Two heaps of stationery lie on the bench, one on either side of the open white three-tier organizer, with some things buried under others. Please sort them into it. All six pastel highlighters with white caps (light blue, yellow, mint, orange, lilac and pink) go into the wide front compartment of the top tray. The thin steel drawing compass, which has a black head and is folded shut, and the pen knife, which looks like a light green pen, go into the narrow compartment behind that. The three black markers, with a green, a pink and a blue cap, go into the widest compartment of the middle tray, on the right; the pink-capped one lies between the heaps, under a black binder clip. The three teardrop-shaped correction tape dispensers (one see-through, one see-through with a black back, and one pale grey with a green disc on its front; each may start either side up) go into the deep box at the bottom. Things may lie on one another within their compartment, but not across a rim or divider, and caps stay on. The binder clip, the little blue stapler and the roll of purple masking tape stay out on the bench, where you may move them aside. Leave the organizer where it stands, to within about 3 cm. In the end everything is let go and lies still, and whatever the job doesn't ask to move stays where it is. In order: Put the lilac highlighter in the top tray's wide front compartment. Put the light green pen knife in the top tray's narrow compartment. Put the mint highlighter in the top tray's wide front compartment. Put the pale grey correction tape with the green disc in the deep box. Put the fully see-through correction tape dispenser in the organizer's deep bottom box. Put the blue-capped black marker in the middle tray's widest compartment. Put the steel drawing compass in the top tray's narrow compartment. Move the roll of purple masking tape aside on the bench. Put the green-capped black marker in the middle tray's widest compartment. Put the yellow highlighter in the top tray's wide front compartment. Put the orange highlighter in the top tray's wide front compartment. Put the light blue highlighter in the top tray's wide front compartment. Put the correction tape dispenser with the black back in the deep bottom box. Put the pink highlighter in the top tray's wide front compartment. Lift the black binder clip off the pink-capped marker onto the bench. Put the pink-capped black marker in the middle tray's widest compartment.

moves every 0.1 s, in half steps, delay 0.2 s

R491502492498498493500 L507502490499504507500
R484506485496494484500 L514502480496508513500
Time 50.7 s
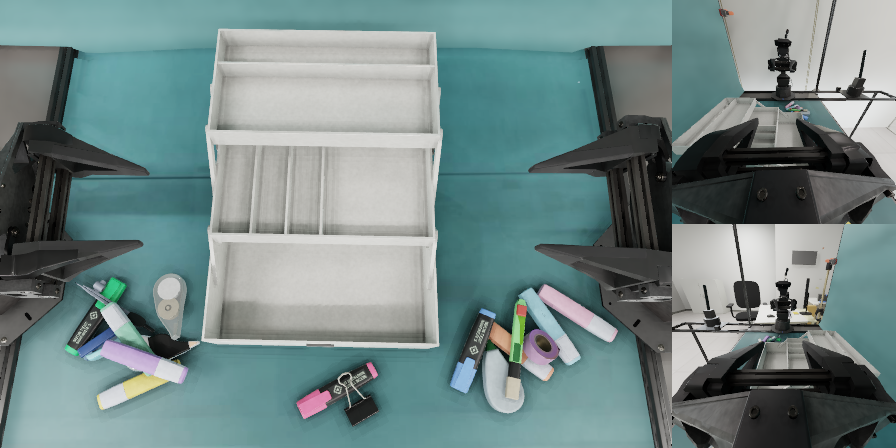C574 R541595279400498501501496600062 L455601282600505502502503400063

R476522471494490472500 L519516466493512527500
R473540459494486460500 L521530459493514535500
R478558448492484448500 L514546449493516547500
R484568442492482439500 L509554445492516554500
R496574438495484434500 L496556441494516561500
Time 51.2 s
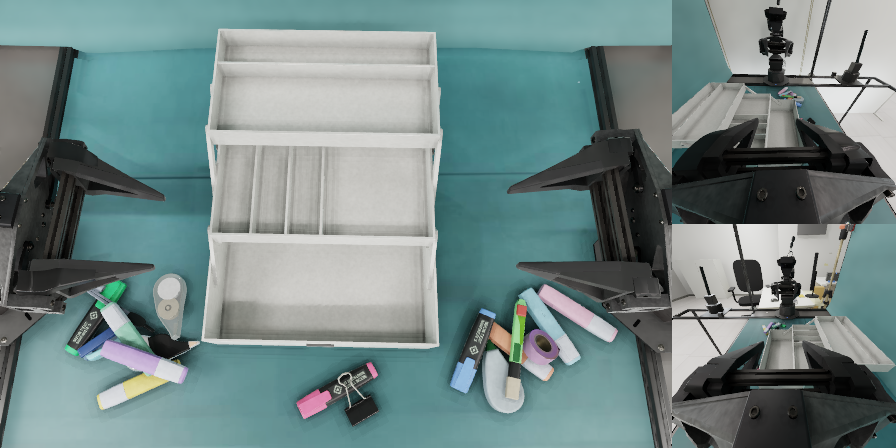C574 R537604275403523495495501600062 L457610275596528494494498400063

R506576436496484429500 L487558439497516567500
R523572436503482428500 L472554440501514568500
R536568440506484425500 L460550441505514569500
R549556444508486426500 L448542447509514568500
R557548450512488428500 L444532454512512565500
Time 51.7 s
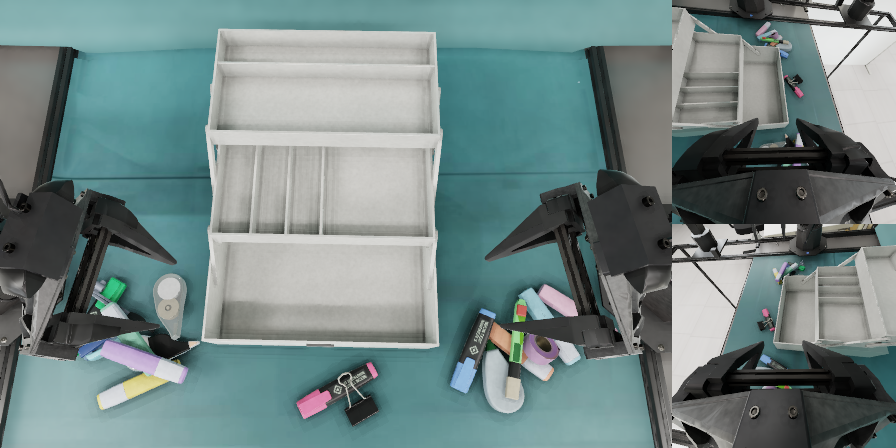C574 R540623263431571485488509599062 L453626262566573484487490401063

R562534460515490433500 L440518464515510562500
R563524464516490438500 L440510470516510558500
R558510472516490446500 L442500477518508551500
R555502478516490452500 L446494481518508545500
R541492481515492464500 L462484482515508531500
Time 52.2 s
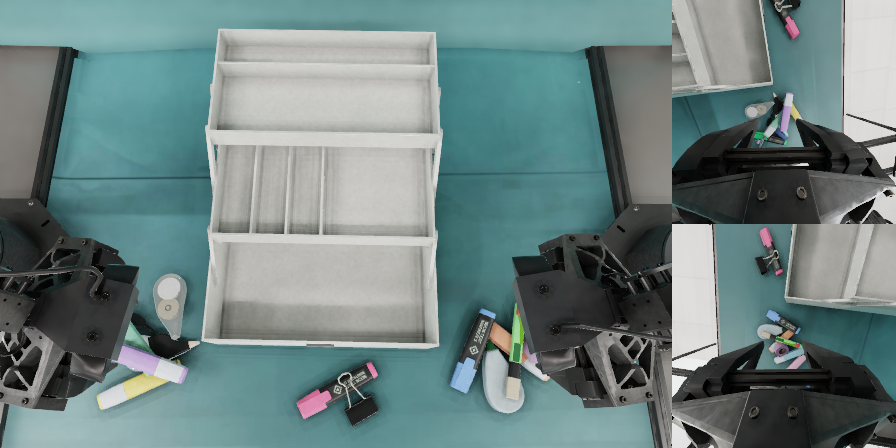C574 R553633255478597492487505599062 L439634255522597490483494402063

R529486481511494474500 L473478482512506522500
R521494490507496484500 L483488495507502515500
R520504500504496490500 L485502510504498510500
R514504500501496496500 L494502509
R510502498 L497500509
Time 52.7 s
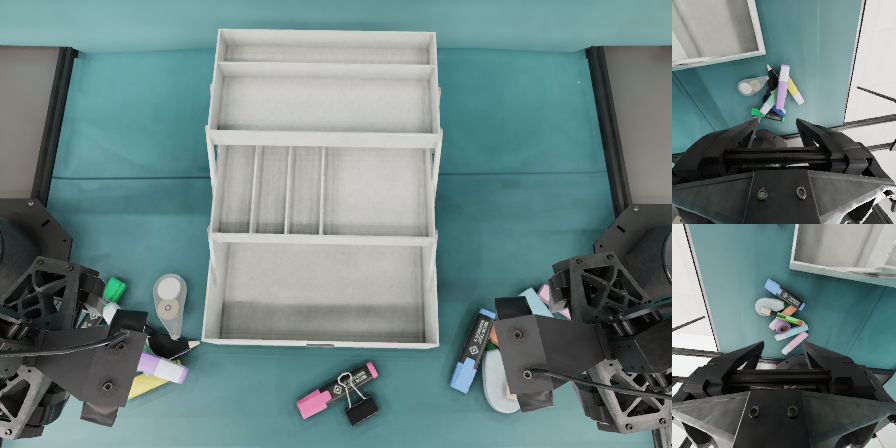C574 R560633253499600500486500599062 L432633253502600498481499402063

R506498497 L497500506
R506498497 L499498504
R506498497 L497498503
R506498497 L499498504
R504496496 L500498503
R503498497
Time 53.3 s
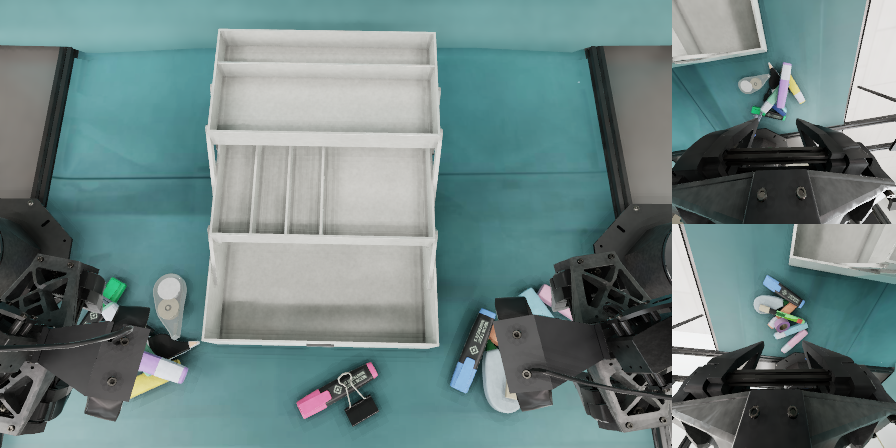C574 R560634254500600500485500599062 L431634253502600498482499402063

hold
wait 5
R501522487504476501492 L518510484500504500493
R500544475509452503492 L539522468499510499493
R497556469513422507479 L536564466502520507480
R497556475517402508483 L526600467506526517483
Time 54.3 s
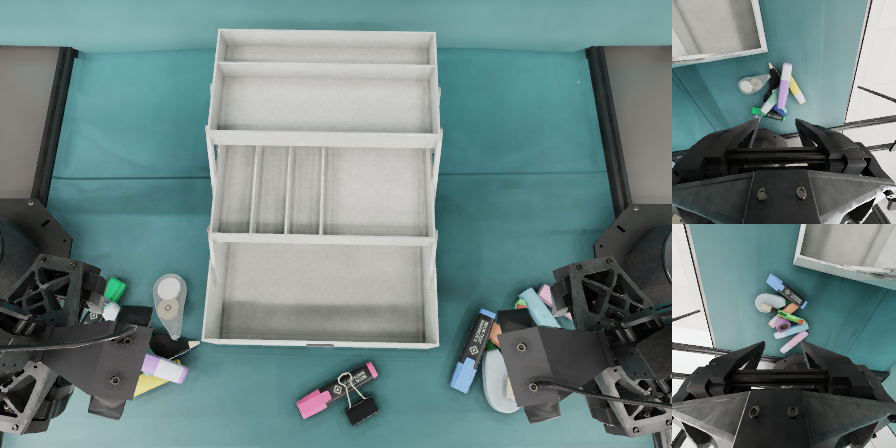C574 R561637251499600502471498596055 L433635252501600499481499402057

R494554480516394513485 L511600477506522514491
R493554485514392514492 L501586484503514508500
R489566486510402515500 L498552493501506504500
R487576487507410515500 L497526500500500503500
R490554493504446510500 L499508499
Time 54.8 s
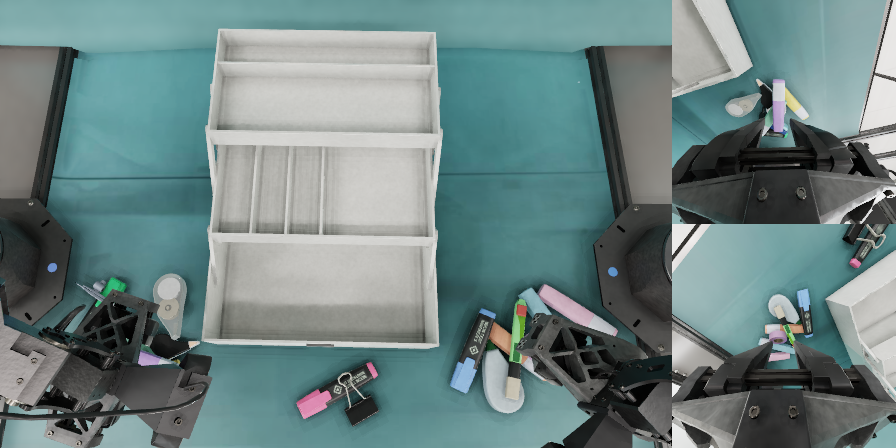C574 R560649246486599507411484543031 L438653249494600502468500405041

R494526497501478504500 L497504497
R499508501 L496504499
R499504501 L496504499
L497504500
R500502503 L497504500
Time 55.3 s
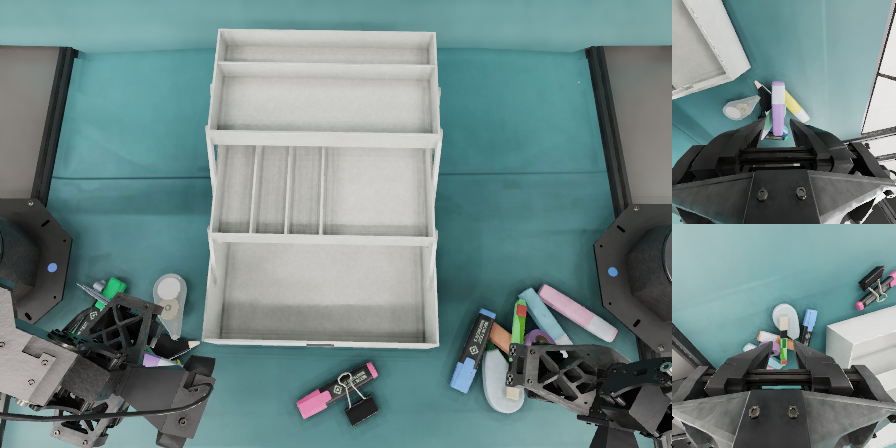C574 R558655244480598504404479521031 L437654248494600502469500405041

L497504500
hold
L497516500
L497528500
R494522503500502500500 L499530499
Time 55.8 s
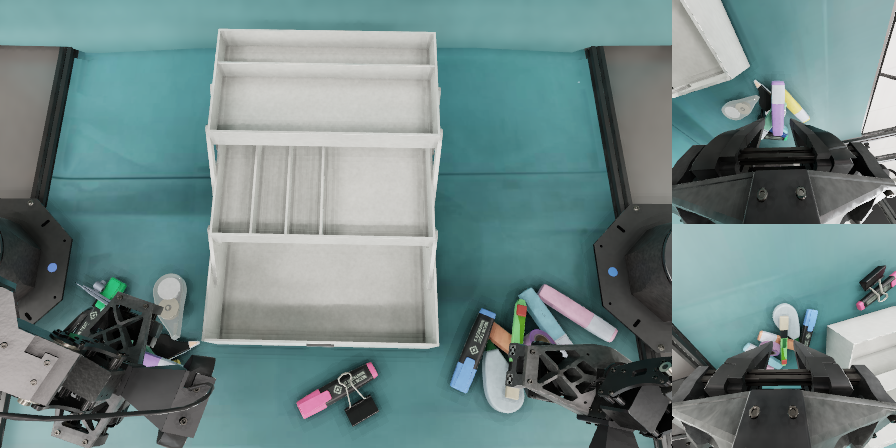C574 R559655244480598504404480520031 L437655249493600502469500405041

R489544506 L499526499
R489546506 L497520500
R490538504 L497516500
R493526504500504500500 L500510500500500500460
R496520504 L501504499500500500460
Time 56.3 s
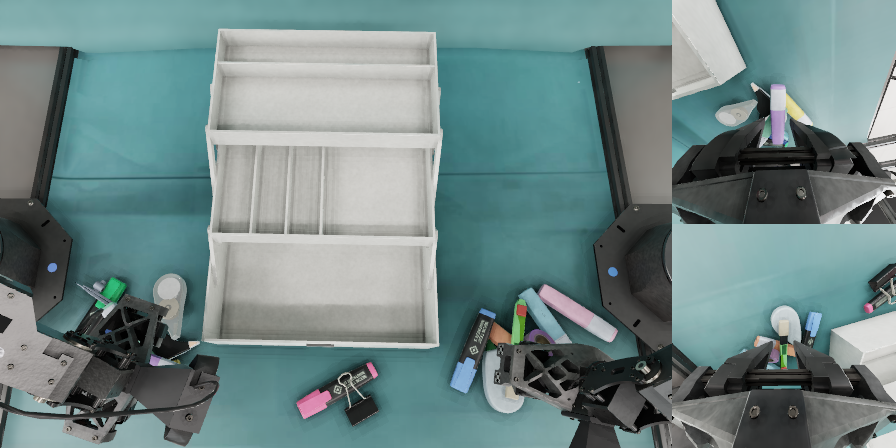C574 R557663245480598504404480520031 L437660249494600502469500405041

R499512501499502501495 L501500499500500500475
R501506499500500500495 L500500500501500499480
R503500497500500500471 L503492497500500497480
R501498499500500500473 L506486497497500494480
R501498499500502500486 L511470494497500494490
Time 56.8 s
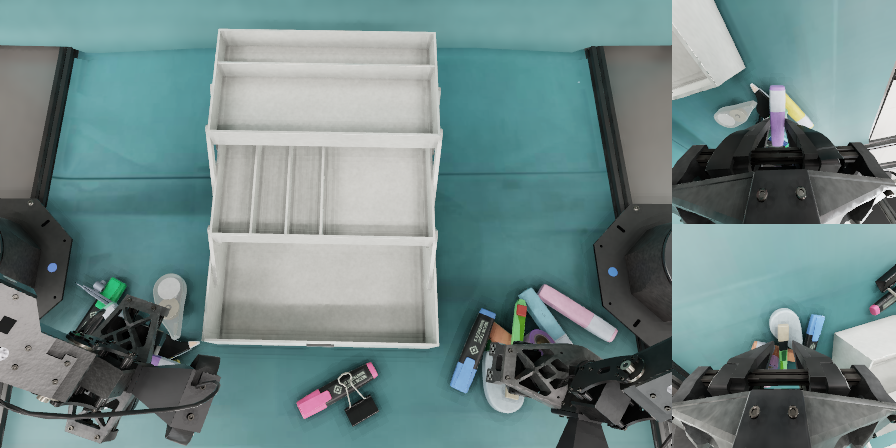C574 R556665245480598504404479520015 L437661249493600502469500405022

R501498499500502500486 L515454490497500492490
R500492497497500503486 L515436490496500493490
R497484494 L514422491496500493490
R491456492494500506490 L504436496499500499490
R486432486494500506490 L496454501503500503490
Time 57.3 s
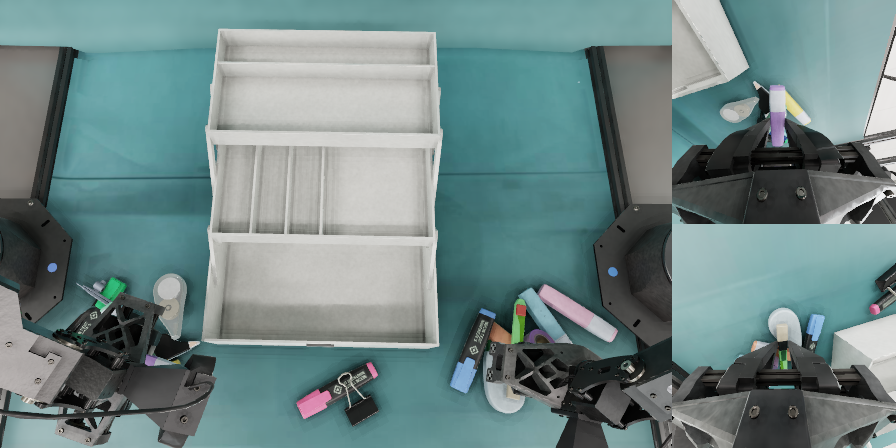C574 R556665245479598504405479521015 L437653249495600501469499405022

R493424493497500503490 L497472500
R506430503503500497490 L504480499
R507454501 L508486494
R500474497 L510486493497500494490
R496486493 L510486493497500494490
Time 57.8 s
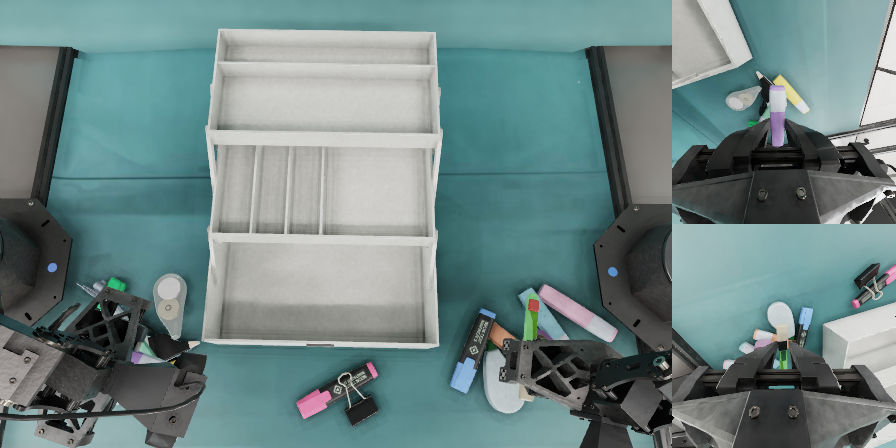C574 R557653246480598505404480521015 L435649250491600503468500405022

R494490492 L513486493497500494490
R496490490 L508490494
R494490492 L504494496
R496494493 L503496497
R497494497
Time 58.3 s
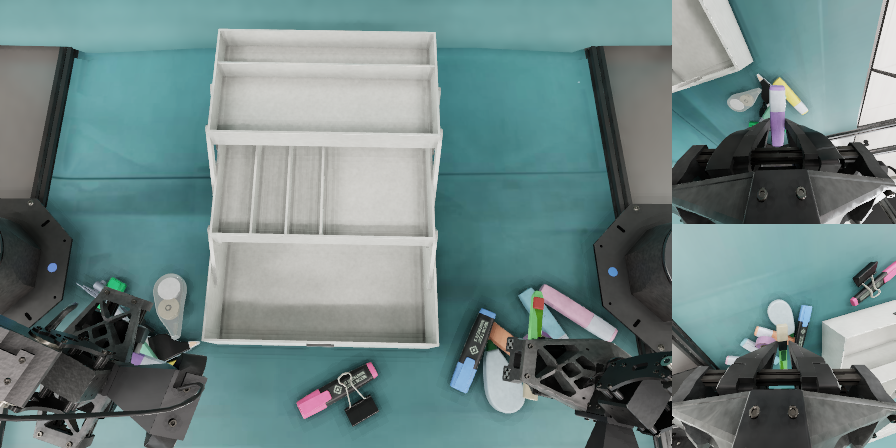C574 R557652245480598505404480521015 L436648249493600502468500405022

R500498497
hold
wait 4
L504472510
L512444520
L529410553496496499490
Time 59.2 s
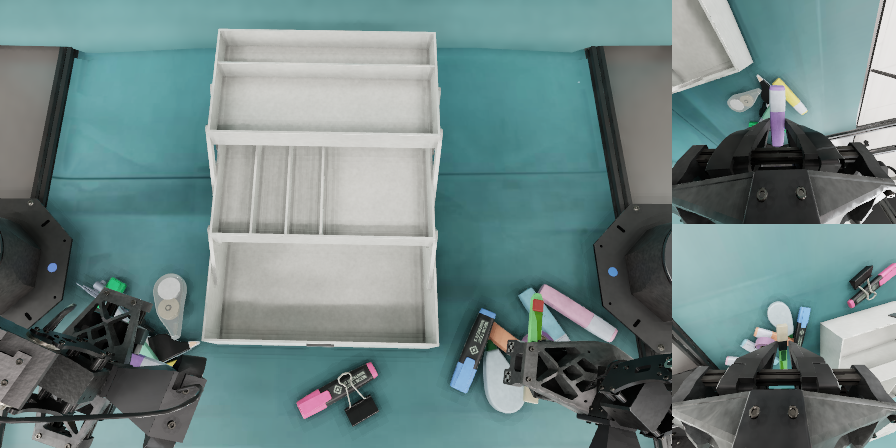C574 R557651245480598504404479521015 L437646249493600502468500405022

L548390583492490500490
L561390607483482503490
L565398614477478506490
L568404617472474503490
L569408618467472502490
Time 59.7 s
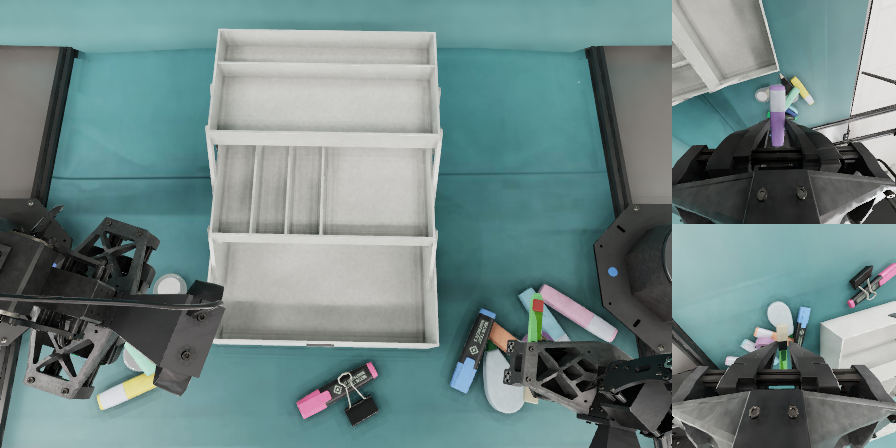C574 R557651245480598504404479521015 L447624266493600494474492404022

L571416622466472500490
L575420626466472498490
L579434631470478496490
L579446636474480495490
L578484635482488496490
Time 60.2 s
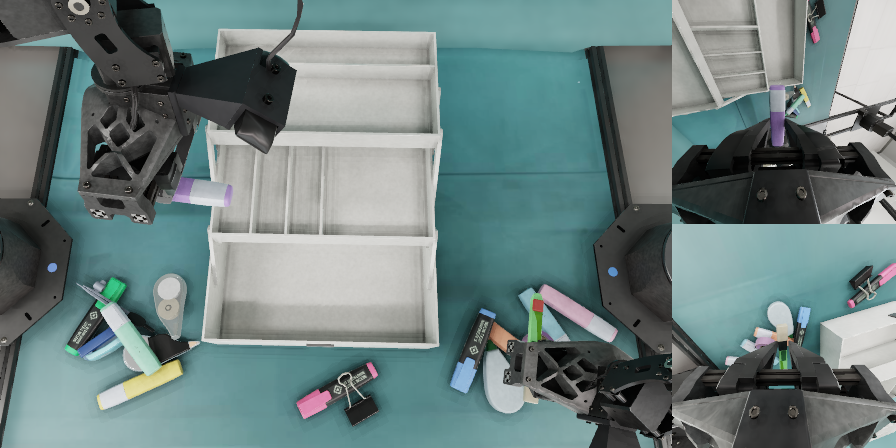C574 R557651245480598504404479521015 L463605293497596471493470405022

L575516632489494497490
L552580598493498499490
L533626566494498500490
L515630534
L502620513
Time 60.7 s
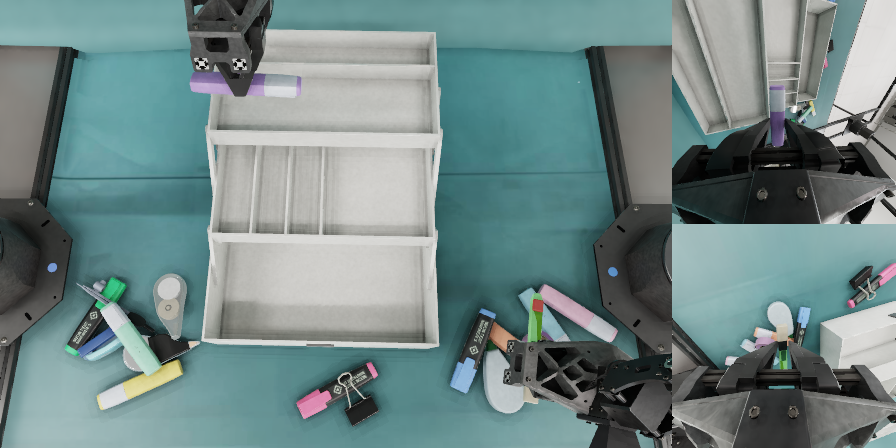C574 R557651245480598504404479521015 L477613318501593463499463407022

L493590502
L490570499
L493544496497502500490
L494530492
L497516497499502499514
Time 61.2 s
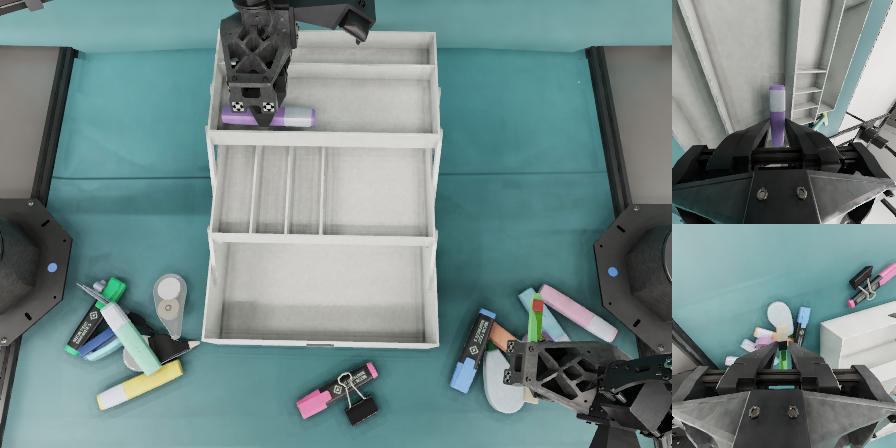C574 R557651245480598504404479521015 L478631319501593463499463407022

L499508507500500497506
L499504504
L496504501
L496504501
L496506501
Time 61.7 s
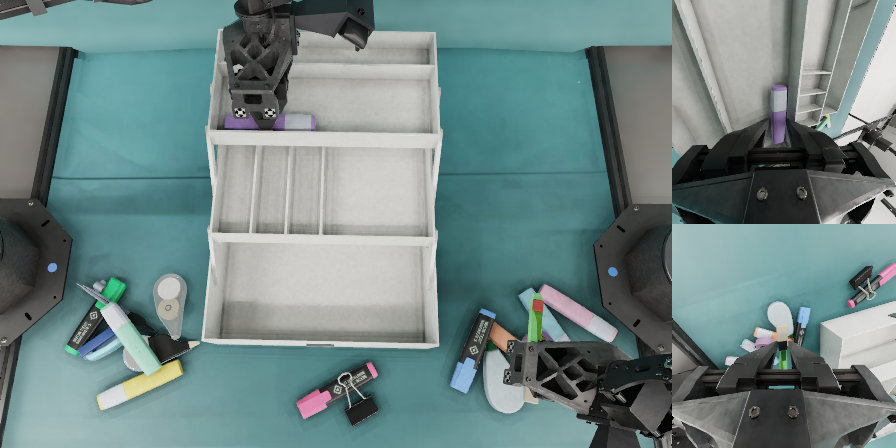C574 R557651245480598504404479521015 L478632319501593464499464407028

L496504501
L496504501
L496504501
hold
hold
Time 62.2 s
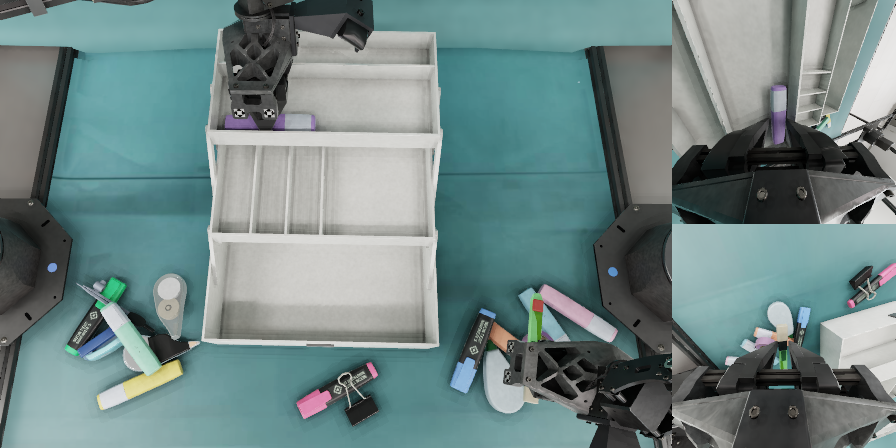C574 R557651245480598504404479521015 L478633319501593464498464407028

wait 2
R486486526500504500490 L503470511501500499500
R471472550 L506440523503500497500
R447448591499520499490 L492402517504500493500
R433430614497534497490 L473378502507500493500
R428428628496550493490 L443410450508510494500
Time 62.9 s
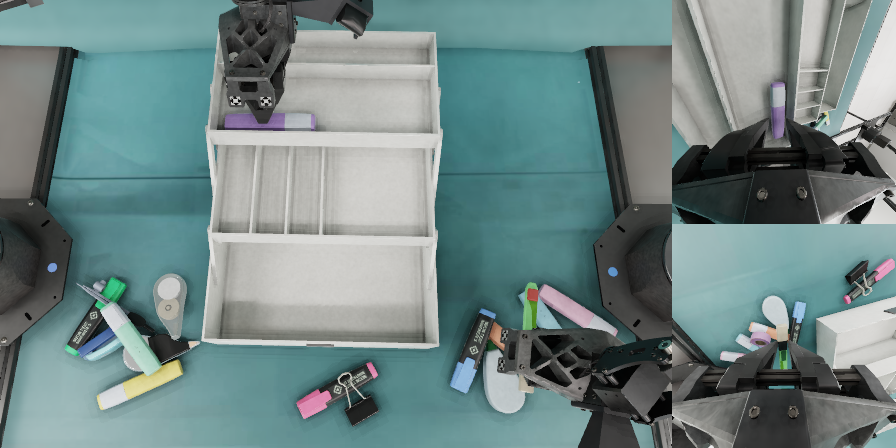C574 R552647252480598505405480522015 L477627321501593463497463407028

R428430628496558490490 L420452405513522496500
R428432628491566489490 L411502374517538497505
R428432628490572490490 L413528362523552494505
R428430631490578493490 L415546367527562493510
R428430631489580494490 L415554372530566490507
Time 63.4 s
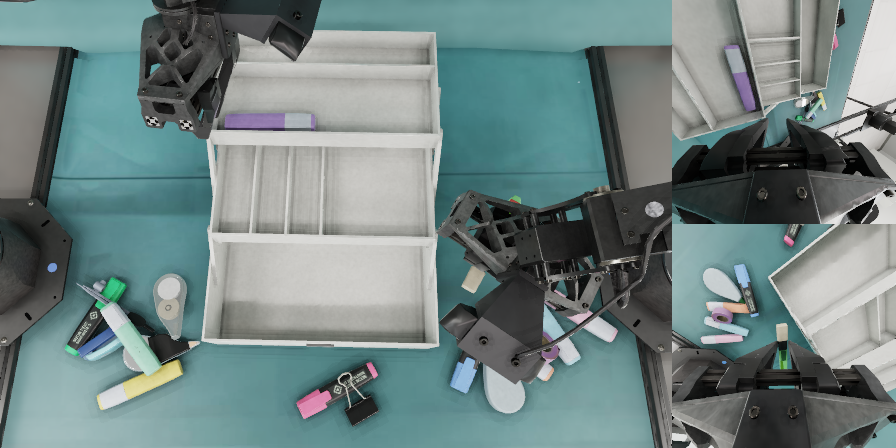C574 R536631281489599508423487562015 L461619303497596472479472406032

R427430632487580496490 L416564377528566486505
R425432634487578496490 L421568378527566484500
R425436634487572499490 L424572378521558484500
R424438635490564502490 L425576379518552487500
R424450638492552503490 L429582389513534493500
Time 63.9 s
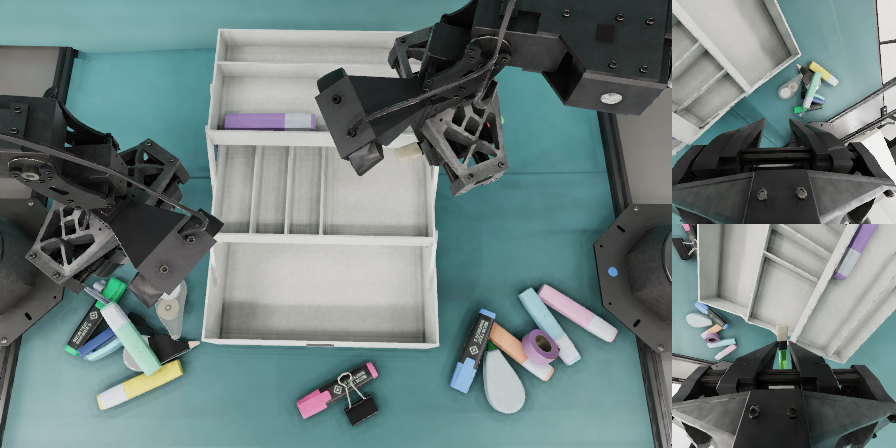C574 R519617310497600503473496596015 L443632274499600493434494425040

R425458640494542503490 L434588399508520500500
R432494630497528503490 L458572437506510500500
R441524615499514504490 L478558468504508501500
R465546570499506504490 L494534494503500503500
R489554534 L500518503
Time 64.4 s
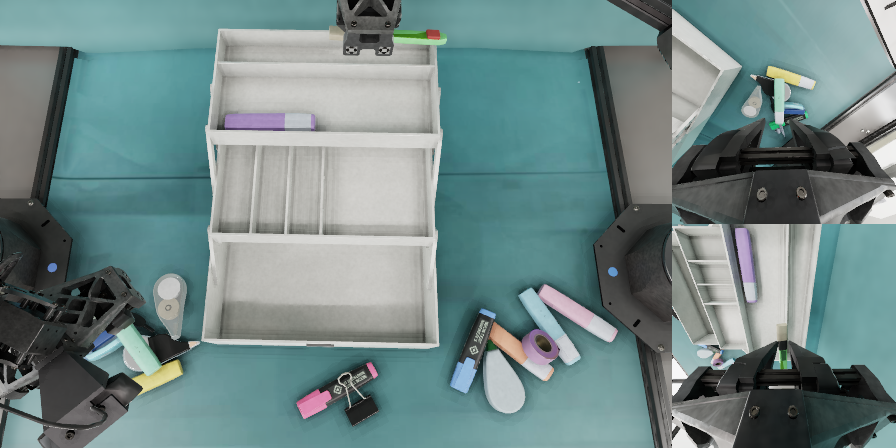C574 R502615340497600500502500600015 L431647255502600497423500436040

R497544503 L500510503
R501538487 L499510504
R503514486 L499510501
R504492487503498506490 L499508501
R500486492503498506514 L499506501
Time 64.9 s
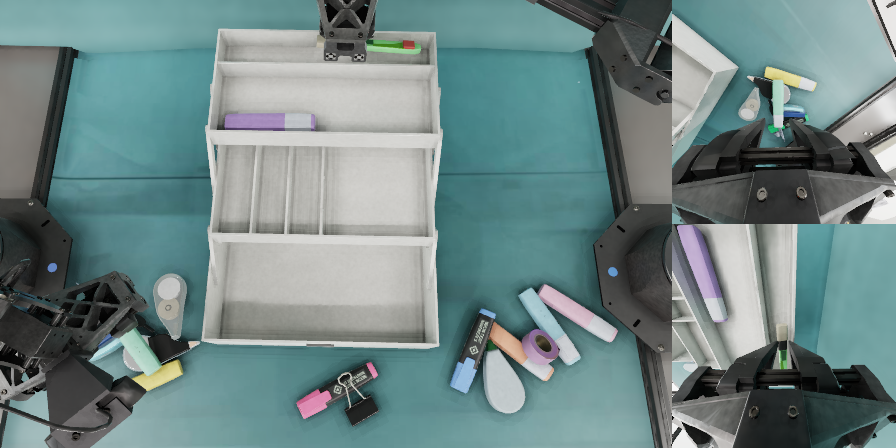C574 R500631344498600498503502600015 L431649255502600497423500436040

R497490497503498506505 L499508501
R500486500 L500506500
R501488501
R503488500
R504488501
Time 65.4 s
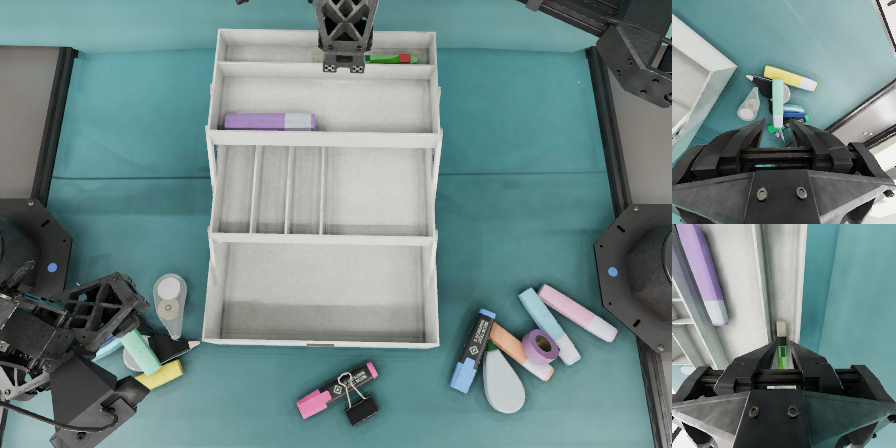C574 R500631343496600499502501600018 L431650255500600498423499436040

R506488500
R504486501
R504488501
R503488500
R504488499
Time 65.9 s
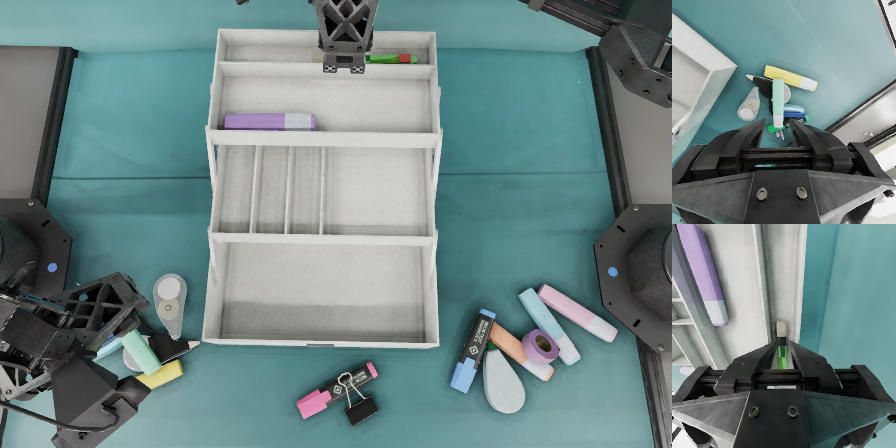C574 R500631343496600500501501600018 L431650255500600498424499436040

R503488500
R501488499
R499492499
R499496499
hold
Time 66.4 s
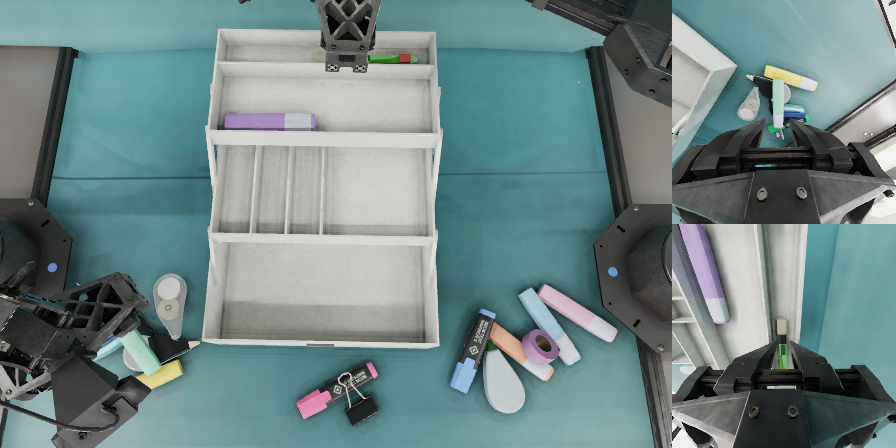C574 R500630342496600500501500600018 L431650255500600498424499436040

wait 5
R499458499503500503500 L500524500493500507500
R499414501506500508500 L501546501487500513500
R518404473503498506500 L501556504489498511500
R536416446500496500500 L499556504493496510500
R554458405500482497500 L494546500497500506500
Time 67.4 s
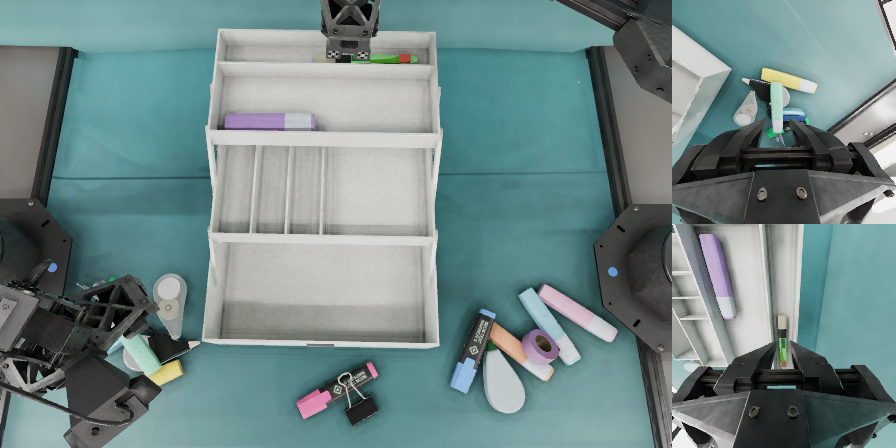C574 R501620342493600501501499600018 L432656255496600494423493436040

R563498369499468496500 L493536499
R565526354500448494508 L494526497
R566542352501434496508 L493520499
R569560358501422493519 L493512502499502501461
R569568361501414493516 L497506503499500501461
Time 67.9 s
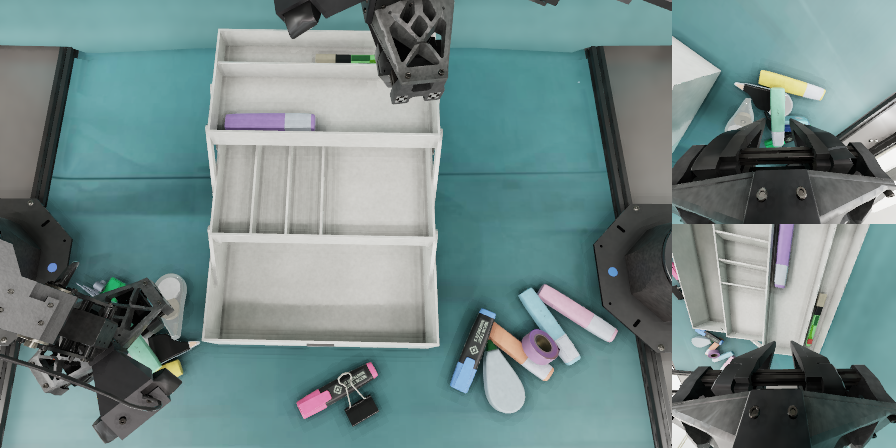C574 R515615317493600500473498596025 L431663255494600493424490436040

R569572363503406494523 L499504504499500501476
R569574363504402493516 L499502504500500500479
R570578365504402493515 L500496503499500499479
R570582365503402491508 L503490503499500496479
R571582368504408493500 L510474498497500494490
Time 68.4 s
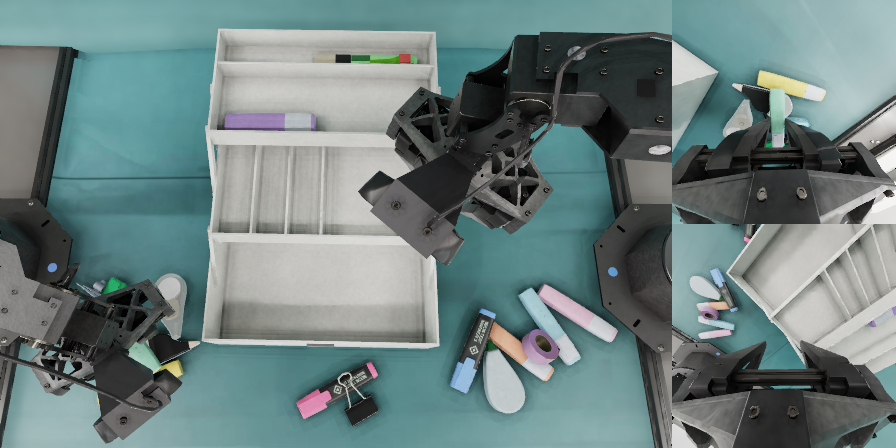C574 R529626286493600499416495553058 L431664255494599492424490436023

R572586366506412491500 L517460497496500493490
R573592368506422489500 L514440497497500494490
R576598370507430487500 L513426498497498494490
R574592382506448489500 L500440503500498500490
R571586390506462489500 L493458507501500504490
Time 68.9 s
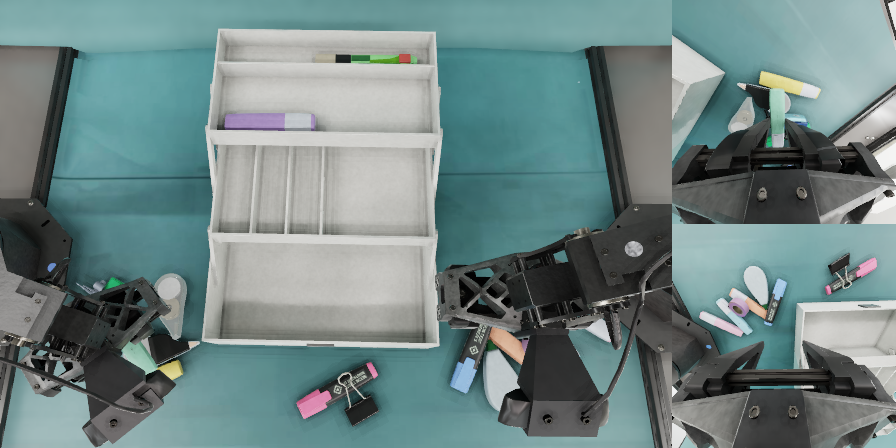C574 R543641256495600498401494491062 L432656254495599491423490437023

R554570422506480489500 L496476507
R540556447506490491500 L501484504
R527542478506498491500 L507488501
R518534496507498490500 L511490500
R514528503507498490500 L511490500
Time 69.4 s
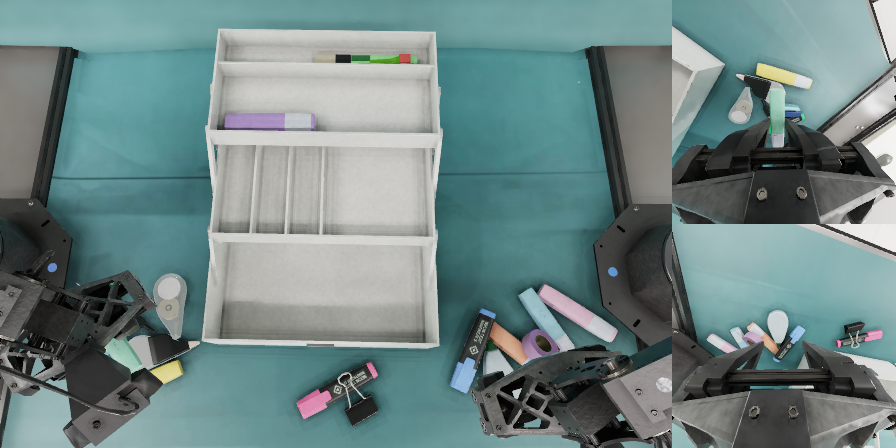C574 R552650239495600497403495475062 L429652255491599492423488437023

R514526505507500490500 L511490500
R513526504506500491500 L508492500
R513526504506500491500 L503496500
R511520503506498494500
R507510501
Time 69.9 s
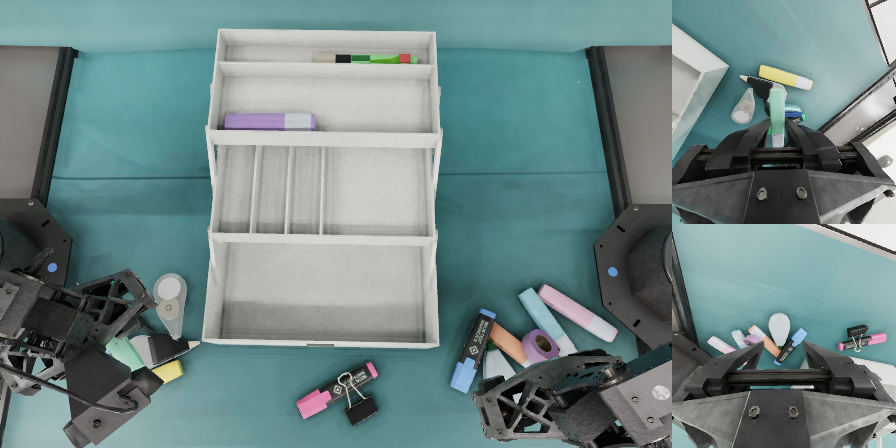C574 R553652239498600499403497475062 L431651255493599492424489436023

R504506501
hold
hold
hold
hold
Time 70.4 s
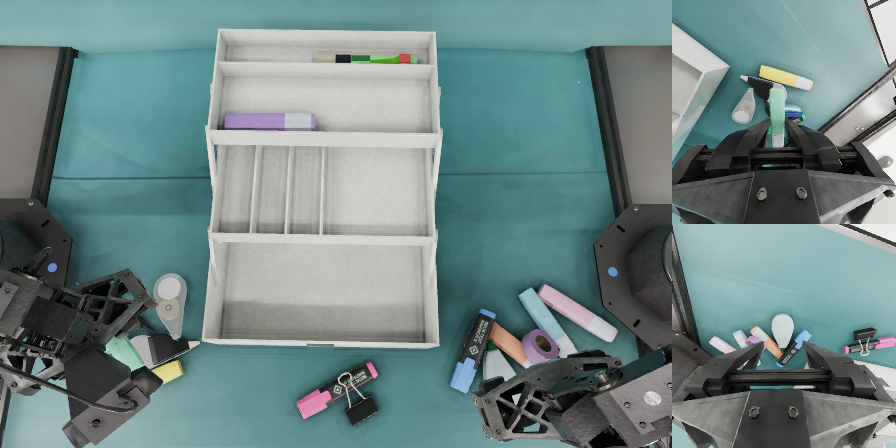C574 R554653239499600500403499474062 L431651255493599492424489436023

R500526500 L513480521501498499490
R500552500 L527462541
R500562500500502500500 L548432574504484493490
R499560499 L563412598508472489490
R500548500 L572406612514460486490
R500538500 L575410615520454486490
R497526503 L576410616525446483490
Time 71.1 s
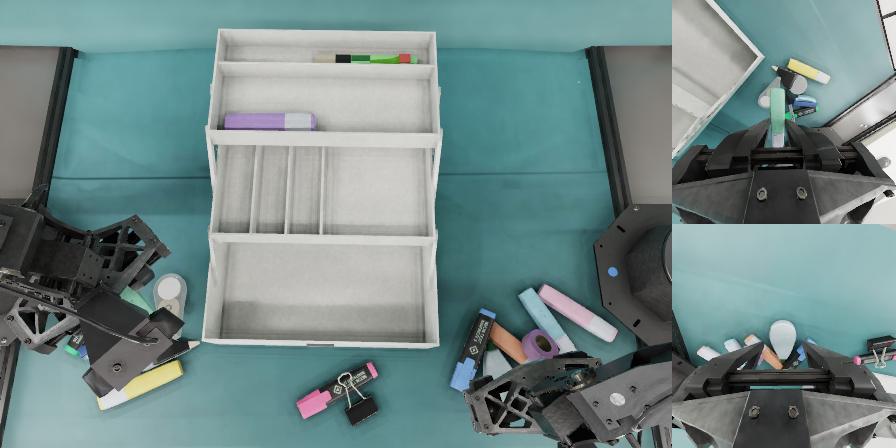C574 R554665239500600500403500475062 L441636272500600496433497426023

R497520506500502500500 L579410619528442480490
R497512503500500500460 L579414622531442483490
R500506500500500500460 L581414626531442485490
R500500500499500501460 L582422631530446490490
R500500500499500501460 L584428635528450491490
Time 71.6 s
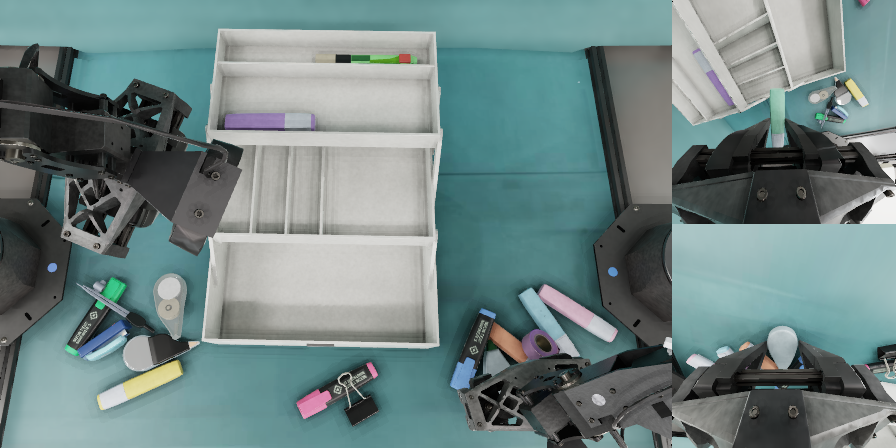C574 R554669239500600500403500475046 L458616298511598519472521406023

R496492499497500503460 L585454636523462494490
R494486497496500504460 L587476638518472496490
R489466494494500506490 L566540610510484498490
R480446489494500509490 L546592581506492500490
R484422490497500506490 L525608541
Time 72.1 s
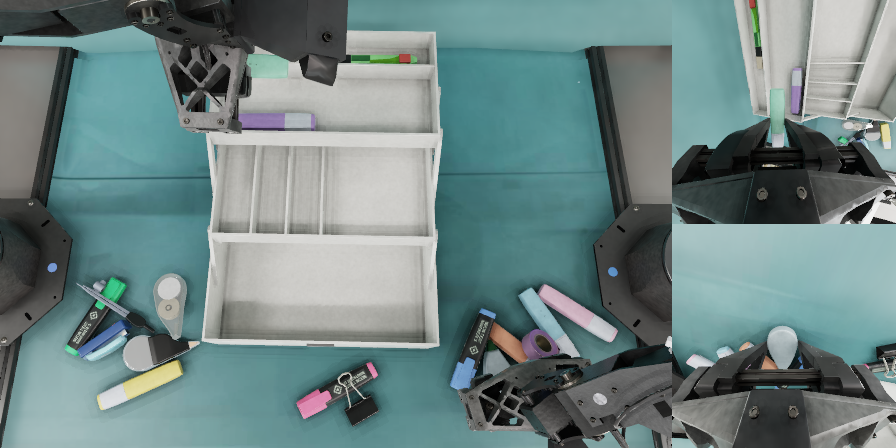C574 R554668239499600499403499475046 L476609327507593535499536407023

R489402494 L507610515
R499418501500500500490 L500588494
R509442506501500496490 L497566489501502501490
R504468504 L498544487
R497480500 L498530487
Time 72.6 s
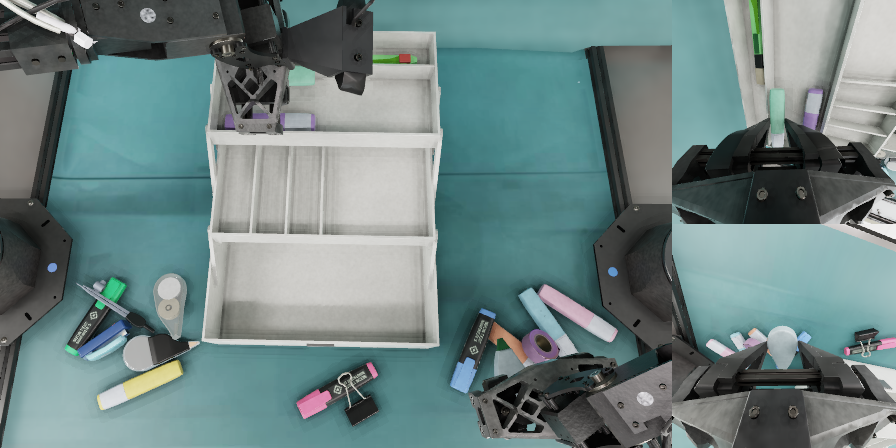C574 R554654239500600501403500475046 L479628332507593536500536407023

R493486496 L500514494501500499514
R491488494 L501504501501498499506
R491488494
R489488494
R491492497
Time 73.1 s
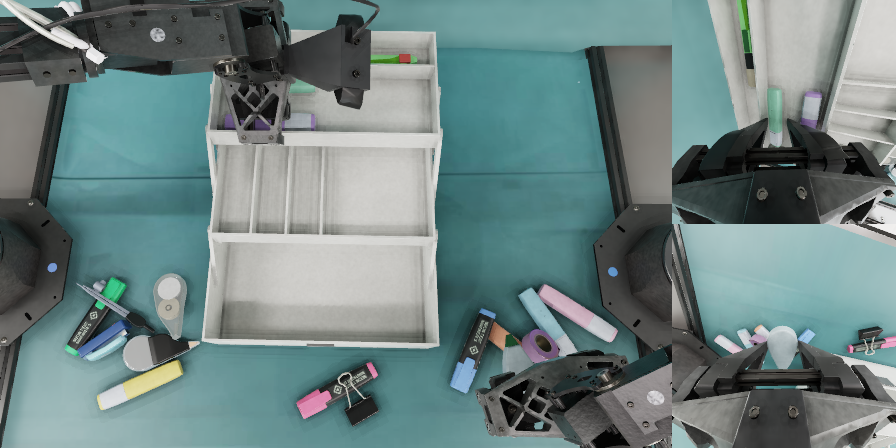C574 R555652240501600501403501475046 L479631332507593537499537407029

R496494499
hold
hold
hold
hold
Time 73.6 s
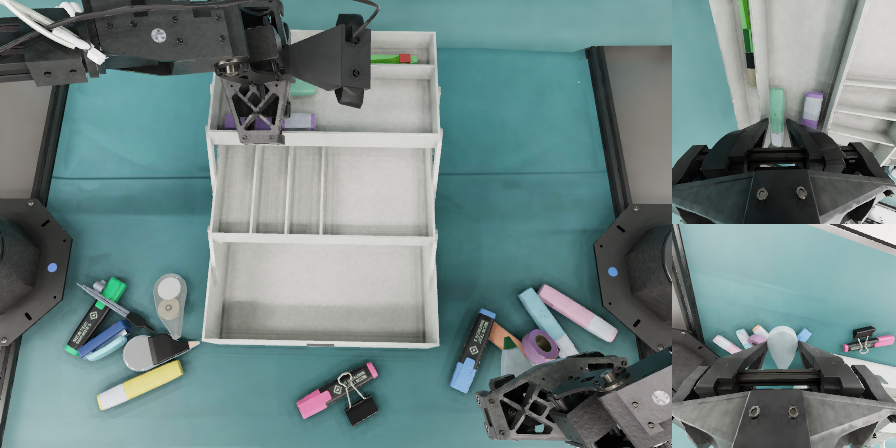C574 R554651239500600500403500475046 L479631332507593537500537407029

R478490514501502499490 L504466490501500496500
R458478529503504497490 L510432481503502491500
R419454549503514497490 L502400458501504490500
R395438562503520497490 L488386438501504490500
R376434572501528499490 L462416413497516494500
R369438577501530499490 L442452399494526497500
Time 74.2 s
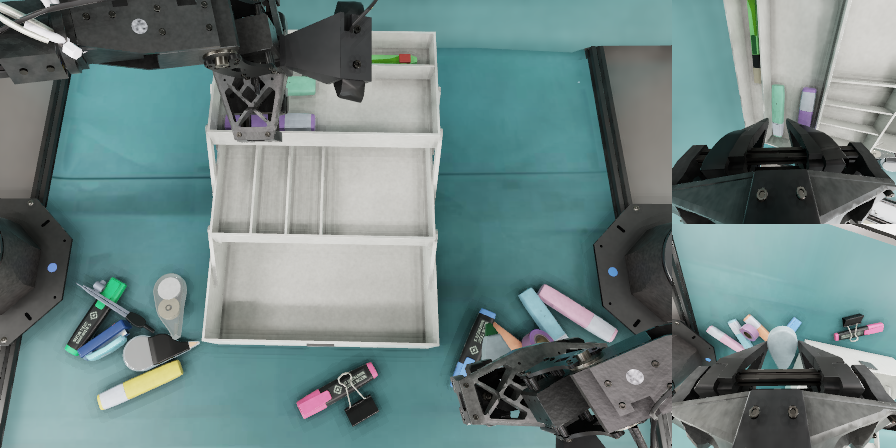C574 R542643245500600500402500480046 L478620327509592538500538407029

R367466577501528499490 L427496392489550500510
R365490575503526500490 L422522393486568500510
R390542561501518501490 L427542403483576500519
R417580548501512501490 L430554412479578502514
R457604530 L433564417479582505516
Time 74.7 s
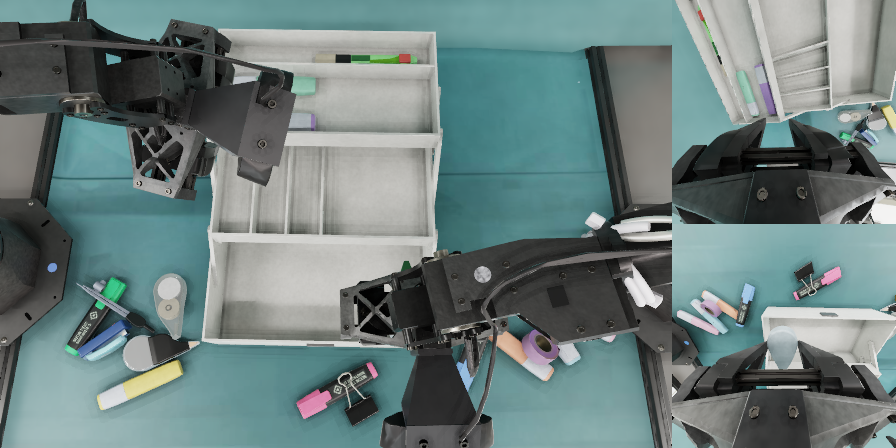C574 R513638262501600501400501501046 L465617305522594524464531412043

R482610519500502497490 L435566417479582507510
R499604504 L434574416482578510505
R508600494500498497490 L431582413480578512500
R510578493 L431590413485566513500
R510560496 L431594413487552510500
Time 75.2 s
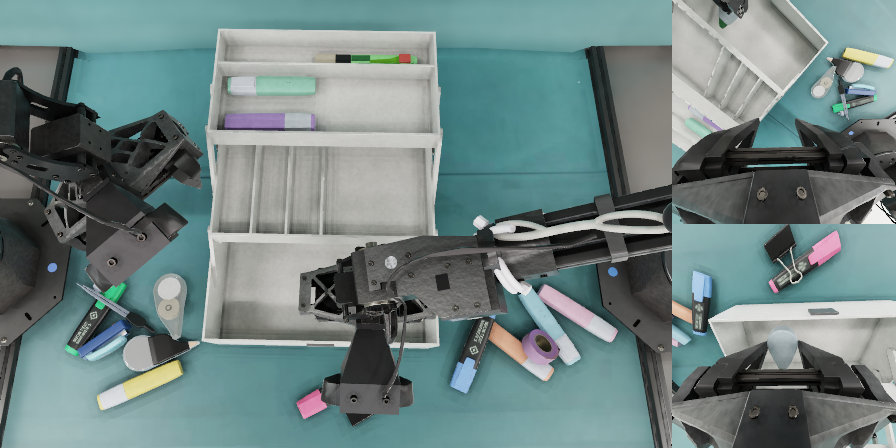C574 R507659265501600501400501503046 L451632287524597497416519450059

R510538496 L438592423492534509500
R513526496 L444590431494520511500
R506512494500498500514 L463570464496506510500
R497504494500498503509 L479556490496498507500
R497502494501498501507 L487536504497494506500
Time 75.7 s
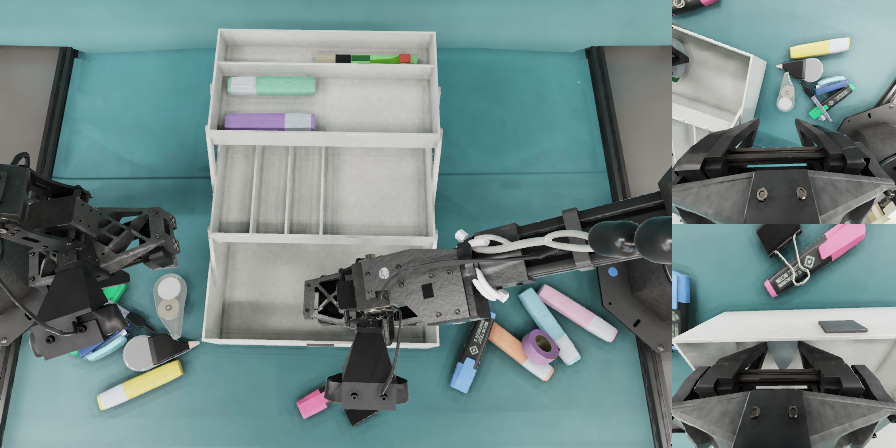C574 R507667265500600501400500503047 L441649272517598487405513473059

R500502494 L490522504499496504500
R501502493 L489514500
R501500493 L487514499497500506500
R503500494 L487514499497500506500
R501498496 L487514499497498506500
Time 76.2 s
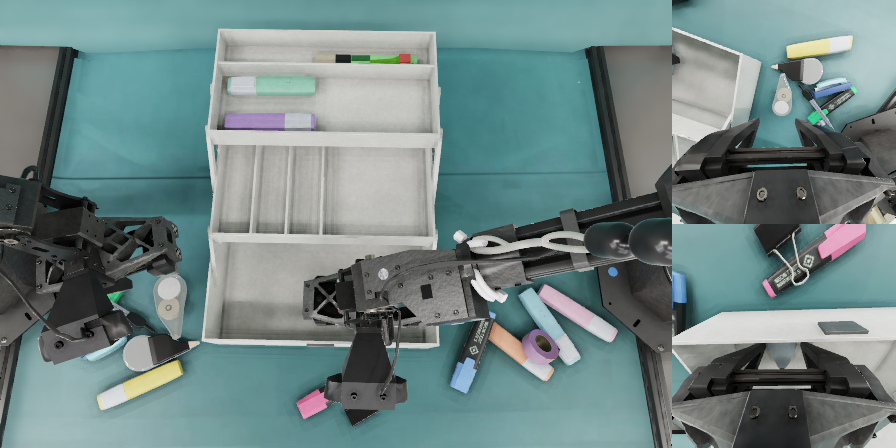C574 R507667265500600501400500502055 L441651273517598487405513471059

L492510500
L496506499
hold
hold
hold
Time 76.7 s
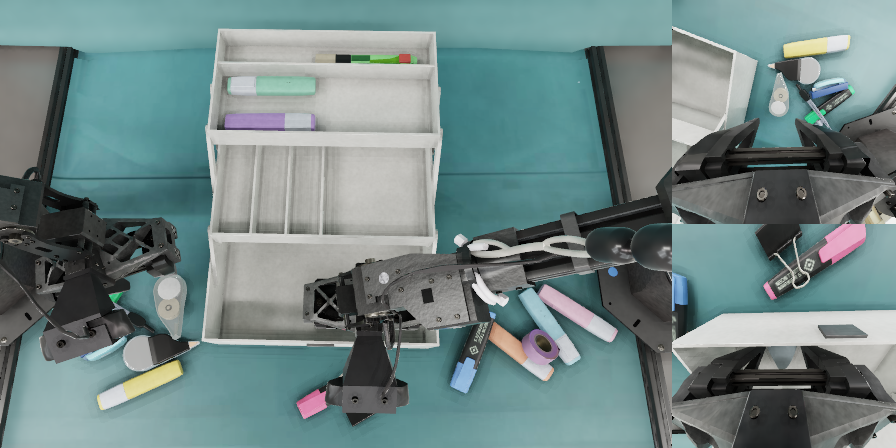C574 R507667264500600501400500502055 L439653273515598486405511470059

hold
R490472499499500504500 L501524496
R480446497499500510500 L506548491
R479428496499500510500 L508556489
R484424496497500509500 L508554486
R503408494500502506500 L508542489
R515390490500504506500 L507534490
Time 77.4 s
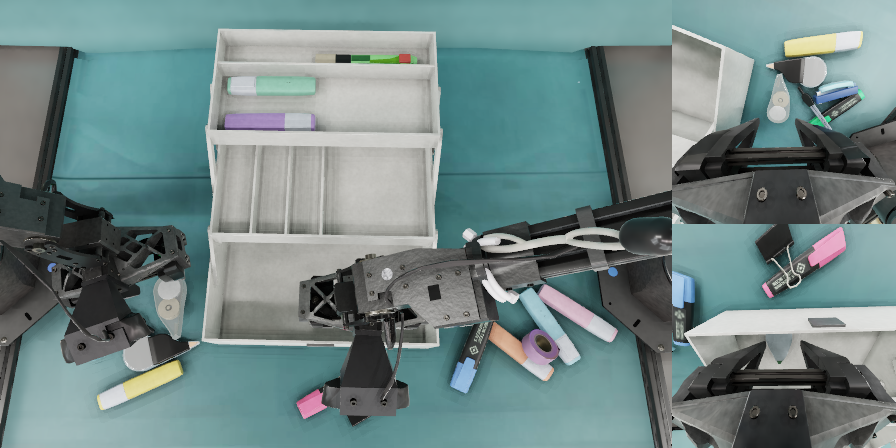C574 R506659264498600501400498502055 L441662272515598486406510469059

R545394480503510508495 L504524490500504500500
R570410474506518508495 L503518491
R594440466511526511490 L501510496500502500496
R603462463516530515492 L500504500
R607490459517530517495 L500500500501500499460
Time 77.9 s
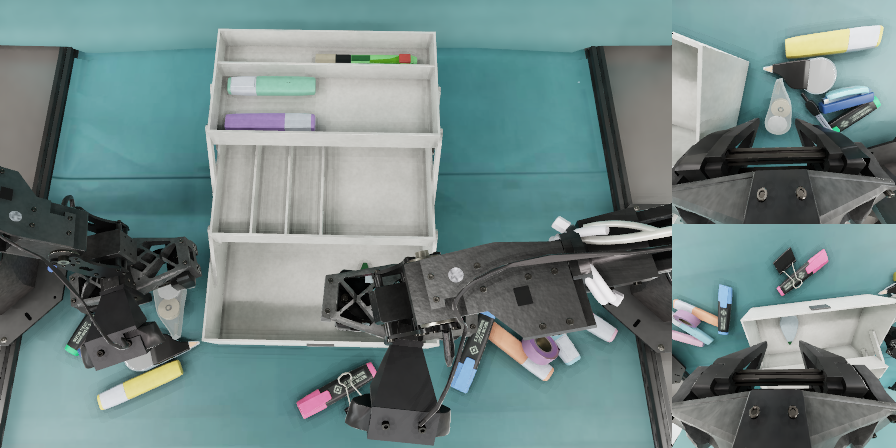C574 R517640260493600505401492515047 L442668271515598486405510469058

R606510458516530515500 L501498499501500499460
R603532463514524511500 L501498499501502499460
R596546465513518507500 L499498499500500500460
R572562478510508501500 L503492497500500497460
R552572487507500496500 L506486497500500494490
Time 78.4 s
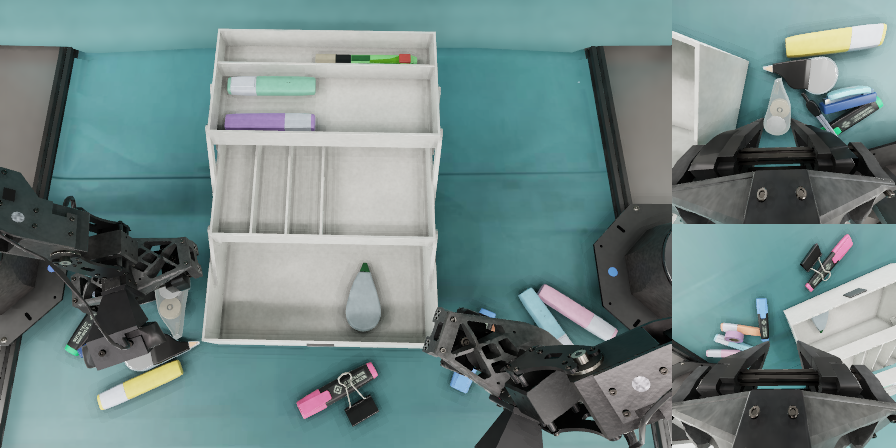C574 R540642250485597519409479537043 L442668271515598487405510469042

R523560500 L514454497500502492490
R506550508504502496500 L518424498500502492490
R502530507 L508414497501502499490
R503520503503500497500 L499414499501500504490
R503512503 L497442497
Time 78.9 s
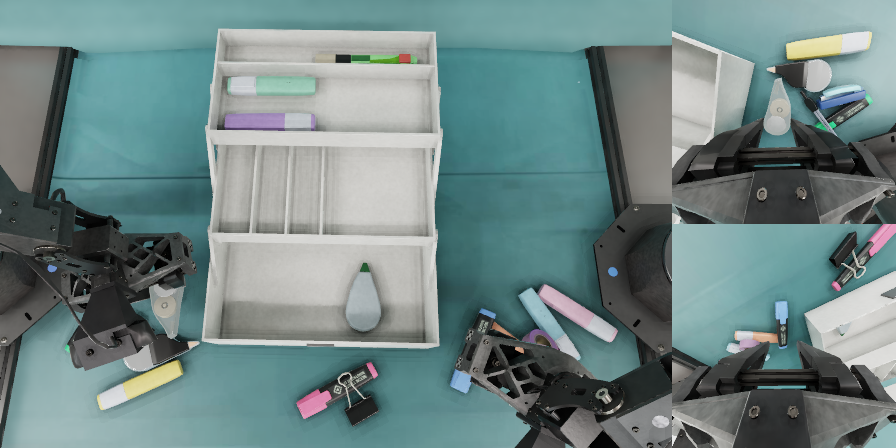C574 R545651248486597521410479537043 L442659271516598487406511469042

R503512503 L504468499
R503512503 L510484498
R503510503 L513486498
R504512504 L516486498498500493490
R503510503 L514486497500500494490
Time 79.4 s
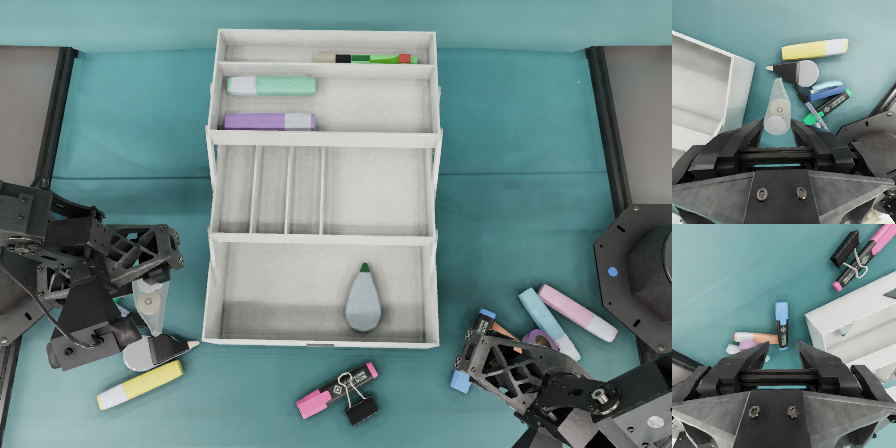C574 R545652248486597521410479537043 L440654271512598487405508469042

R500508503 L511490497
R500506503 L507494498
L504496499
hold
hold
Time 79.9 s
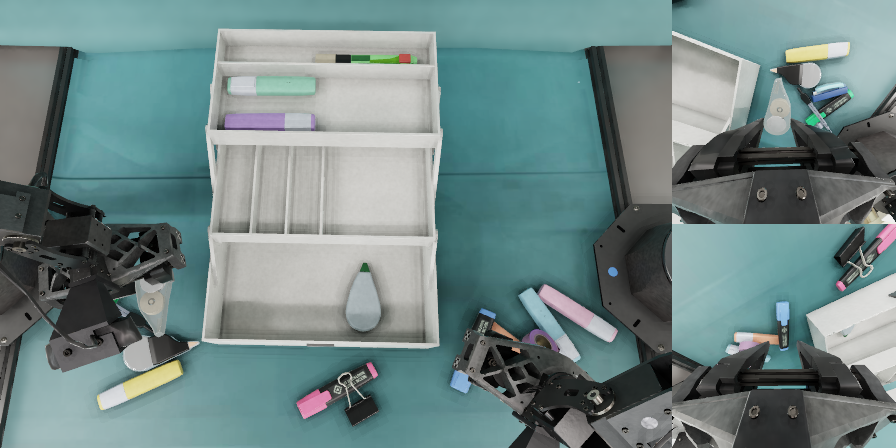C574 R546653249487597522409480537043 L441652271514598487405510469042

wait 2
R496524510 L510474501
R493548516 L521446501
R490556519 L569436501504514507490
R490554519 L613440501510526513490
R492544514 L647470504517540517490
R492534511 L658496504521548521490
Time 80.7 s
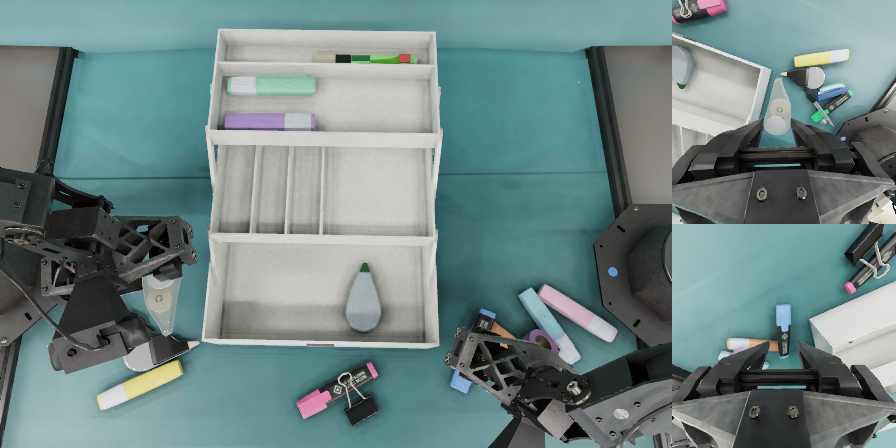C574 R545662251487597522409480535043 L452641271511599489403508476042

R494524509499504501500 L637536505519538515490
R494518509 L610564504513526510490
R499510504500502500460 L565576508506514506490
R500504500501502501460 L533580510503506503490
R501500499500502500473 L513576510
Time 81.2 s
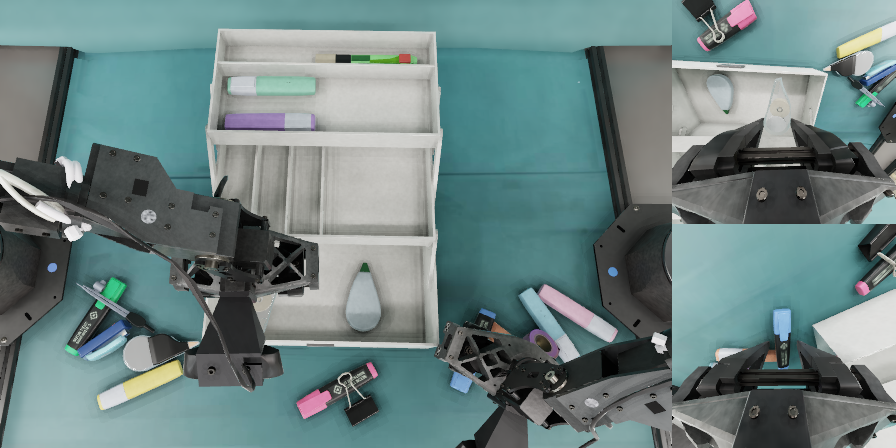C574 R544668252487597522409480536028 L479649271499600499400499501042

R501498499500500500478 L506572506
R499492496499500501478 L497566506
R497484494497500506478 L490558507
R490448490496500507490 L487540507
R484414487496500507490 L486528506
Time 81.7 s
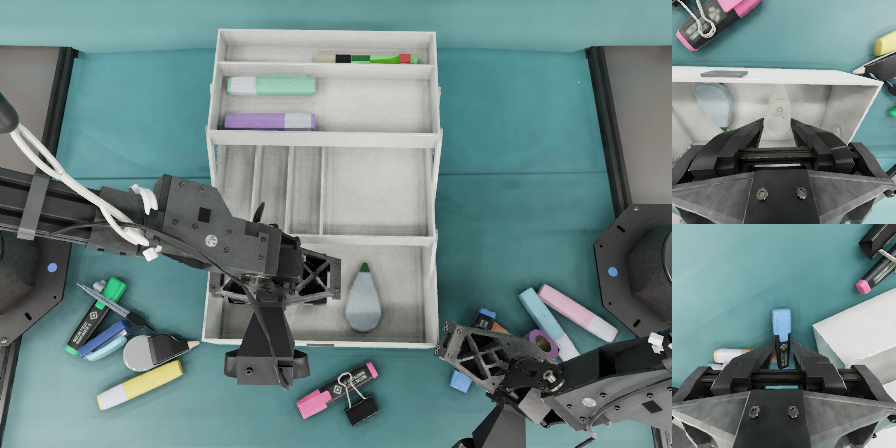C574 R544667252487597522409479536023 L483664271500600500400500501042

R493402493499500501490 L493516507499500501514
R507406498501500496490 L500508506500500500510
R507438498 L499506507500500500507
R501466496 L497504509
R494482492 L499500507
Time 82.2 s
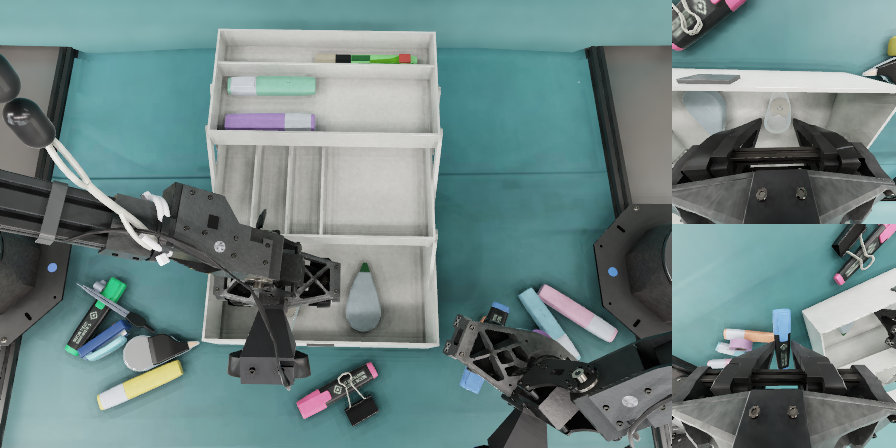C574 R544652253488597523409480536023 L483667271500600499400500502051

R493486490 L497498506
R491486492 L496500507
R493488493 L497500506
R494490494 L499500504
R499496496
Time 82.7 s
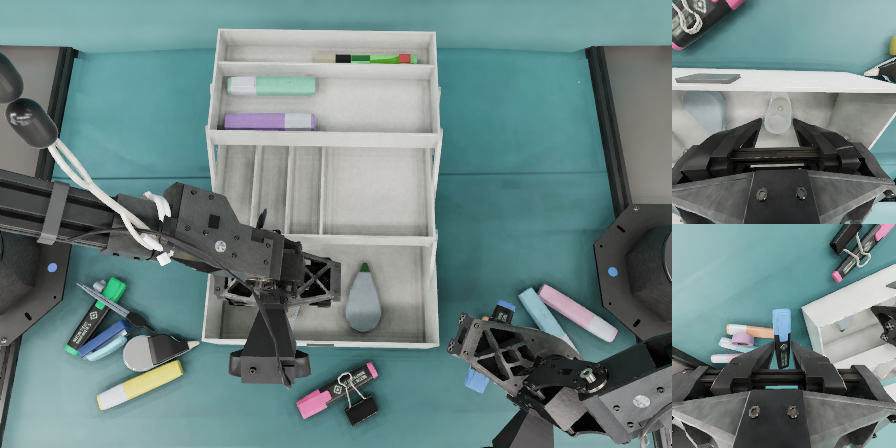C574 R544651253488597523409480536023 L483667272500600499400500501051

R497496497
hold
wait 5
R489482520499504501490 L508468500499500496500
R478464540499510501490 L520434497498500490500
R456434571500534506490 L515396493498500490500
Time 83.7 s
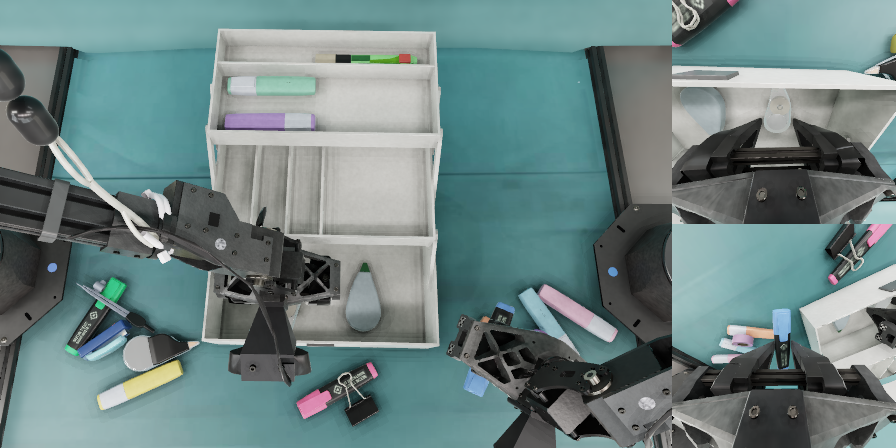C574 R544649252487597522409480535023 L483667272500600499400500502051

R443414593499554510490 L507374487500500492500
R436410603500576514490 L466376486500488497495
R436414605502592516490 L431386485500476500495
R435418610504598516490 L394424480499452499486
R433422611507598515490 L368462478497434500488
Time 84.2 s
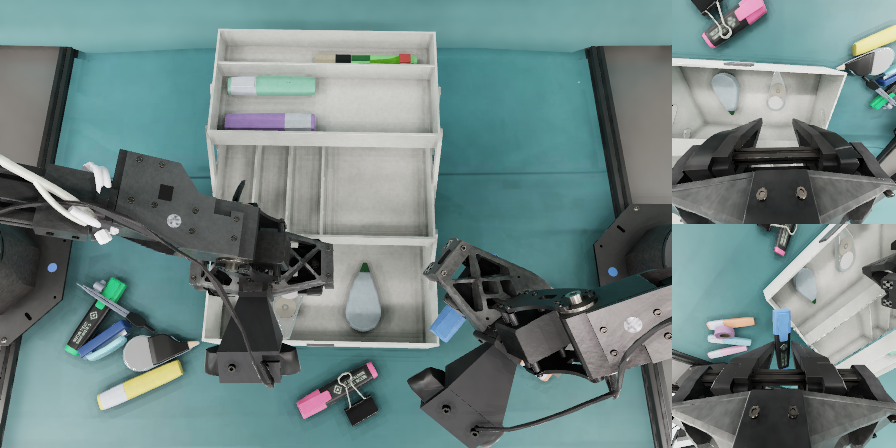C574 R532631270489596526434473570023 L478644272502600499400502494047

R428434620509592514490 L358498476497420500482
R424444627511584511490 L355518476497414500488
R429488618510558507490 L358536476497416500494
R438526607507536504490 L361546479497422500500
R463584573504518501490 L374550480499442501500
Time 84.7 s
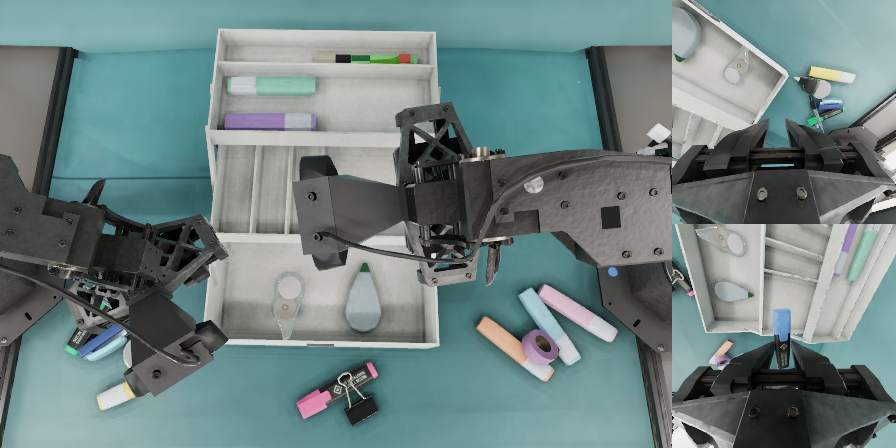C574 R516618296500593536494464593023 L447642269503600499424502435025

R482620547503508500490 L388550483499460501500
R497622520 L419538485500482500500
R504604504 L445524485
R507574501 L470520493501498504500
R508556500 L483520503503496508500
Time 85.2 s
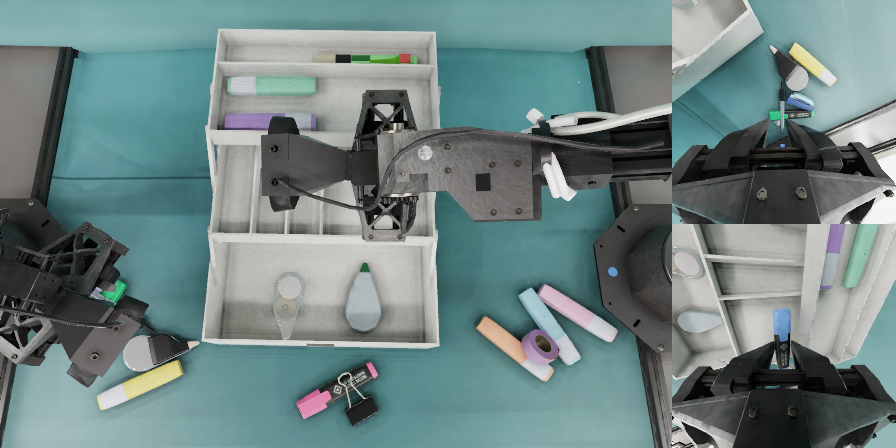C574 R511638304501593537500463593023 L425650266505600498447501415025

R506538500 L493516504503496508500
R508528500 L496512504502496507500
R501512499500500500514 L499510501503498506500
R496502499500500503506 L499508501
L497508500
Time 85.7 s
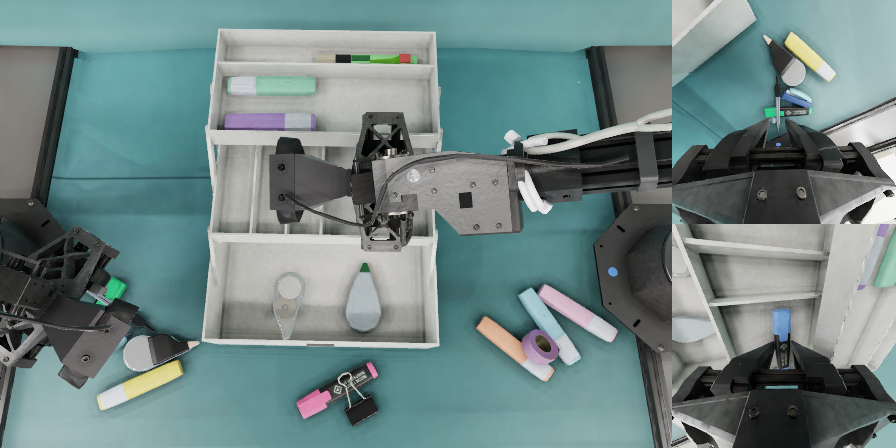C574 R511645304501593537501463593024 L423651266503600498447500415025

L499506499
L500504500
hold
hold
hold
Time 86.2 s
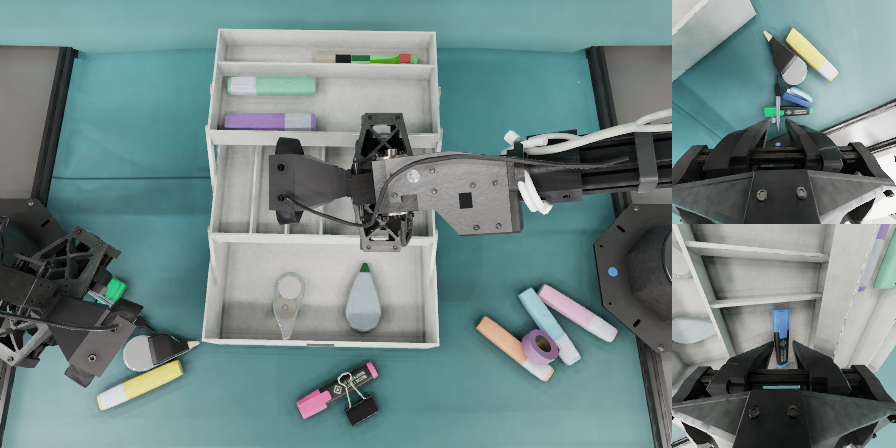C574 R511645304500593536501464593028 L423653266501600499448500415025

hold
hold
R494470494501500504500 L501522499
R487438487502500510500 L501548499
R495410468499500510500 L500560500
R508398455497498509500 L496560501
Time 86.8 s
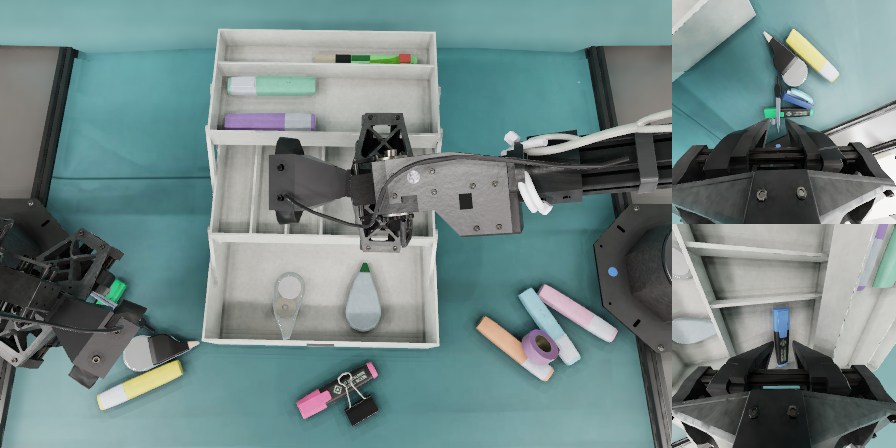C574 R511643304500593537502463593028 L424656266502600499448500415025

R540422442493492507500 L493548502
R567450431490484507500 L490538502
R588480427480472512508 L492528503
R597502427475464514508 L490524504
R598520434466460520518 L492514503499500501494
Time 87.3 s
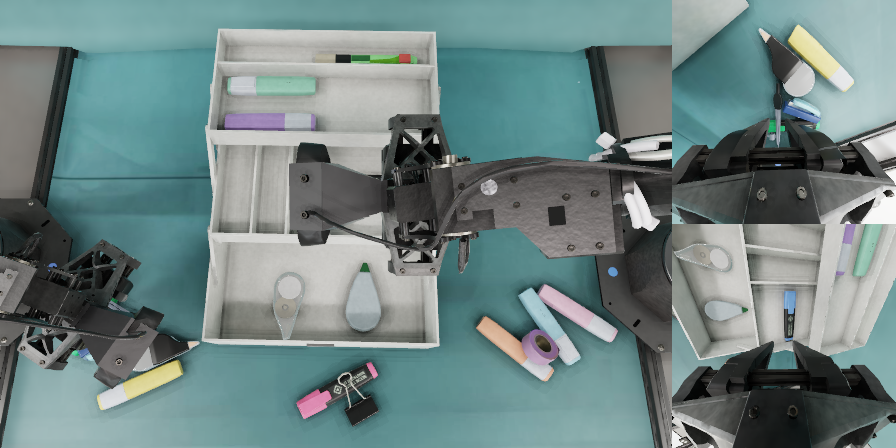C574 R520629291491595531495469595031 L424665266502600499448500415025

R598532439462456519514 L492508503499500501494
R597542441458452517519 L492504503499500501478
R595548442455452515512 L490504504500500503481
R596552445453456510506 L492504506500500503493
R597556444453460505500 L492504506500500503493
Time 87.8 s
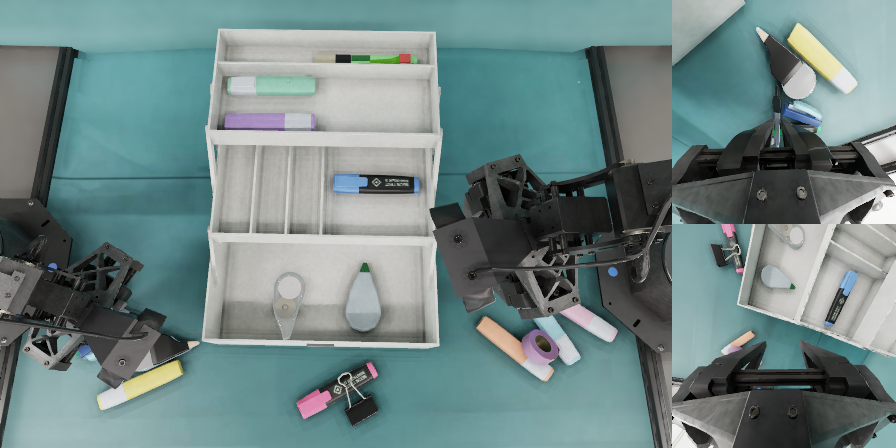C574 R542635276472596497460492591060 L424666265502600499448500415009

R595560442459468499500 L494498506500500500493
R594558444463474498500 L499494501499500496493
R583552449473480496500 L507466498498500493493
R567544457480488495500 L514440497498500493493
R548532468489496494500 L507426498501500499493
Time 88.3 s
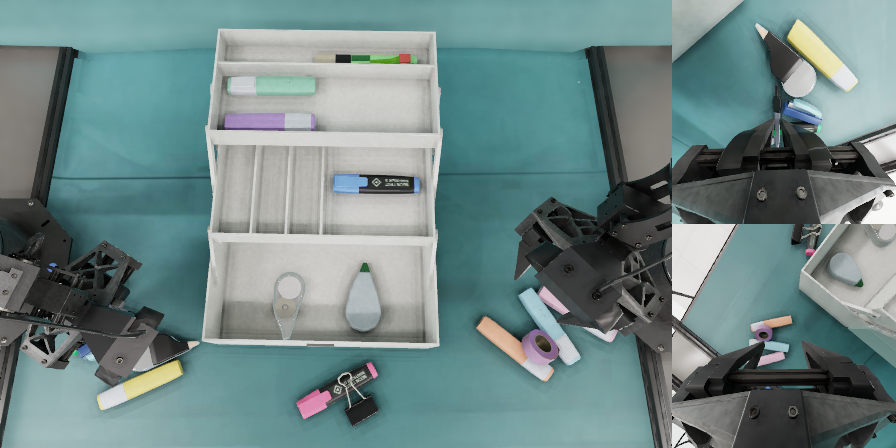C574 R562646264475590464435511575060 L423665266503600498448500415009

R534522477494498497500 L499426501501500504493
R524520484496500493500 L497450500
R517522488494500489500 L504472499
R510516493496500490500 L511486497
R507512496497502492500 L513488496
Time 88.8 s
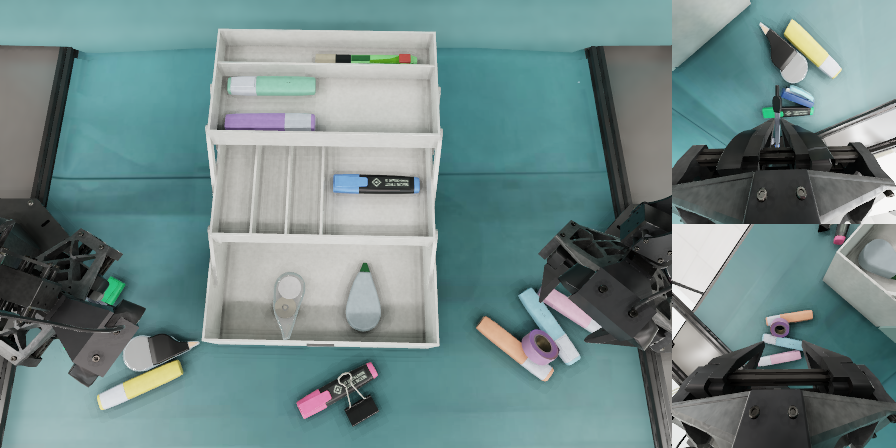C574 R568650260476589460433515573060 L421655267499600500448499415009

R507510496496500493500 L516488496497500494493
R507510496496500493500 L514490494
R507508496497500494500 L511492497
R507508496497502494500 L506496497
R506506497 L504496499
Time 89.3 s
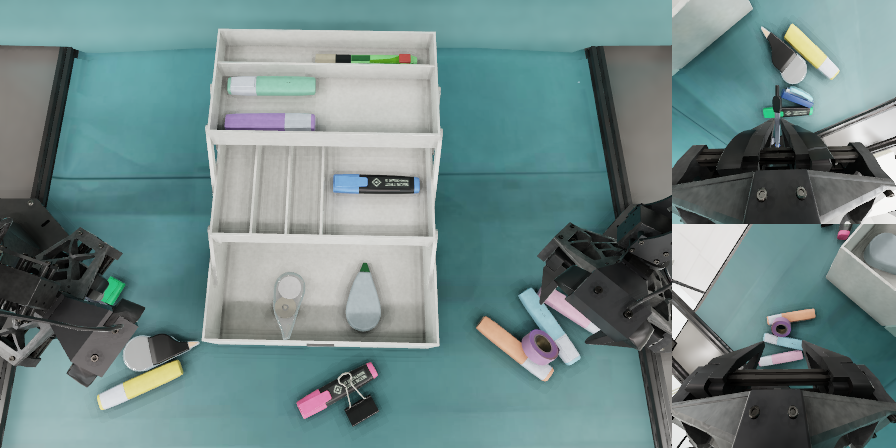C574 R569651260478589460433516573060 L422654266500600499448499415009

R503504497
hold
hold
hold
hold
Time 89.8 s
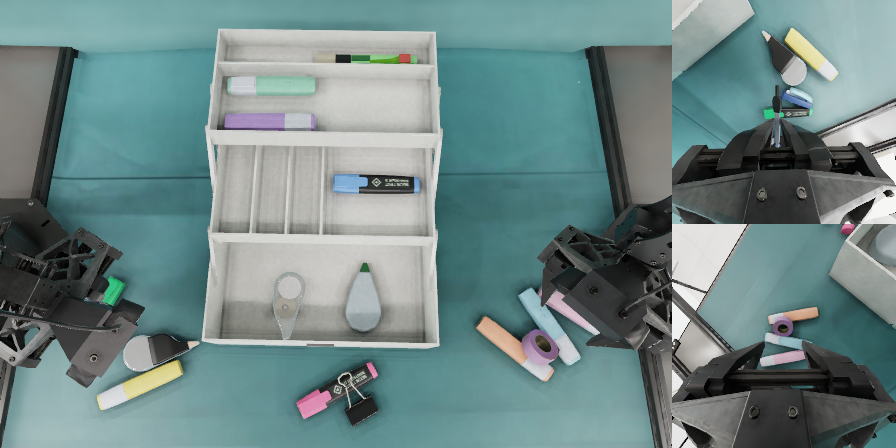C574 R569652260479589459434518573060 L423653266501600498448499415009

R494524489500504500500 L507474510
R491548477500508500500 L516448518
R488556469 L540426553499494501493
R488556472 L562416580494488503493
R490544479 L578416604490476502493
R494536483 L582420608484470502493
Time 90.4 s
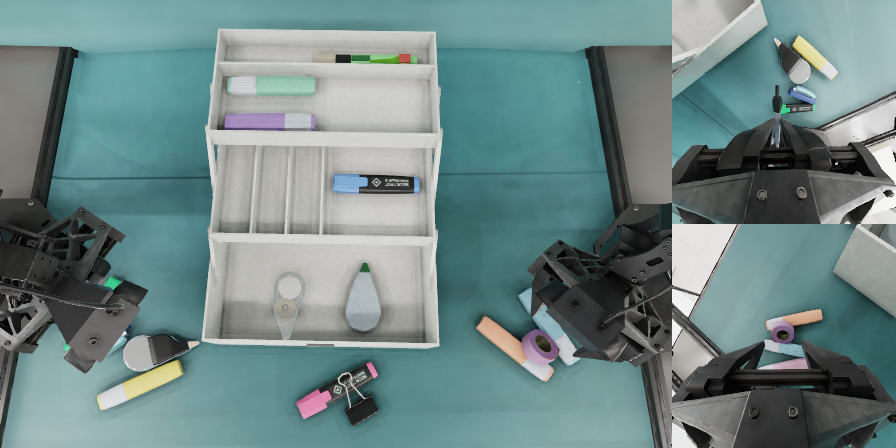C574 R567660255478589459437519575060 L429642274501600497448498414009

R496524487 L588424611482464499493
R497518489 L589428612479460496493
R497508494501500501460 L590432613479458493493
R501504496500500500460 L592434615479458490493
R503500497500500500460 L596440616481460490493
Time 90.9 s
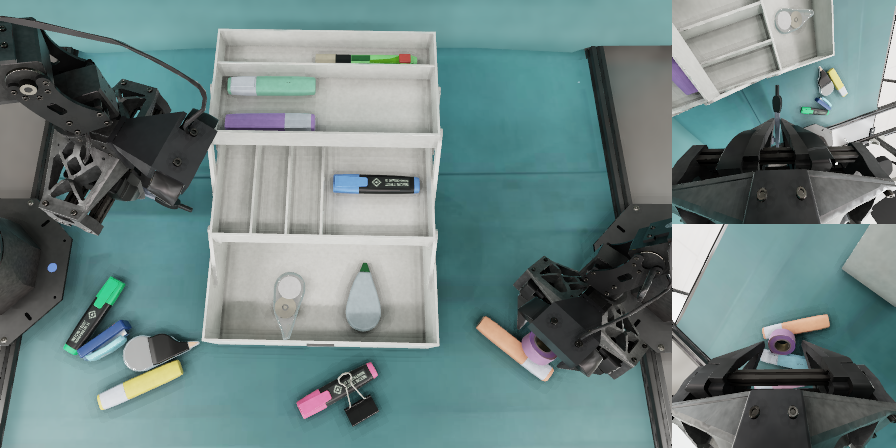C574 R566666253478589460438519576046 L448625300506599485474487404009

R503500497500498500460 L596444616481464490493
R500494497500498503460 L599454619484468490493
R496486499500498506460 L599460622487474490493
R489472497500498508490 L595488618494484492493
R483460495500498508490 L589514609497490494493
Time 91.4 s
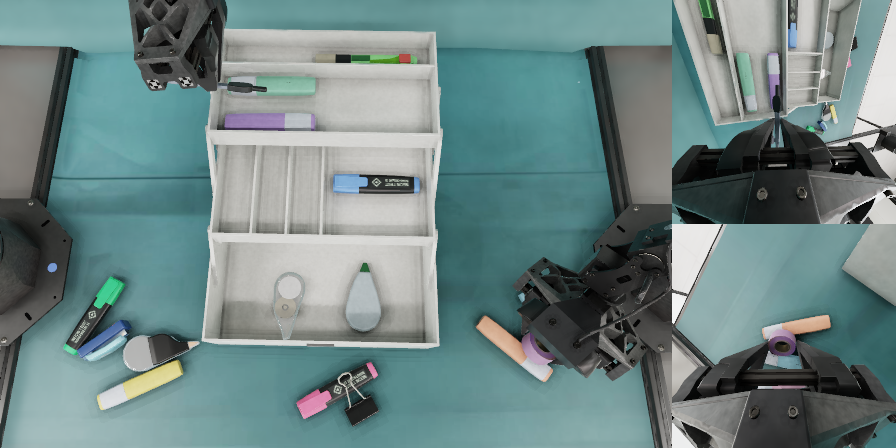C574 R565666253477589460438518576042 L470614327517595476498476403009

R494464497500496503490 L557550570
R508472497501496496490 L532572534497498500493
R508484500 L511552508500500497493
R499490499 L501532496
R493492499 L497516489
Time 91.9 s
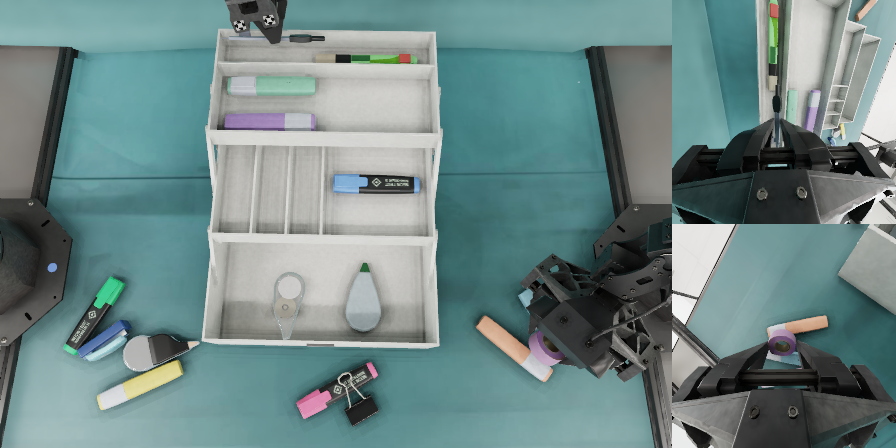C574 R567661253479589460438519576042 L481625343520595475502474403009

R491492497 L496510490
R491492497 L498510493500500497514
R491492497 L503514497499500499505
R493494499 L503508497
R496496499 L501504496
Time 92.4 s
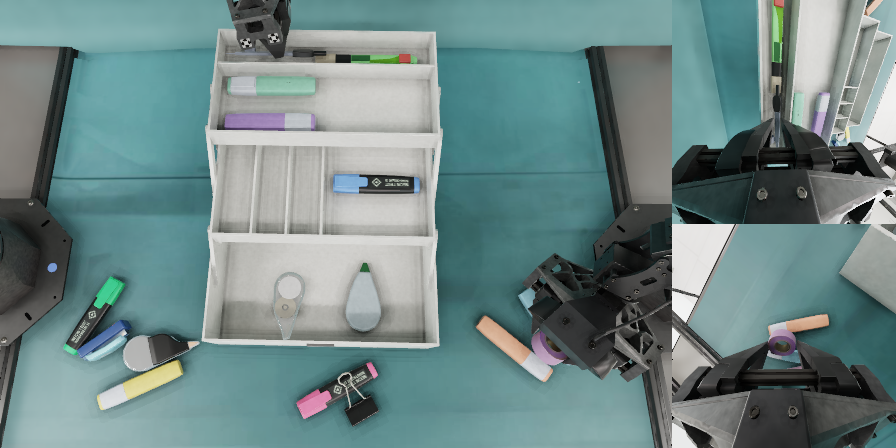C574 R567660253479589460438519576042 L481629343520595475502474403016

hold
L497502497
hold
hold
L497502497
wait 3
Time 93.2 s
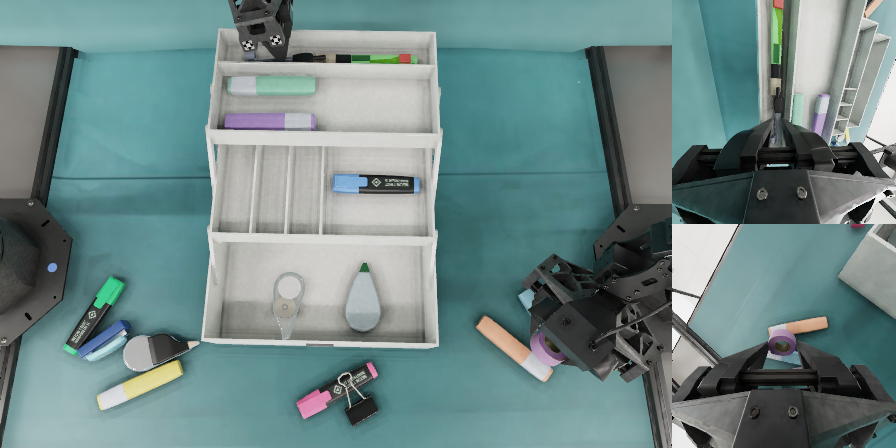C574 R566660253478589460437519576042 L482630342521594474502473404012

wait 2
R493490493 L496458507504500496500
R487480487 L490416516507500493500
R470490468513496493490 L460404489506498494500
R456508451527494484490 L433404460504494496500
R450520445548488477490 L413440415507484498500
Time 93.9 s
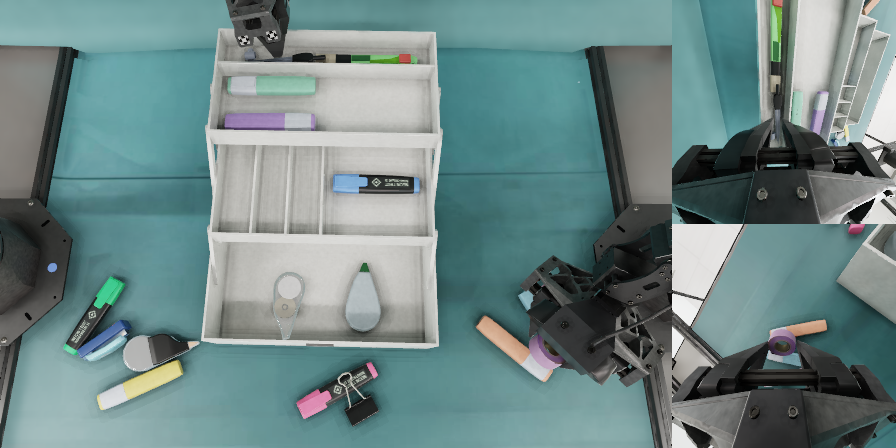C574 R563658251479590462440519577042 L479625343520595475502474403012

R450522451560486472490 L405474385509476503500
R449522458553486480490 L404502372514462505511
R453524462542488485490 L408518368517456508511
R460524472524492493490 L409532372517446514518
R469520478510496498490 L408540377517442517513
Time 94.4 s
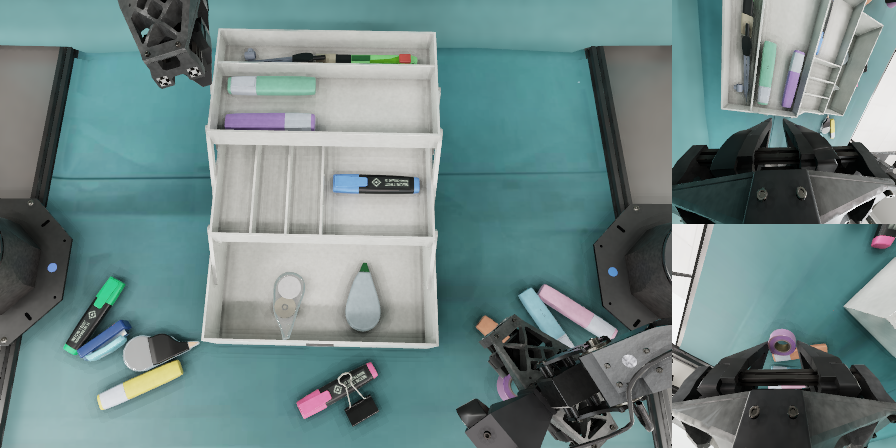C574 R553663239500600495438503578042 L458620321521597488526482405022

R477518486 L409548378516440521514
R484516490 L409550381514440522508
R497514497 L411556382512444522505
R504510504501498501490 L411560385509448523500
R503506503501498501514 L412566384505458521500
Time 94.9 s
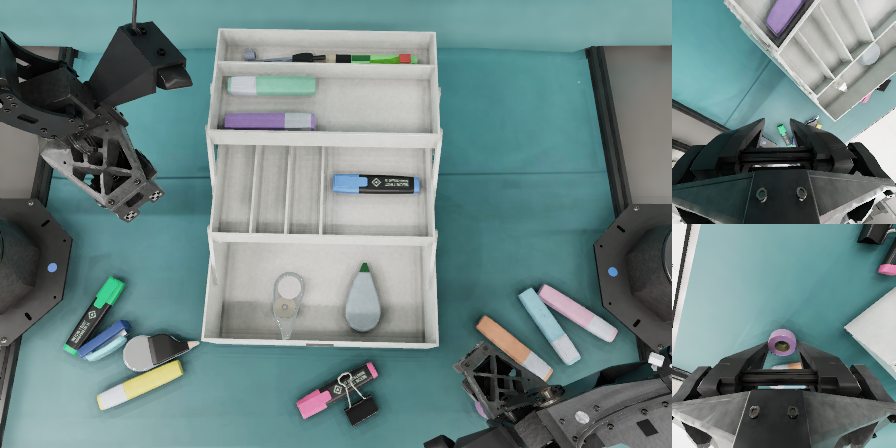C574 R549667236501600500437501577042 L437630293508600504571497430041

R497502500500500503506 L412570387503466520500
L421578398503480517500
L428586410503490514500
L457574450502496510500
L480558483502498507500
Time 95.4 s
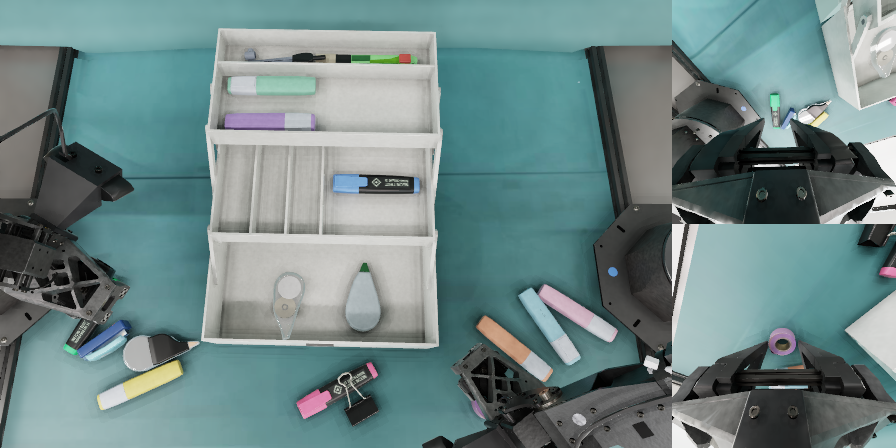C574 R549668236500600500437500577048 L419646268495600505587507451042

L493534502503496506500
L494518503503496506500
L494508503503498506500
L494506503503498506500
L494506503503498506500
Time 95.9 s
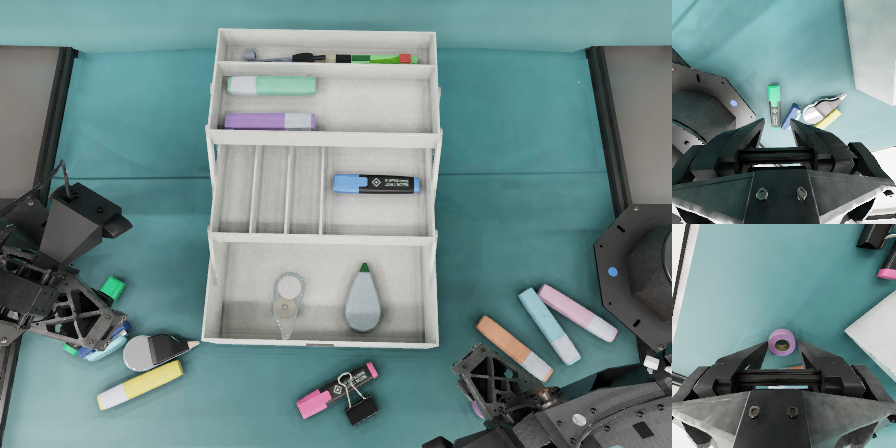C574 R548668236500600500437500577048 L418653266494600505587507450042

L494506503503498506500
L497504503
L497502503
hold
hold
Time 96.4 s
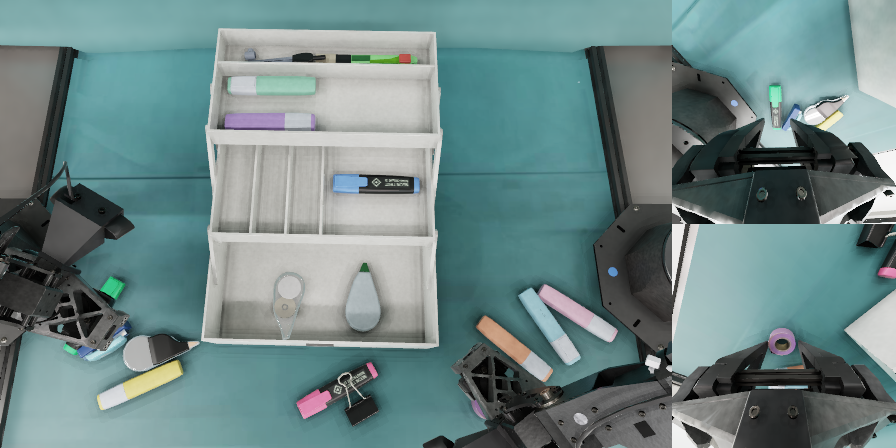C574 R549668236500600500437500577048 L417653266493600506587509451042

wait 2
R500482500499500501500 L494524497500500500495
R496462501497500506500 L487548493500500500495
R503456514497510503500 L489556492
R509460531499520501500 L489556494
R513472538499546499500 L493546499
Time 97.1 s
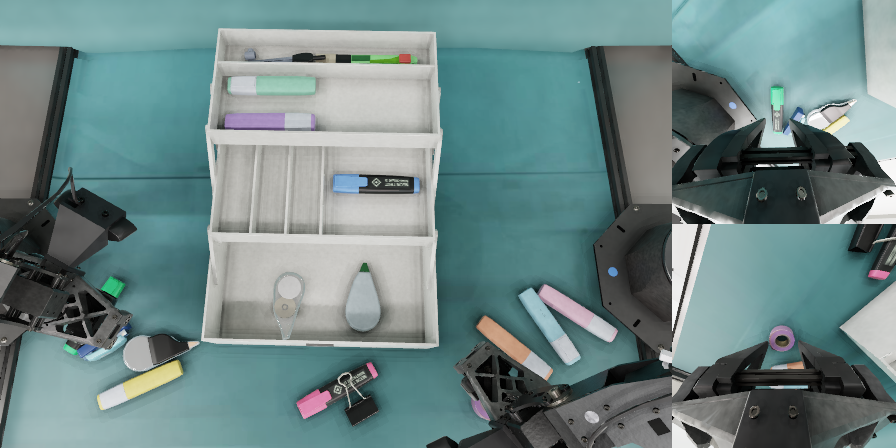C574 R549663236497600499437499578048 L416660266492599506587510453038

R513478538500566497500 L496536501
R513484532500576497495 L497526500
R509492523500548497495 L497514500
R503498511500520497500 L499506499
R500502506501506499500 L499502499
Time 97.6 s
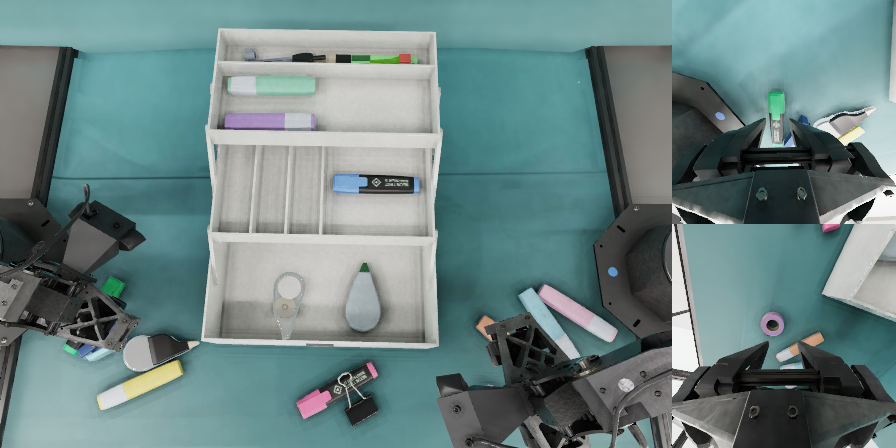C574 R552657243497600499475500597043 L415667266492599506587510452038

R500504506 L497502500
R500504506
R499504504
R500504503
R500504503
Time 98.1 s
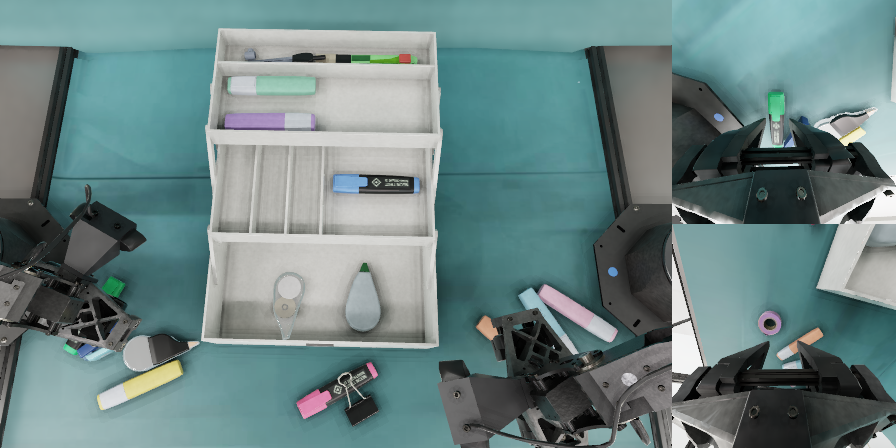C574 R552658243498600499477500597043 L415668266492599506587510452038

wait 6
R493474502496504504500 L504500501489498503500
R487446504494510509500 L506500503477498506500
R500454517496538504500 L506502506472492506500
R514476525497564500500 L507504504472492506500
R519494527497576497500 L504504501482494504500
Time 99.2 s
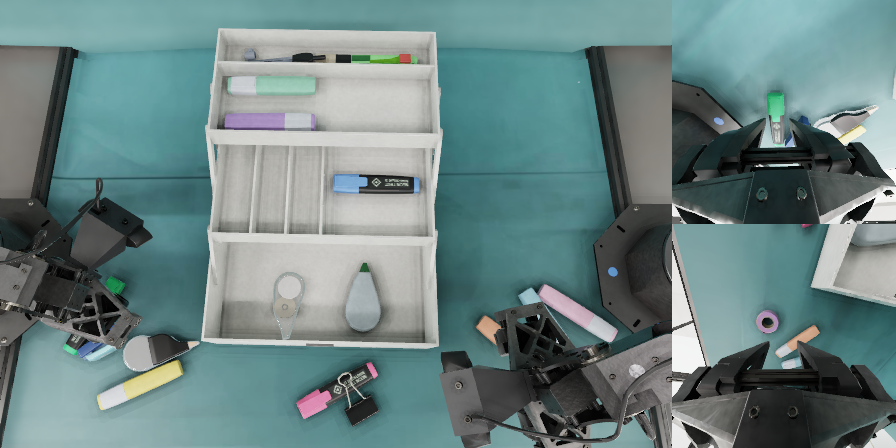C574 R552653245496600498487501599043 L415668267489599496586507449038

R519498524499578496500 L503504500492494503500
R516500524497578497500
R516502524497578497500
R513500524497564500500 L503500500500498500463
R510498527496550501500 L503500500500498500463
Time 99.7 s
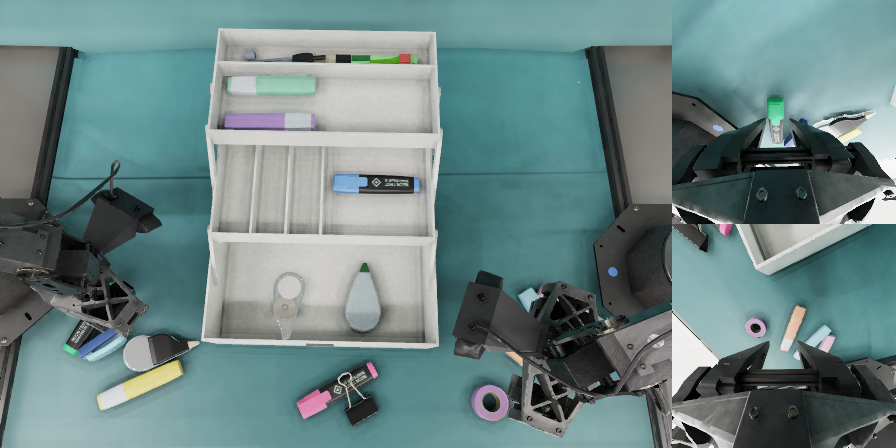C574 R556653251498600499549502587043 L415669267487598488587505451038

R511506514499524499500 L503498500500498500477
R511514503501506496500 L503498500500500500477
R508512494 L514492500500500494477
R507508493 L527484498500500489490
R504504496 L524460498498500490490
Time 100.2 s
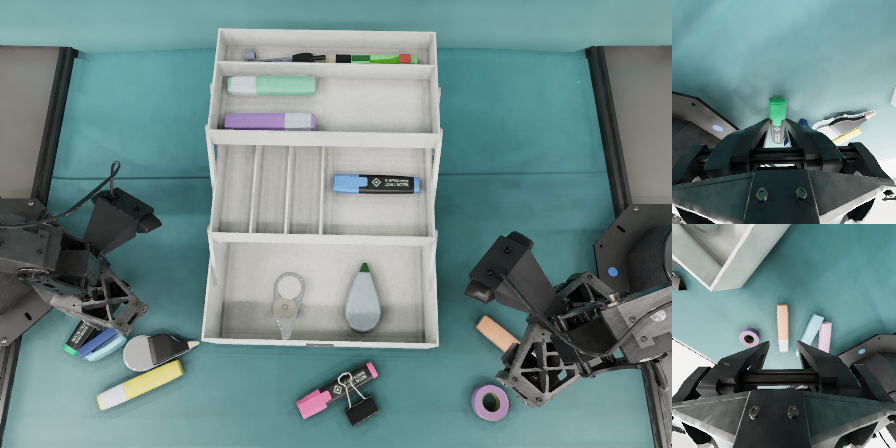C574 R558655255499600499566502575043 L416669267487598488587505451025

R506502497 L516438498498500493490
R503500497 L497430500501498501490
R503500497 L486428503503500506490
L490452502
L499476501
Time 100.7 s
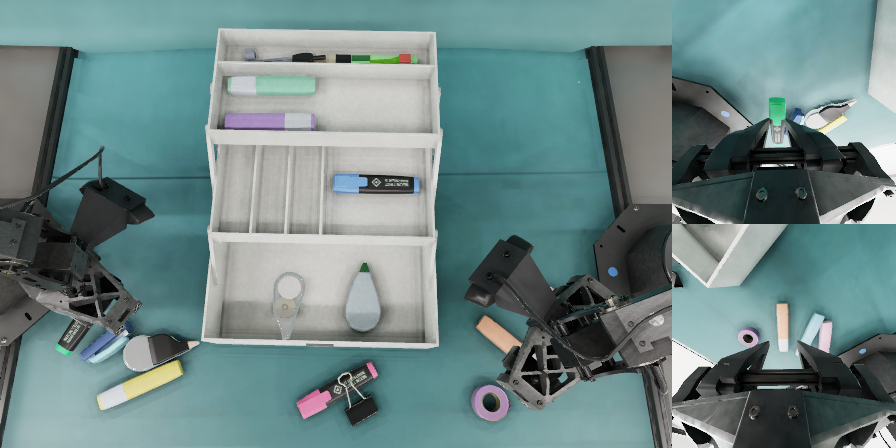C574 R559655254499600499566502575043 L416658267488599488587504452025

L506490500
L507492498
L507494498
L507494498
L506496500
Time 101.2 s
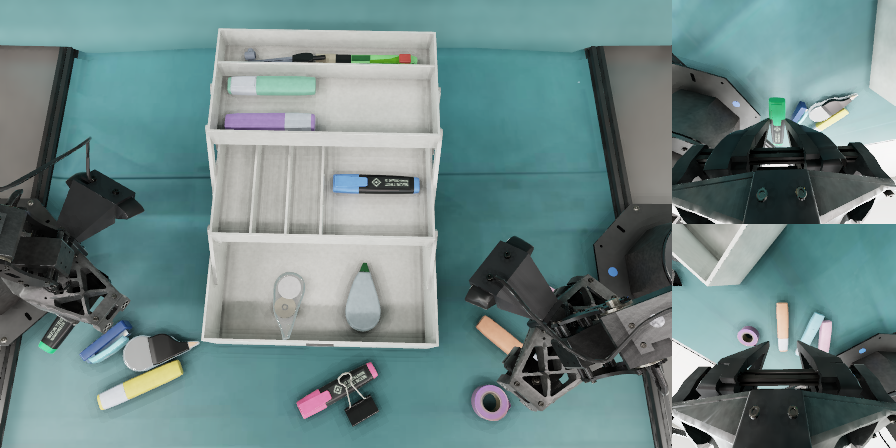C574 R559655254499600499565501576043 L415655267487598488587506451025

L501498499
L501498499
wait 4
L511476503
L524452504499498501490
L562430516500504503490
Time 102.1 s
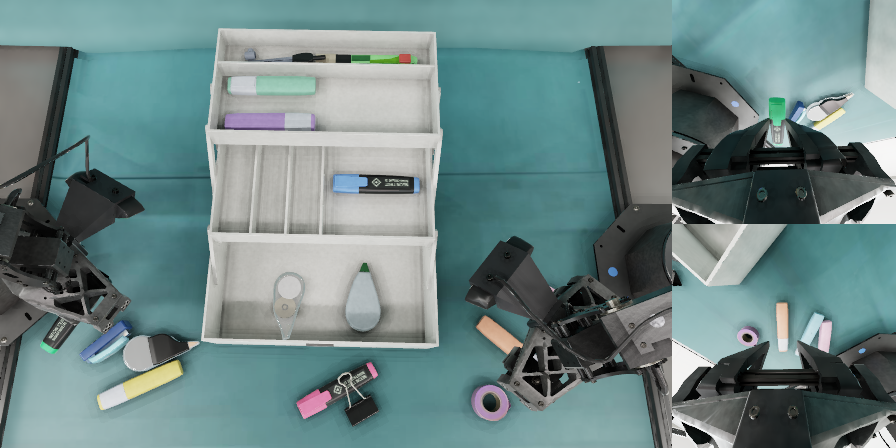C574 R559655254499600499565501576043 L416653267488599488587505451025

L597420527500512503490
L622422535503528500490
L632424539503540497490
L638430539503552494490
L641432542503558491490
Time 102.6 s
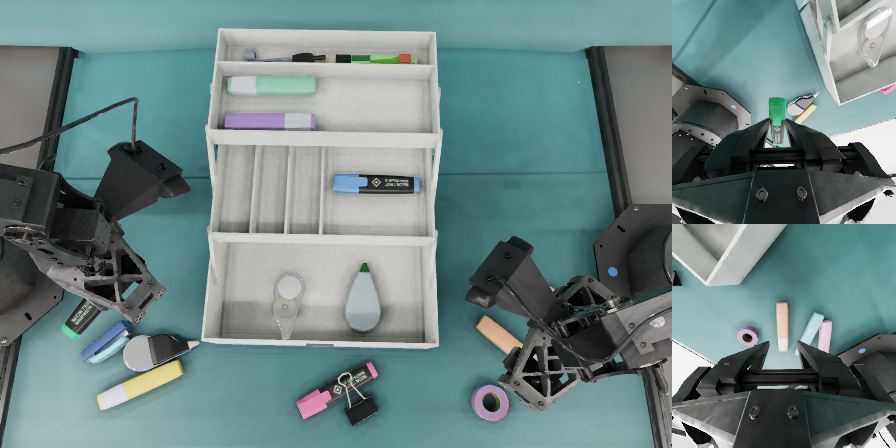C574 R559655254499600499565501576043 L437637272487599491578505437025

L642438544503564491490
L645440543501568490490
L646446545500566489490
L648448546500562489490
L650456546500554489490
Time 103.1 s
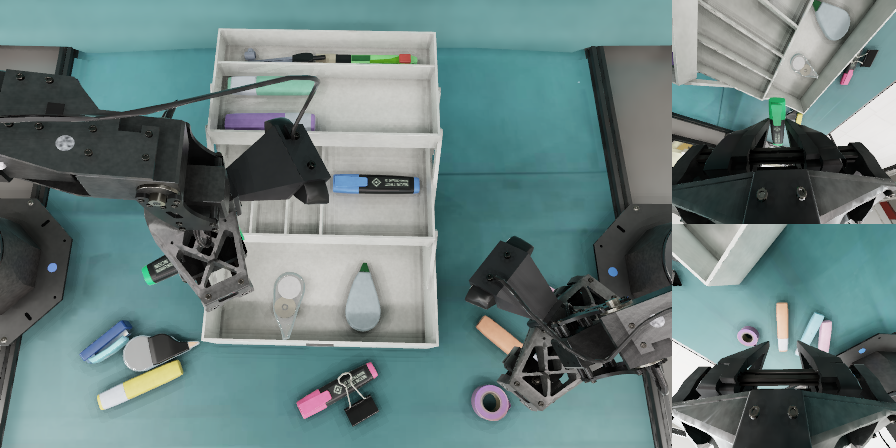C574 R559655254499600499565501576043 L469624280491600498535502406025

L652462548498550490490
L652482548497534492490
L648498549498522493490
L621538542500510494490
L592570534500504494490
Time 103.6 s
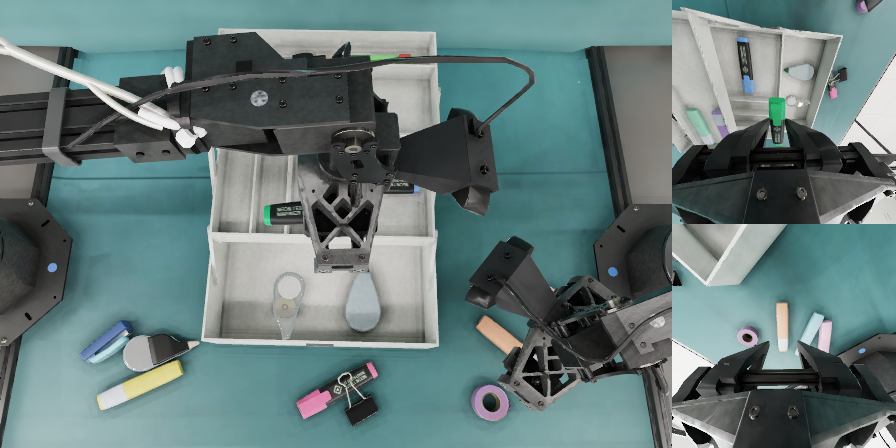C574 R559655254499600499565501576043 L504620288496600500500500400025

L551572522500502494490
L520560514500500494490
L503540511500500492490
L496532510
L496502510500500494490
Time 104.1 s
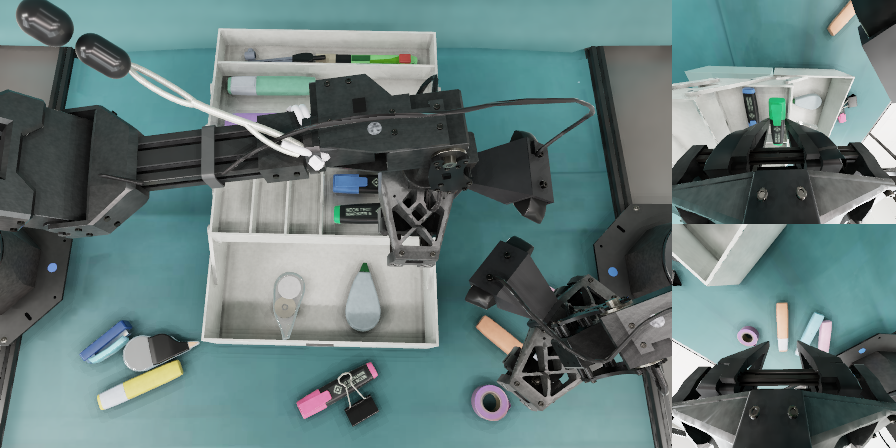C574 R559655254499600499565501576043 L516639291495600500498500400025

L496478510500500492490
L497484506500500494514
L501496504499500496506
L501492501
L500490497
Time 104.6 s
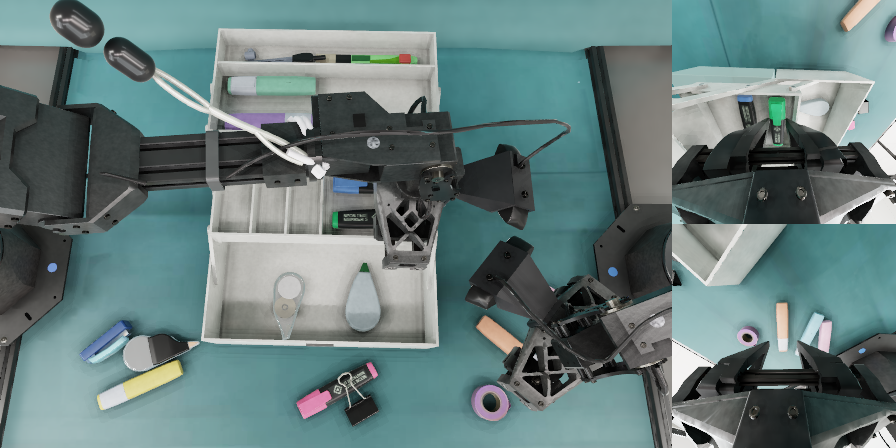C574 R559655254499600499565501576043 L515644293496600501500501400032

L500490497
L499490499
L499492499
L499490499
L499490499
L500488497
L500488497
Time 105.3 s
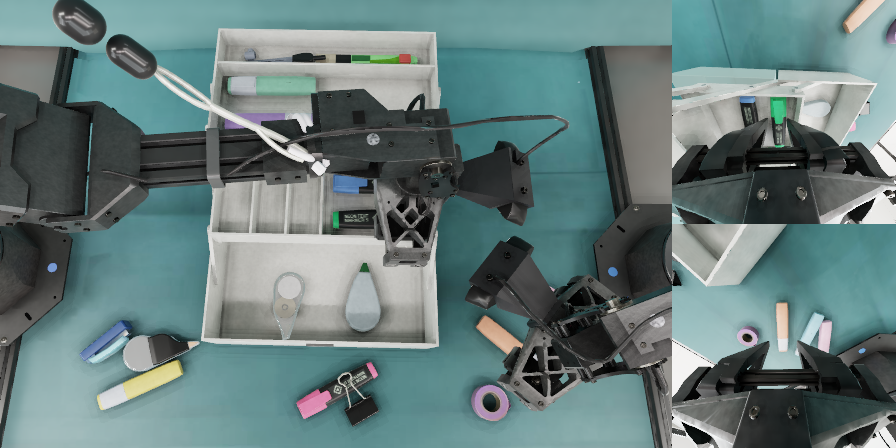C574 R559655254499600499565501576043 L515645293496600500500500400030

L500488497
L501488496
L500490497
L500490497
L503494500
L501496501
hold
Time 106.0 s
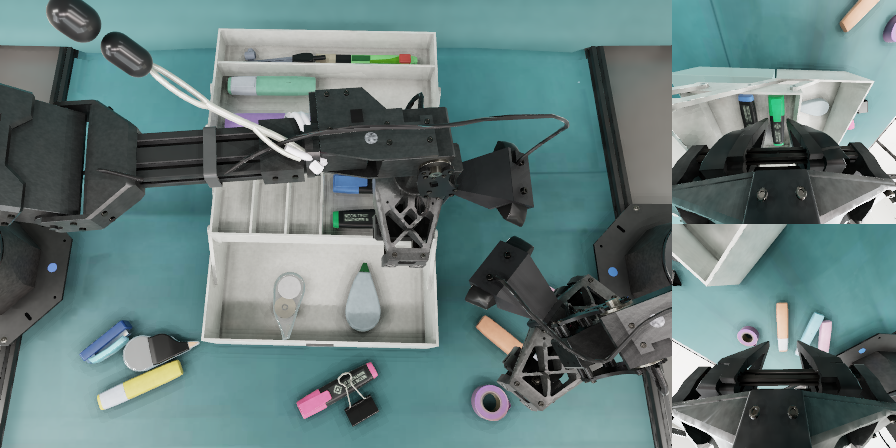C574 R559655254499600499565501576043 L515644292496600499499499400030

L503496503
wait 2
L506468494500500497500
L508438489501502496500
L481408476
L454396469
L415426450500492497500
L383470436500488500500
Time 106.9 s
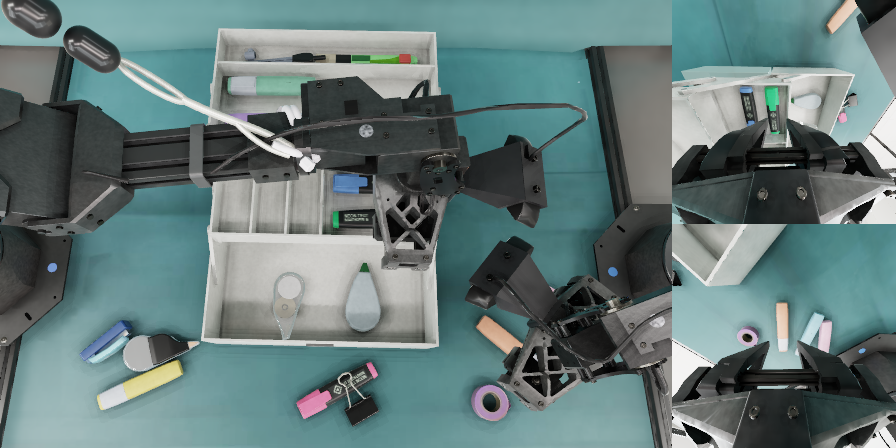C574 R559655254499600499565501576043 L513630288499600500497500400030

L370512427500484500500
L366534422500482500500
L366550425500476500507
L366560428499474501507
L368566429499474501507
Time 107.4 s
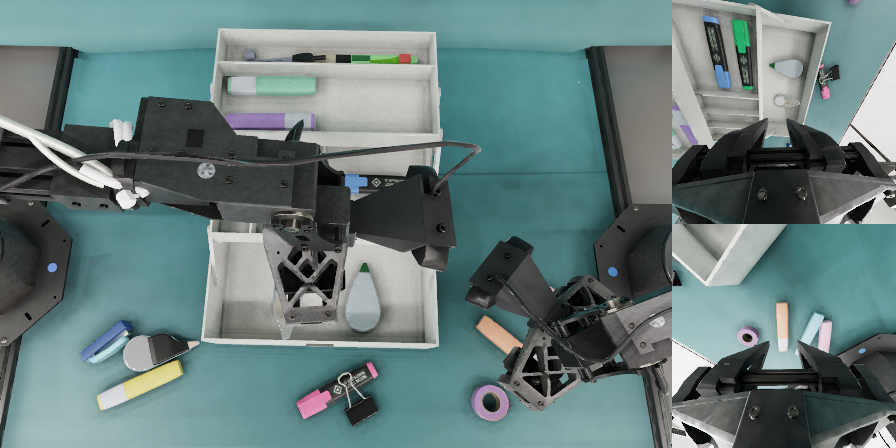C574 R559655254499600499565501576043 L486627272502600500510499401032

L368570429500474503500
L368572429500474503500
L369574428500474503500
L370576432501478504500
L369578434503480506500
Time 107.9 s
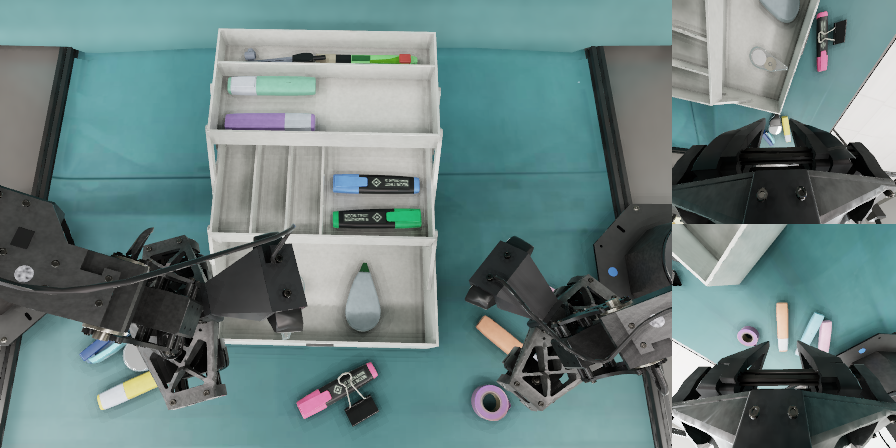C574 R559655254499600499565501576043 L457637254505600498531496405039

L378576439504486507500
L386574445504492507500
L412560461504498507500
L433546474506502506500
L465540499509498508500
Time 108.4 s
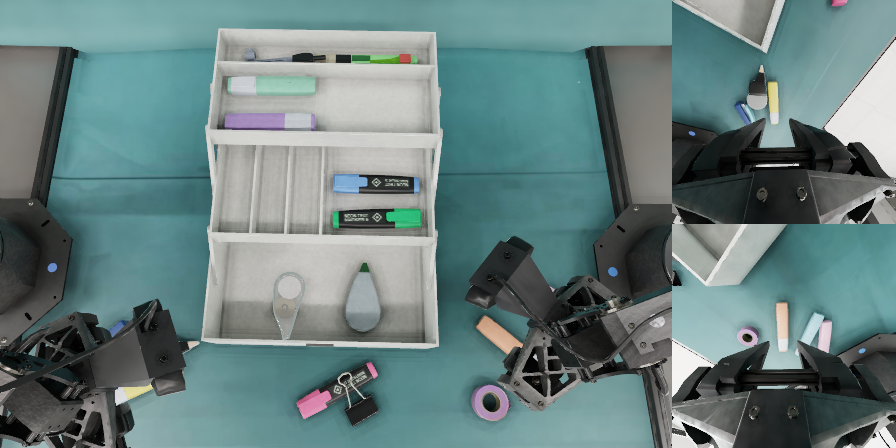C574 R559655254499600499565501576043 L432648238506600496539494408039

L485540516510494510500
L495536523510492510500
L495534523510494510500
L493530518510496510500
L493530518510496510500
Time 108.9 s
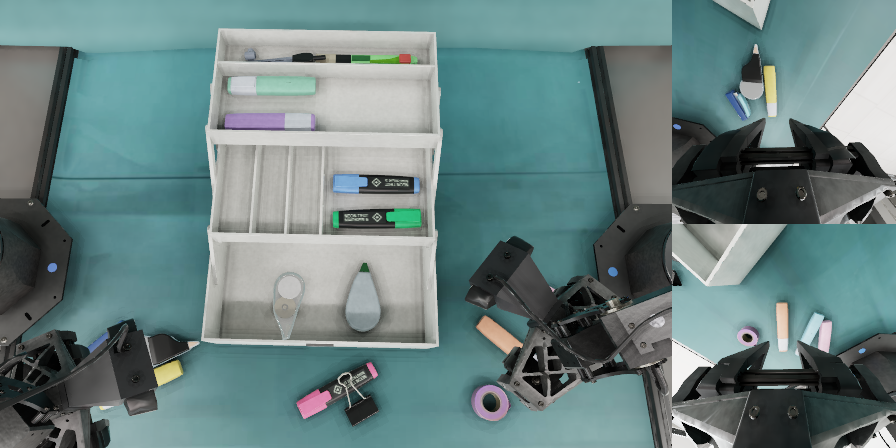C574 R559655254499600499565501576043 L429651237506600496540494408039

L493528518510496510500
L492528517510496510500
L495520514507496507500
L496512507
L499508504
hold
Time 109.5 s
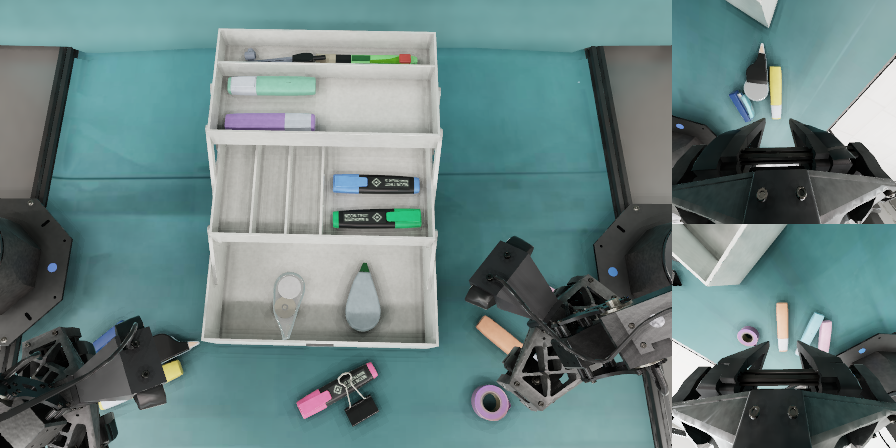C574 R559655254499600499565501576043 L428654239502600500541499409039

hold
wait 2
R500526500 L499524499
R499550499 L500548500
R500560500 L500556500
R504558501501502499500 L500554497
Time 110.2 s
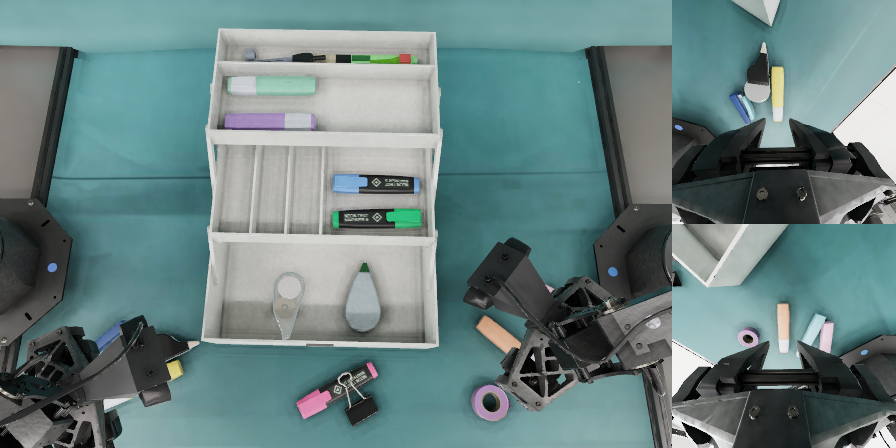C574 R558658254499600499565502576043 L428658239501600501542500409039

R509548503 L499544499
R509538503 L499534499
R509530503 L499524499
R509524503 L499518499
R509516503500500497460 L499510499499500501462
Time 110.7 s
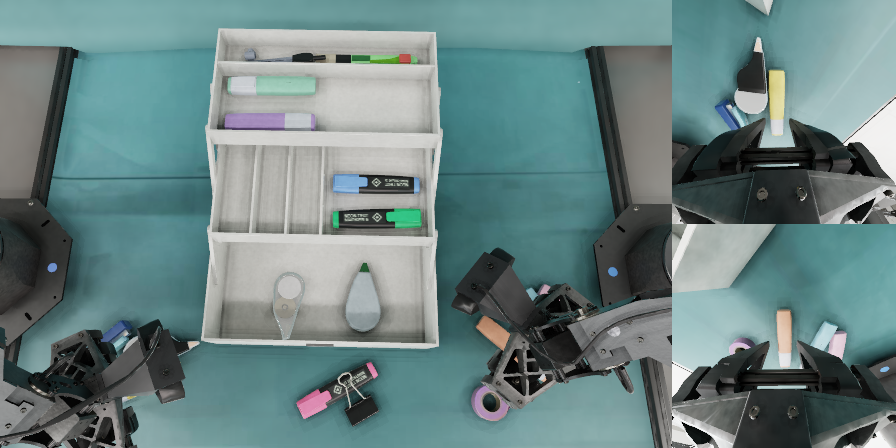C574 R558667254499600499566502575043 L428667239501600501542500409039

R509510503500500497460 L499504499500500500462
R507504501501500499472 L500500500499500499476
R507504504501500499479 L500500500499500499480
R507504504501500499479 L500500500500500500480
R509506503501500499479 L500500500500500500480
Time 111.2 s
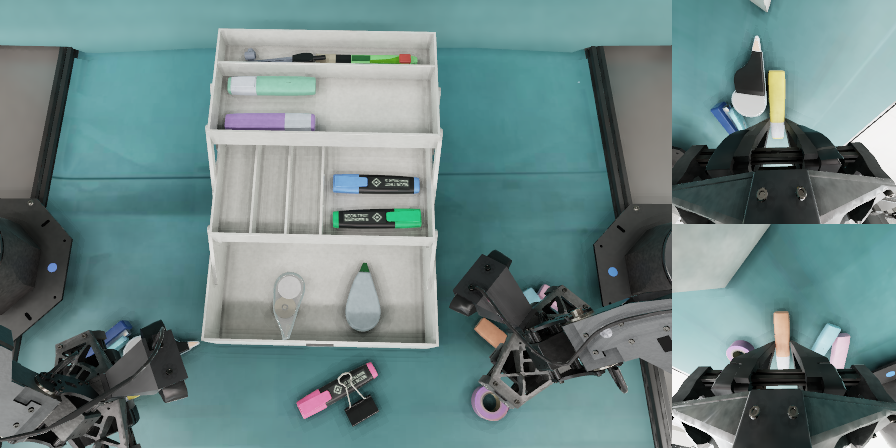C574 R558669253499600499566501575022 L428669239501600500542500409022

R507504504
R506504503
R503496500500500500490 L503494497497500497490
R500490500497500503490 L504486496
R493462496497500506490 L508460491496502496490
R486436495497500506490 L517432486494502494490
R496428499499500501490 L510422490497500497490
R507430504501500496490 L499426501501500501490
R507454504 L497450503
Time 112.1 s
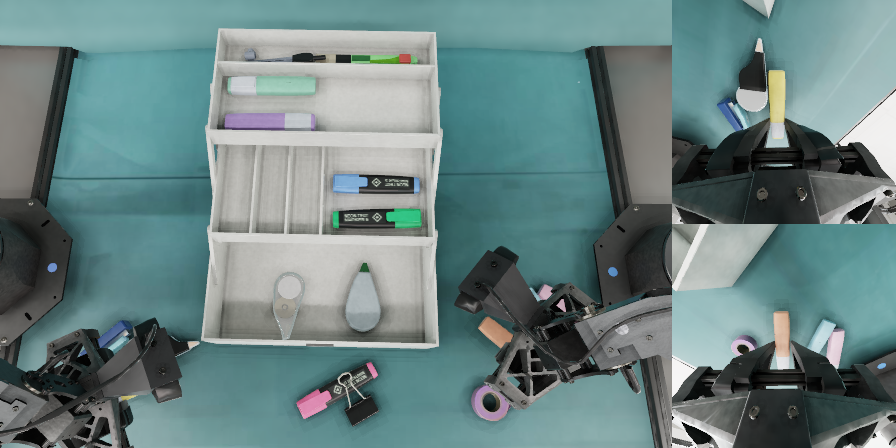C574 R558661253498600499566502575022 L429661239502600500542499409022

R500476500 L504470496
R491488497 L510482490
R491490497 L511486489
R491492497 L511486489496500496490
R491492497 L507490493
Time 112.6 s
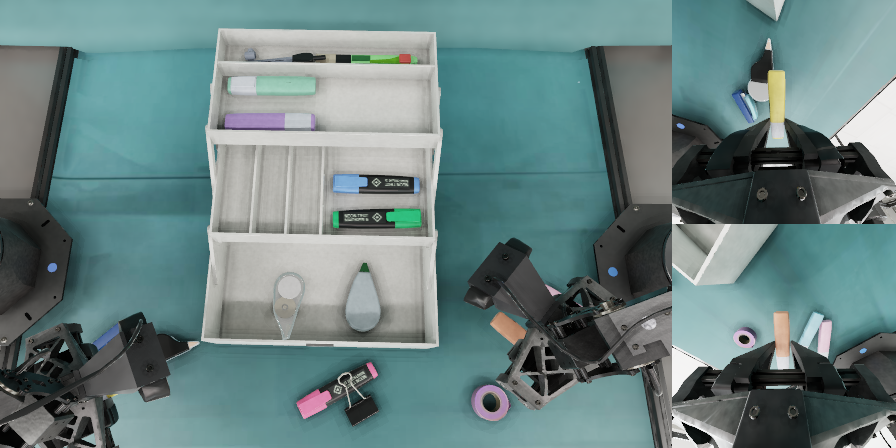C574 R560657254501600500566499575022 L427656240500600501542501409022

R493494499 L504494496
R497496500 L503498497
hold
hold
hold
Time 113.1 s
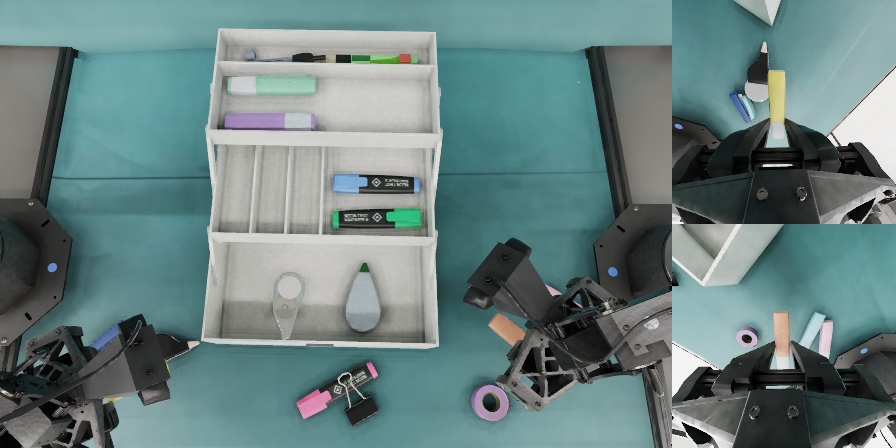C574 R559656254500600499566501575022 L428655239501600500542500409022

hold
R485482521
R469462543499498501490
R444434577494490506490
R429414596489480509490
R421408610482472510490
R419410611479464510490
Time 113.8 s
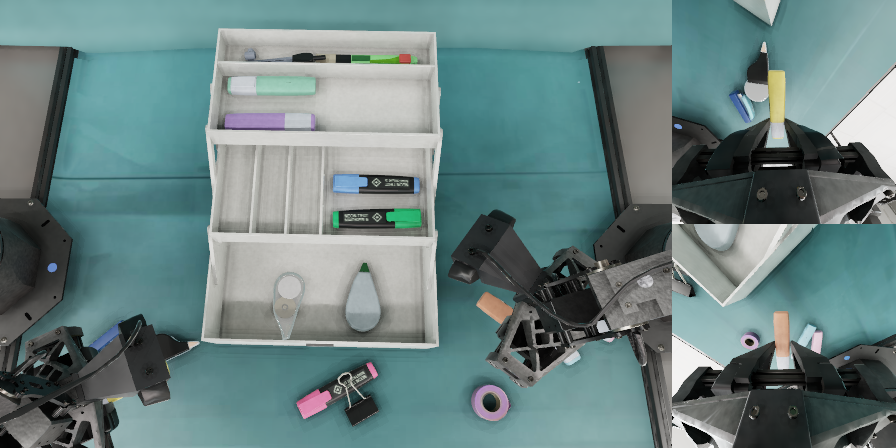C574 R551646265498600496558505581022 L428655239501600500542500409022

R419410611475458512490
R416410609472454512490
R414412611470454510490
R412414616470456507490
R410424618475464506490
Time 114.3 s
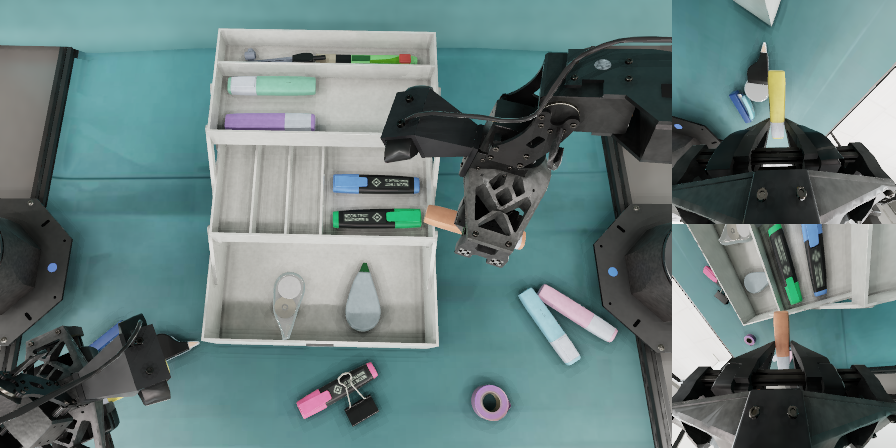C574 R532626290495597477524524594022 L428655239501600500542500409022

R410432621479470505490
R416474609487482504490
R426514598493490502490
R457558559494496500490
R480582523
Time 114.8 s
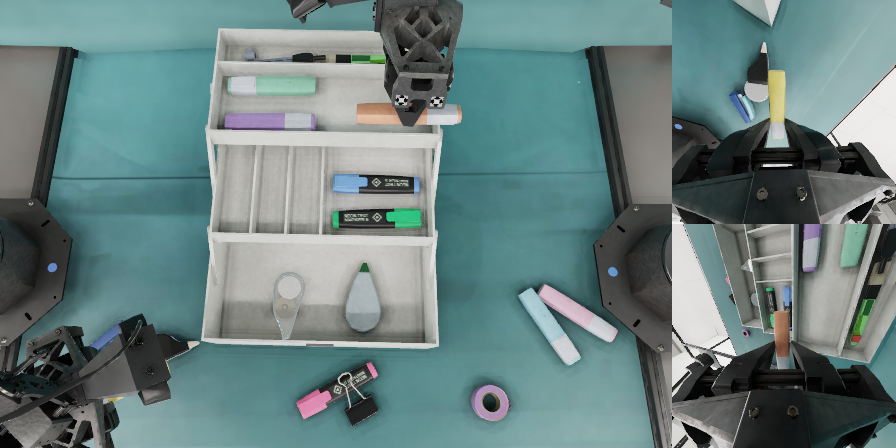C574 R514617316499593463504537593022 L428655239501600500542500409022

R493572499
R498560487499498501490
R501528487
R500506486500498503490
R497504489500498503514
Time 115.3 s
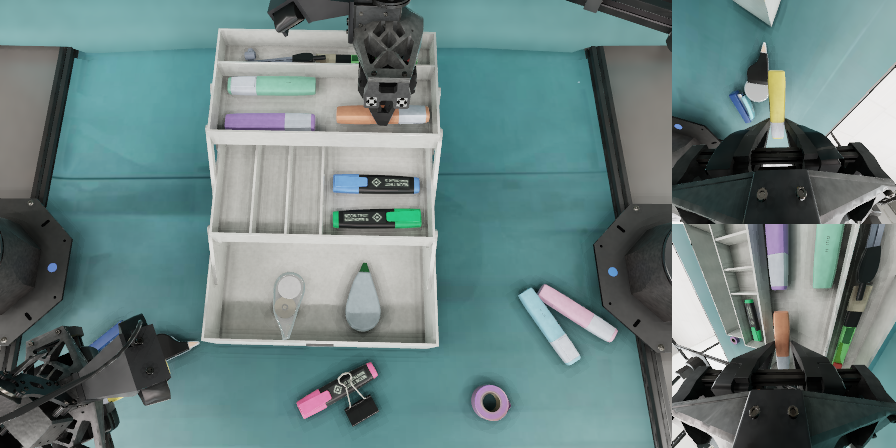C574 R511631320500593463503537593022 L428655239501600500542500409022

R494510489500498503506
R494504492
R497502489
R497500489
R497500489
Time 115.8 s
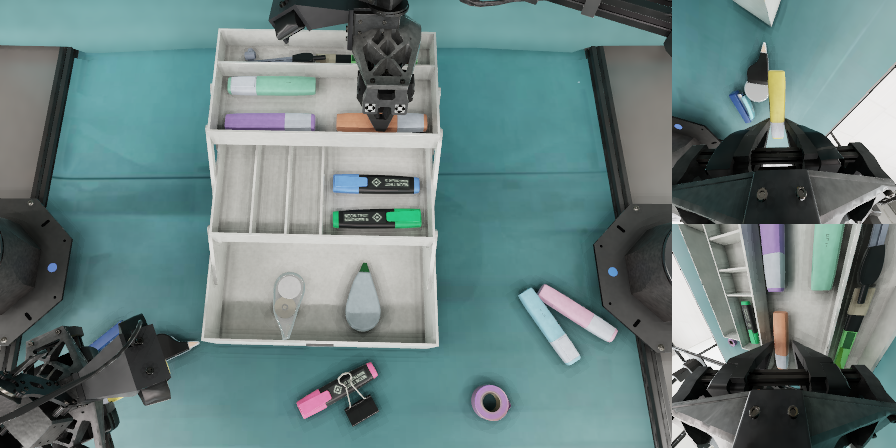C574 R511633320499593463503537593028 L428655239501600500542500409022

R498498487
R498498487
R498496490
R500496489
R498498490
R498498493
R500498497
hold
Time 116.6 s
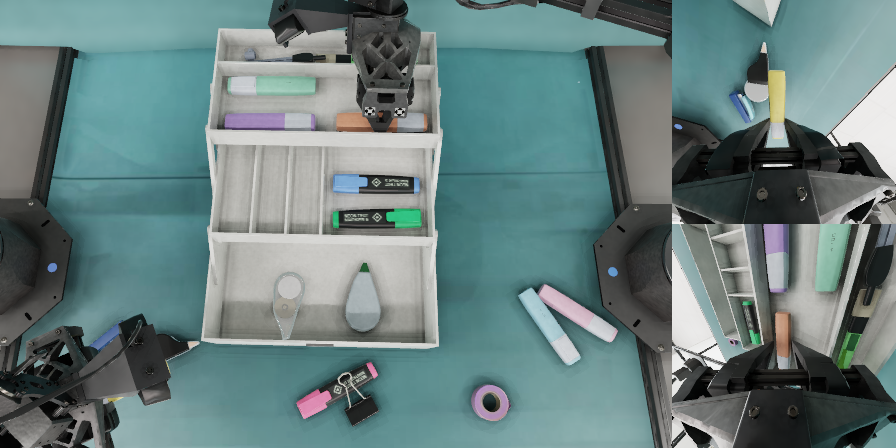C574 R511633318499593462502538593027 L428655239501600500542500409022

hold
hold
R497476514 L507478515
R496456527501502504500 L517456531
R505422532503502506500 L539428569497502500490
R516398535504504507500 L554414597497506500490
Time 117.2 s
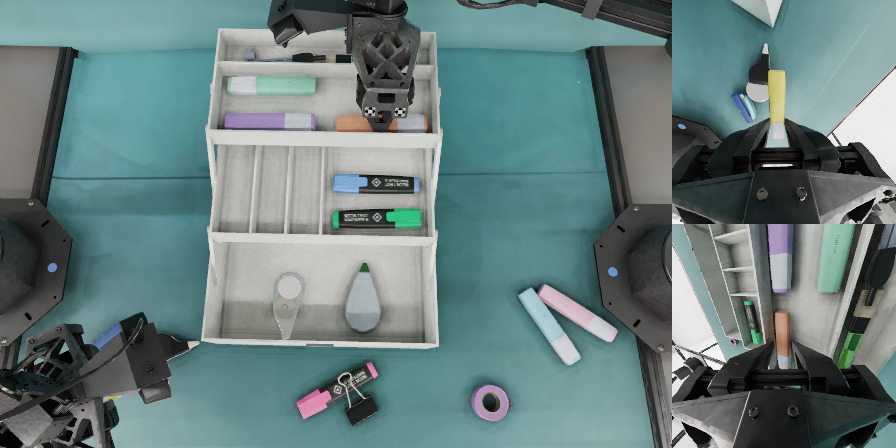C574 R510630318499593462501538593027 L429652241500600501542500409022

R545410508504506504500 L561410618497510503490
R566432478504510501500 L562412622496516504490
R584468445507518498500 L564420624496522507490
R592494428510528498500 L565426625496524510490
R591516418513538498500 L567430626496526510490
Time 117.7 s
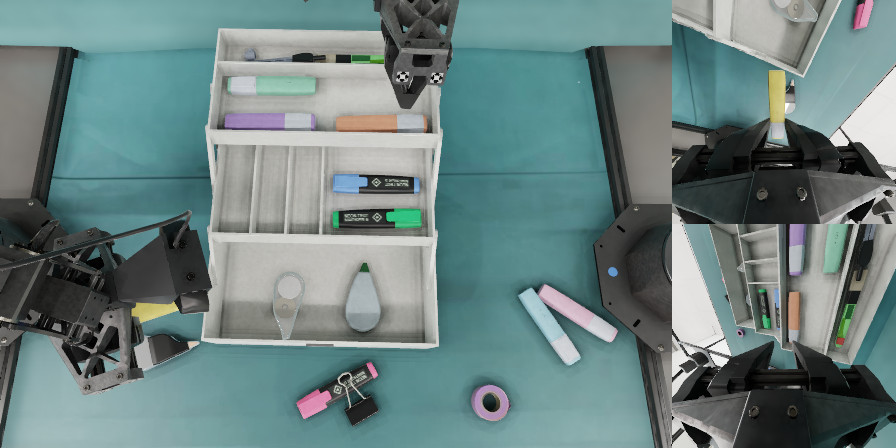C574 R520616316496593464505536593027 L442634267497600499529500404022

R588530415516544498500 L568432628497528509490
R587542417518550496508 L569434632499526507490
R585548418518554493508 L571436633499524507490
R582554418518556490509 L571446636499520504490
R581558420517558488505 L572452641500516503490
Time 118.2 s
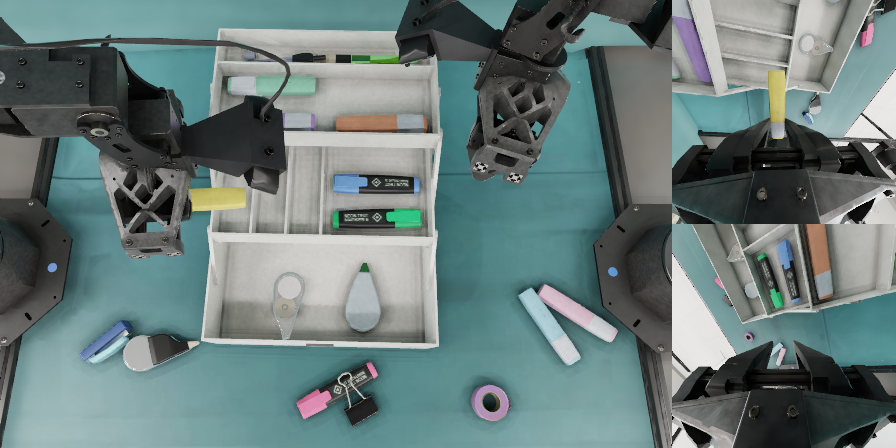C574 R540621295488597478538525589034 L458620296490599499506499400022

R578562420517556486500 L568482636501510501490
R577564421515554484500 L567508629
R575568420514548483500 L543544587500500500490
R575570423513542484500 L522570546
R573576423510530484500 L509564511499502499490
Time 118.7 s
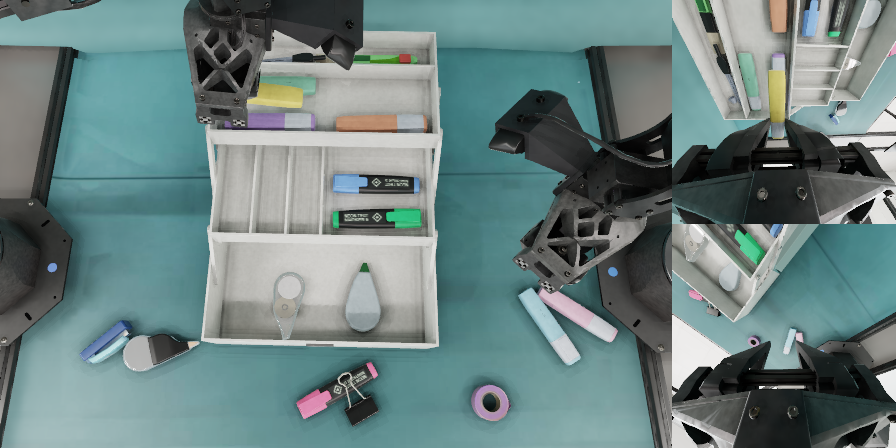C574 R559633275490599493576512564039 L471620324487599499498499400022

R570580426507524487500 L504552493
R557582441508514489500 L500534486
R546584458508504489500 L500522486500504500490
R522570486508502491500 L501508493501502499514
R506556508507504493500 L504498499501500496506
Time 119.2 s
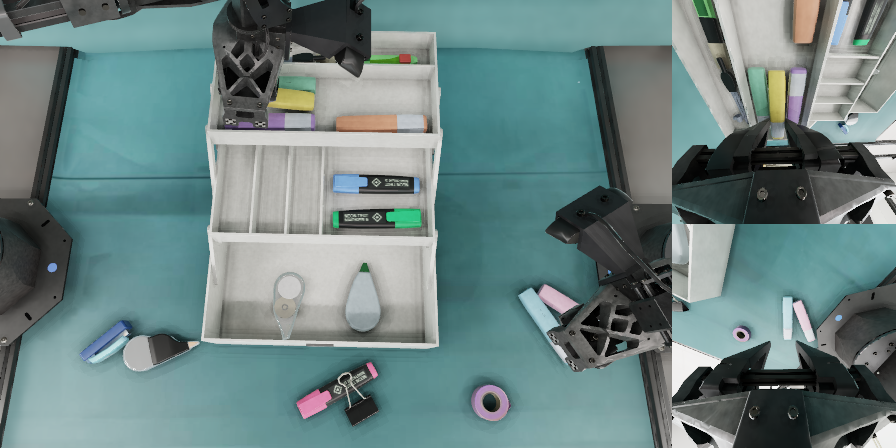C574 R573648258496600496586505551039 L472630326487599499498499400022

R497534514506504494500 L501496499
R499520510504502496500 L501496496
R500514508506502494500 L500496494
R500512508506502494500 L500496494
R502510510506502494500 L501494496
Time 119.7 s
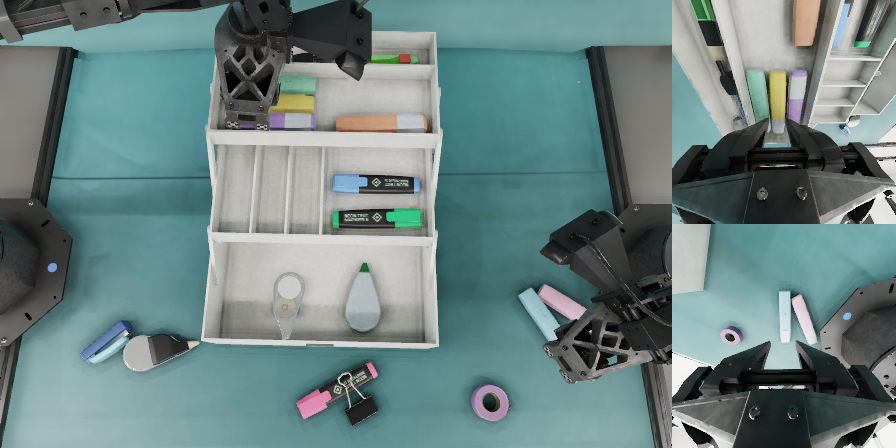C574 R574654257497600497586504551039 L473630326489599500497500400028

R500510508504502496500 L499496496
R500510508504502496500 L499496496
R502510510506502494500 L499496496
R499506510506502497500 L500494497
R497504506 L500494500
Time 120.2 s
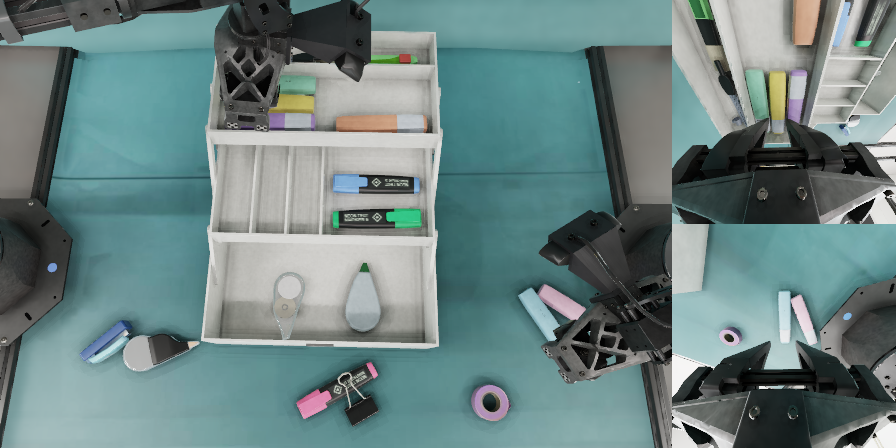C574 R574654257498600498586502551039 L473631326488599500497499400028

R497502503 L500492500
L501494499
L500496500
hold
hold
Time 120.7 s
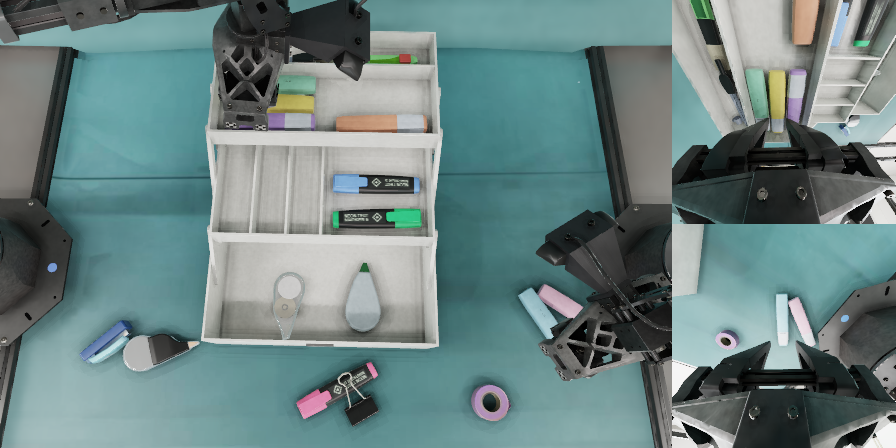C574 R574655258499600500586501551039 L473630326489599500497500400028

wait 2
R499522499 L507456496501502496500
R500548497 L513414490503502491500
R506560500 L497412458503502491500
R509560503 L476432427500502497500
R509548503 L452476392499502499500
R510540504 L436512373499500499500
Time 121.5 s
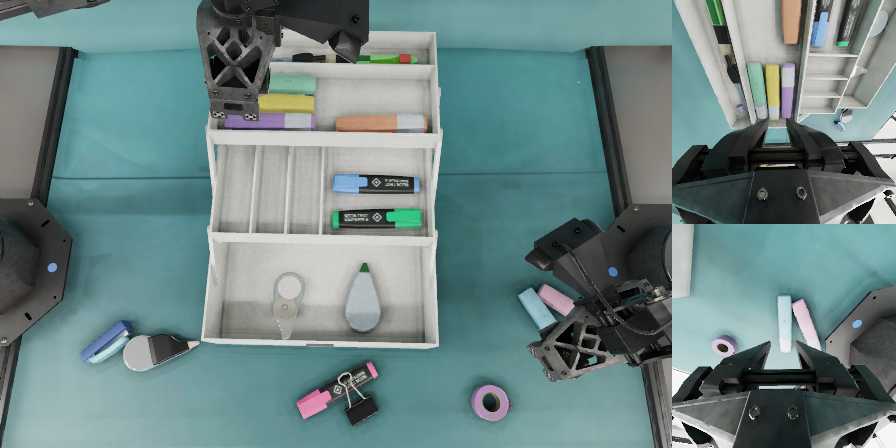C574 R573663258499600499587501550039 L471617320493600501497501400028

R507528504 L432540366499500496518
R510522504 L431556368500500494518
R510514504500500497461 L431568374498500493528
R511508506500500497461 L432572375498500493519
R510506504500500497476 L432578378498500493510
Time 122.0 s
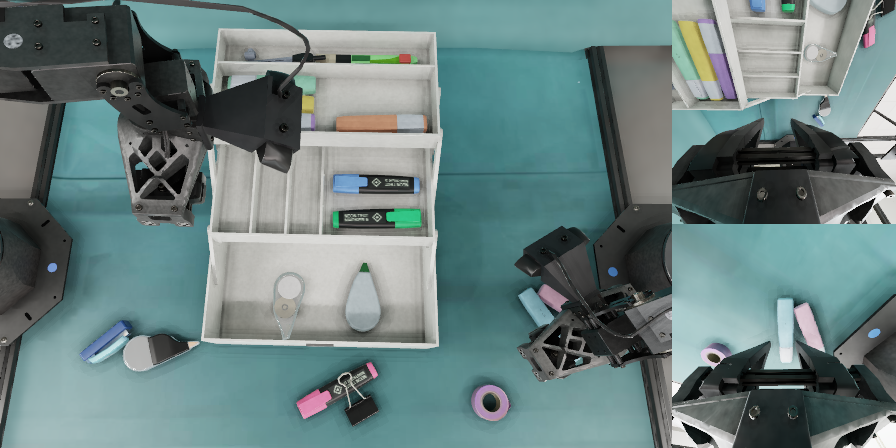C574 R573669257499600499587502550025 L457623291497600500498500400052

R510506504501500499479 L431582376500502494500
R507500504500500500479 L431584379499502496500
R504494501497498503479 L432588381
R496466499497498506490 L438592395
R491440494 L441596406504502507500
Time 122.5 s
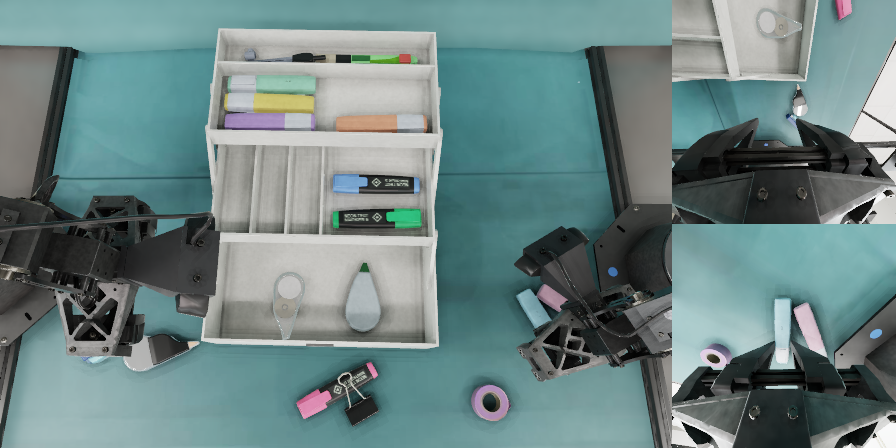C574 R573668257498600499587502550022 L442639263504600498500498400062

R500430500501500499490 L458584443504502507500
R513432507503500494490 L476568473504504507500
R513456507 L492544500504500507500
R506478503 L497528509504496507500
R500492497 L497520509504496507500
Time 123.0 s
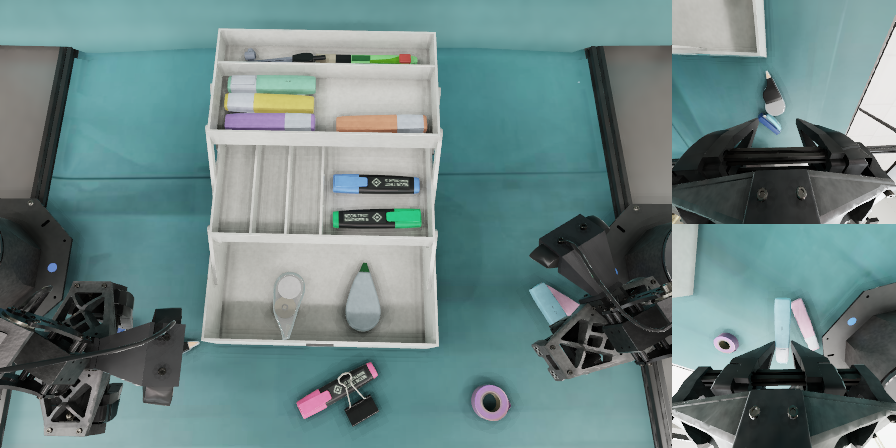C574 R574657258500600499586501550022 L434652250504600497498498400062

R497496497 L494518509504498507500
R497496497 L497516509504498507500
R497496497 L494518509504498507500
L496518507504498507500
L497512506
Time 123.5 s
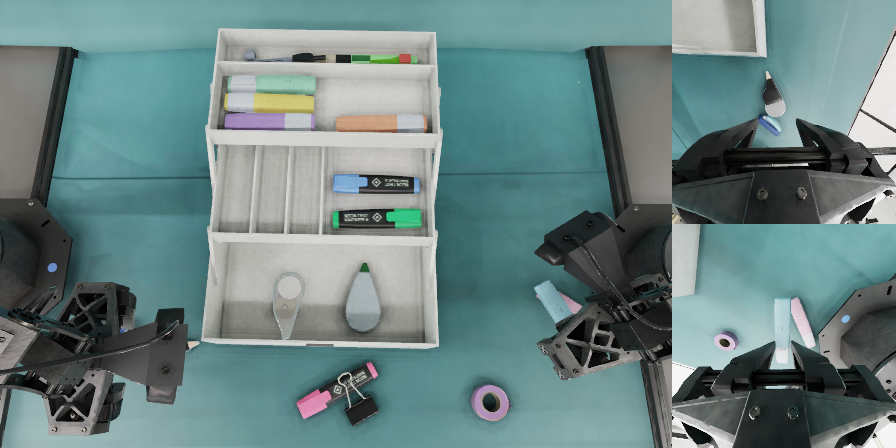C574 R574656258500600499586501550022 L434653250503600498499498400062

L499506504
hold
hold
hold
hold
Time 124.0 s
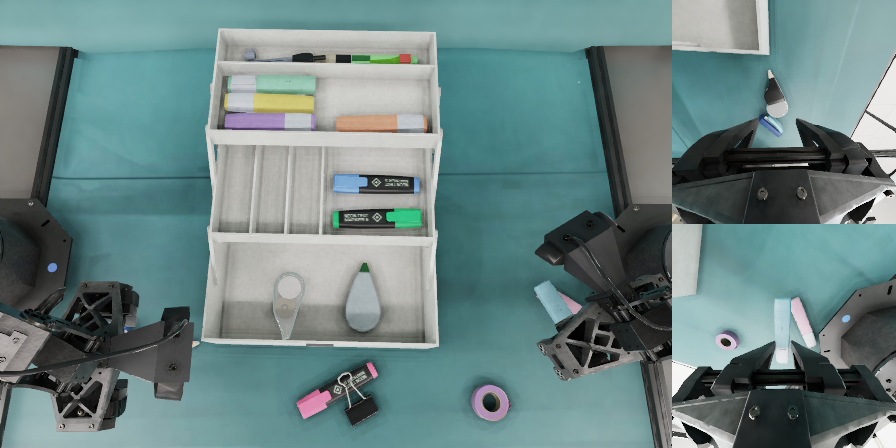C574 R574656258499600499587501550022 L434654251501600499500499400062

hold
R485478519 L500524500
R469456540500498500490 L499546499
R447426571504488493490 L500558500
R435406587506476489490 L501554499500502497500
R428394600510462484490 L500544497
R425390603513454484490 L499536499
R422388603517444486490 L500524497
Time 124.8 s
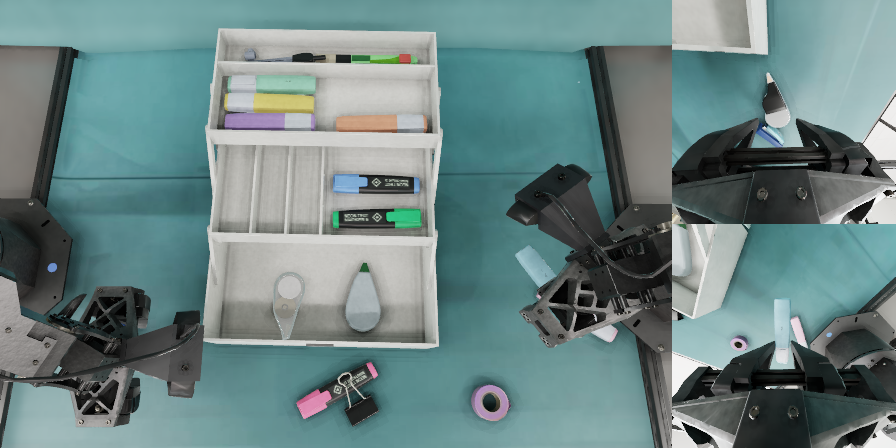C574 R562639272505600502578495563022 L434665252501600500500500400062

R419390606520438486490 L499520499
R416392609521436487490 L499512499500502500460
R416394611524436490490 L499504499500500500460
R414398614524440493490 L497500497500502500460
R411402617524442495490 L499500496499502499460
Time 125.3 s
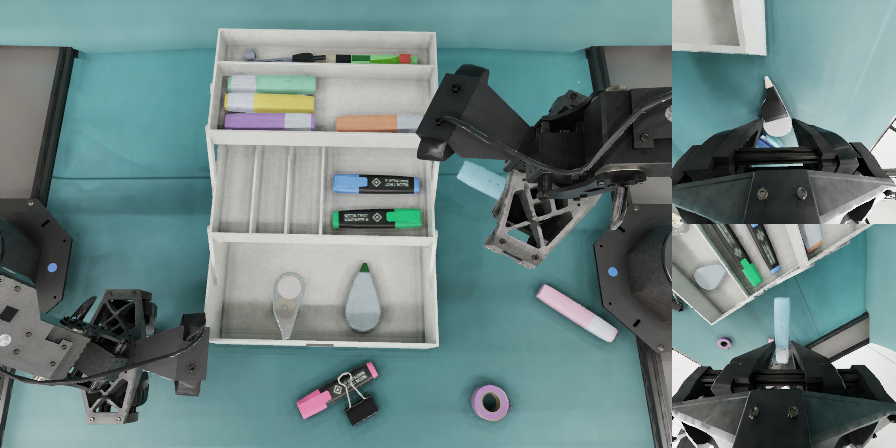C574 R544615295510598520536478591022 L434669252501600500500500400047

R408414623520452500490 L501494496497502497460
R404426627517462503490 L504488496496502496460
R410472621513476504490 L511472491496500493490
R418512613510488504490 L517456488496500493490
R443580578506494503490 L515438490497502494490
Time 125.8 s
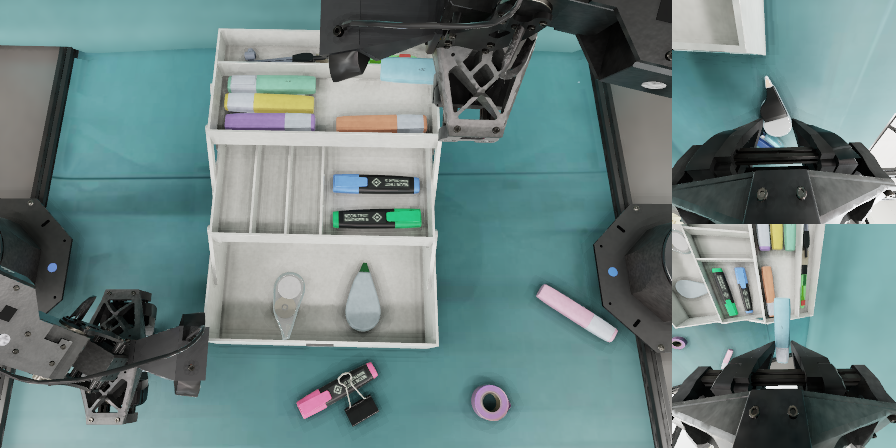C574 R523600321503594535501465594022 L434668251502600499500499400047

R470628551503498500490 L515422490496500493490
R486630517 L504436496499500499490
R496614499501496501490 L494454500501500501490
R503582491 L497474500
R506558491 L504482496
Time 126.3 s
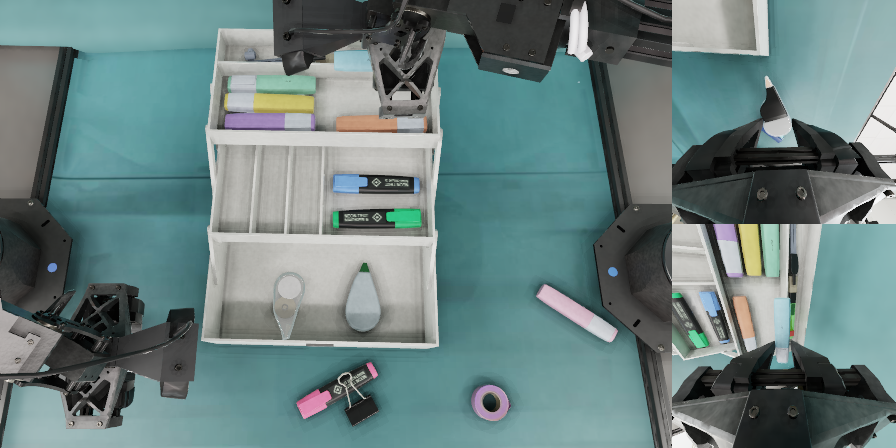C574 R515624332502593536499464593022 L433657252500600500500500400047

R503534491 L510486493
R503520491 L511486491
R496504493500498503514 L511488491
R491496494501498504506 L511488491
R494496494 L510490493
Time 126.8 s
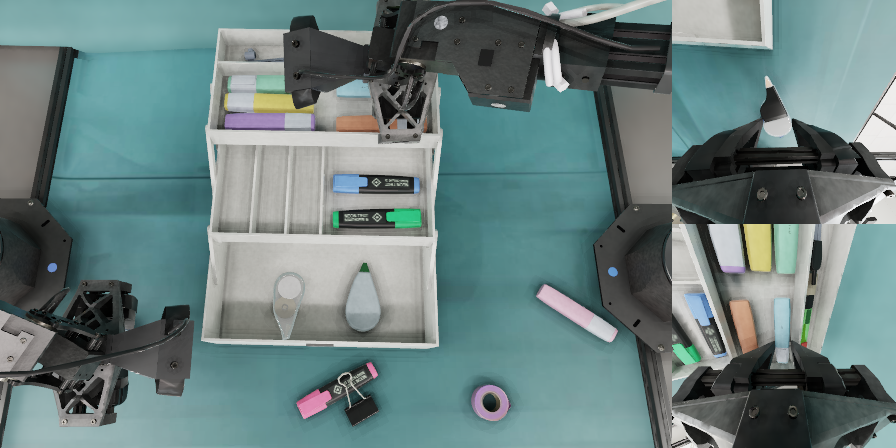C574 R515633331502593537498463593023 L433656252500600501500501400047

R496496493 L506494494
R496496493 L503496497
R498494493
R498496493
R498494493
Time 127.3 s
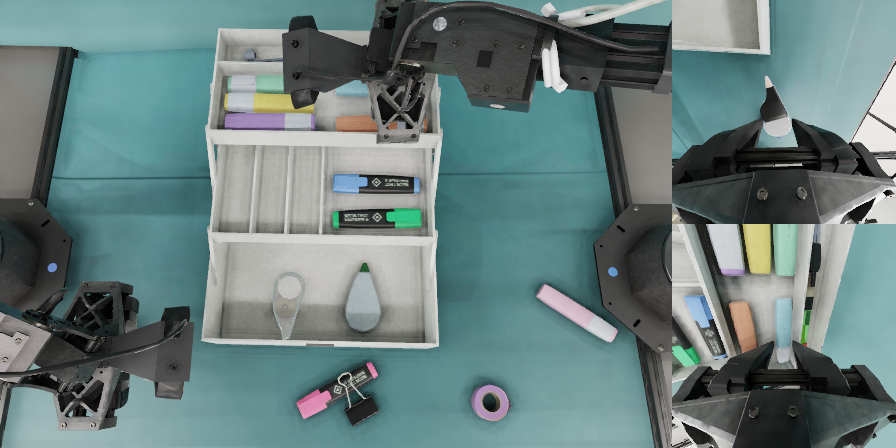C574 R515633332501593537498463593028 L434655251502600500500500400047

R499496496
R501496496
R500496497
R499496496
R500496497
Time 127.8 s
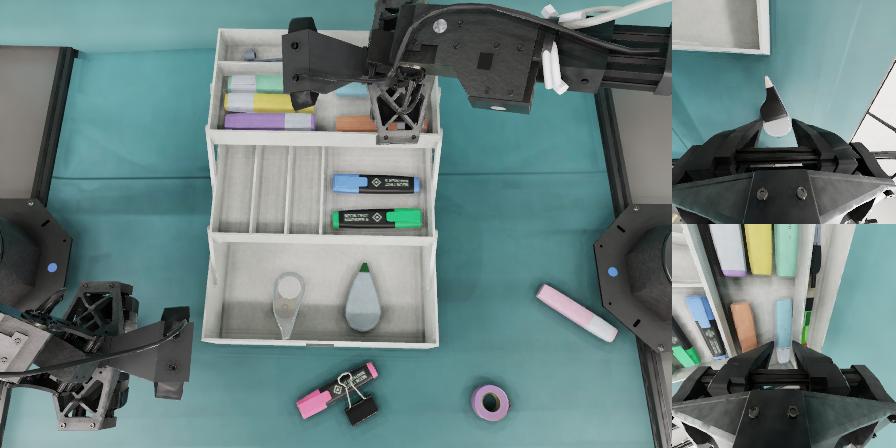C574 R515633331500593537498463593027 L434655251502600500500500400047

hold
R499496501
R500496503
hold
hold
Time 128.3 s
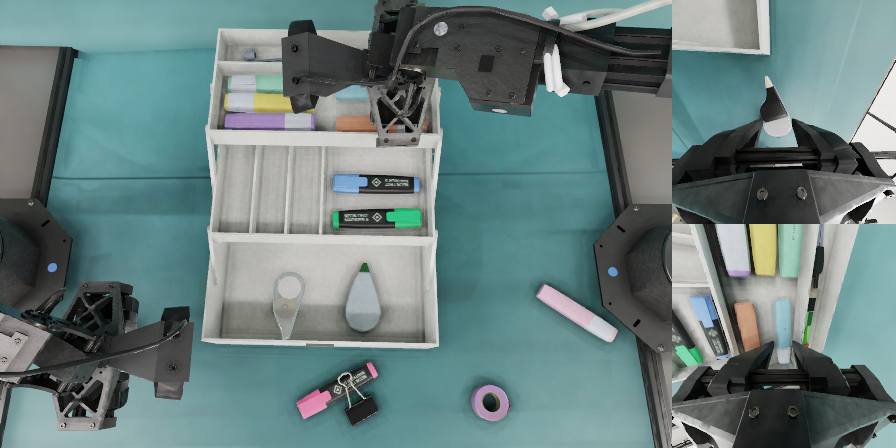C574 R515633331500593537498463593027 L434655251502600500500500400047

hold
R500496503
R496468496501500504500 L506472500
R493438490503500508500 L510444501
R497416472503500508500 L548418511500476503490
R504412459 L582408519501454504490
R529434439497500500500 L606420528501420504490
R550454423494502497500 L611438530501402504490
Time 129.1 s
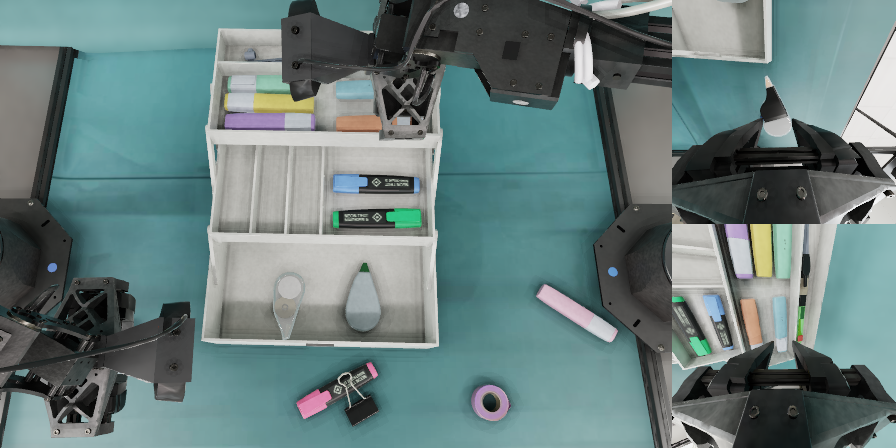C574 R515621327498592538500462592027 L441642252501600500511500401047

R568484416491510497500 L606458528499396504490
R578506414489516497500 L605470527499394504490
R584528417484522496505 L608482527499394501490
R585540418482526499500 L608490527499394501490
R585552421479530499507 L622508530499400501490
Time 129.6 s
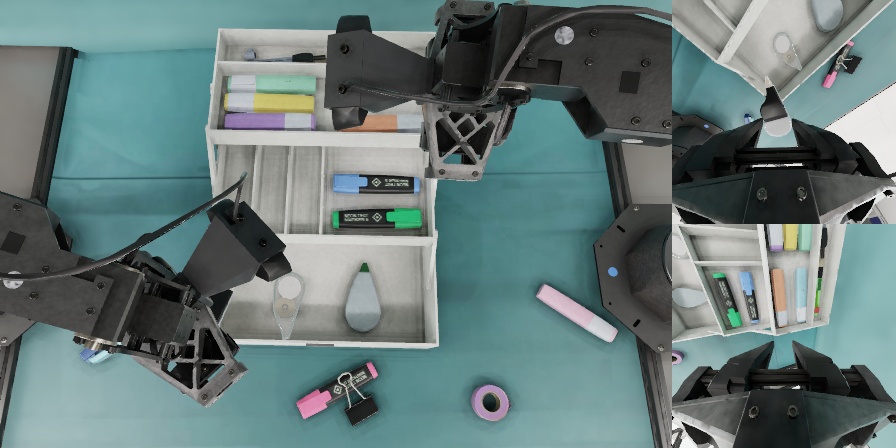C574 R529615309499595532509468594029 L464632257499600499580500440047

R584558425477532500505 L633528535499404501490
R581564428476534502506 L615566531499436501490
R581568428476534502500 L595590529499466499490
R581572431477534503500 L555586518500486500490
R580576430477532503500 L526574514499494501490
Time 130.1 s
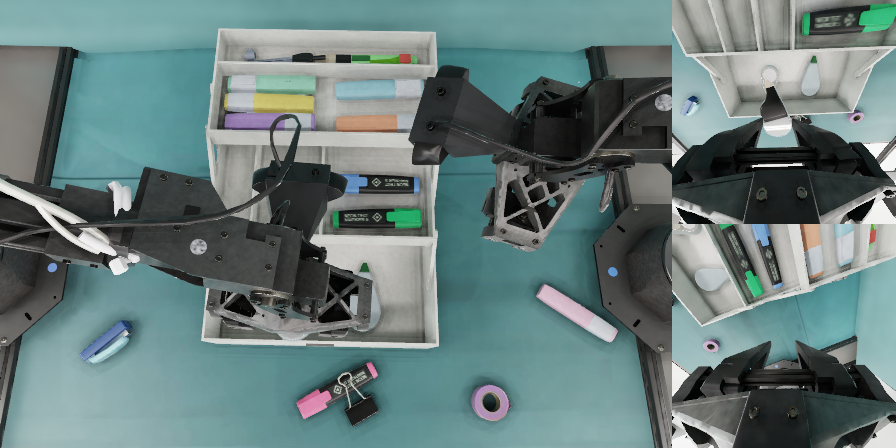C574 R547625293501599515536486592039 L489641262499600497600501495047

R580578433482528502500 L509558508
R580580435484524502500 L504552510
R578584434489516500500 L496554510
R578586440490512499500 L493556510
R564578451494504497500 L489552509
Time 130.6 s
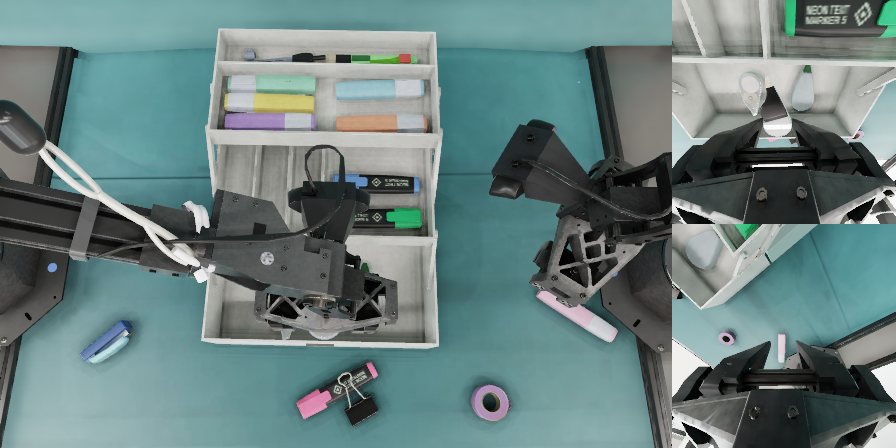C574 R564640278496600502557501582039 L494654262500600497600500497047

R552572464498500493500 L487548510
R534562483501500490500 L487538510
R521554498501500487500 L489526509
R513538504501500487500 L494514509500498500514
R511526503503498489500 L500508508500498500510
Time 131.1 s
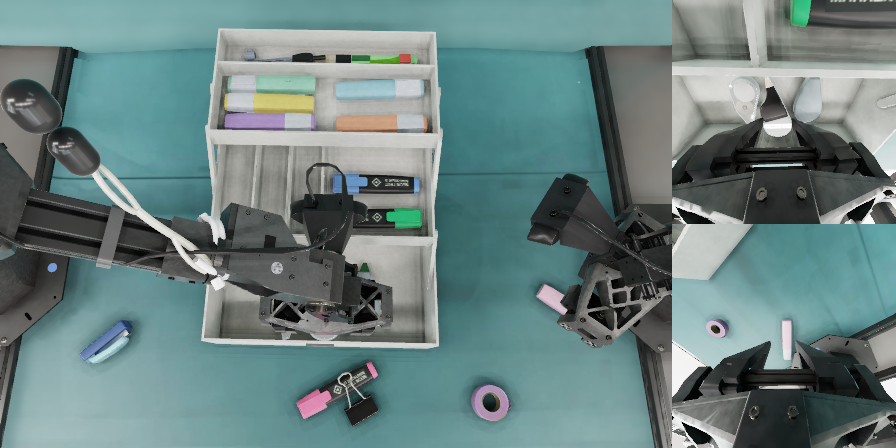C574 R573652270495600499559504581039 L493663262500600497600500498047

R511520503503498491500 L499506507500498500508
R511516503503498491500 L496504507
R510516504503498491500 L497502509
R511514503503498491500 L497500509
R511514503503498491500 L494502509
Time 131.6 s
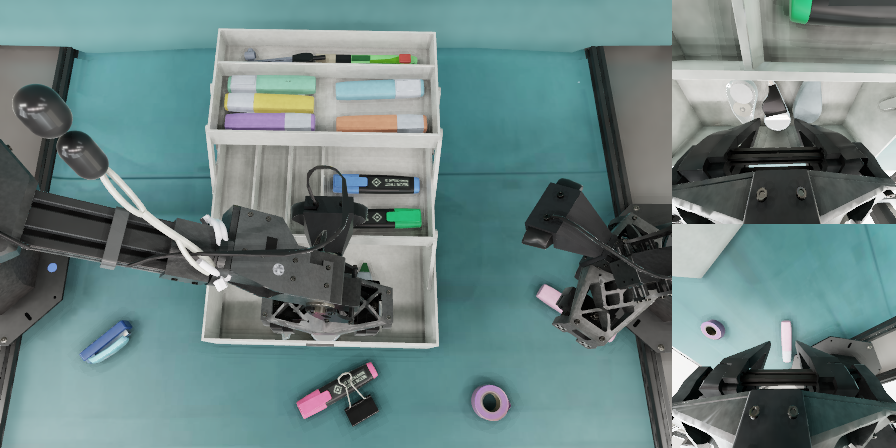C574 R573653270495600499559504581039 L494663262501600497600499498056

R509512503501498493500 L494500509
R507508501 L494502509
R503504500 L494500506
L497500503
hold
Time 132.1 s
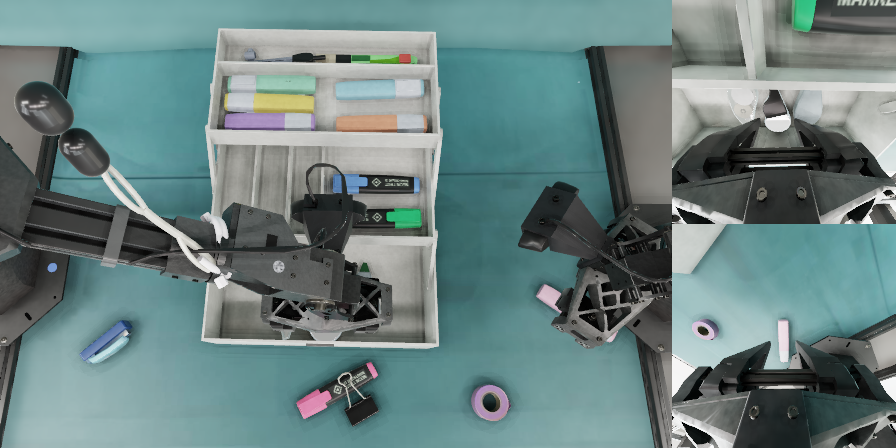C574 R574655271499600500558501581039 L493664263500600497600500498056

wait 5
R500524500 L508456500499500496500
R500548500 L517414500498500490500
R500558500 L522374488500522489500
R501556501 L524356473500544489500
R503546500 L518394464501574496500
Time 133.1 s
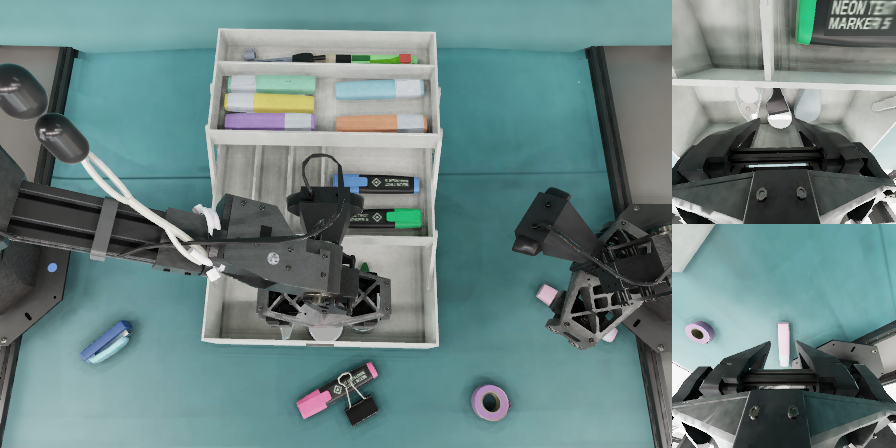C574 R574661271500600499558501581039 L494655264501600497600499496056

R503536500 L518432456501594499500
R501526501 L521456450503602497500
R501520501 L522470449503602497500
R503512500500502500461 L522484449503602497500
R504506501500502500461 L522488449501602496500
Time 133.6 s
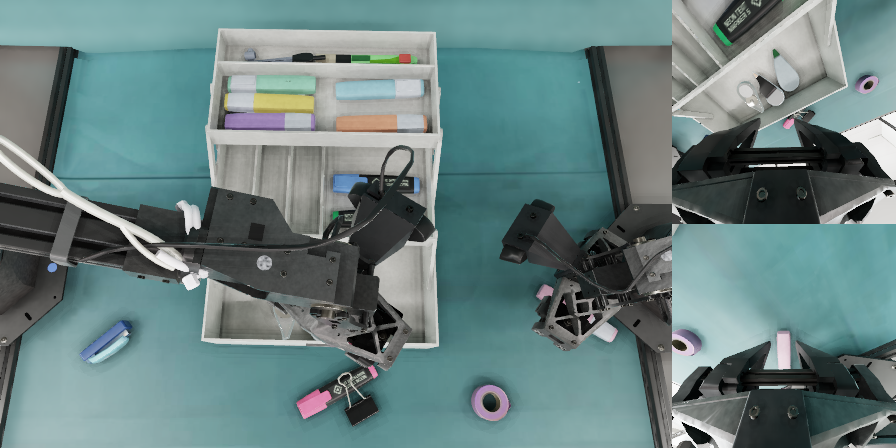C574 R574669270500600499558501582039 L496640259500600498574499433056

R504502501500502500476 L523494450501602496500
R504502501500502500480 L522496449500602494500
R497496500500502503480 L522500449500602494500
R497492500499502504480 L523502450500602494500
R489474497499500507490 L523508447499602496500
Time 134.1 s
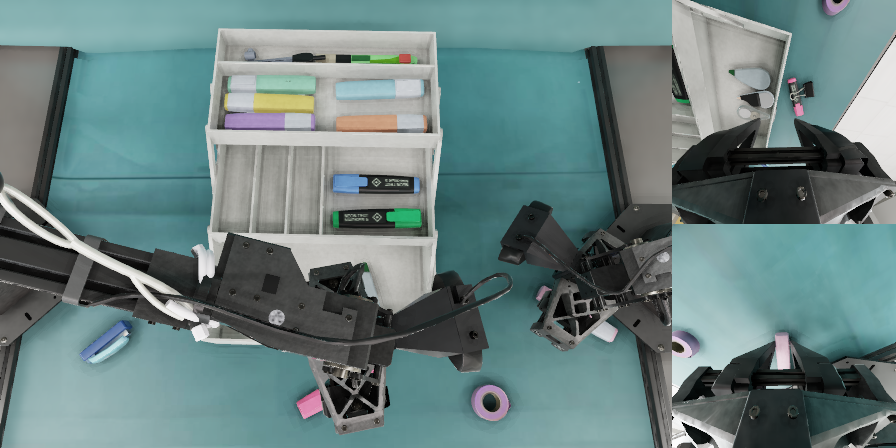C574 R574669270499600499558501581022 L500640251500600499503499400056

R484462496499500507490 L522508446499602496500
R486444497 L523512442499602496500
R489430497 L526516436497602494500
R501440501501500499490 L530532423497582494500
R513458504501500493490 L533546412497564494500
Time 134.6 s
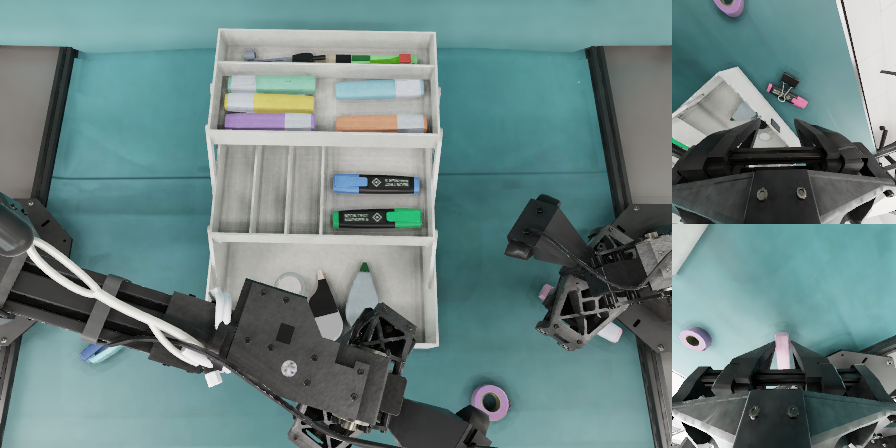C574 R573661270497600499558503581021 L504644243500600499429499430056

R509476503 L520550428497538497500
R499486499 L506548450499518499500
R493490499 L505528477499504499500
R494492500 L508512494
R493494499 L506504494
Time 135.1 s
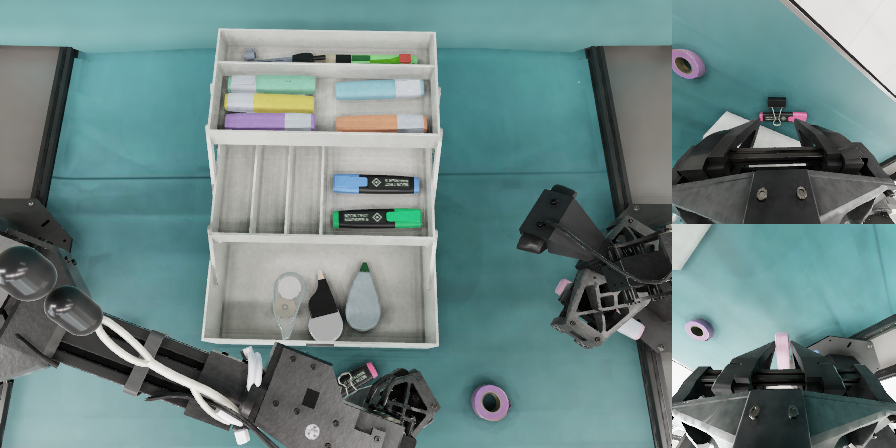C574 R575657271501600500558500581021 L507654233500600499413500452056

R491494497 L506500491
R493494499 L506498491
R494496500 L504500490
L504498490
L504498490
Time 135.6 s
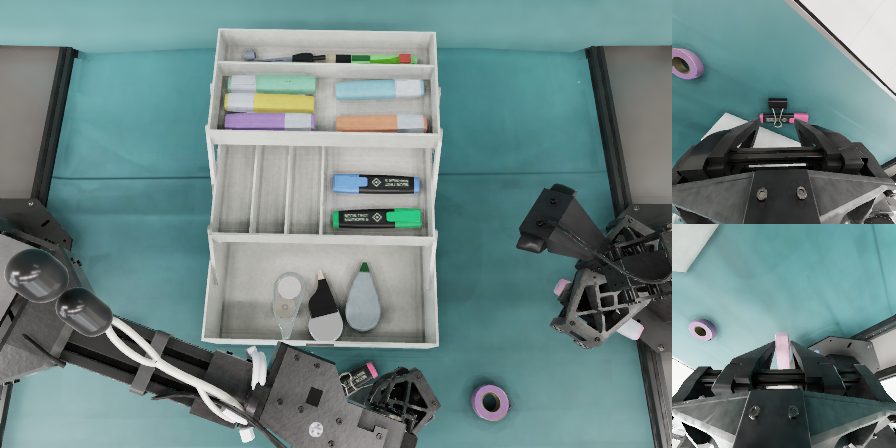C574 R574656271500600499558501581021 L507654233499600499413499451056

L504496490
L504496490
L504496493
L503498494
hold
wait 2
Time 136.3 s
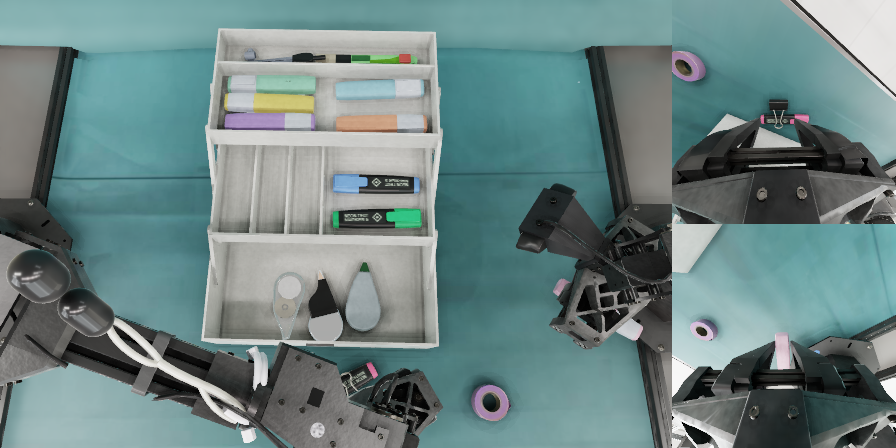C574 R574656271500600499558501581021 L508654233500600499413500452056

hold
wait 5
R492484509 L499524501
R482468516500502500490 L500546500
R457448536500502500490 L496544501
R437438550500498497490 L492530503
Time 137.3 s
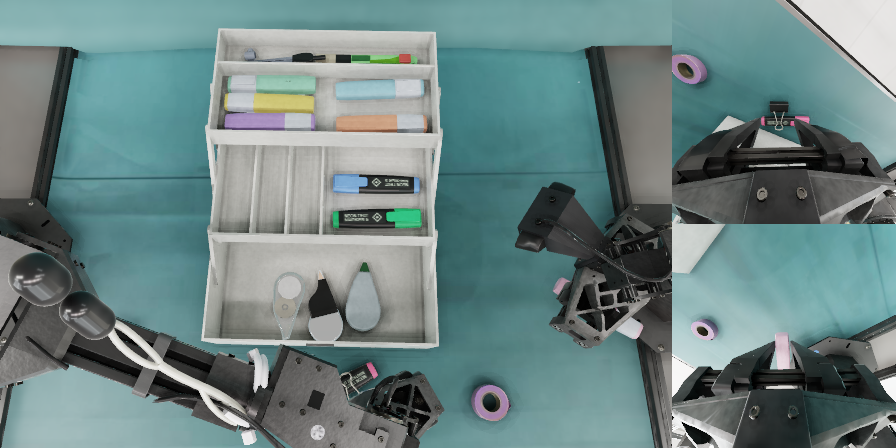C574 R573653272500600499558500581021 L509657232502600498412501452056

R422432563500492497490 L492514503
R416430566499486499490 L493510504
R410428569500478500490 L490510504
R409428570500474503490 L492508503
R406430570500470503490 L494506503
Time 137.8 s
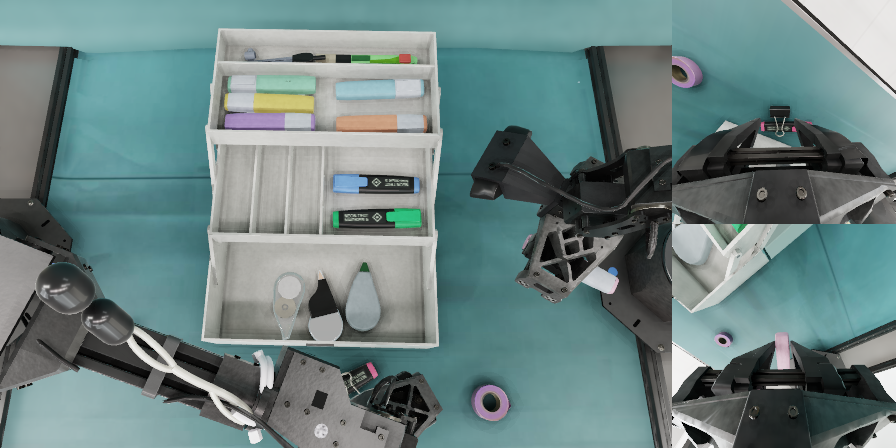C574 R556639285501600499550500587021 L509659232502600498412501452056

R406432570500468503490 L496504501
R406434570500466503490
R405436572501466504490
R403438573501470504490
R403440573501472504490
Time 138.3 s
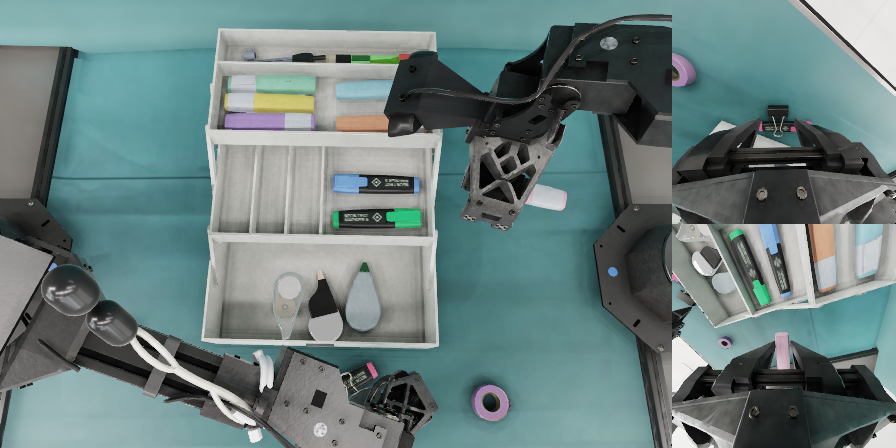C574 R535625301501600499524501597021 L508660232500600499412500452056

R401444576501476504490 L500518500
R401448576501480504490 L500534500
R403466576501488504490 L500542500
R405482575501492504490 L500538500
R429512559 L500528500
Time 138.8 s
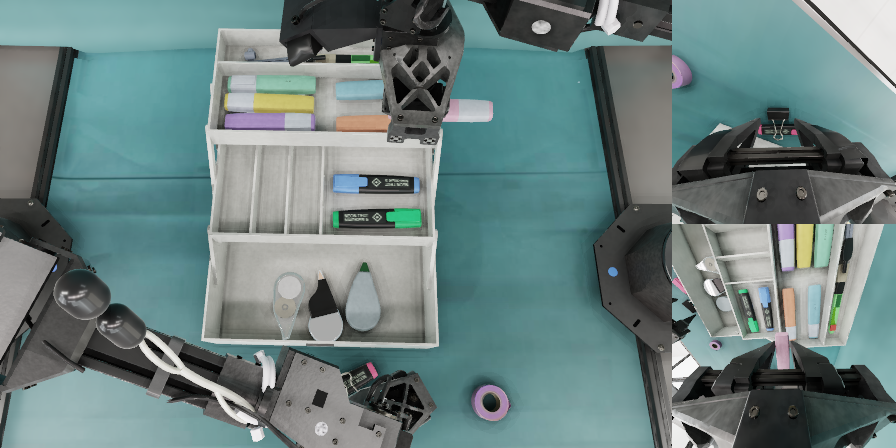C574 R513616318501600500506500600021 L508664232501600499412500452056

R451536542 L500522500
R476544513 L499514501500500500460
R489542494500500503490 L499508501500500500460
R500524486501498504490 L499506501500500500460
R503506486502498507490 L499504501501500501463
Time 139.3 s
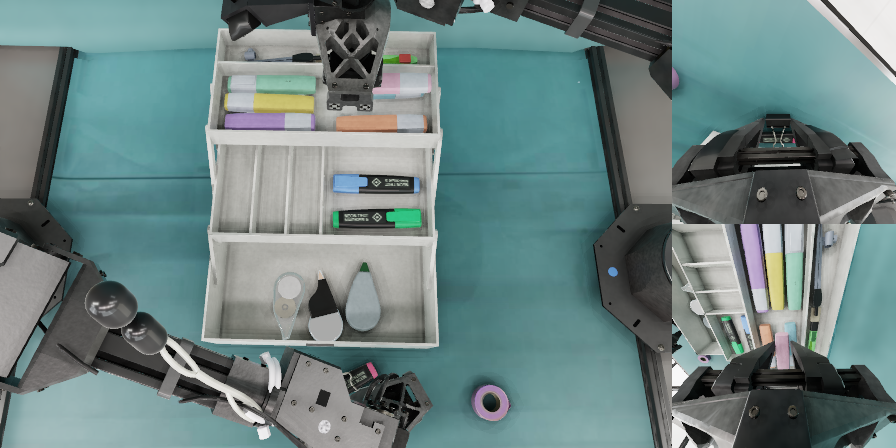C574 R502626327501600500504500600021 L508668232501600499412500452039

R503492486502498507490 L499502501501500501463
R501480484502498507490 L499500501500500500463
R498490487501500504514 L500480500
R494500489500500503506 L499460501
R496500490 L499460501
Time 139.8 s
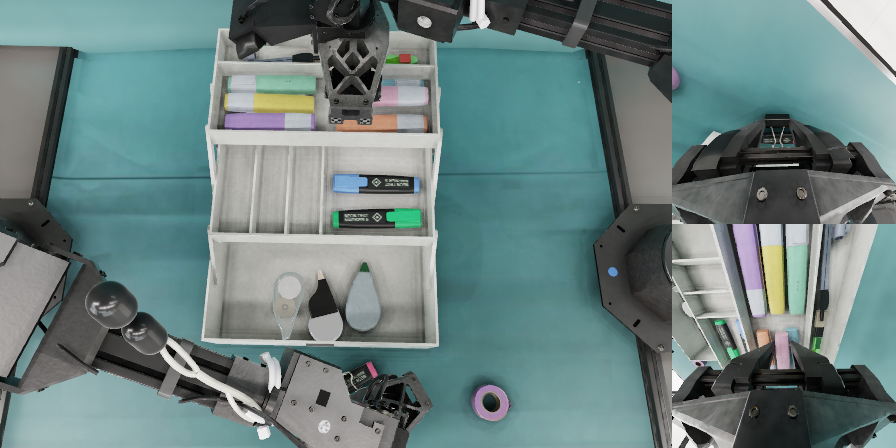C574 R503631327500600500504500600023 L508668232501600499412500452039

R498498493 L506466497
R498498490 L513464496497500494490
R498498490 L513464496497500494490
R498498490 L513466496498500493490
R497498489 L516468496497500492490
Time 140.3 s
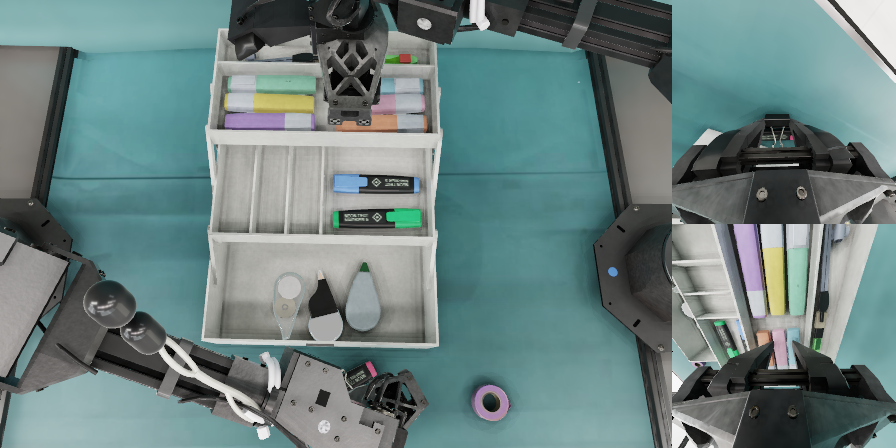C574 R502631327500600500504500600027 L506668233497600500412497452039

R498498490 L513472496498500493490
R498498490 L508480497
R497498489 L504492501
R498498490
R498498490
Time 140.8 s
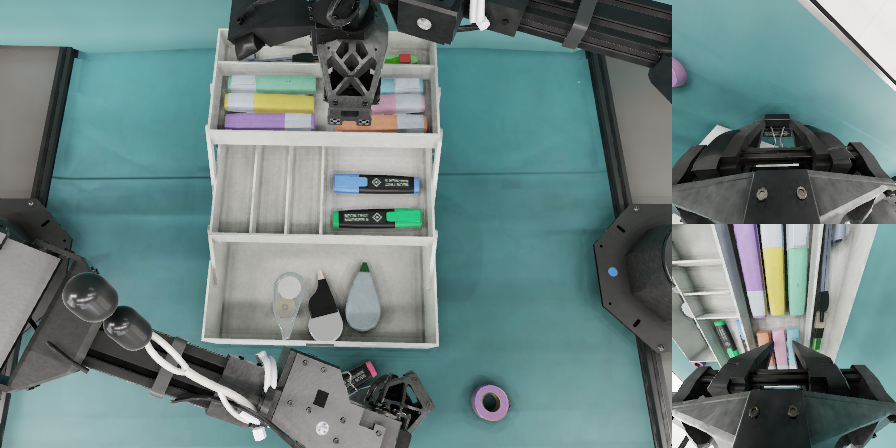C574 R502631327500600500504500600027 L508664232500600499412500452039

R497498489
R498496490
R498498490
R501466499501500504500 L495508479500500503490
R504434510503502508500 L492516459501502504490
R544424498503504508500 L491520432
R586426483501506504500 L488530418503502506490
R630432467501512504510 L489534420503502506490
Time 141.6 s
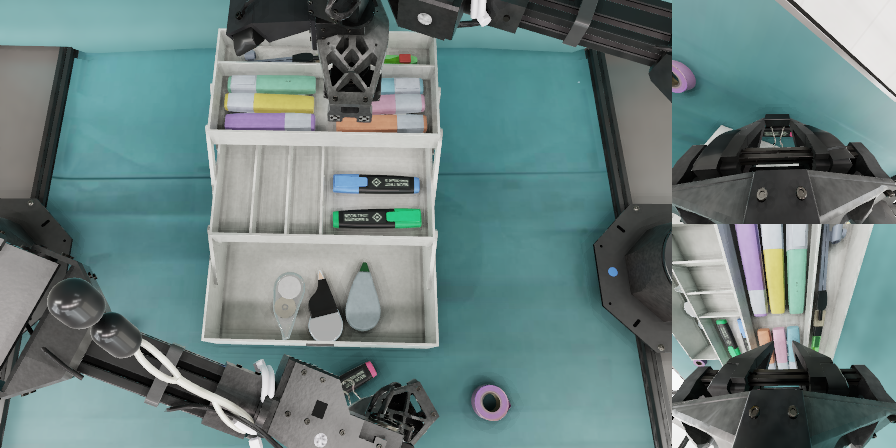C574 R504627327500600500505500600027 L508661227501600499412501452039

R652444459503516506510 L491536424
R664460456502524507529 L494540441
R668470454502528507525 L492544456
R668480454501530504515 L494546475
R666488453500528503500 L496548487
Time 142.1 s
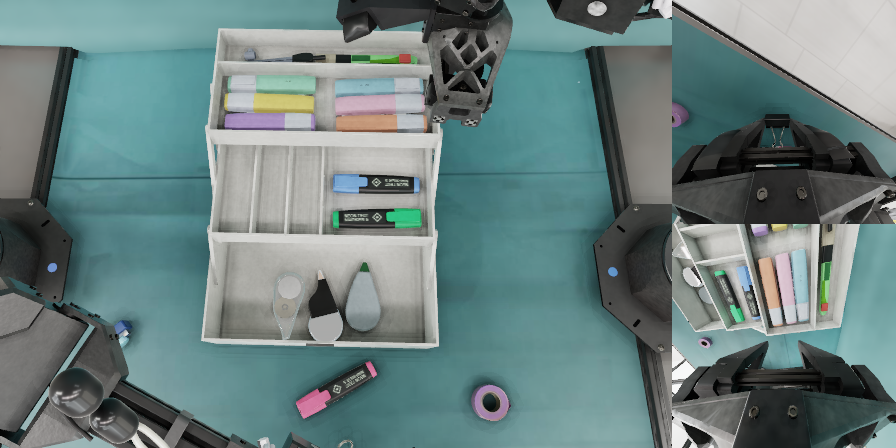C574 R536619319500600501518499598059 L508663210501600498411500453039

R656494454500522503500 L494548506503496506490
R648500457500518503500 L492548517504496507490
R611498466500512503500 L497534514503496506514
R582496476501508504500 L500522508501498501506
R538508484499502499500 L500520508
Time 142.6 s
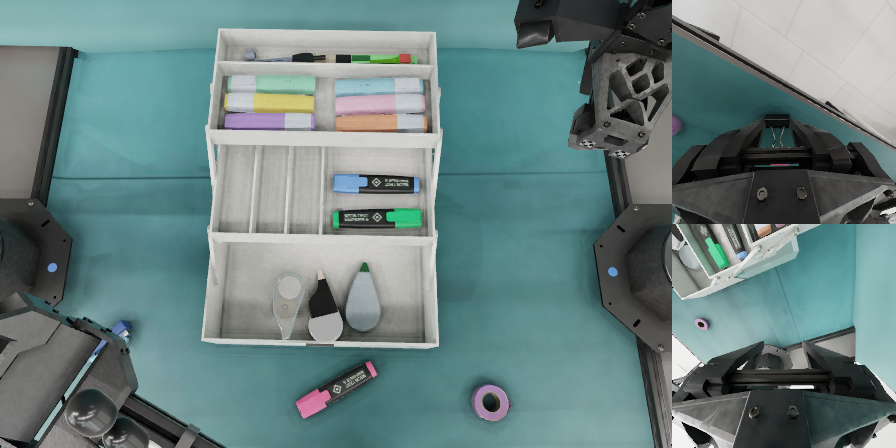C574 R569616311498600502534499594062 L508666208501600498412501453039

R510520487493498493500 L499522510
R498520490493496493500 L496520510
R498514490496496496500 L496522513503498506500
R500508492 L494522511503498506500
R500506492 L496520510
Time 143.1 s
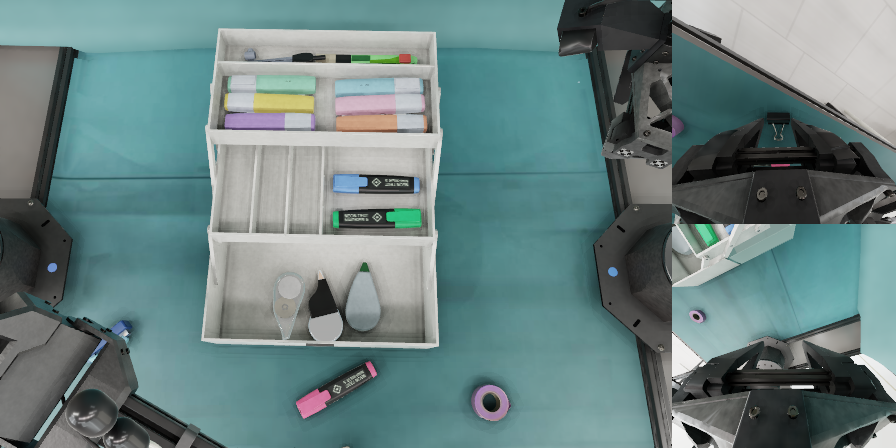C574 R573618310499600501535499594062 L508666208503600498412501453044

R500504492 L496520510
R500504492 L497518509
R500504494 L496516507
R500502497 L497510503
L499506501
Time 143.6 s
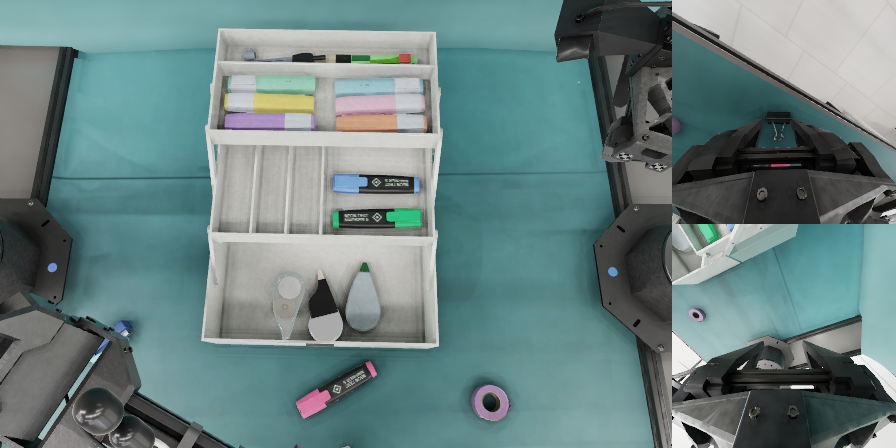C574 R573618309500600500533500594062 L508668209501600499412500452044

L497506500
hold
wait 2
L506464497499500496500
L513428496494500492500
L503412517497478492500
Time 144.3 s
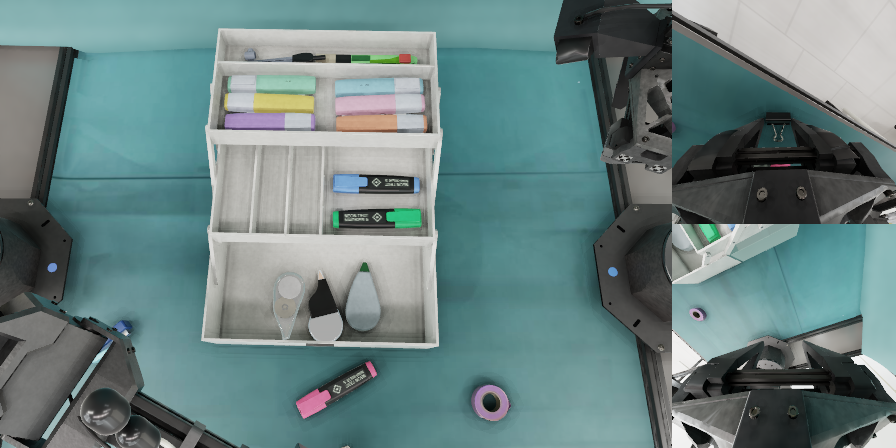C574 R573618309500600500533500594062 L508669210500600499412500452044

L498400540500454489500
L492416551504426487494
L494440555507410487494
L494454550510404487493
L493460547511404489500
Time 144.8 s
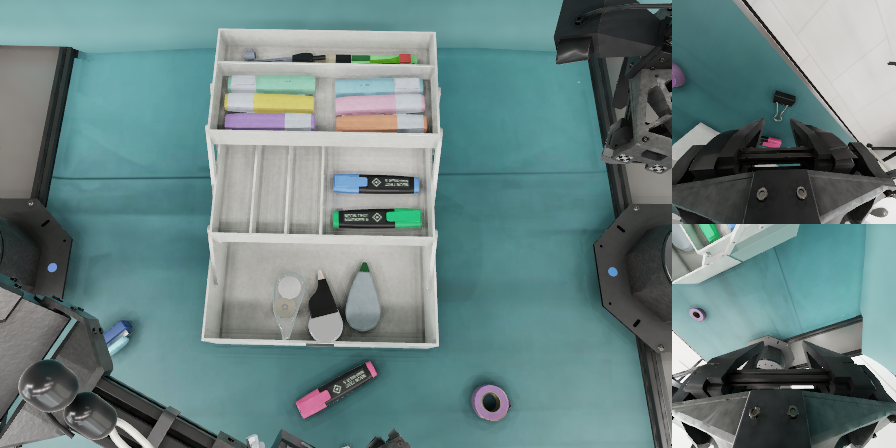C574 R573618309500600500533500594062 L506658218503600503440504420039

L496468544513404490500
L499474544513404493500
L496476552514404497500
L496474558513404498500
L492470557510430498500
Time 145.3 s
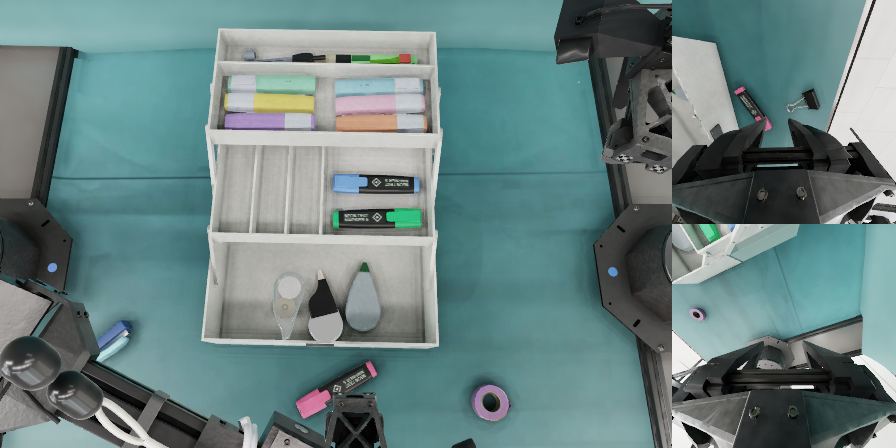C574 R573618309500600500533500594062 L502654227499599515515515402036

L491464552506458497500
L492484531503482500500
L493500516503494503500
L497502503
hold
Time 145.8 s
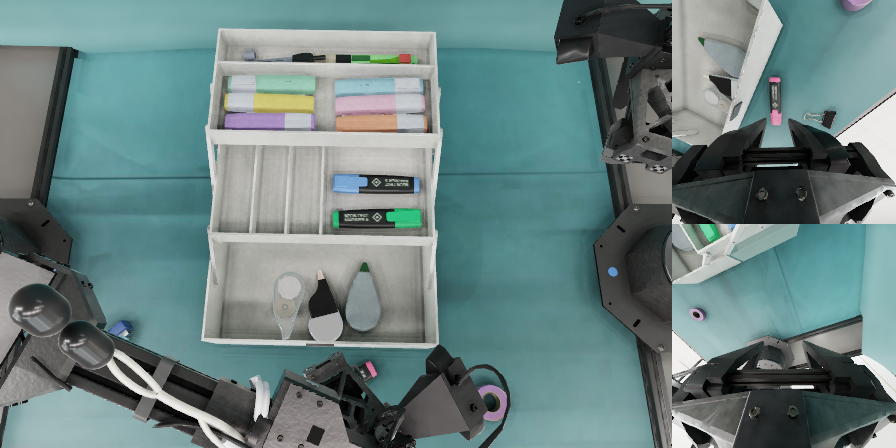C574 R573618309500600500533500594062 L500653237492598518547520414036

hold
hold
L491508494500500497500
L483516489498502493500
L484524496499500496500
L492518503500500500500
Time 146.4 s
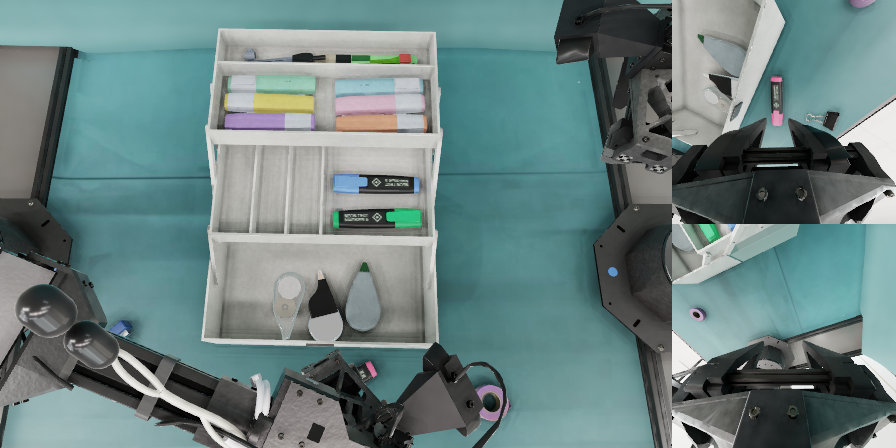C574 R573618309500600500533500594062 L499657237490598518547521414036

L496502501
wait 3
L500496500
L501496499
L501494499
L501494499
L501496501
L500496500
L496516501
L493534504
L494538506
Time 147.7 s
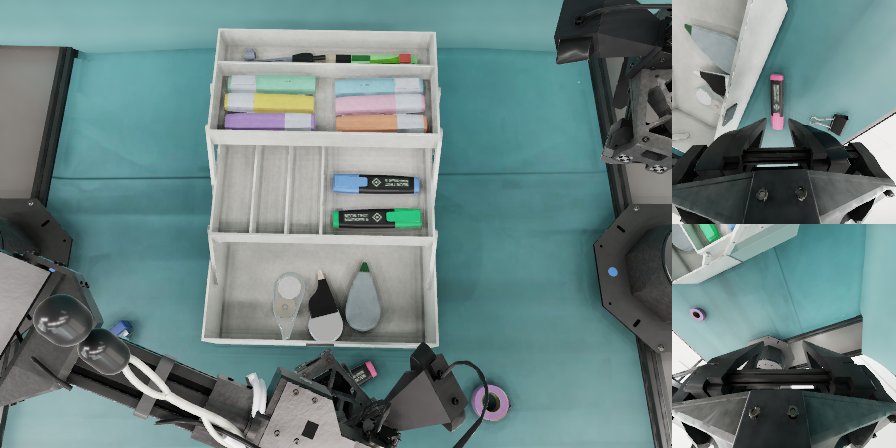C574 R573618309500600500533500594062 L497660237490598519547521414036

L497534506
L496528507
L496526507
L504510496491498494500
L513498484481498487500
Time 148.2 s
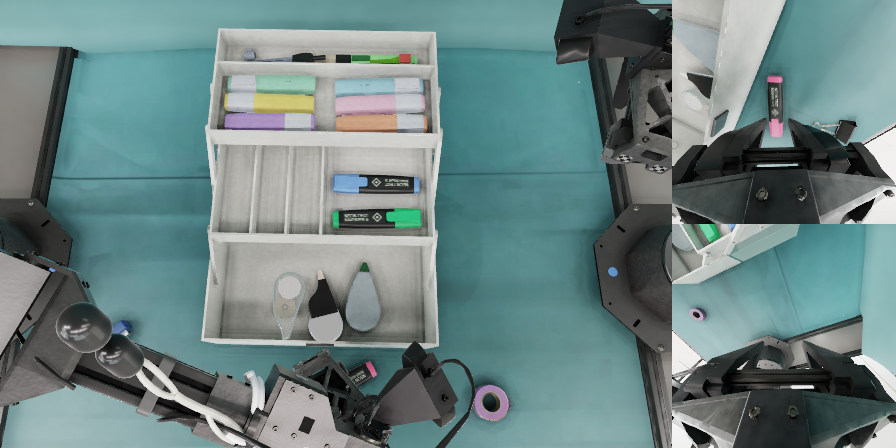C574 R573618309500600500533500594062 L496666238492598518547520414036

L520486477471498481500
L525476474466500475500
L514502486479500488465
L499528499492500500465
L493530504497500506480
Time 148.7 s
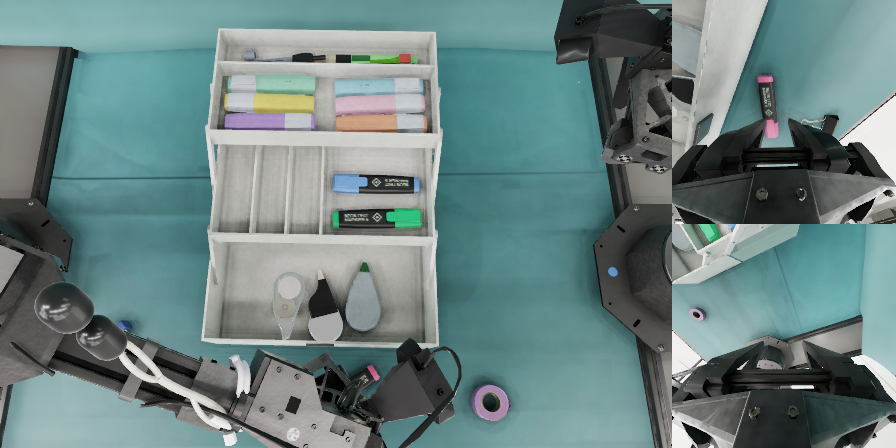C574 R573618309500600500533500594062 L500665233504600501549499413021

L492528500
L494512500500502503500
L497500497499502501500
L503472497499502499500
L506446497
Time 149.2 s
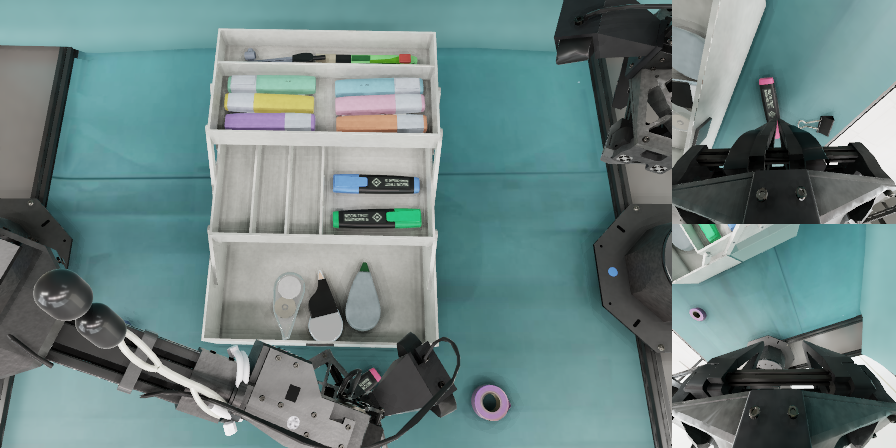C574 R573618309500600500533500594062 L500665234504600500549498413000

L500436497500502500500
L494436500500502503500
L496460499
L503474497
L507486496
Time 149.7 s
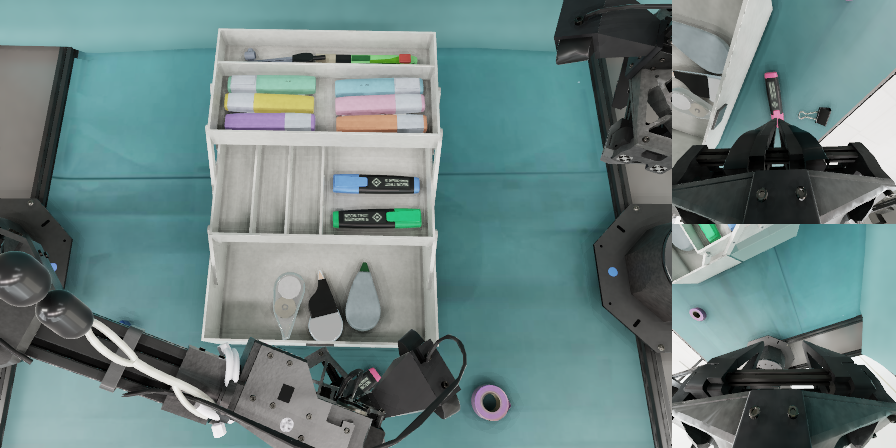C574 R573618309500600500533500594062 L498657234500600501549501413000

L507488496
L508488497
L507488496
L504492496
L501496499
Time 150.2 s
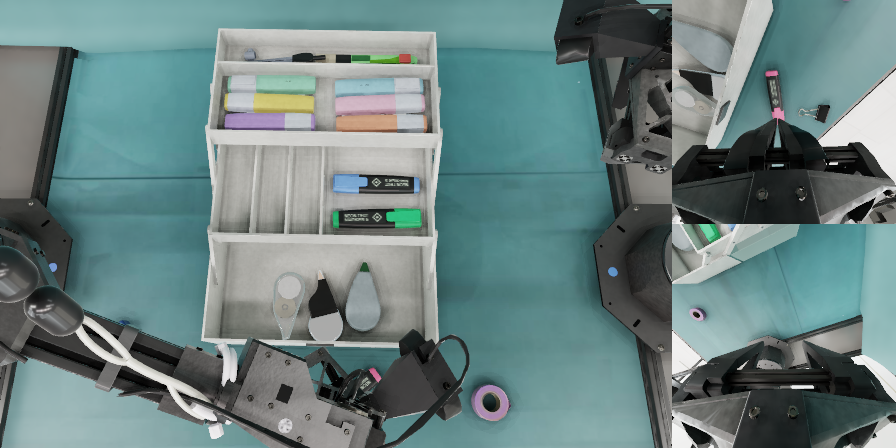C574 R573618309500600500533500594062 L498656234501600501549500413000

hold
hold
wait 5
L496514501500494500540
L494528503500488500540
L492542503501480501531
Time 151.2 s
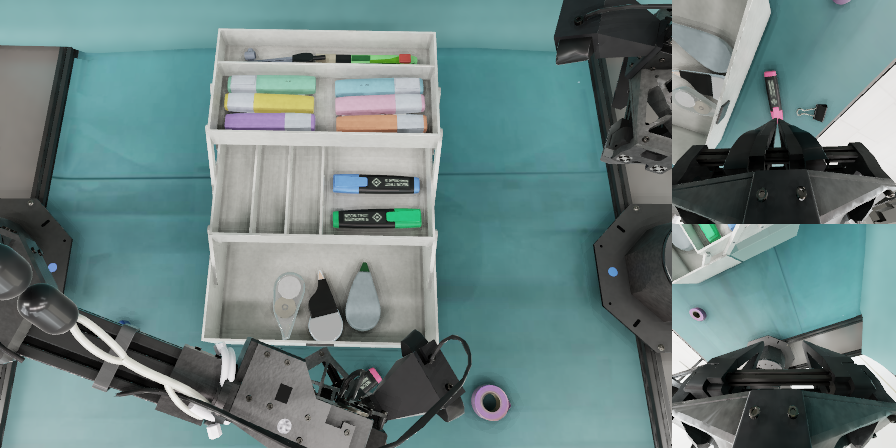C574 R573618309500600500533500594062 L499655234502600500549499413011

L489552503503478503511
L490542504501484504500
L490536504501492504500
L489532506503496506500
L487530504502498507500
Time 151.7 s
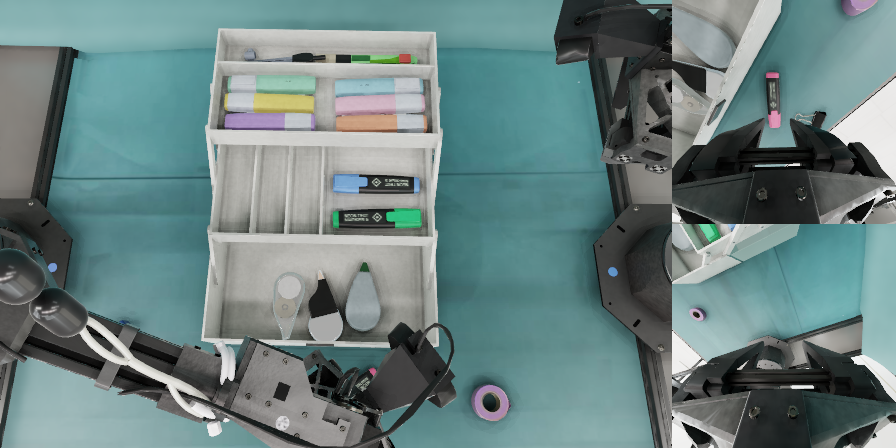C574 R573618309500600500533500594062 L499659234504600499558497419041

L490528504502498507500
L490528504503498506500
L492524503503498506500
L494516503
L497508503
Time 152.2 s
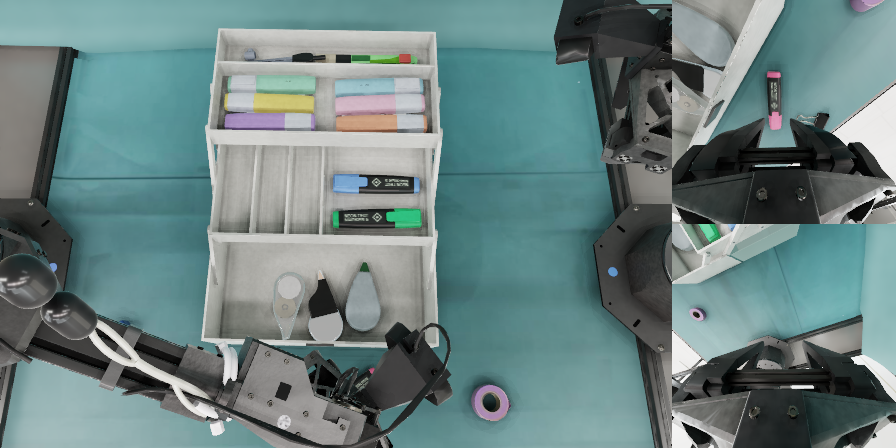C574 R573618309500600500533500594062 L498661234502600500559499419041

L497506503
L499502501
hold
L500508500
L500522500
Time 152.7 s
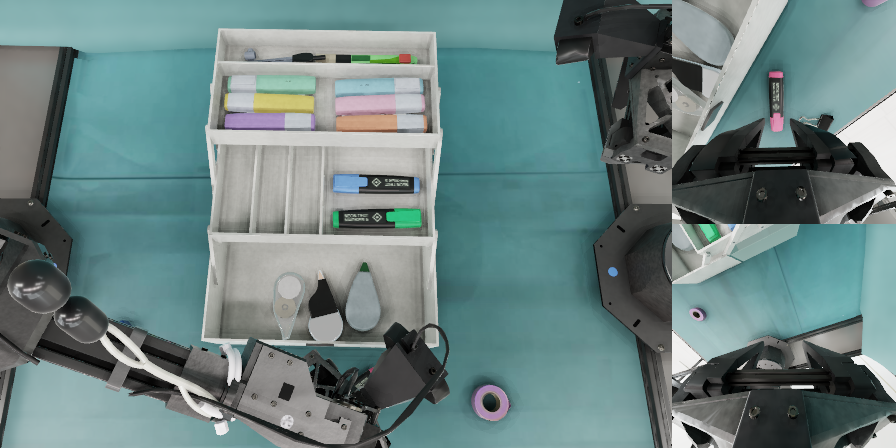C574 R573618309500600500533500594062 L498662234501600501559500419041

L500524500
L499524499
L500518500
L501516499
L501512499
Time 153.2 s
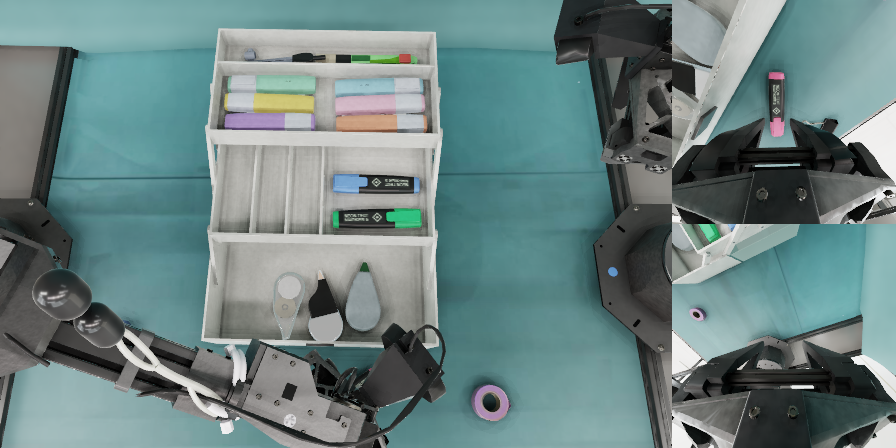C574 R573618309500600500533500594062 L497667234501600501559500420041

L501510499
L500508500500500500460
L500504500500500500460
L500502500500500500474
L500500500500500500477
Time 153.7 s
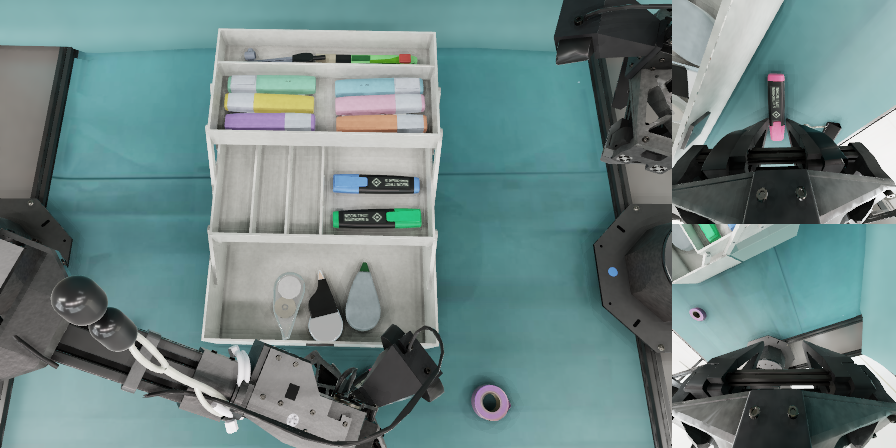C574 R573618309500600500533500594062 L497669234501600501559500420024

L501500499500502500477
L501500499499500499477
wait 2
L501488499500500497490
L506476497499500496490
L510448496497500494490
L515420493497500492490
L510408496497500494490
L503412497500500497490
L501438499
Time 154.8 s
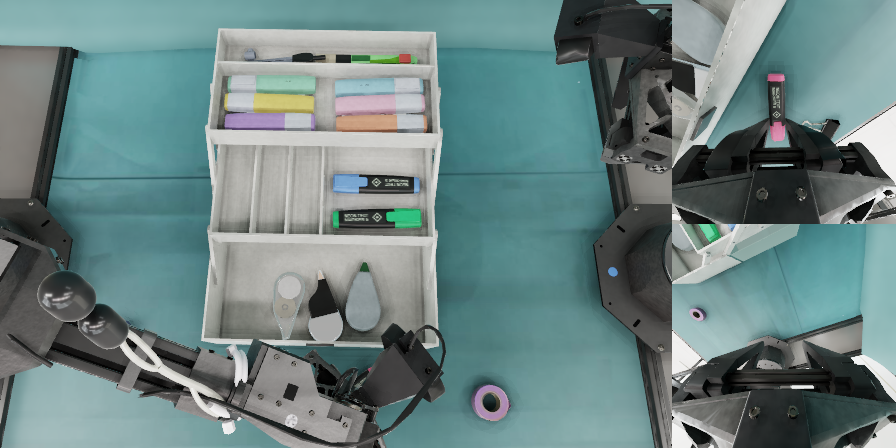C574 R573618309500600500533500594062 L497663234500600501559501420024

L507452496
L513462496497500492490
L513462496497500492490
L513464493497500492490
L513464493497500492490
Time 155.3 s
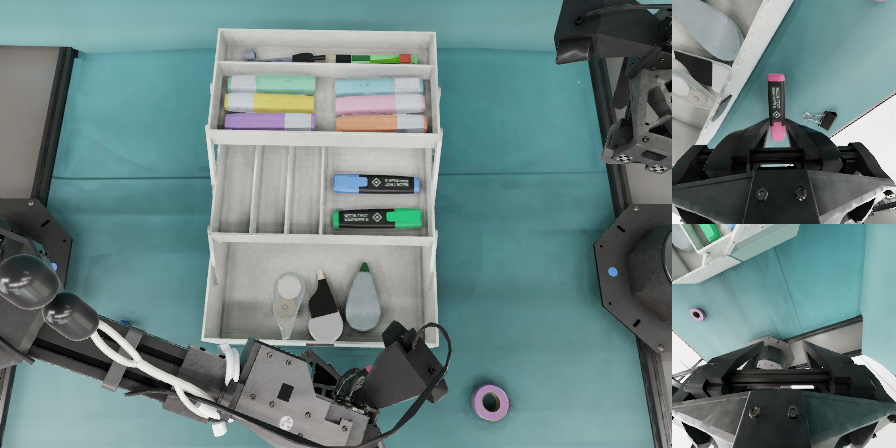C574 R573618309500600500533500594062 L496660235497600502559503420024

L510472496497500494490
L506484497
L503492500
hold
hold
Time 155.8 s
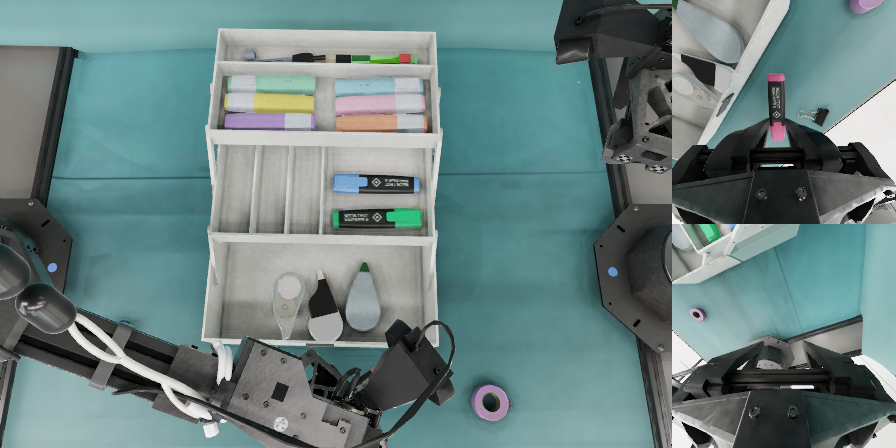C574 R573618309500600500533500594062 L497656234500600501559500420024

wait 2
L500474500
L501448504
L503412534501504501490
L508390561501510501490
L517400606504524504490
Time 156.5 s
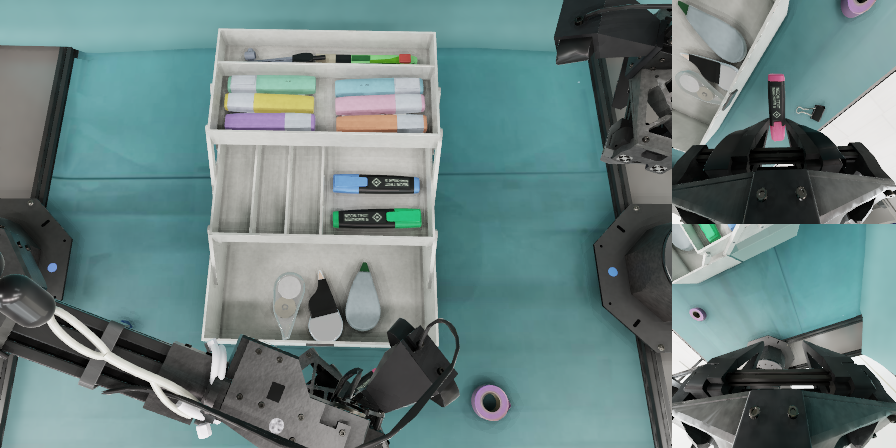C574 R573618309500600500533500594062 L497648235500600501558500419024

L521418636507536504490
L522458655510548510490
L523482660511554511490
L522498658511556508490
L522510658511554508490
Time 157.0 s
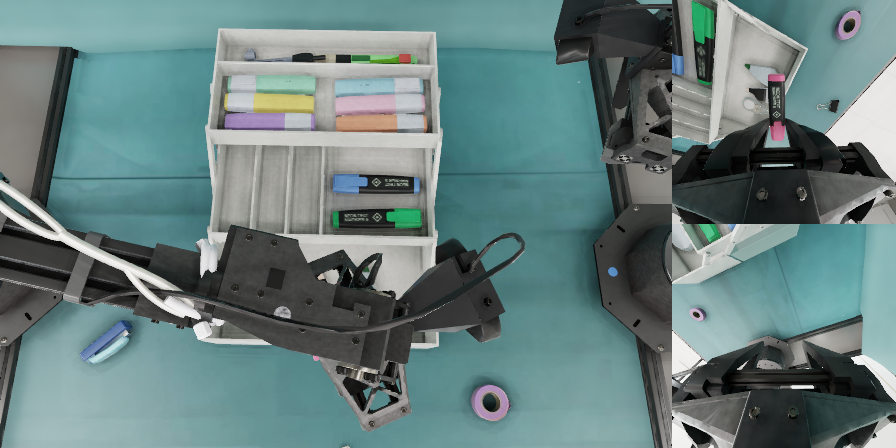C574 R573618309500600500533500594062 L502631262498600506528506404024

L520528651510542507490
L522544647507530504490
L514568612503516506490
L504586579502506510490
L495586540502502510490
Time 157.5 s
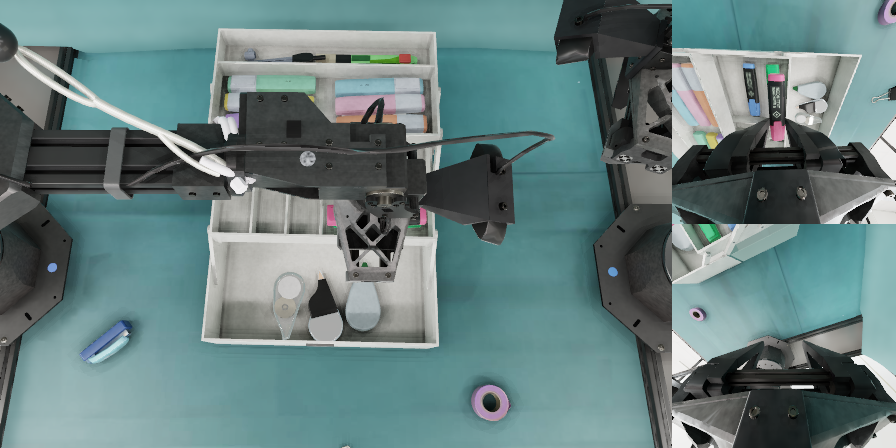C574 R573618309500600500533500594062 L507632294501599513498513401024

L493582513500502508490
L493566496500502508490
L493552487500504508490
L494534494500502506514
L500518500499500501506
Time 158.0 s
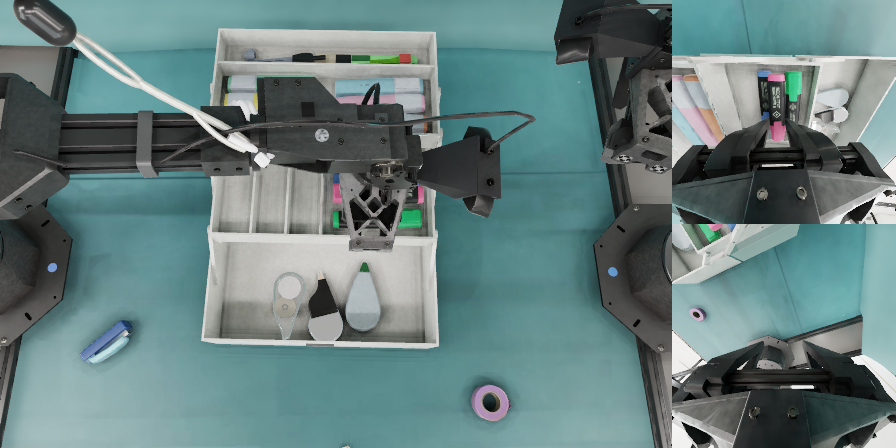C574 R573618309500600500533500594062 L507640299500599514497514401024

L500516503
L497516503
L497518503
L497518503
L497518503
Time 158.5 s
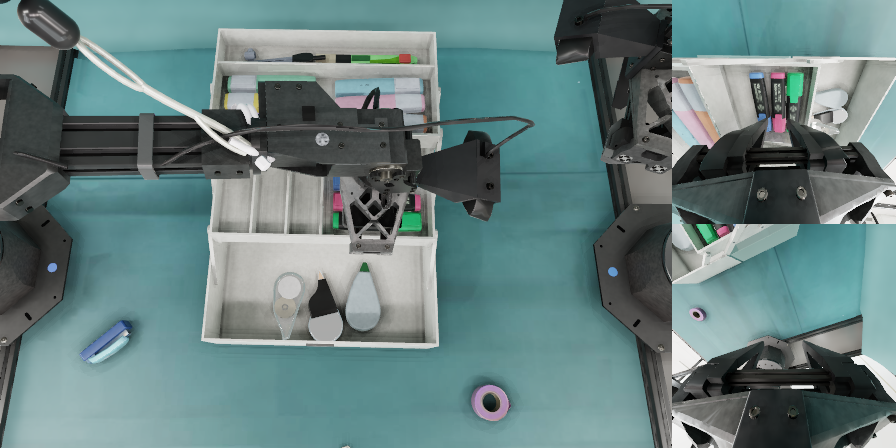C574 R573618309500600500533500594062 L508641298501599513497513401030

L497516503
L497518503
L494516503
L496514501
L496512501
L497506500
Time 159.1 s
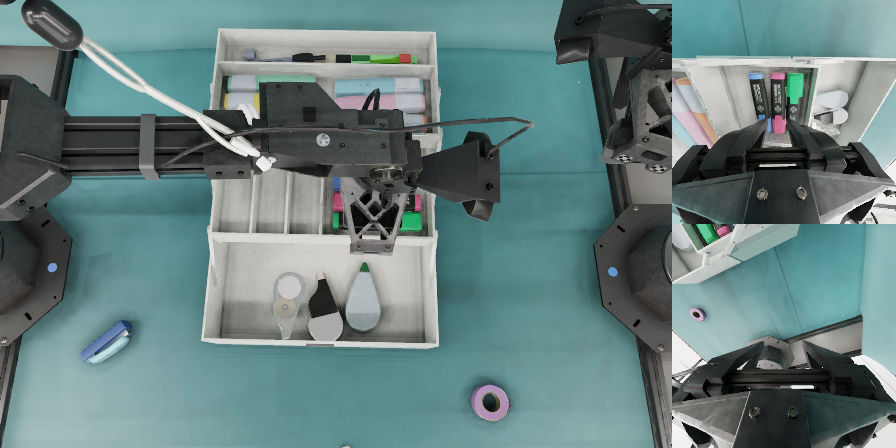C574 R573618309500600500533500594062 L508642298501599513497513401030

L497504500
hold
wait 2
L490470499501500499500
L479442496501500496500
L433412497498496493506
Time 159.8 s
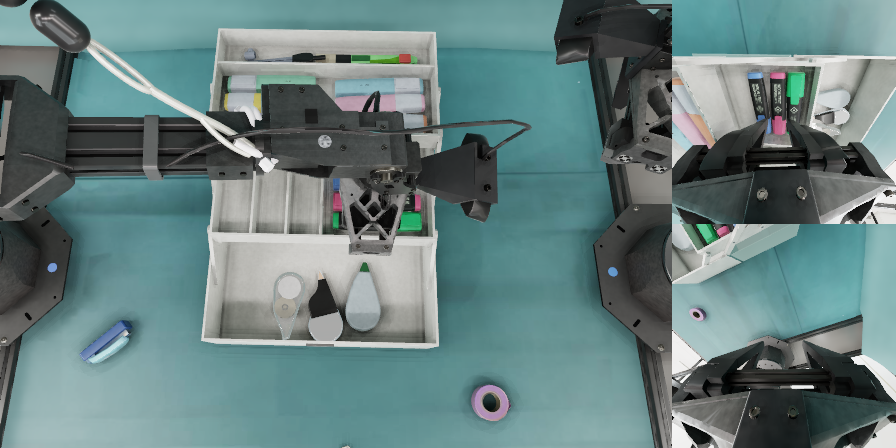C574 R573618309500600500533500594062 L507643298499599513497513401030

L395390496494494492506
L367392496487488490531
L353402502483480492528
L354416503484480493516
L361426499486484495500
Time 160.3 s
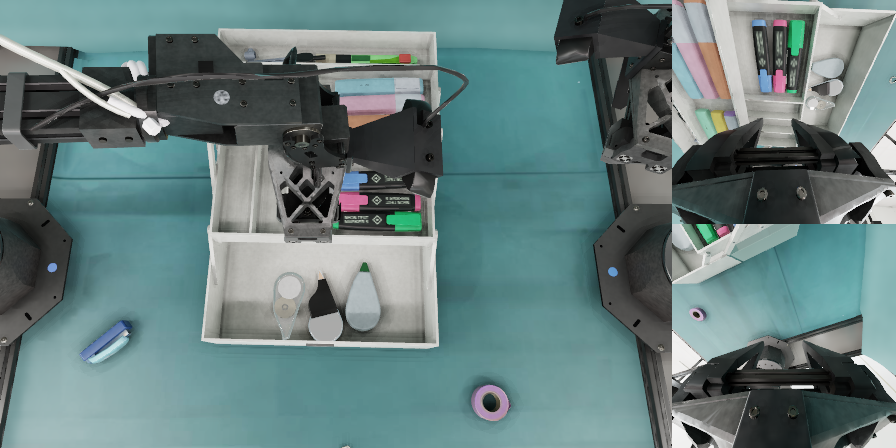C574 R573618309500600500533500594062 L484625298501600507503507400060

L395438496491490492500
L425450494496496493500
L465486496497500500500
L489516497497502509500
L500520500499502507500
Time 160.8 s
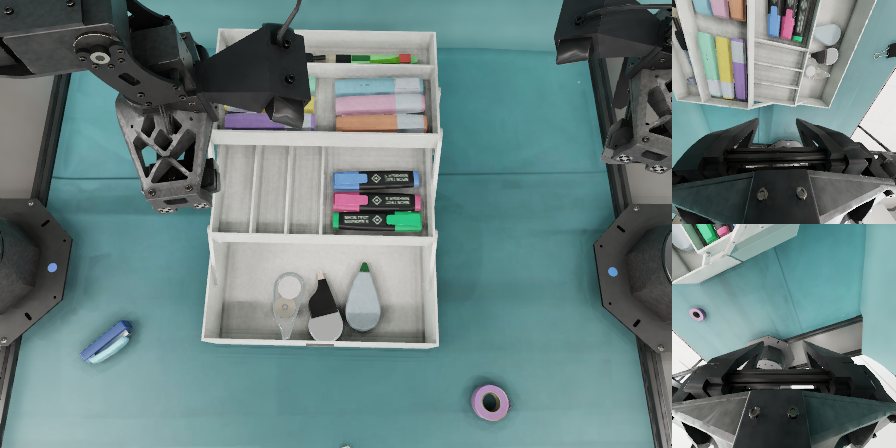C574 R573618309500600500533500594062 L463613298505600501512500401062

L503516500497502506500
L501510499
L503508500
L501508499
L503508497
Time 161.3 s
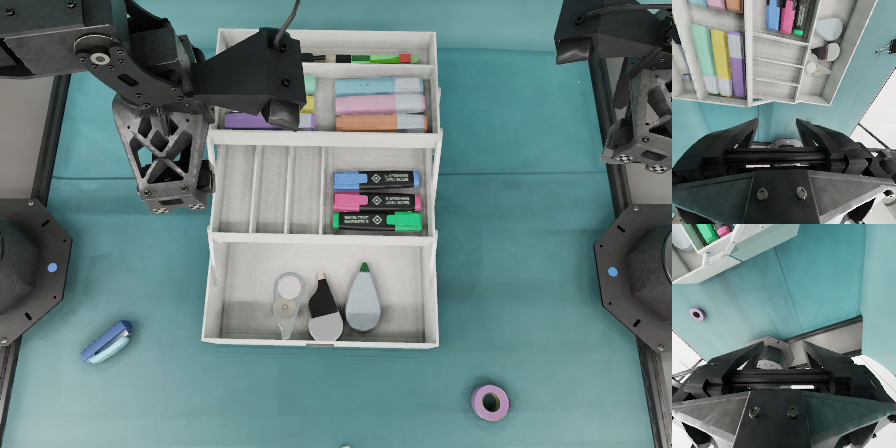C574 R573618309500600500533500594062 L463614298503600500512500401062

L501506499
hold
hold
hold
hold
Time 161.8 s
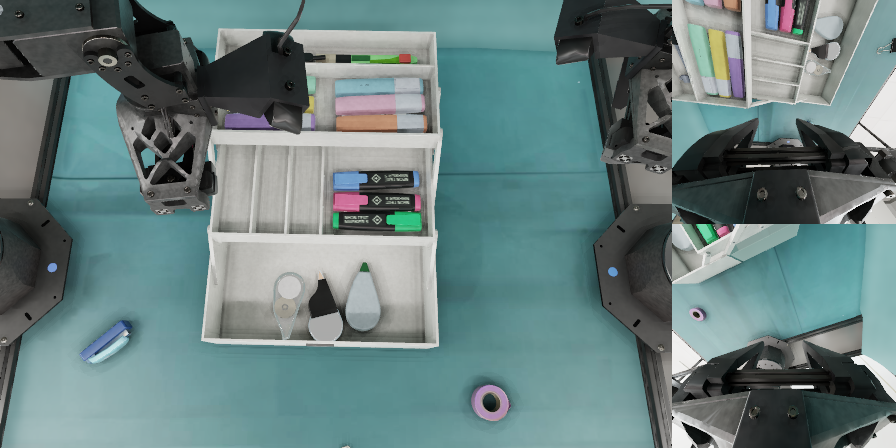C574 R573618309500600500533500594062 L463615298502600500511499401062

hold
hold
hold
hold
hold
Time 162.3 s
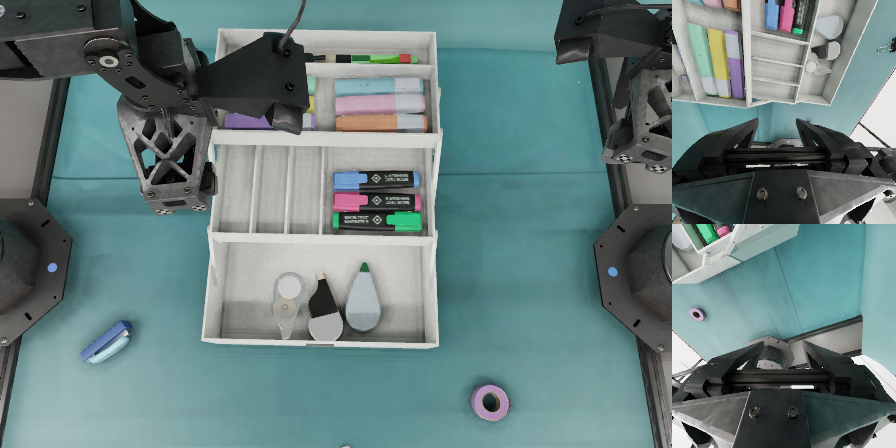C574 R573618309500600500533500594062 L463616298501600499511499401062

hold
hold
hold
hold
hold
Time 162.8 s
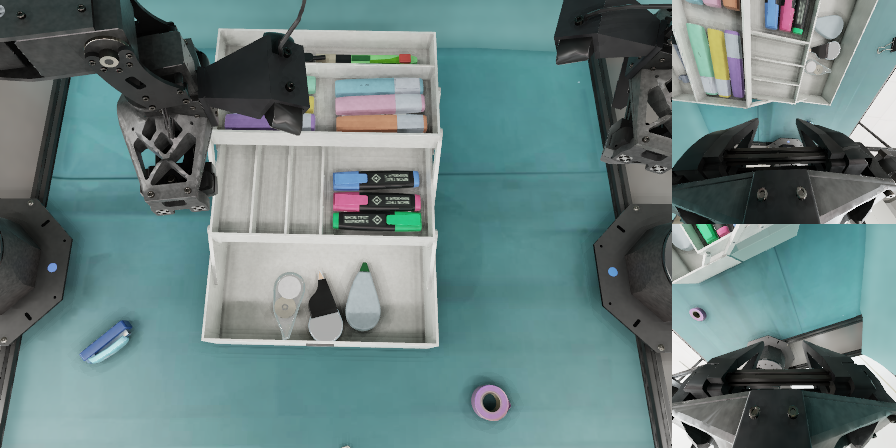C574 R573618309500600500533500594062 L463616298501600499511499401062

done
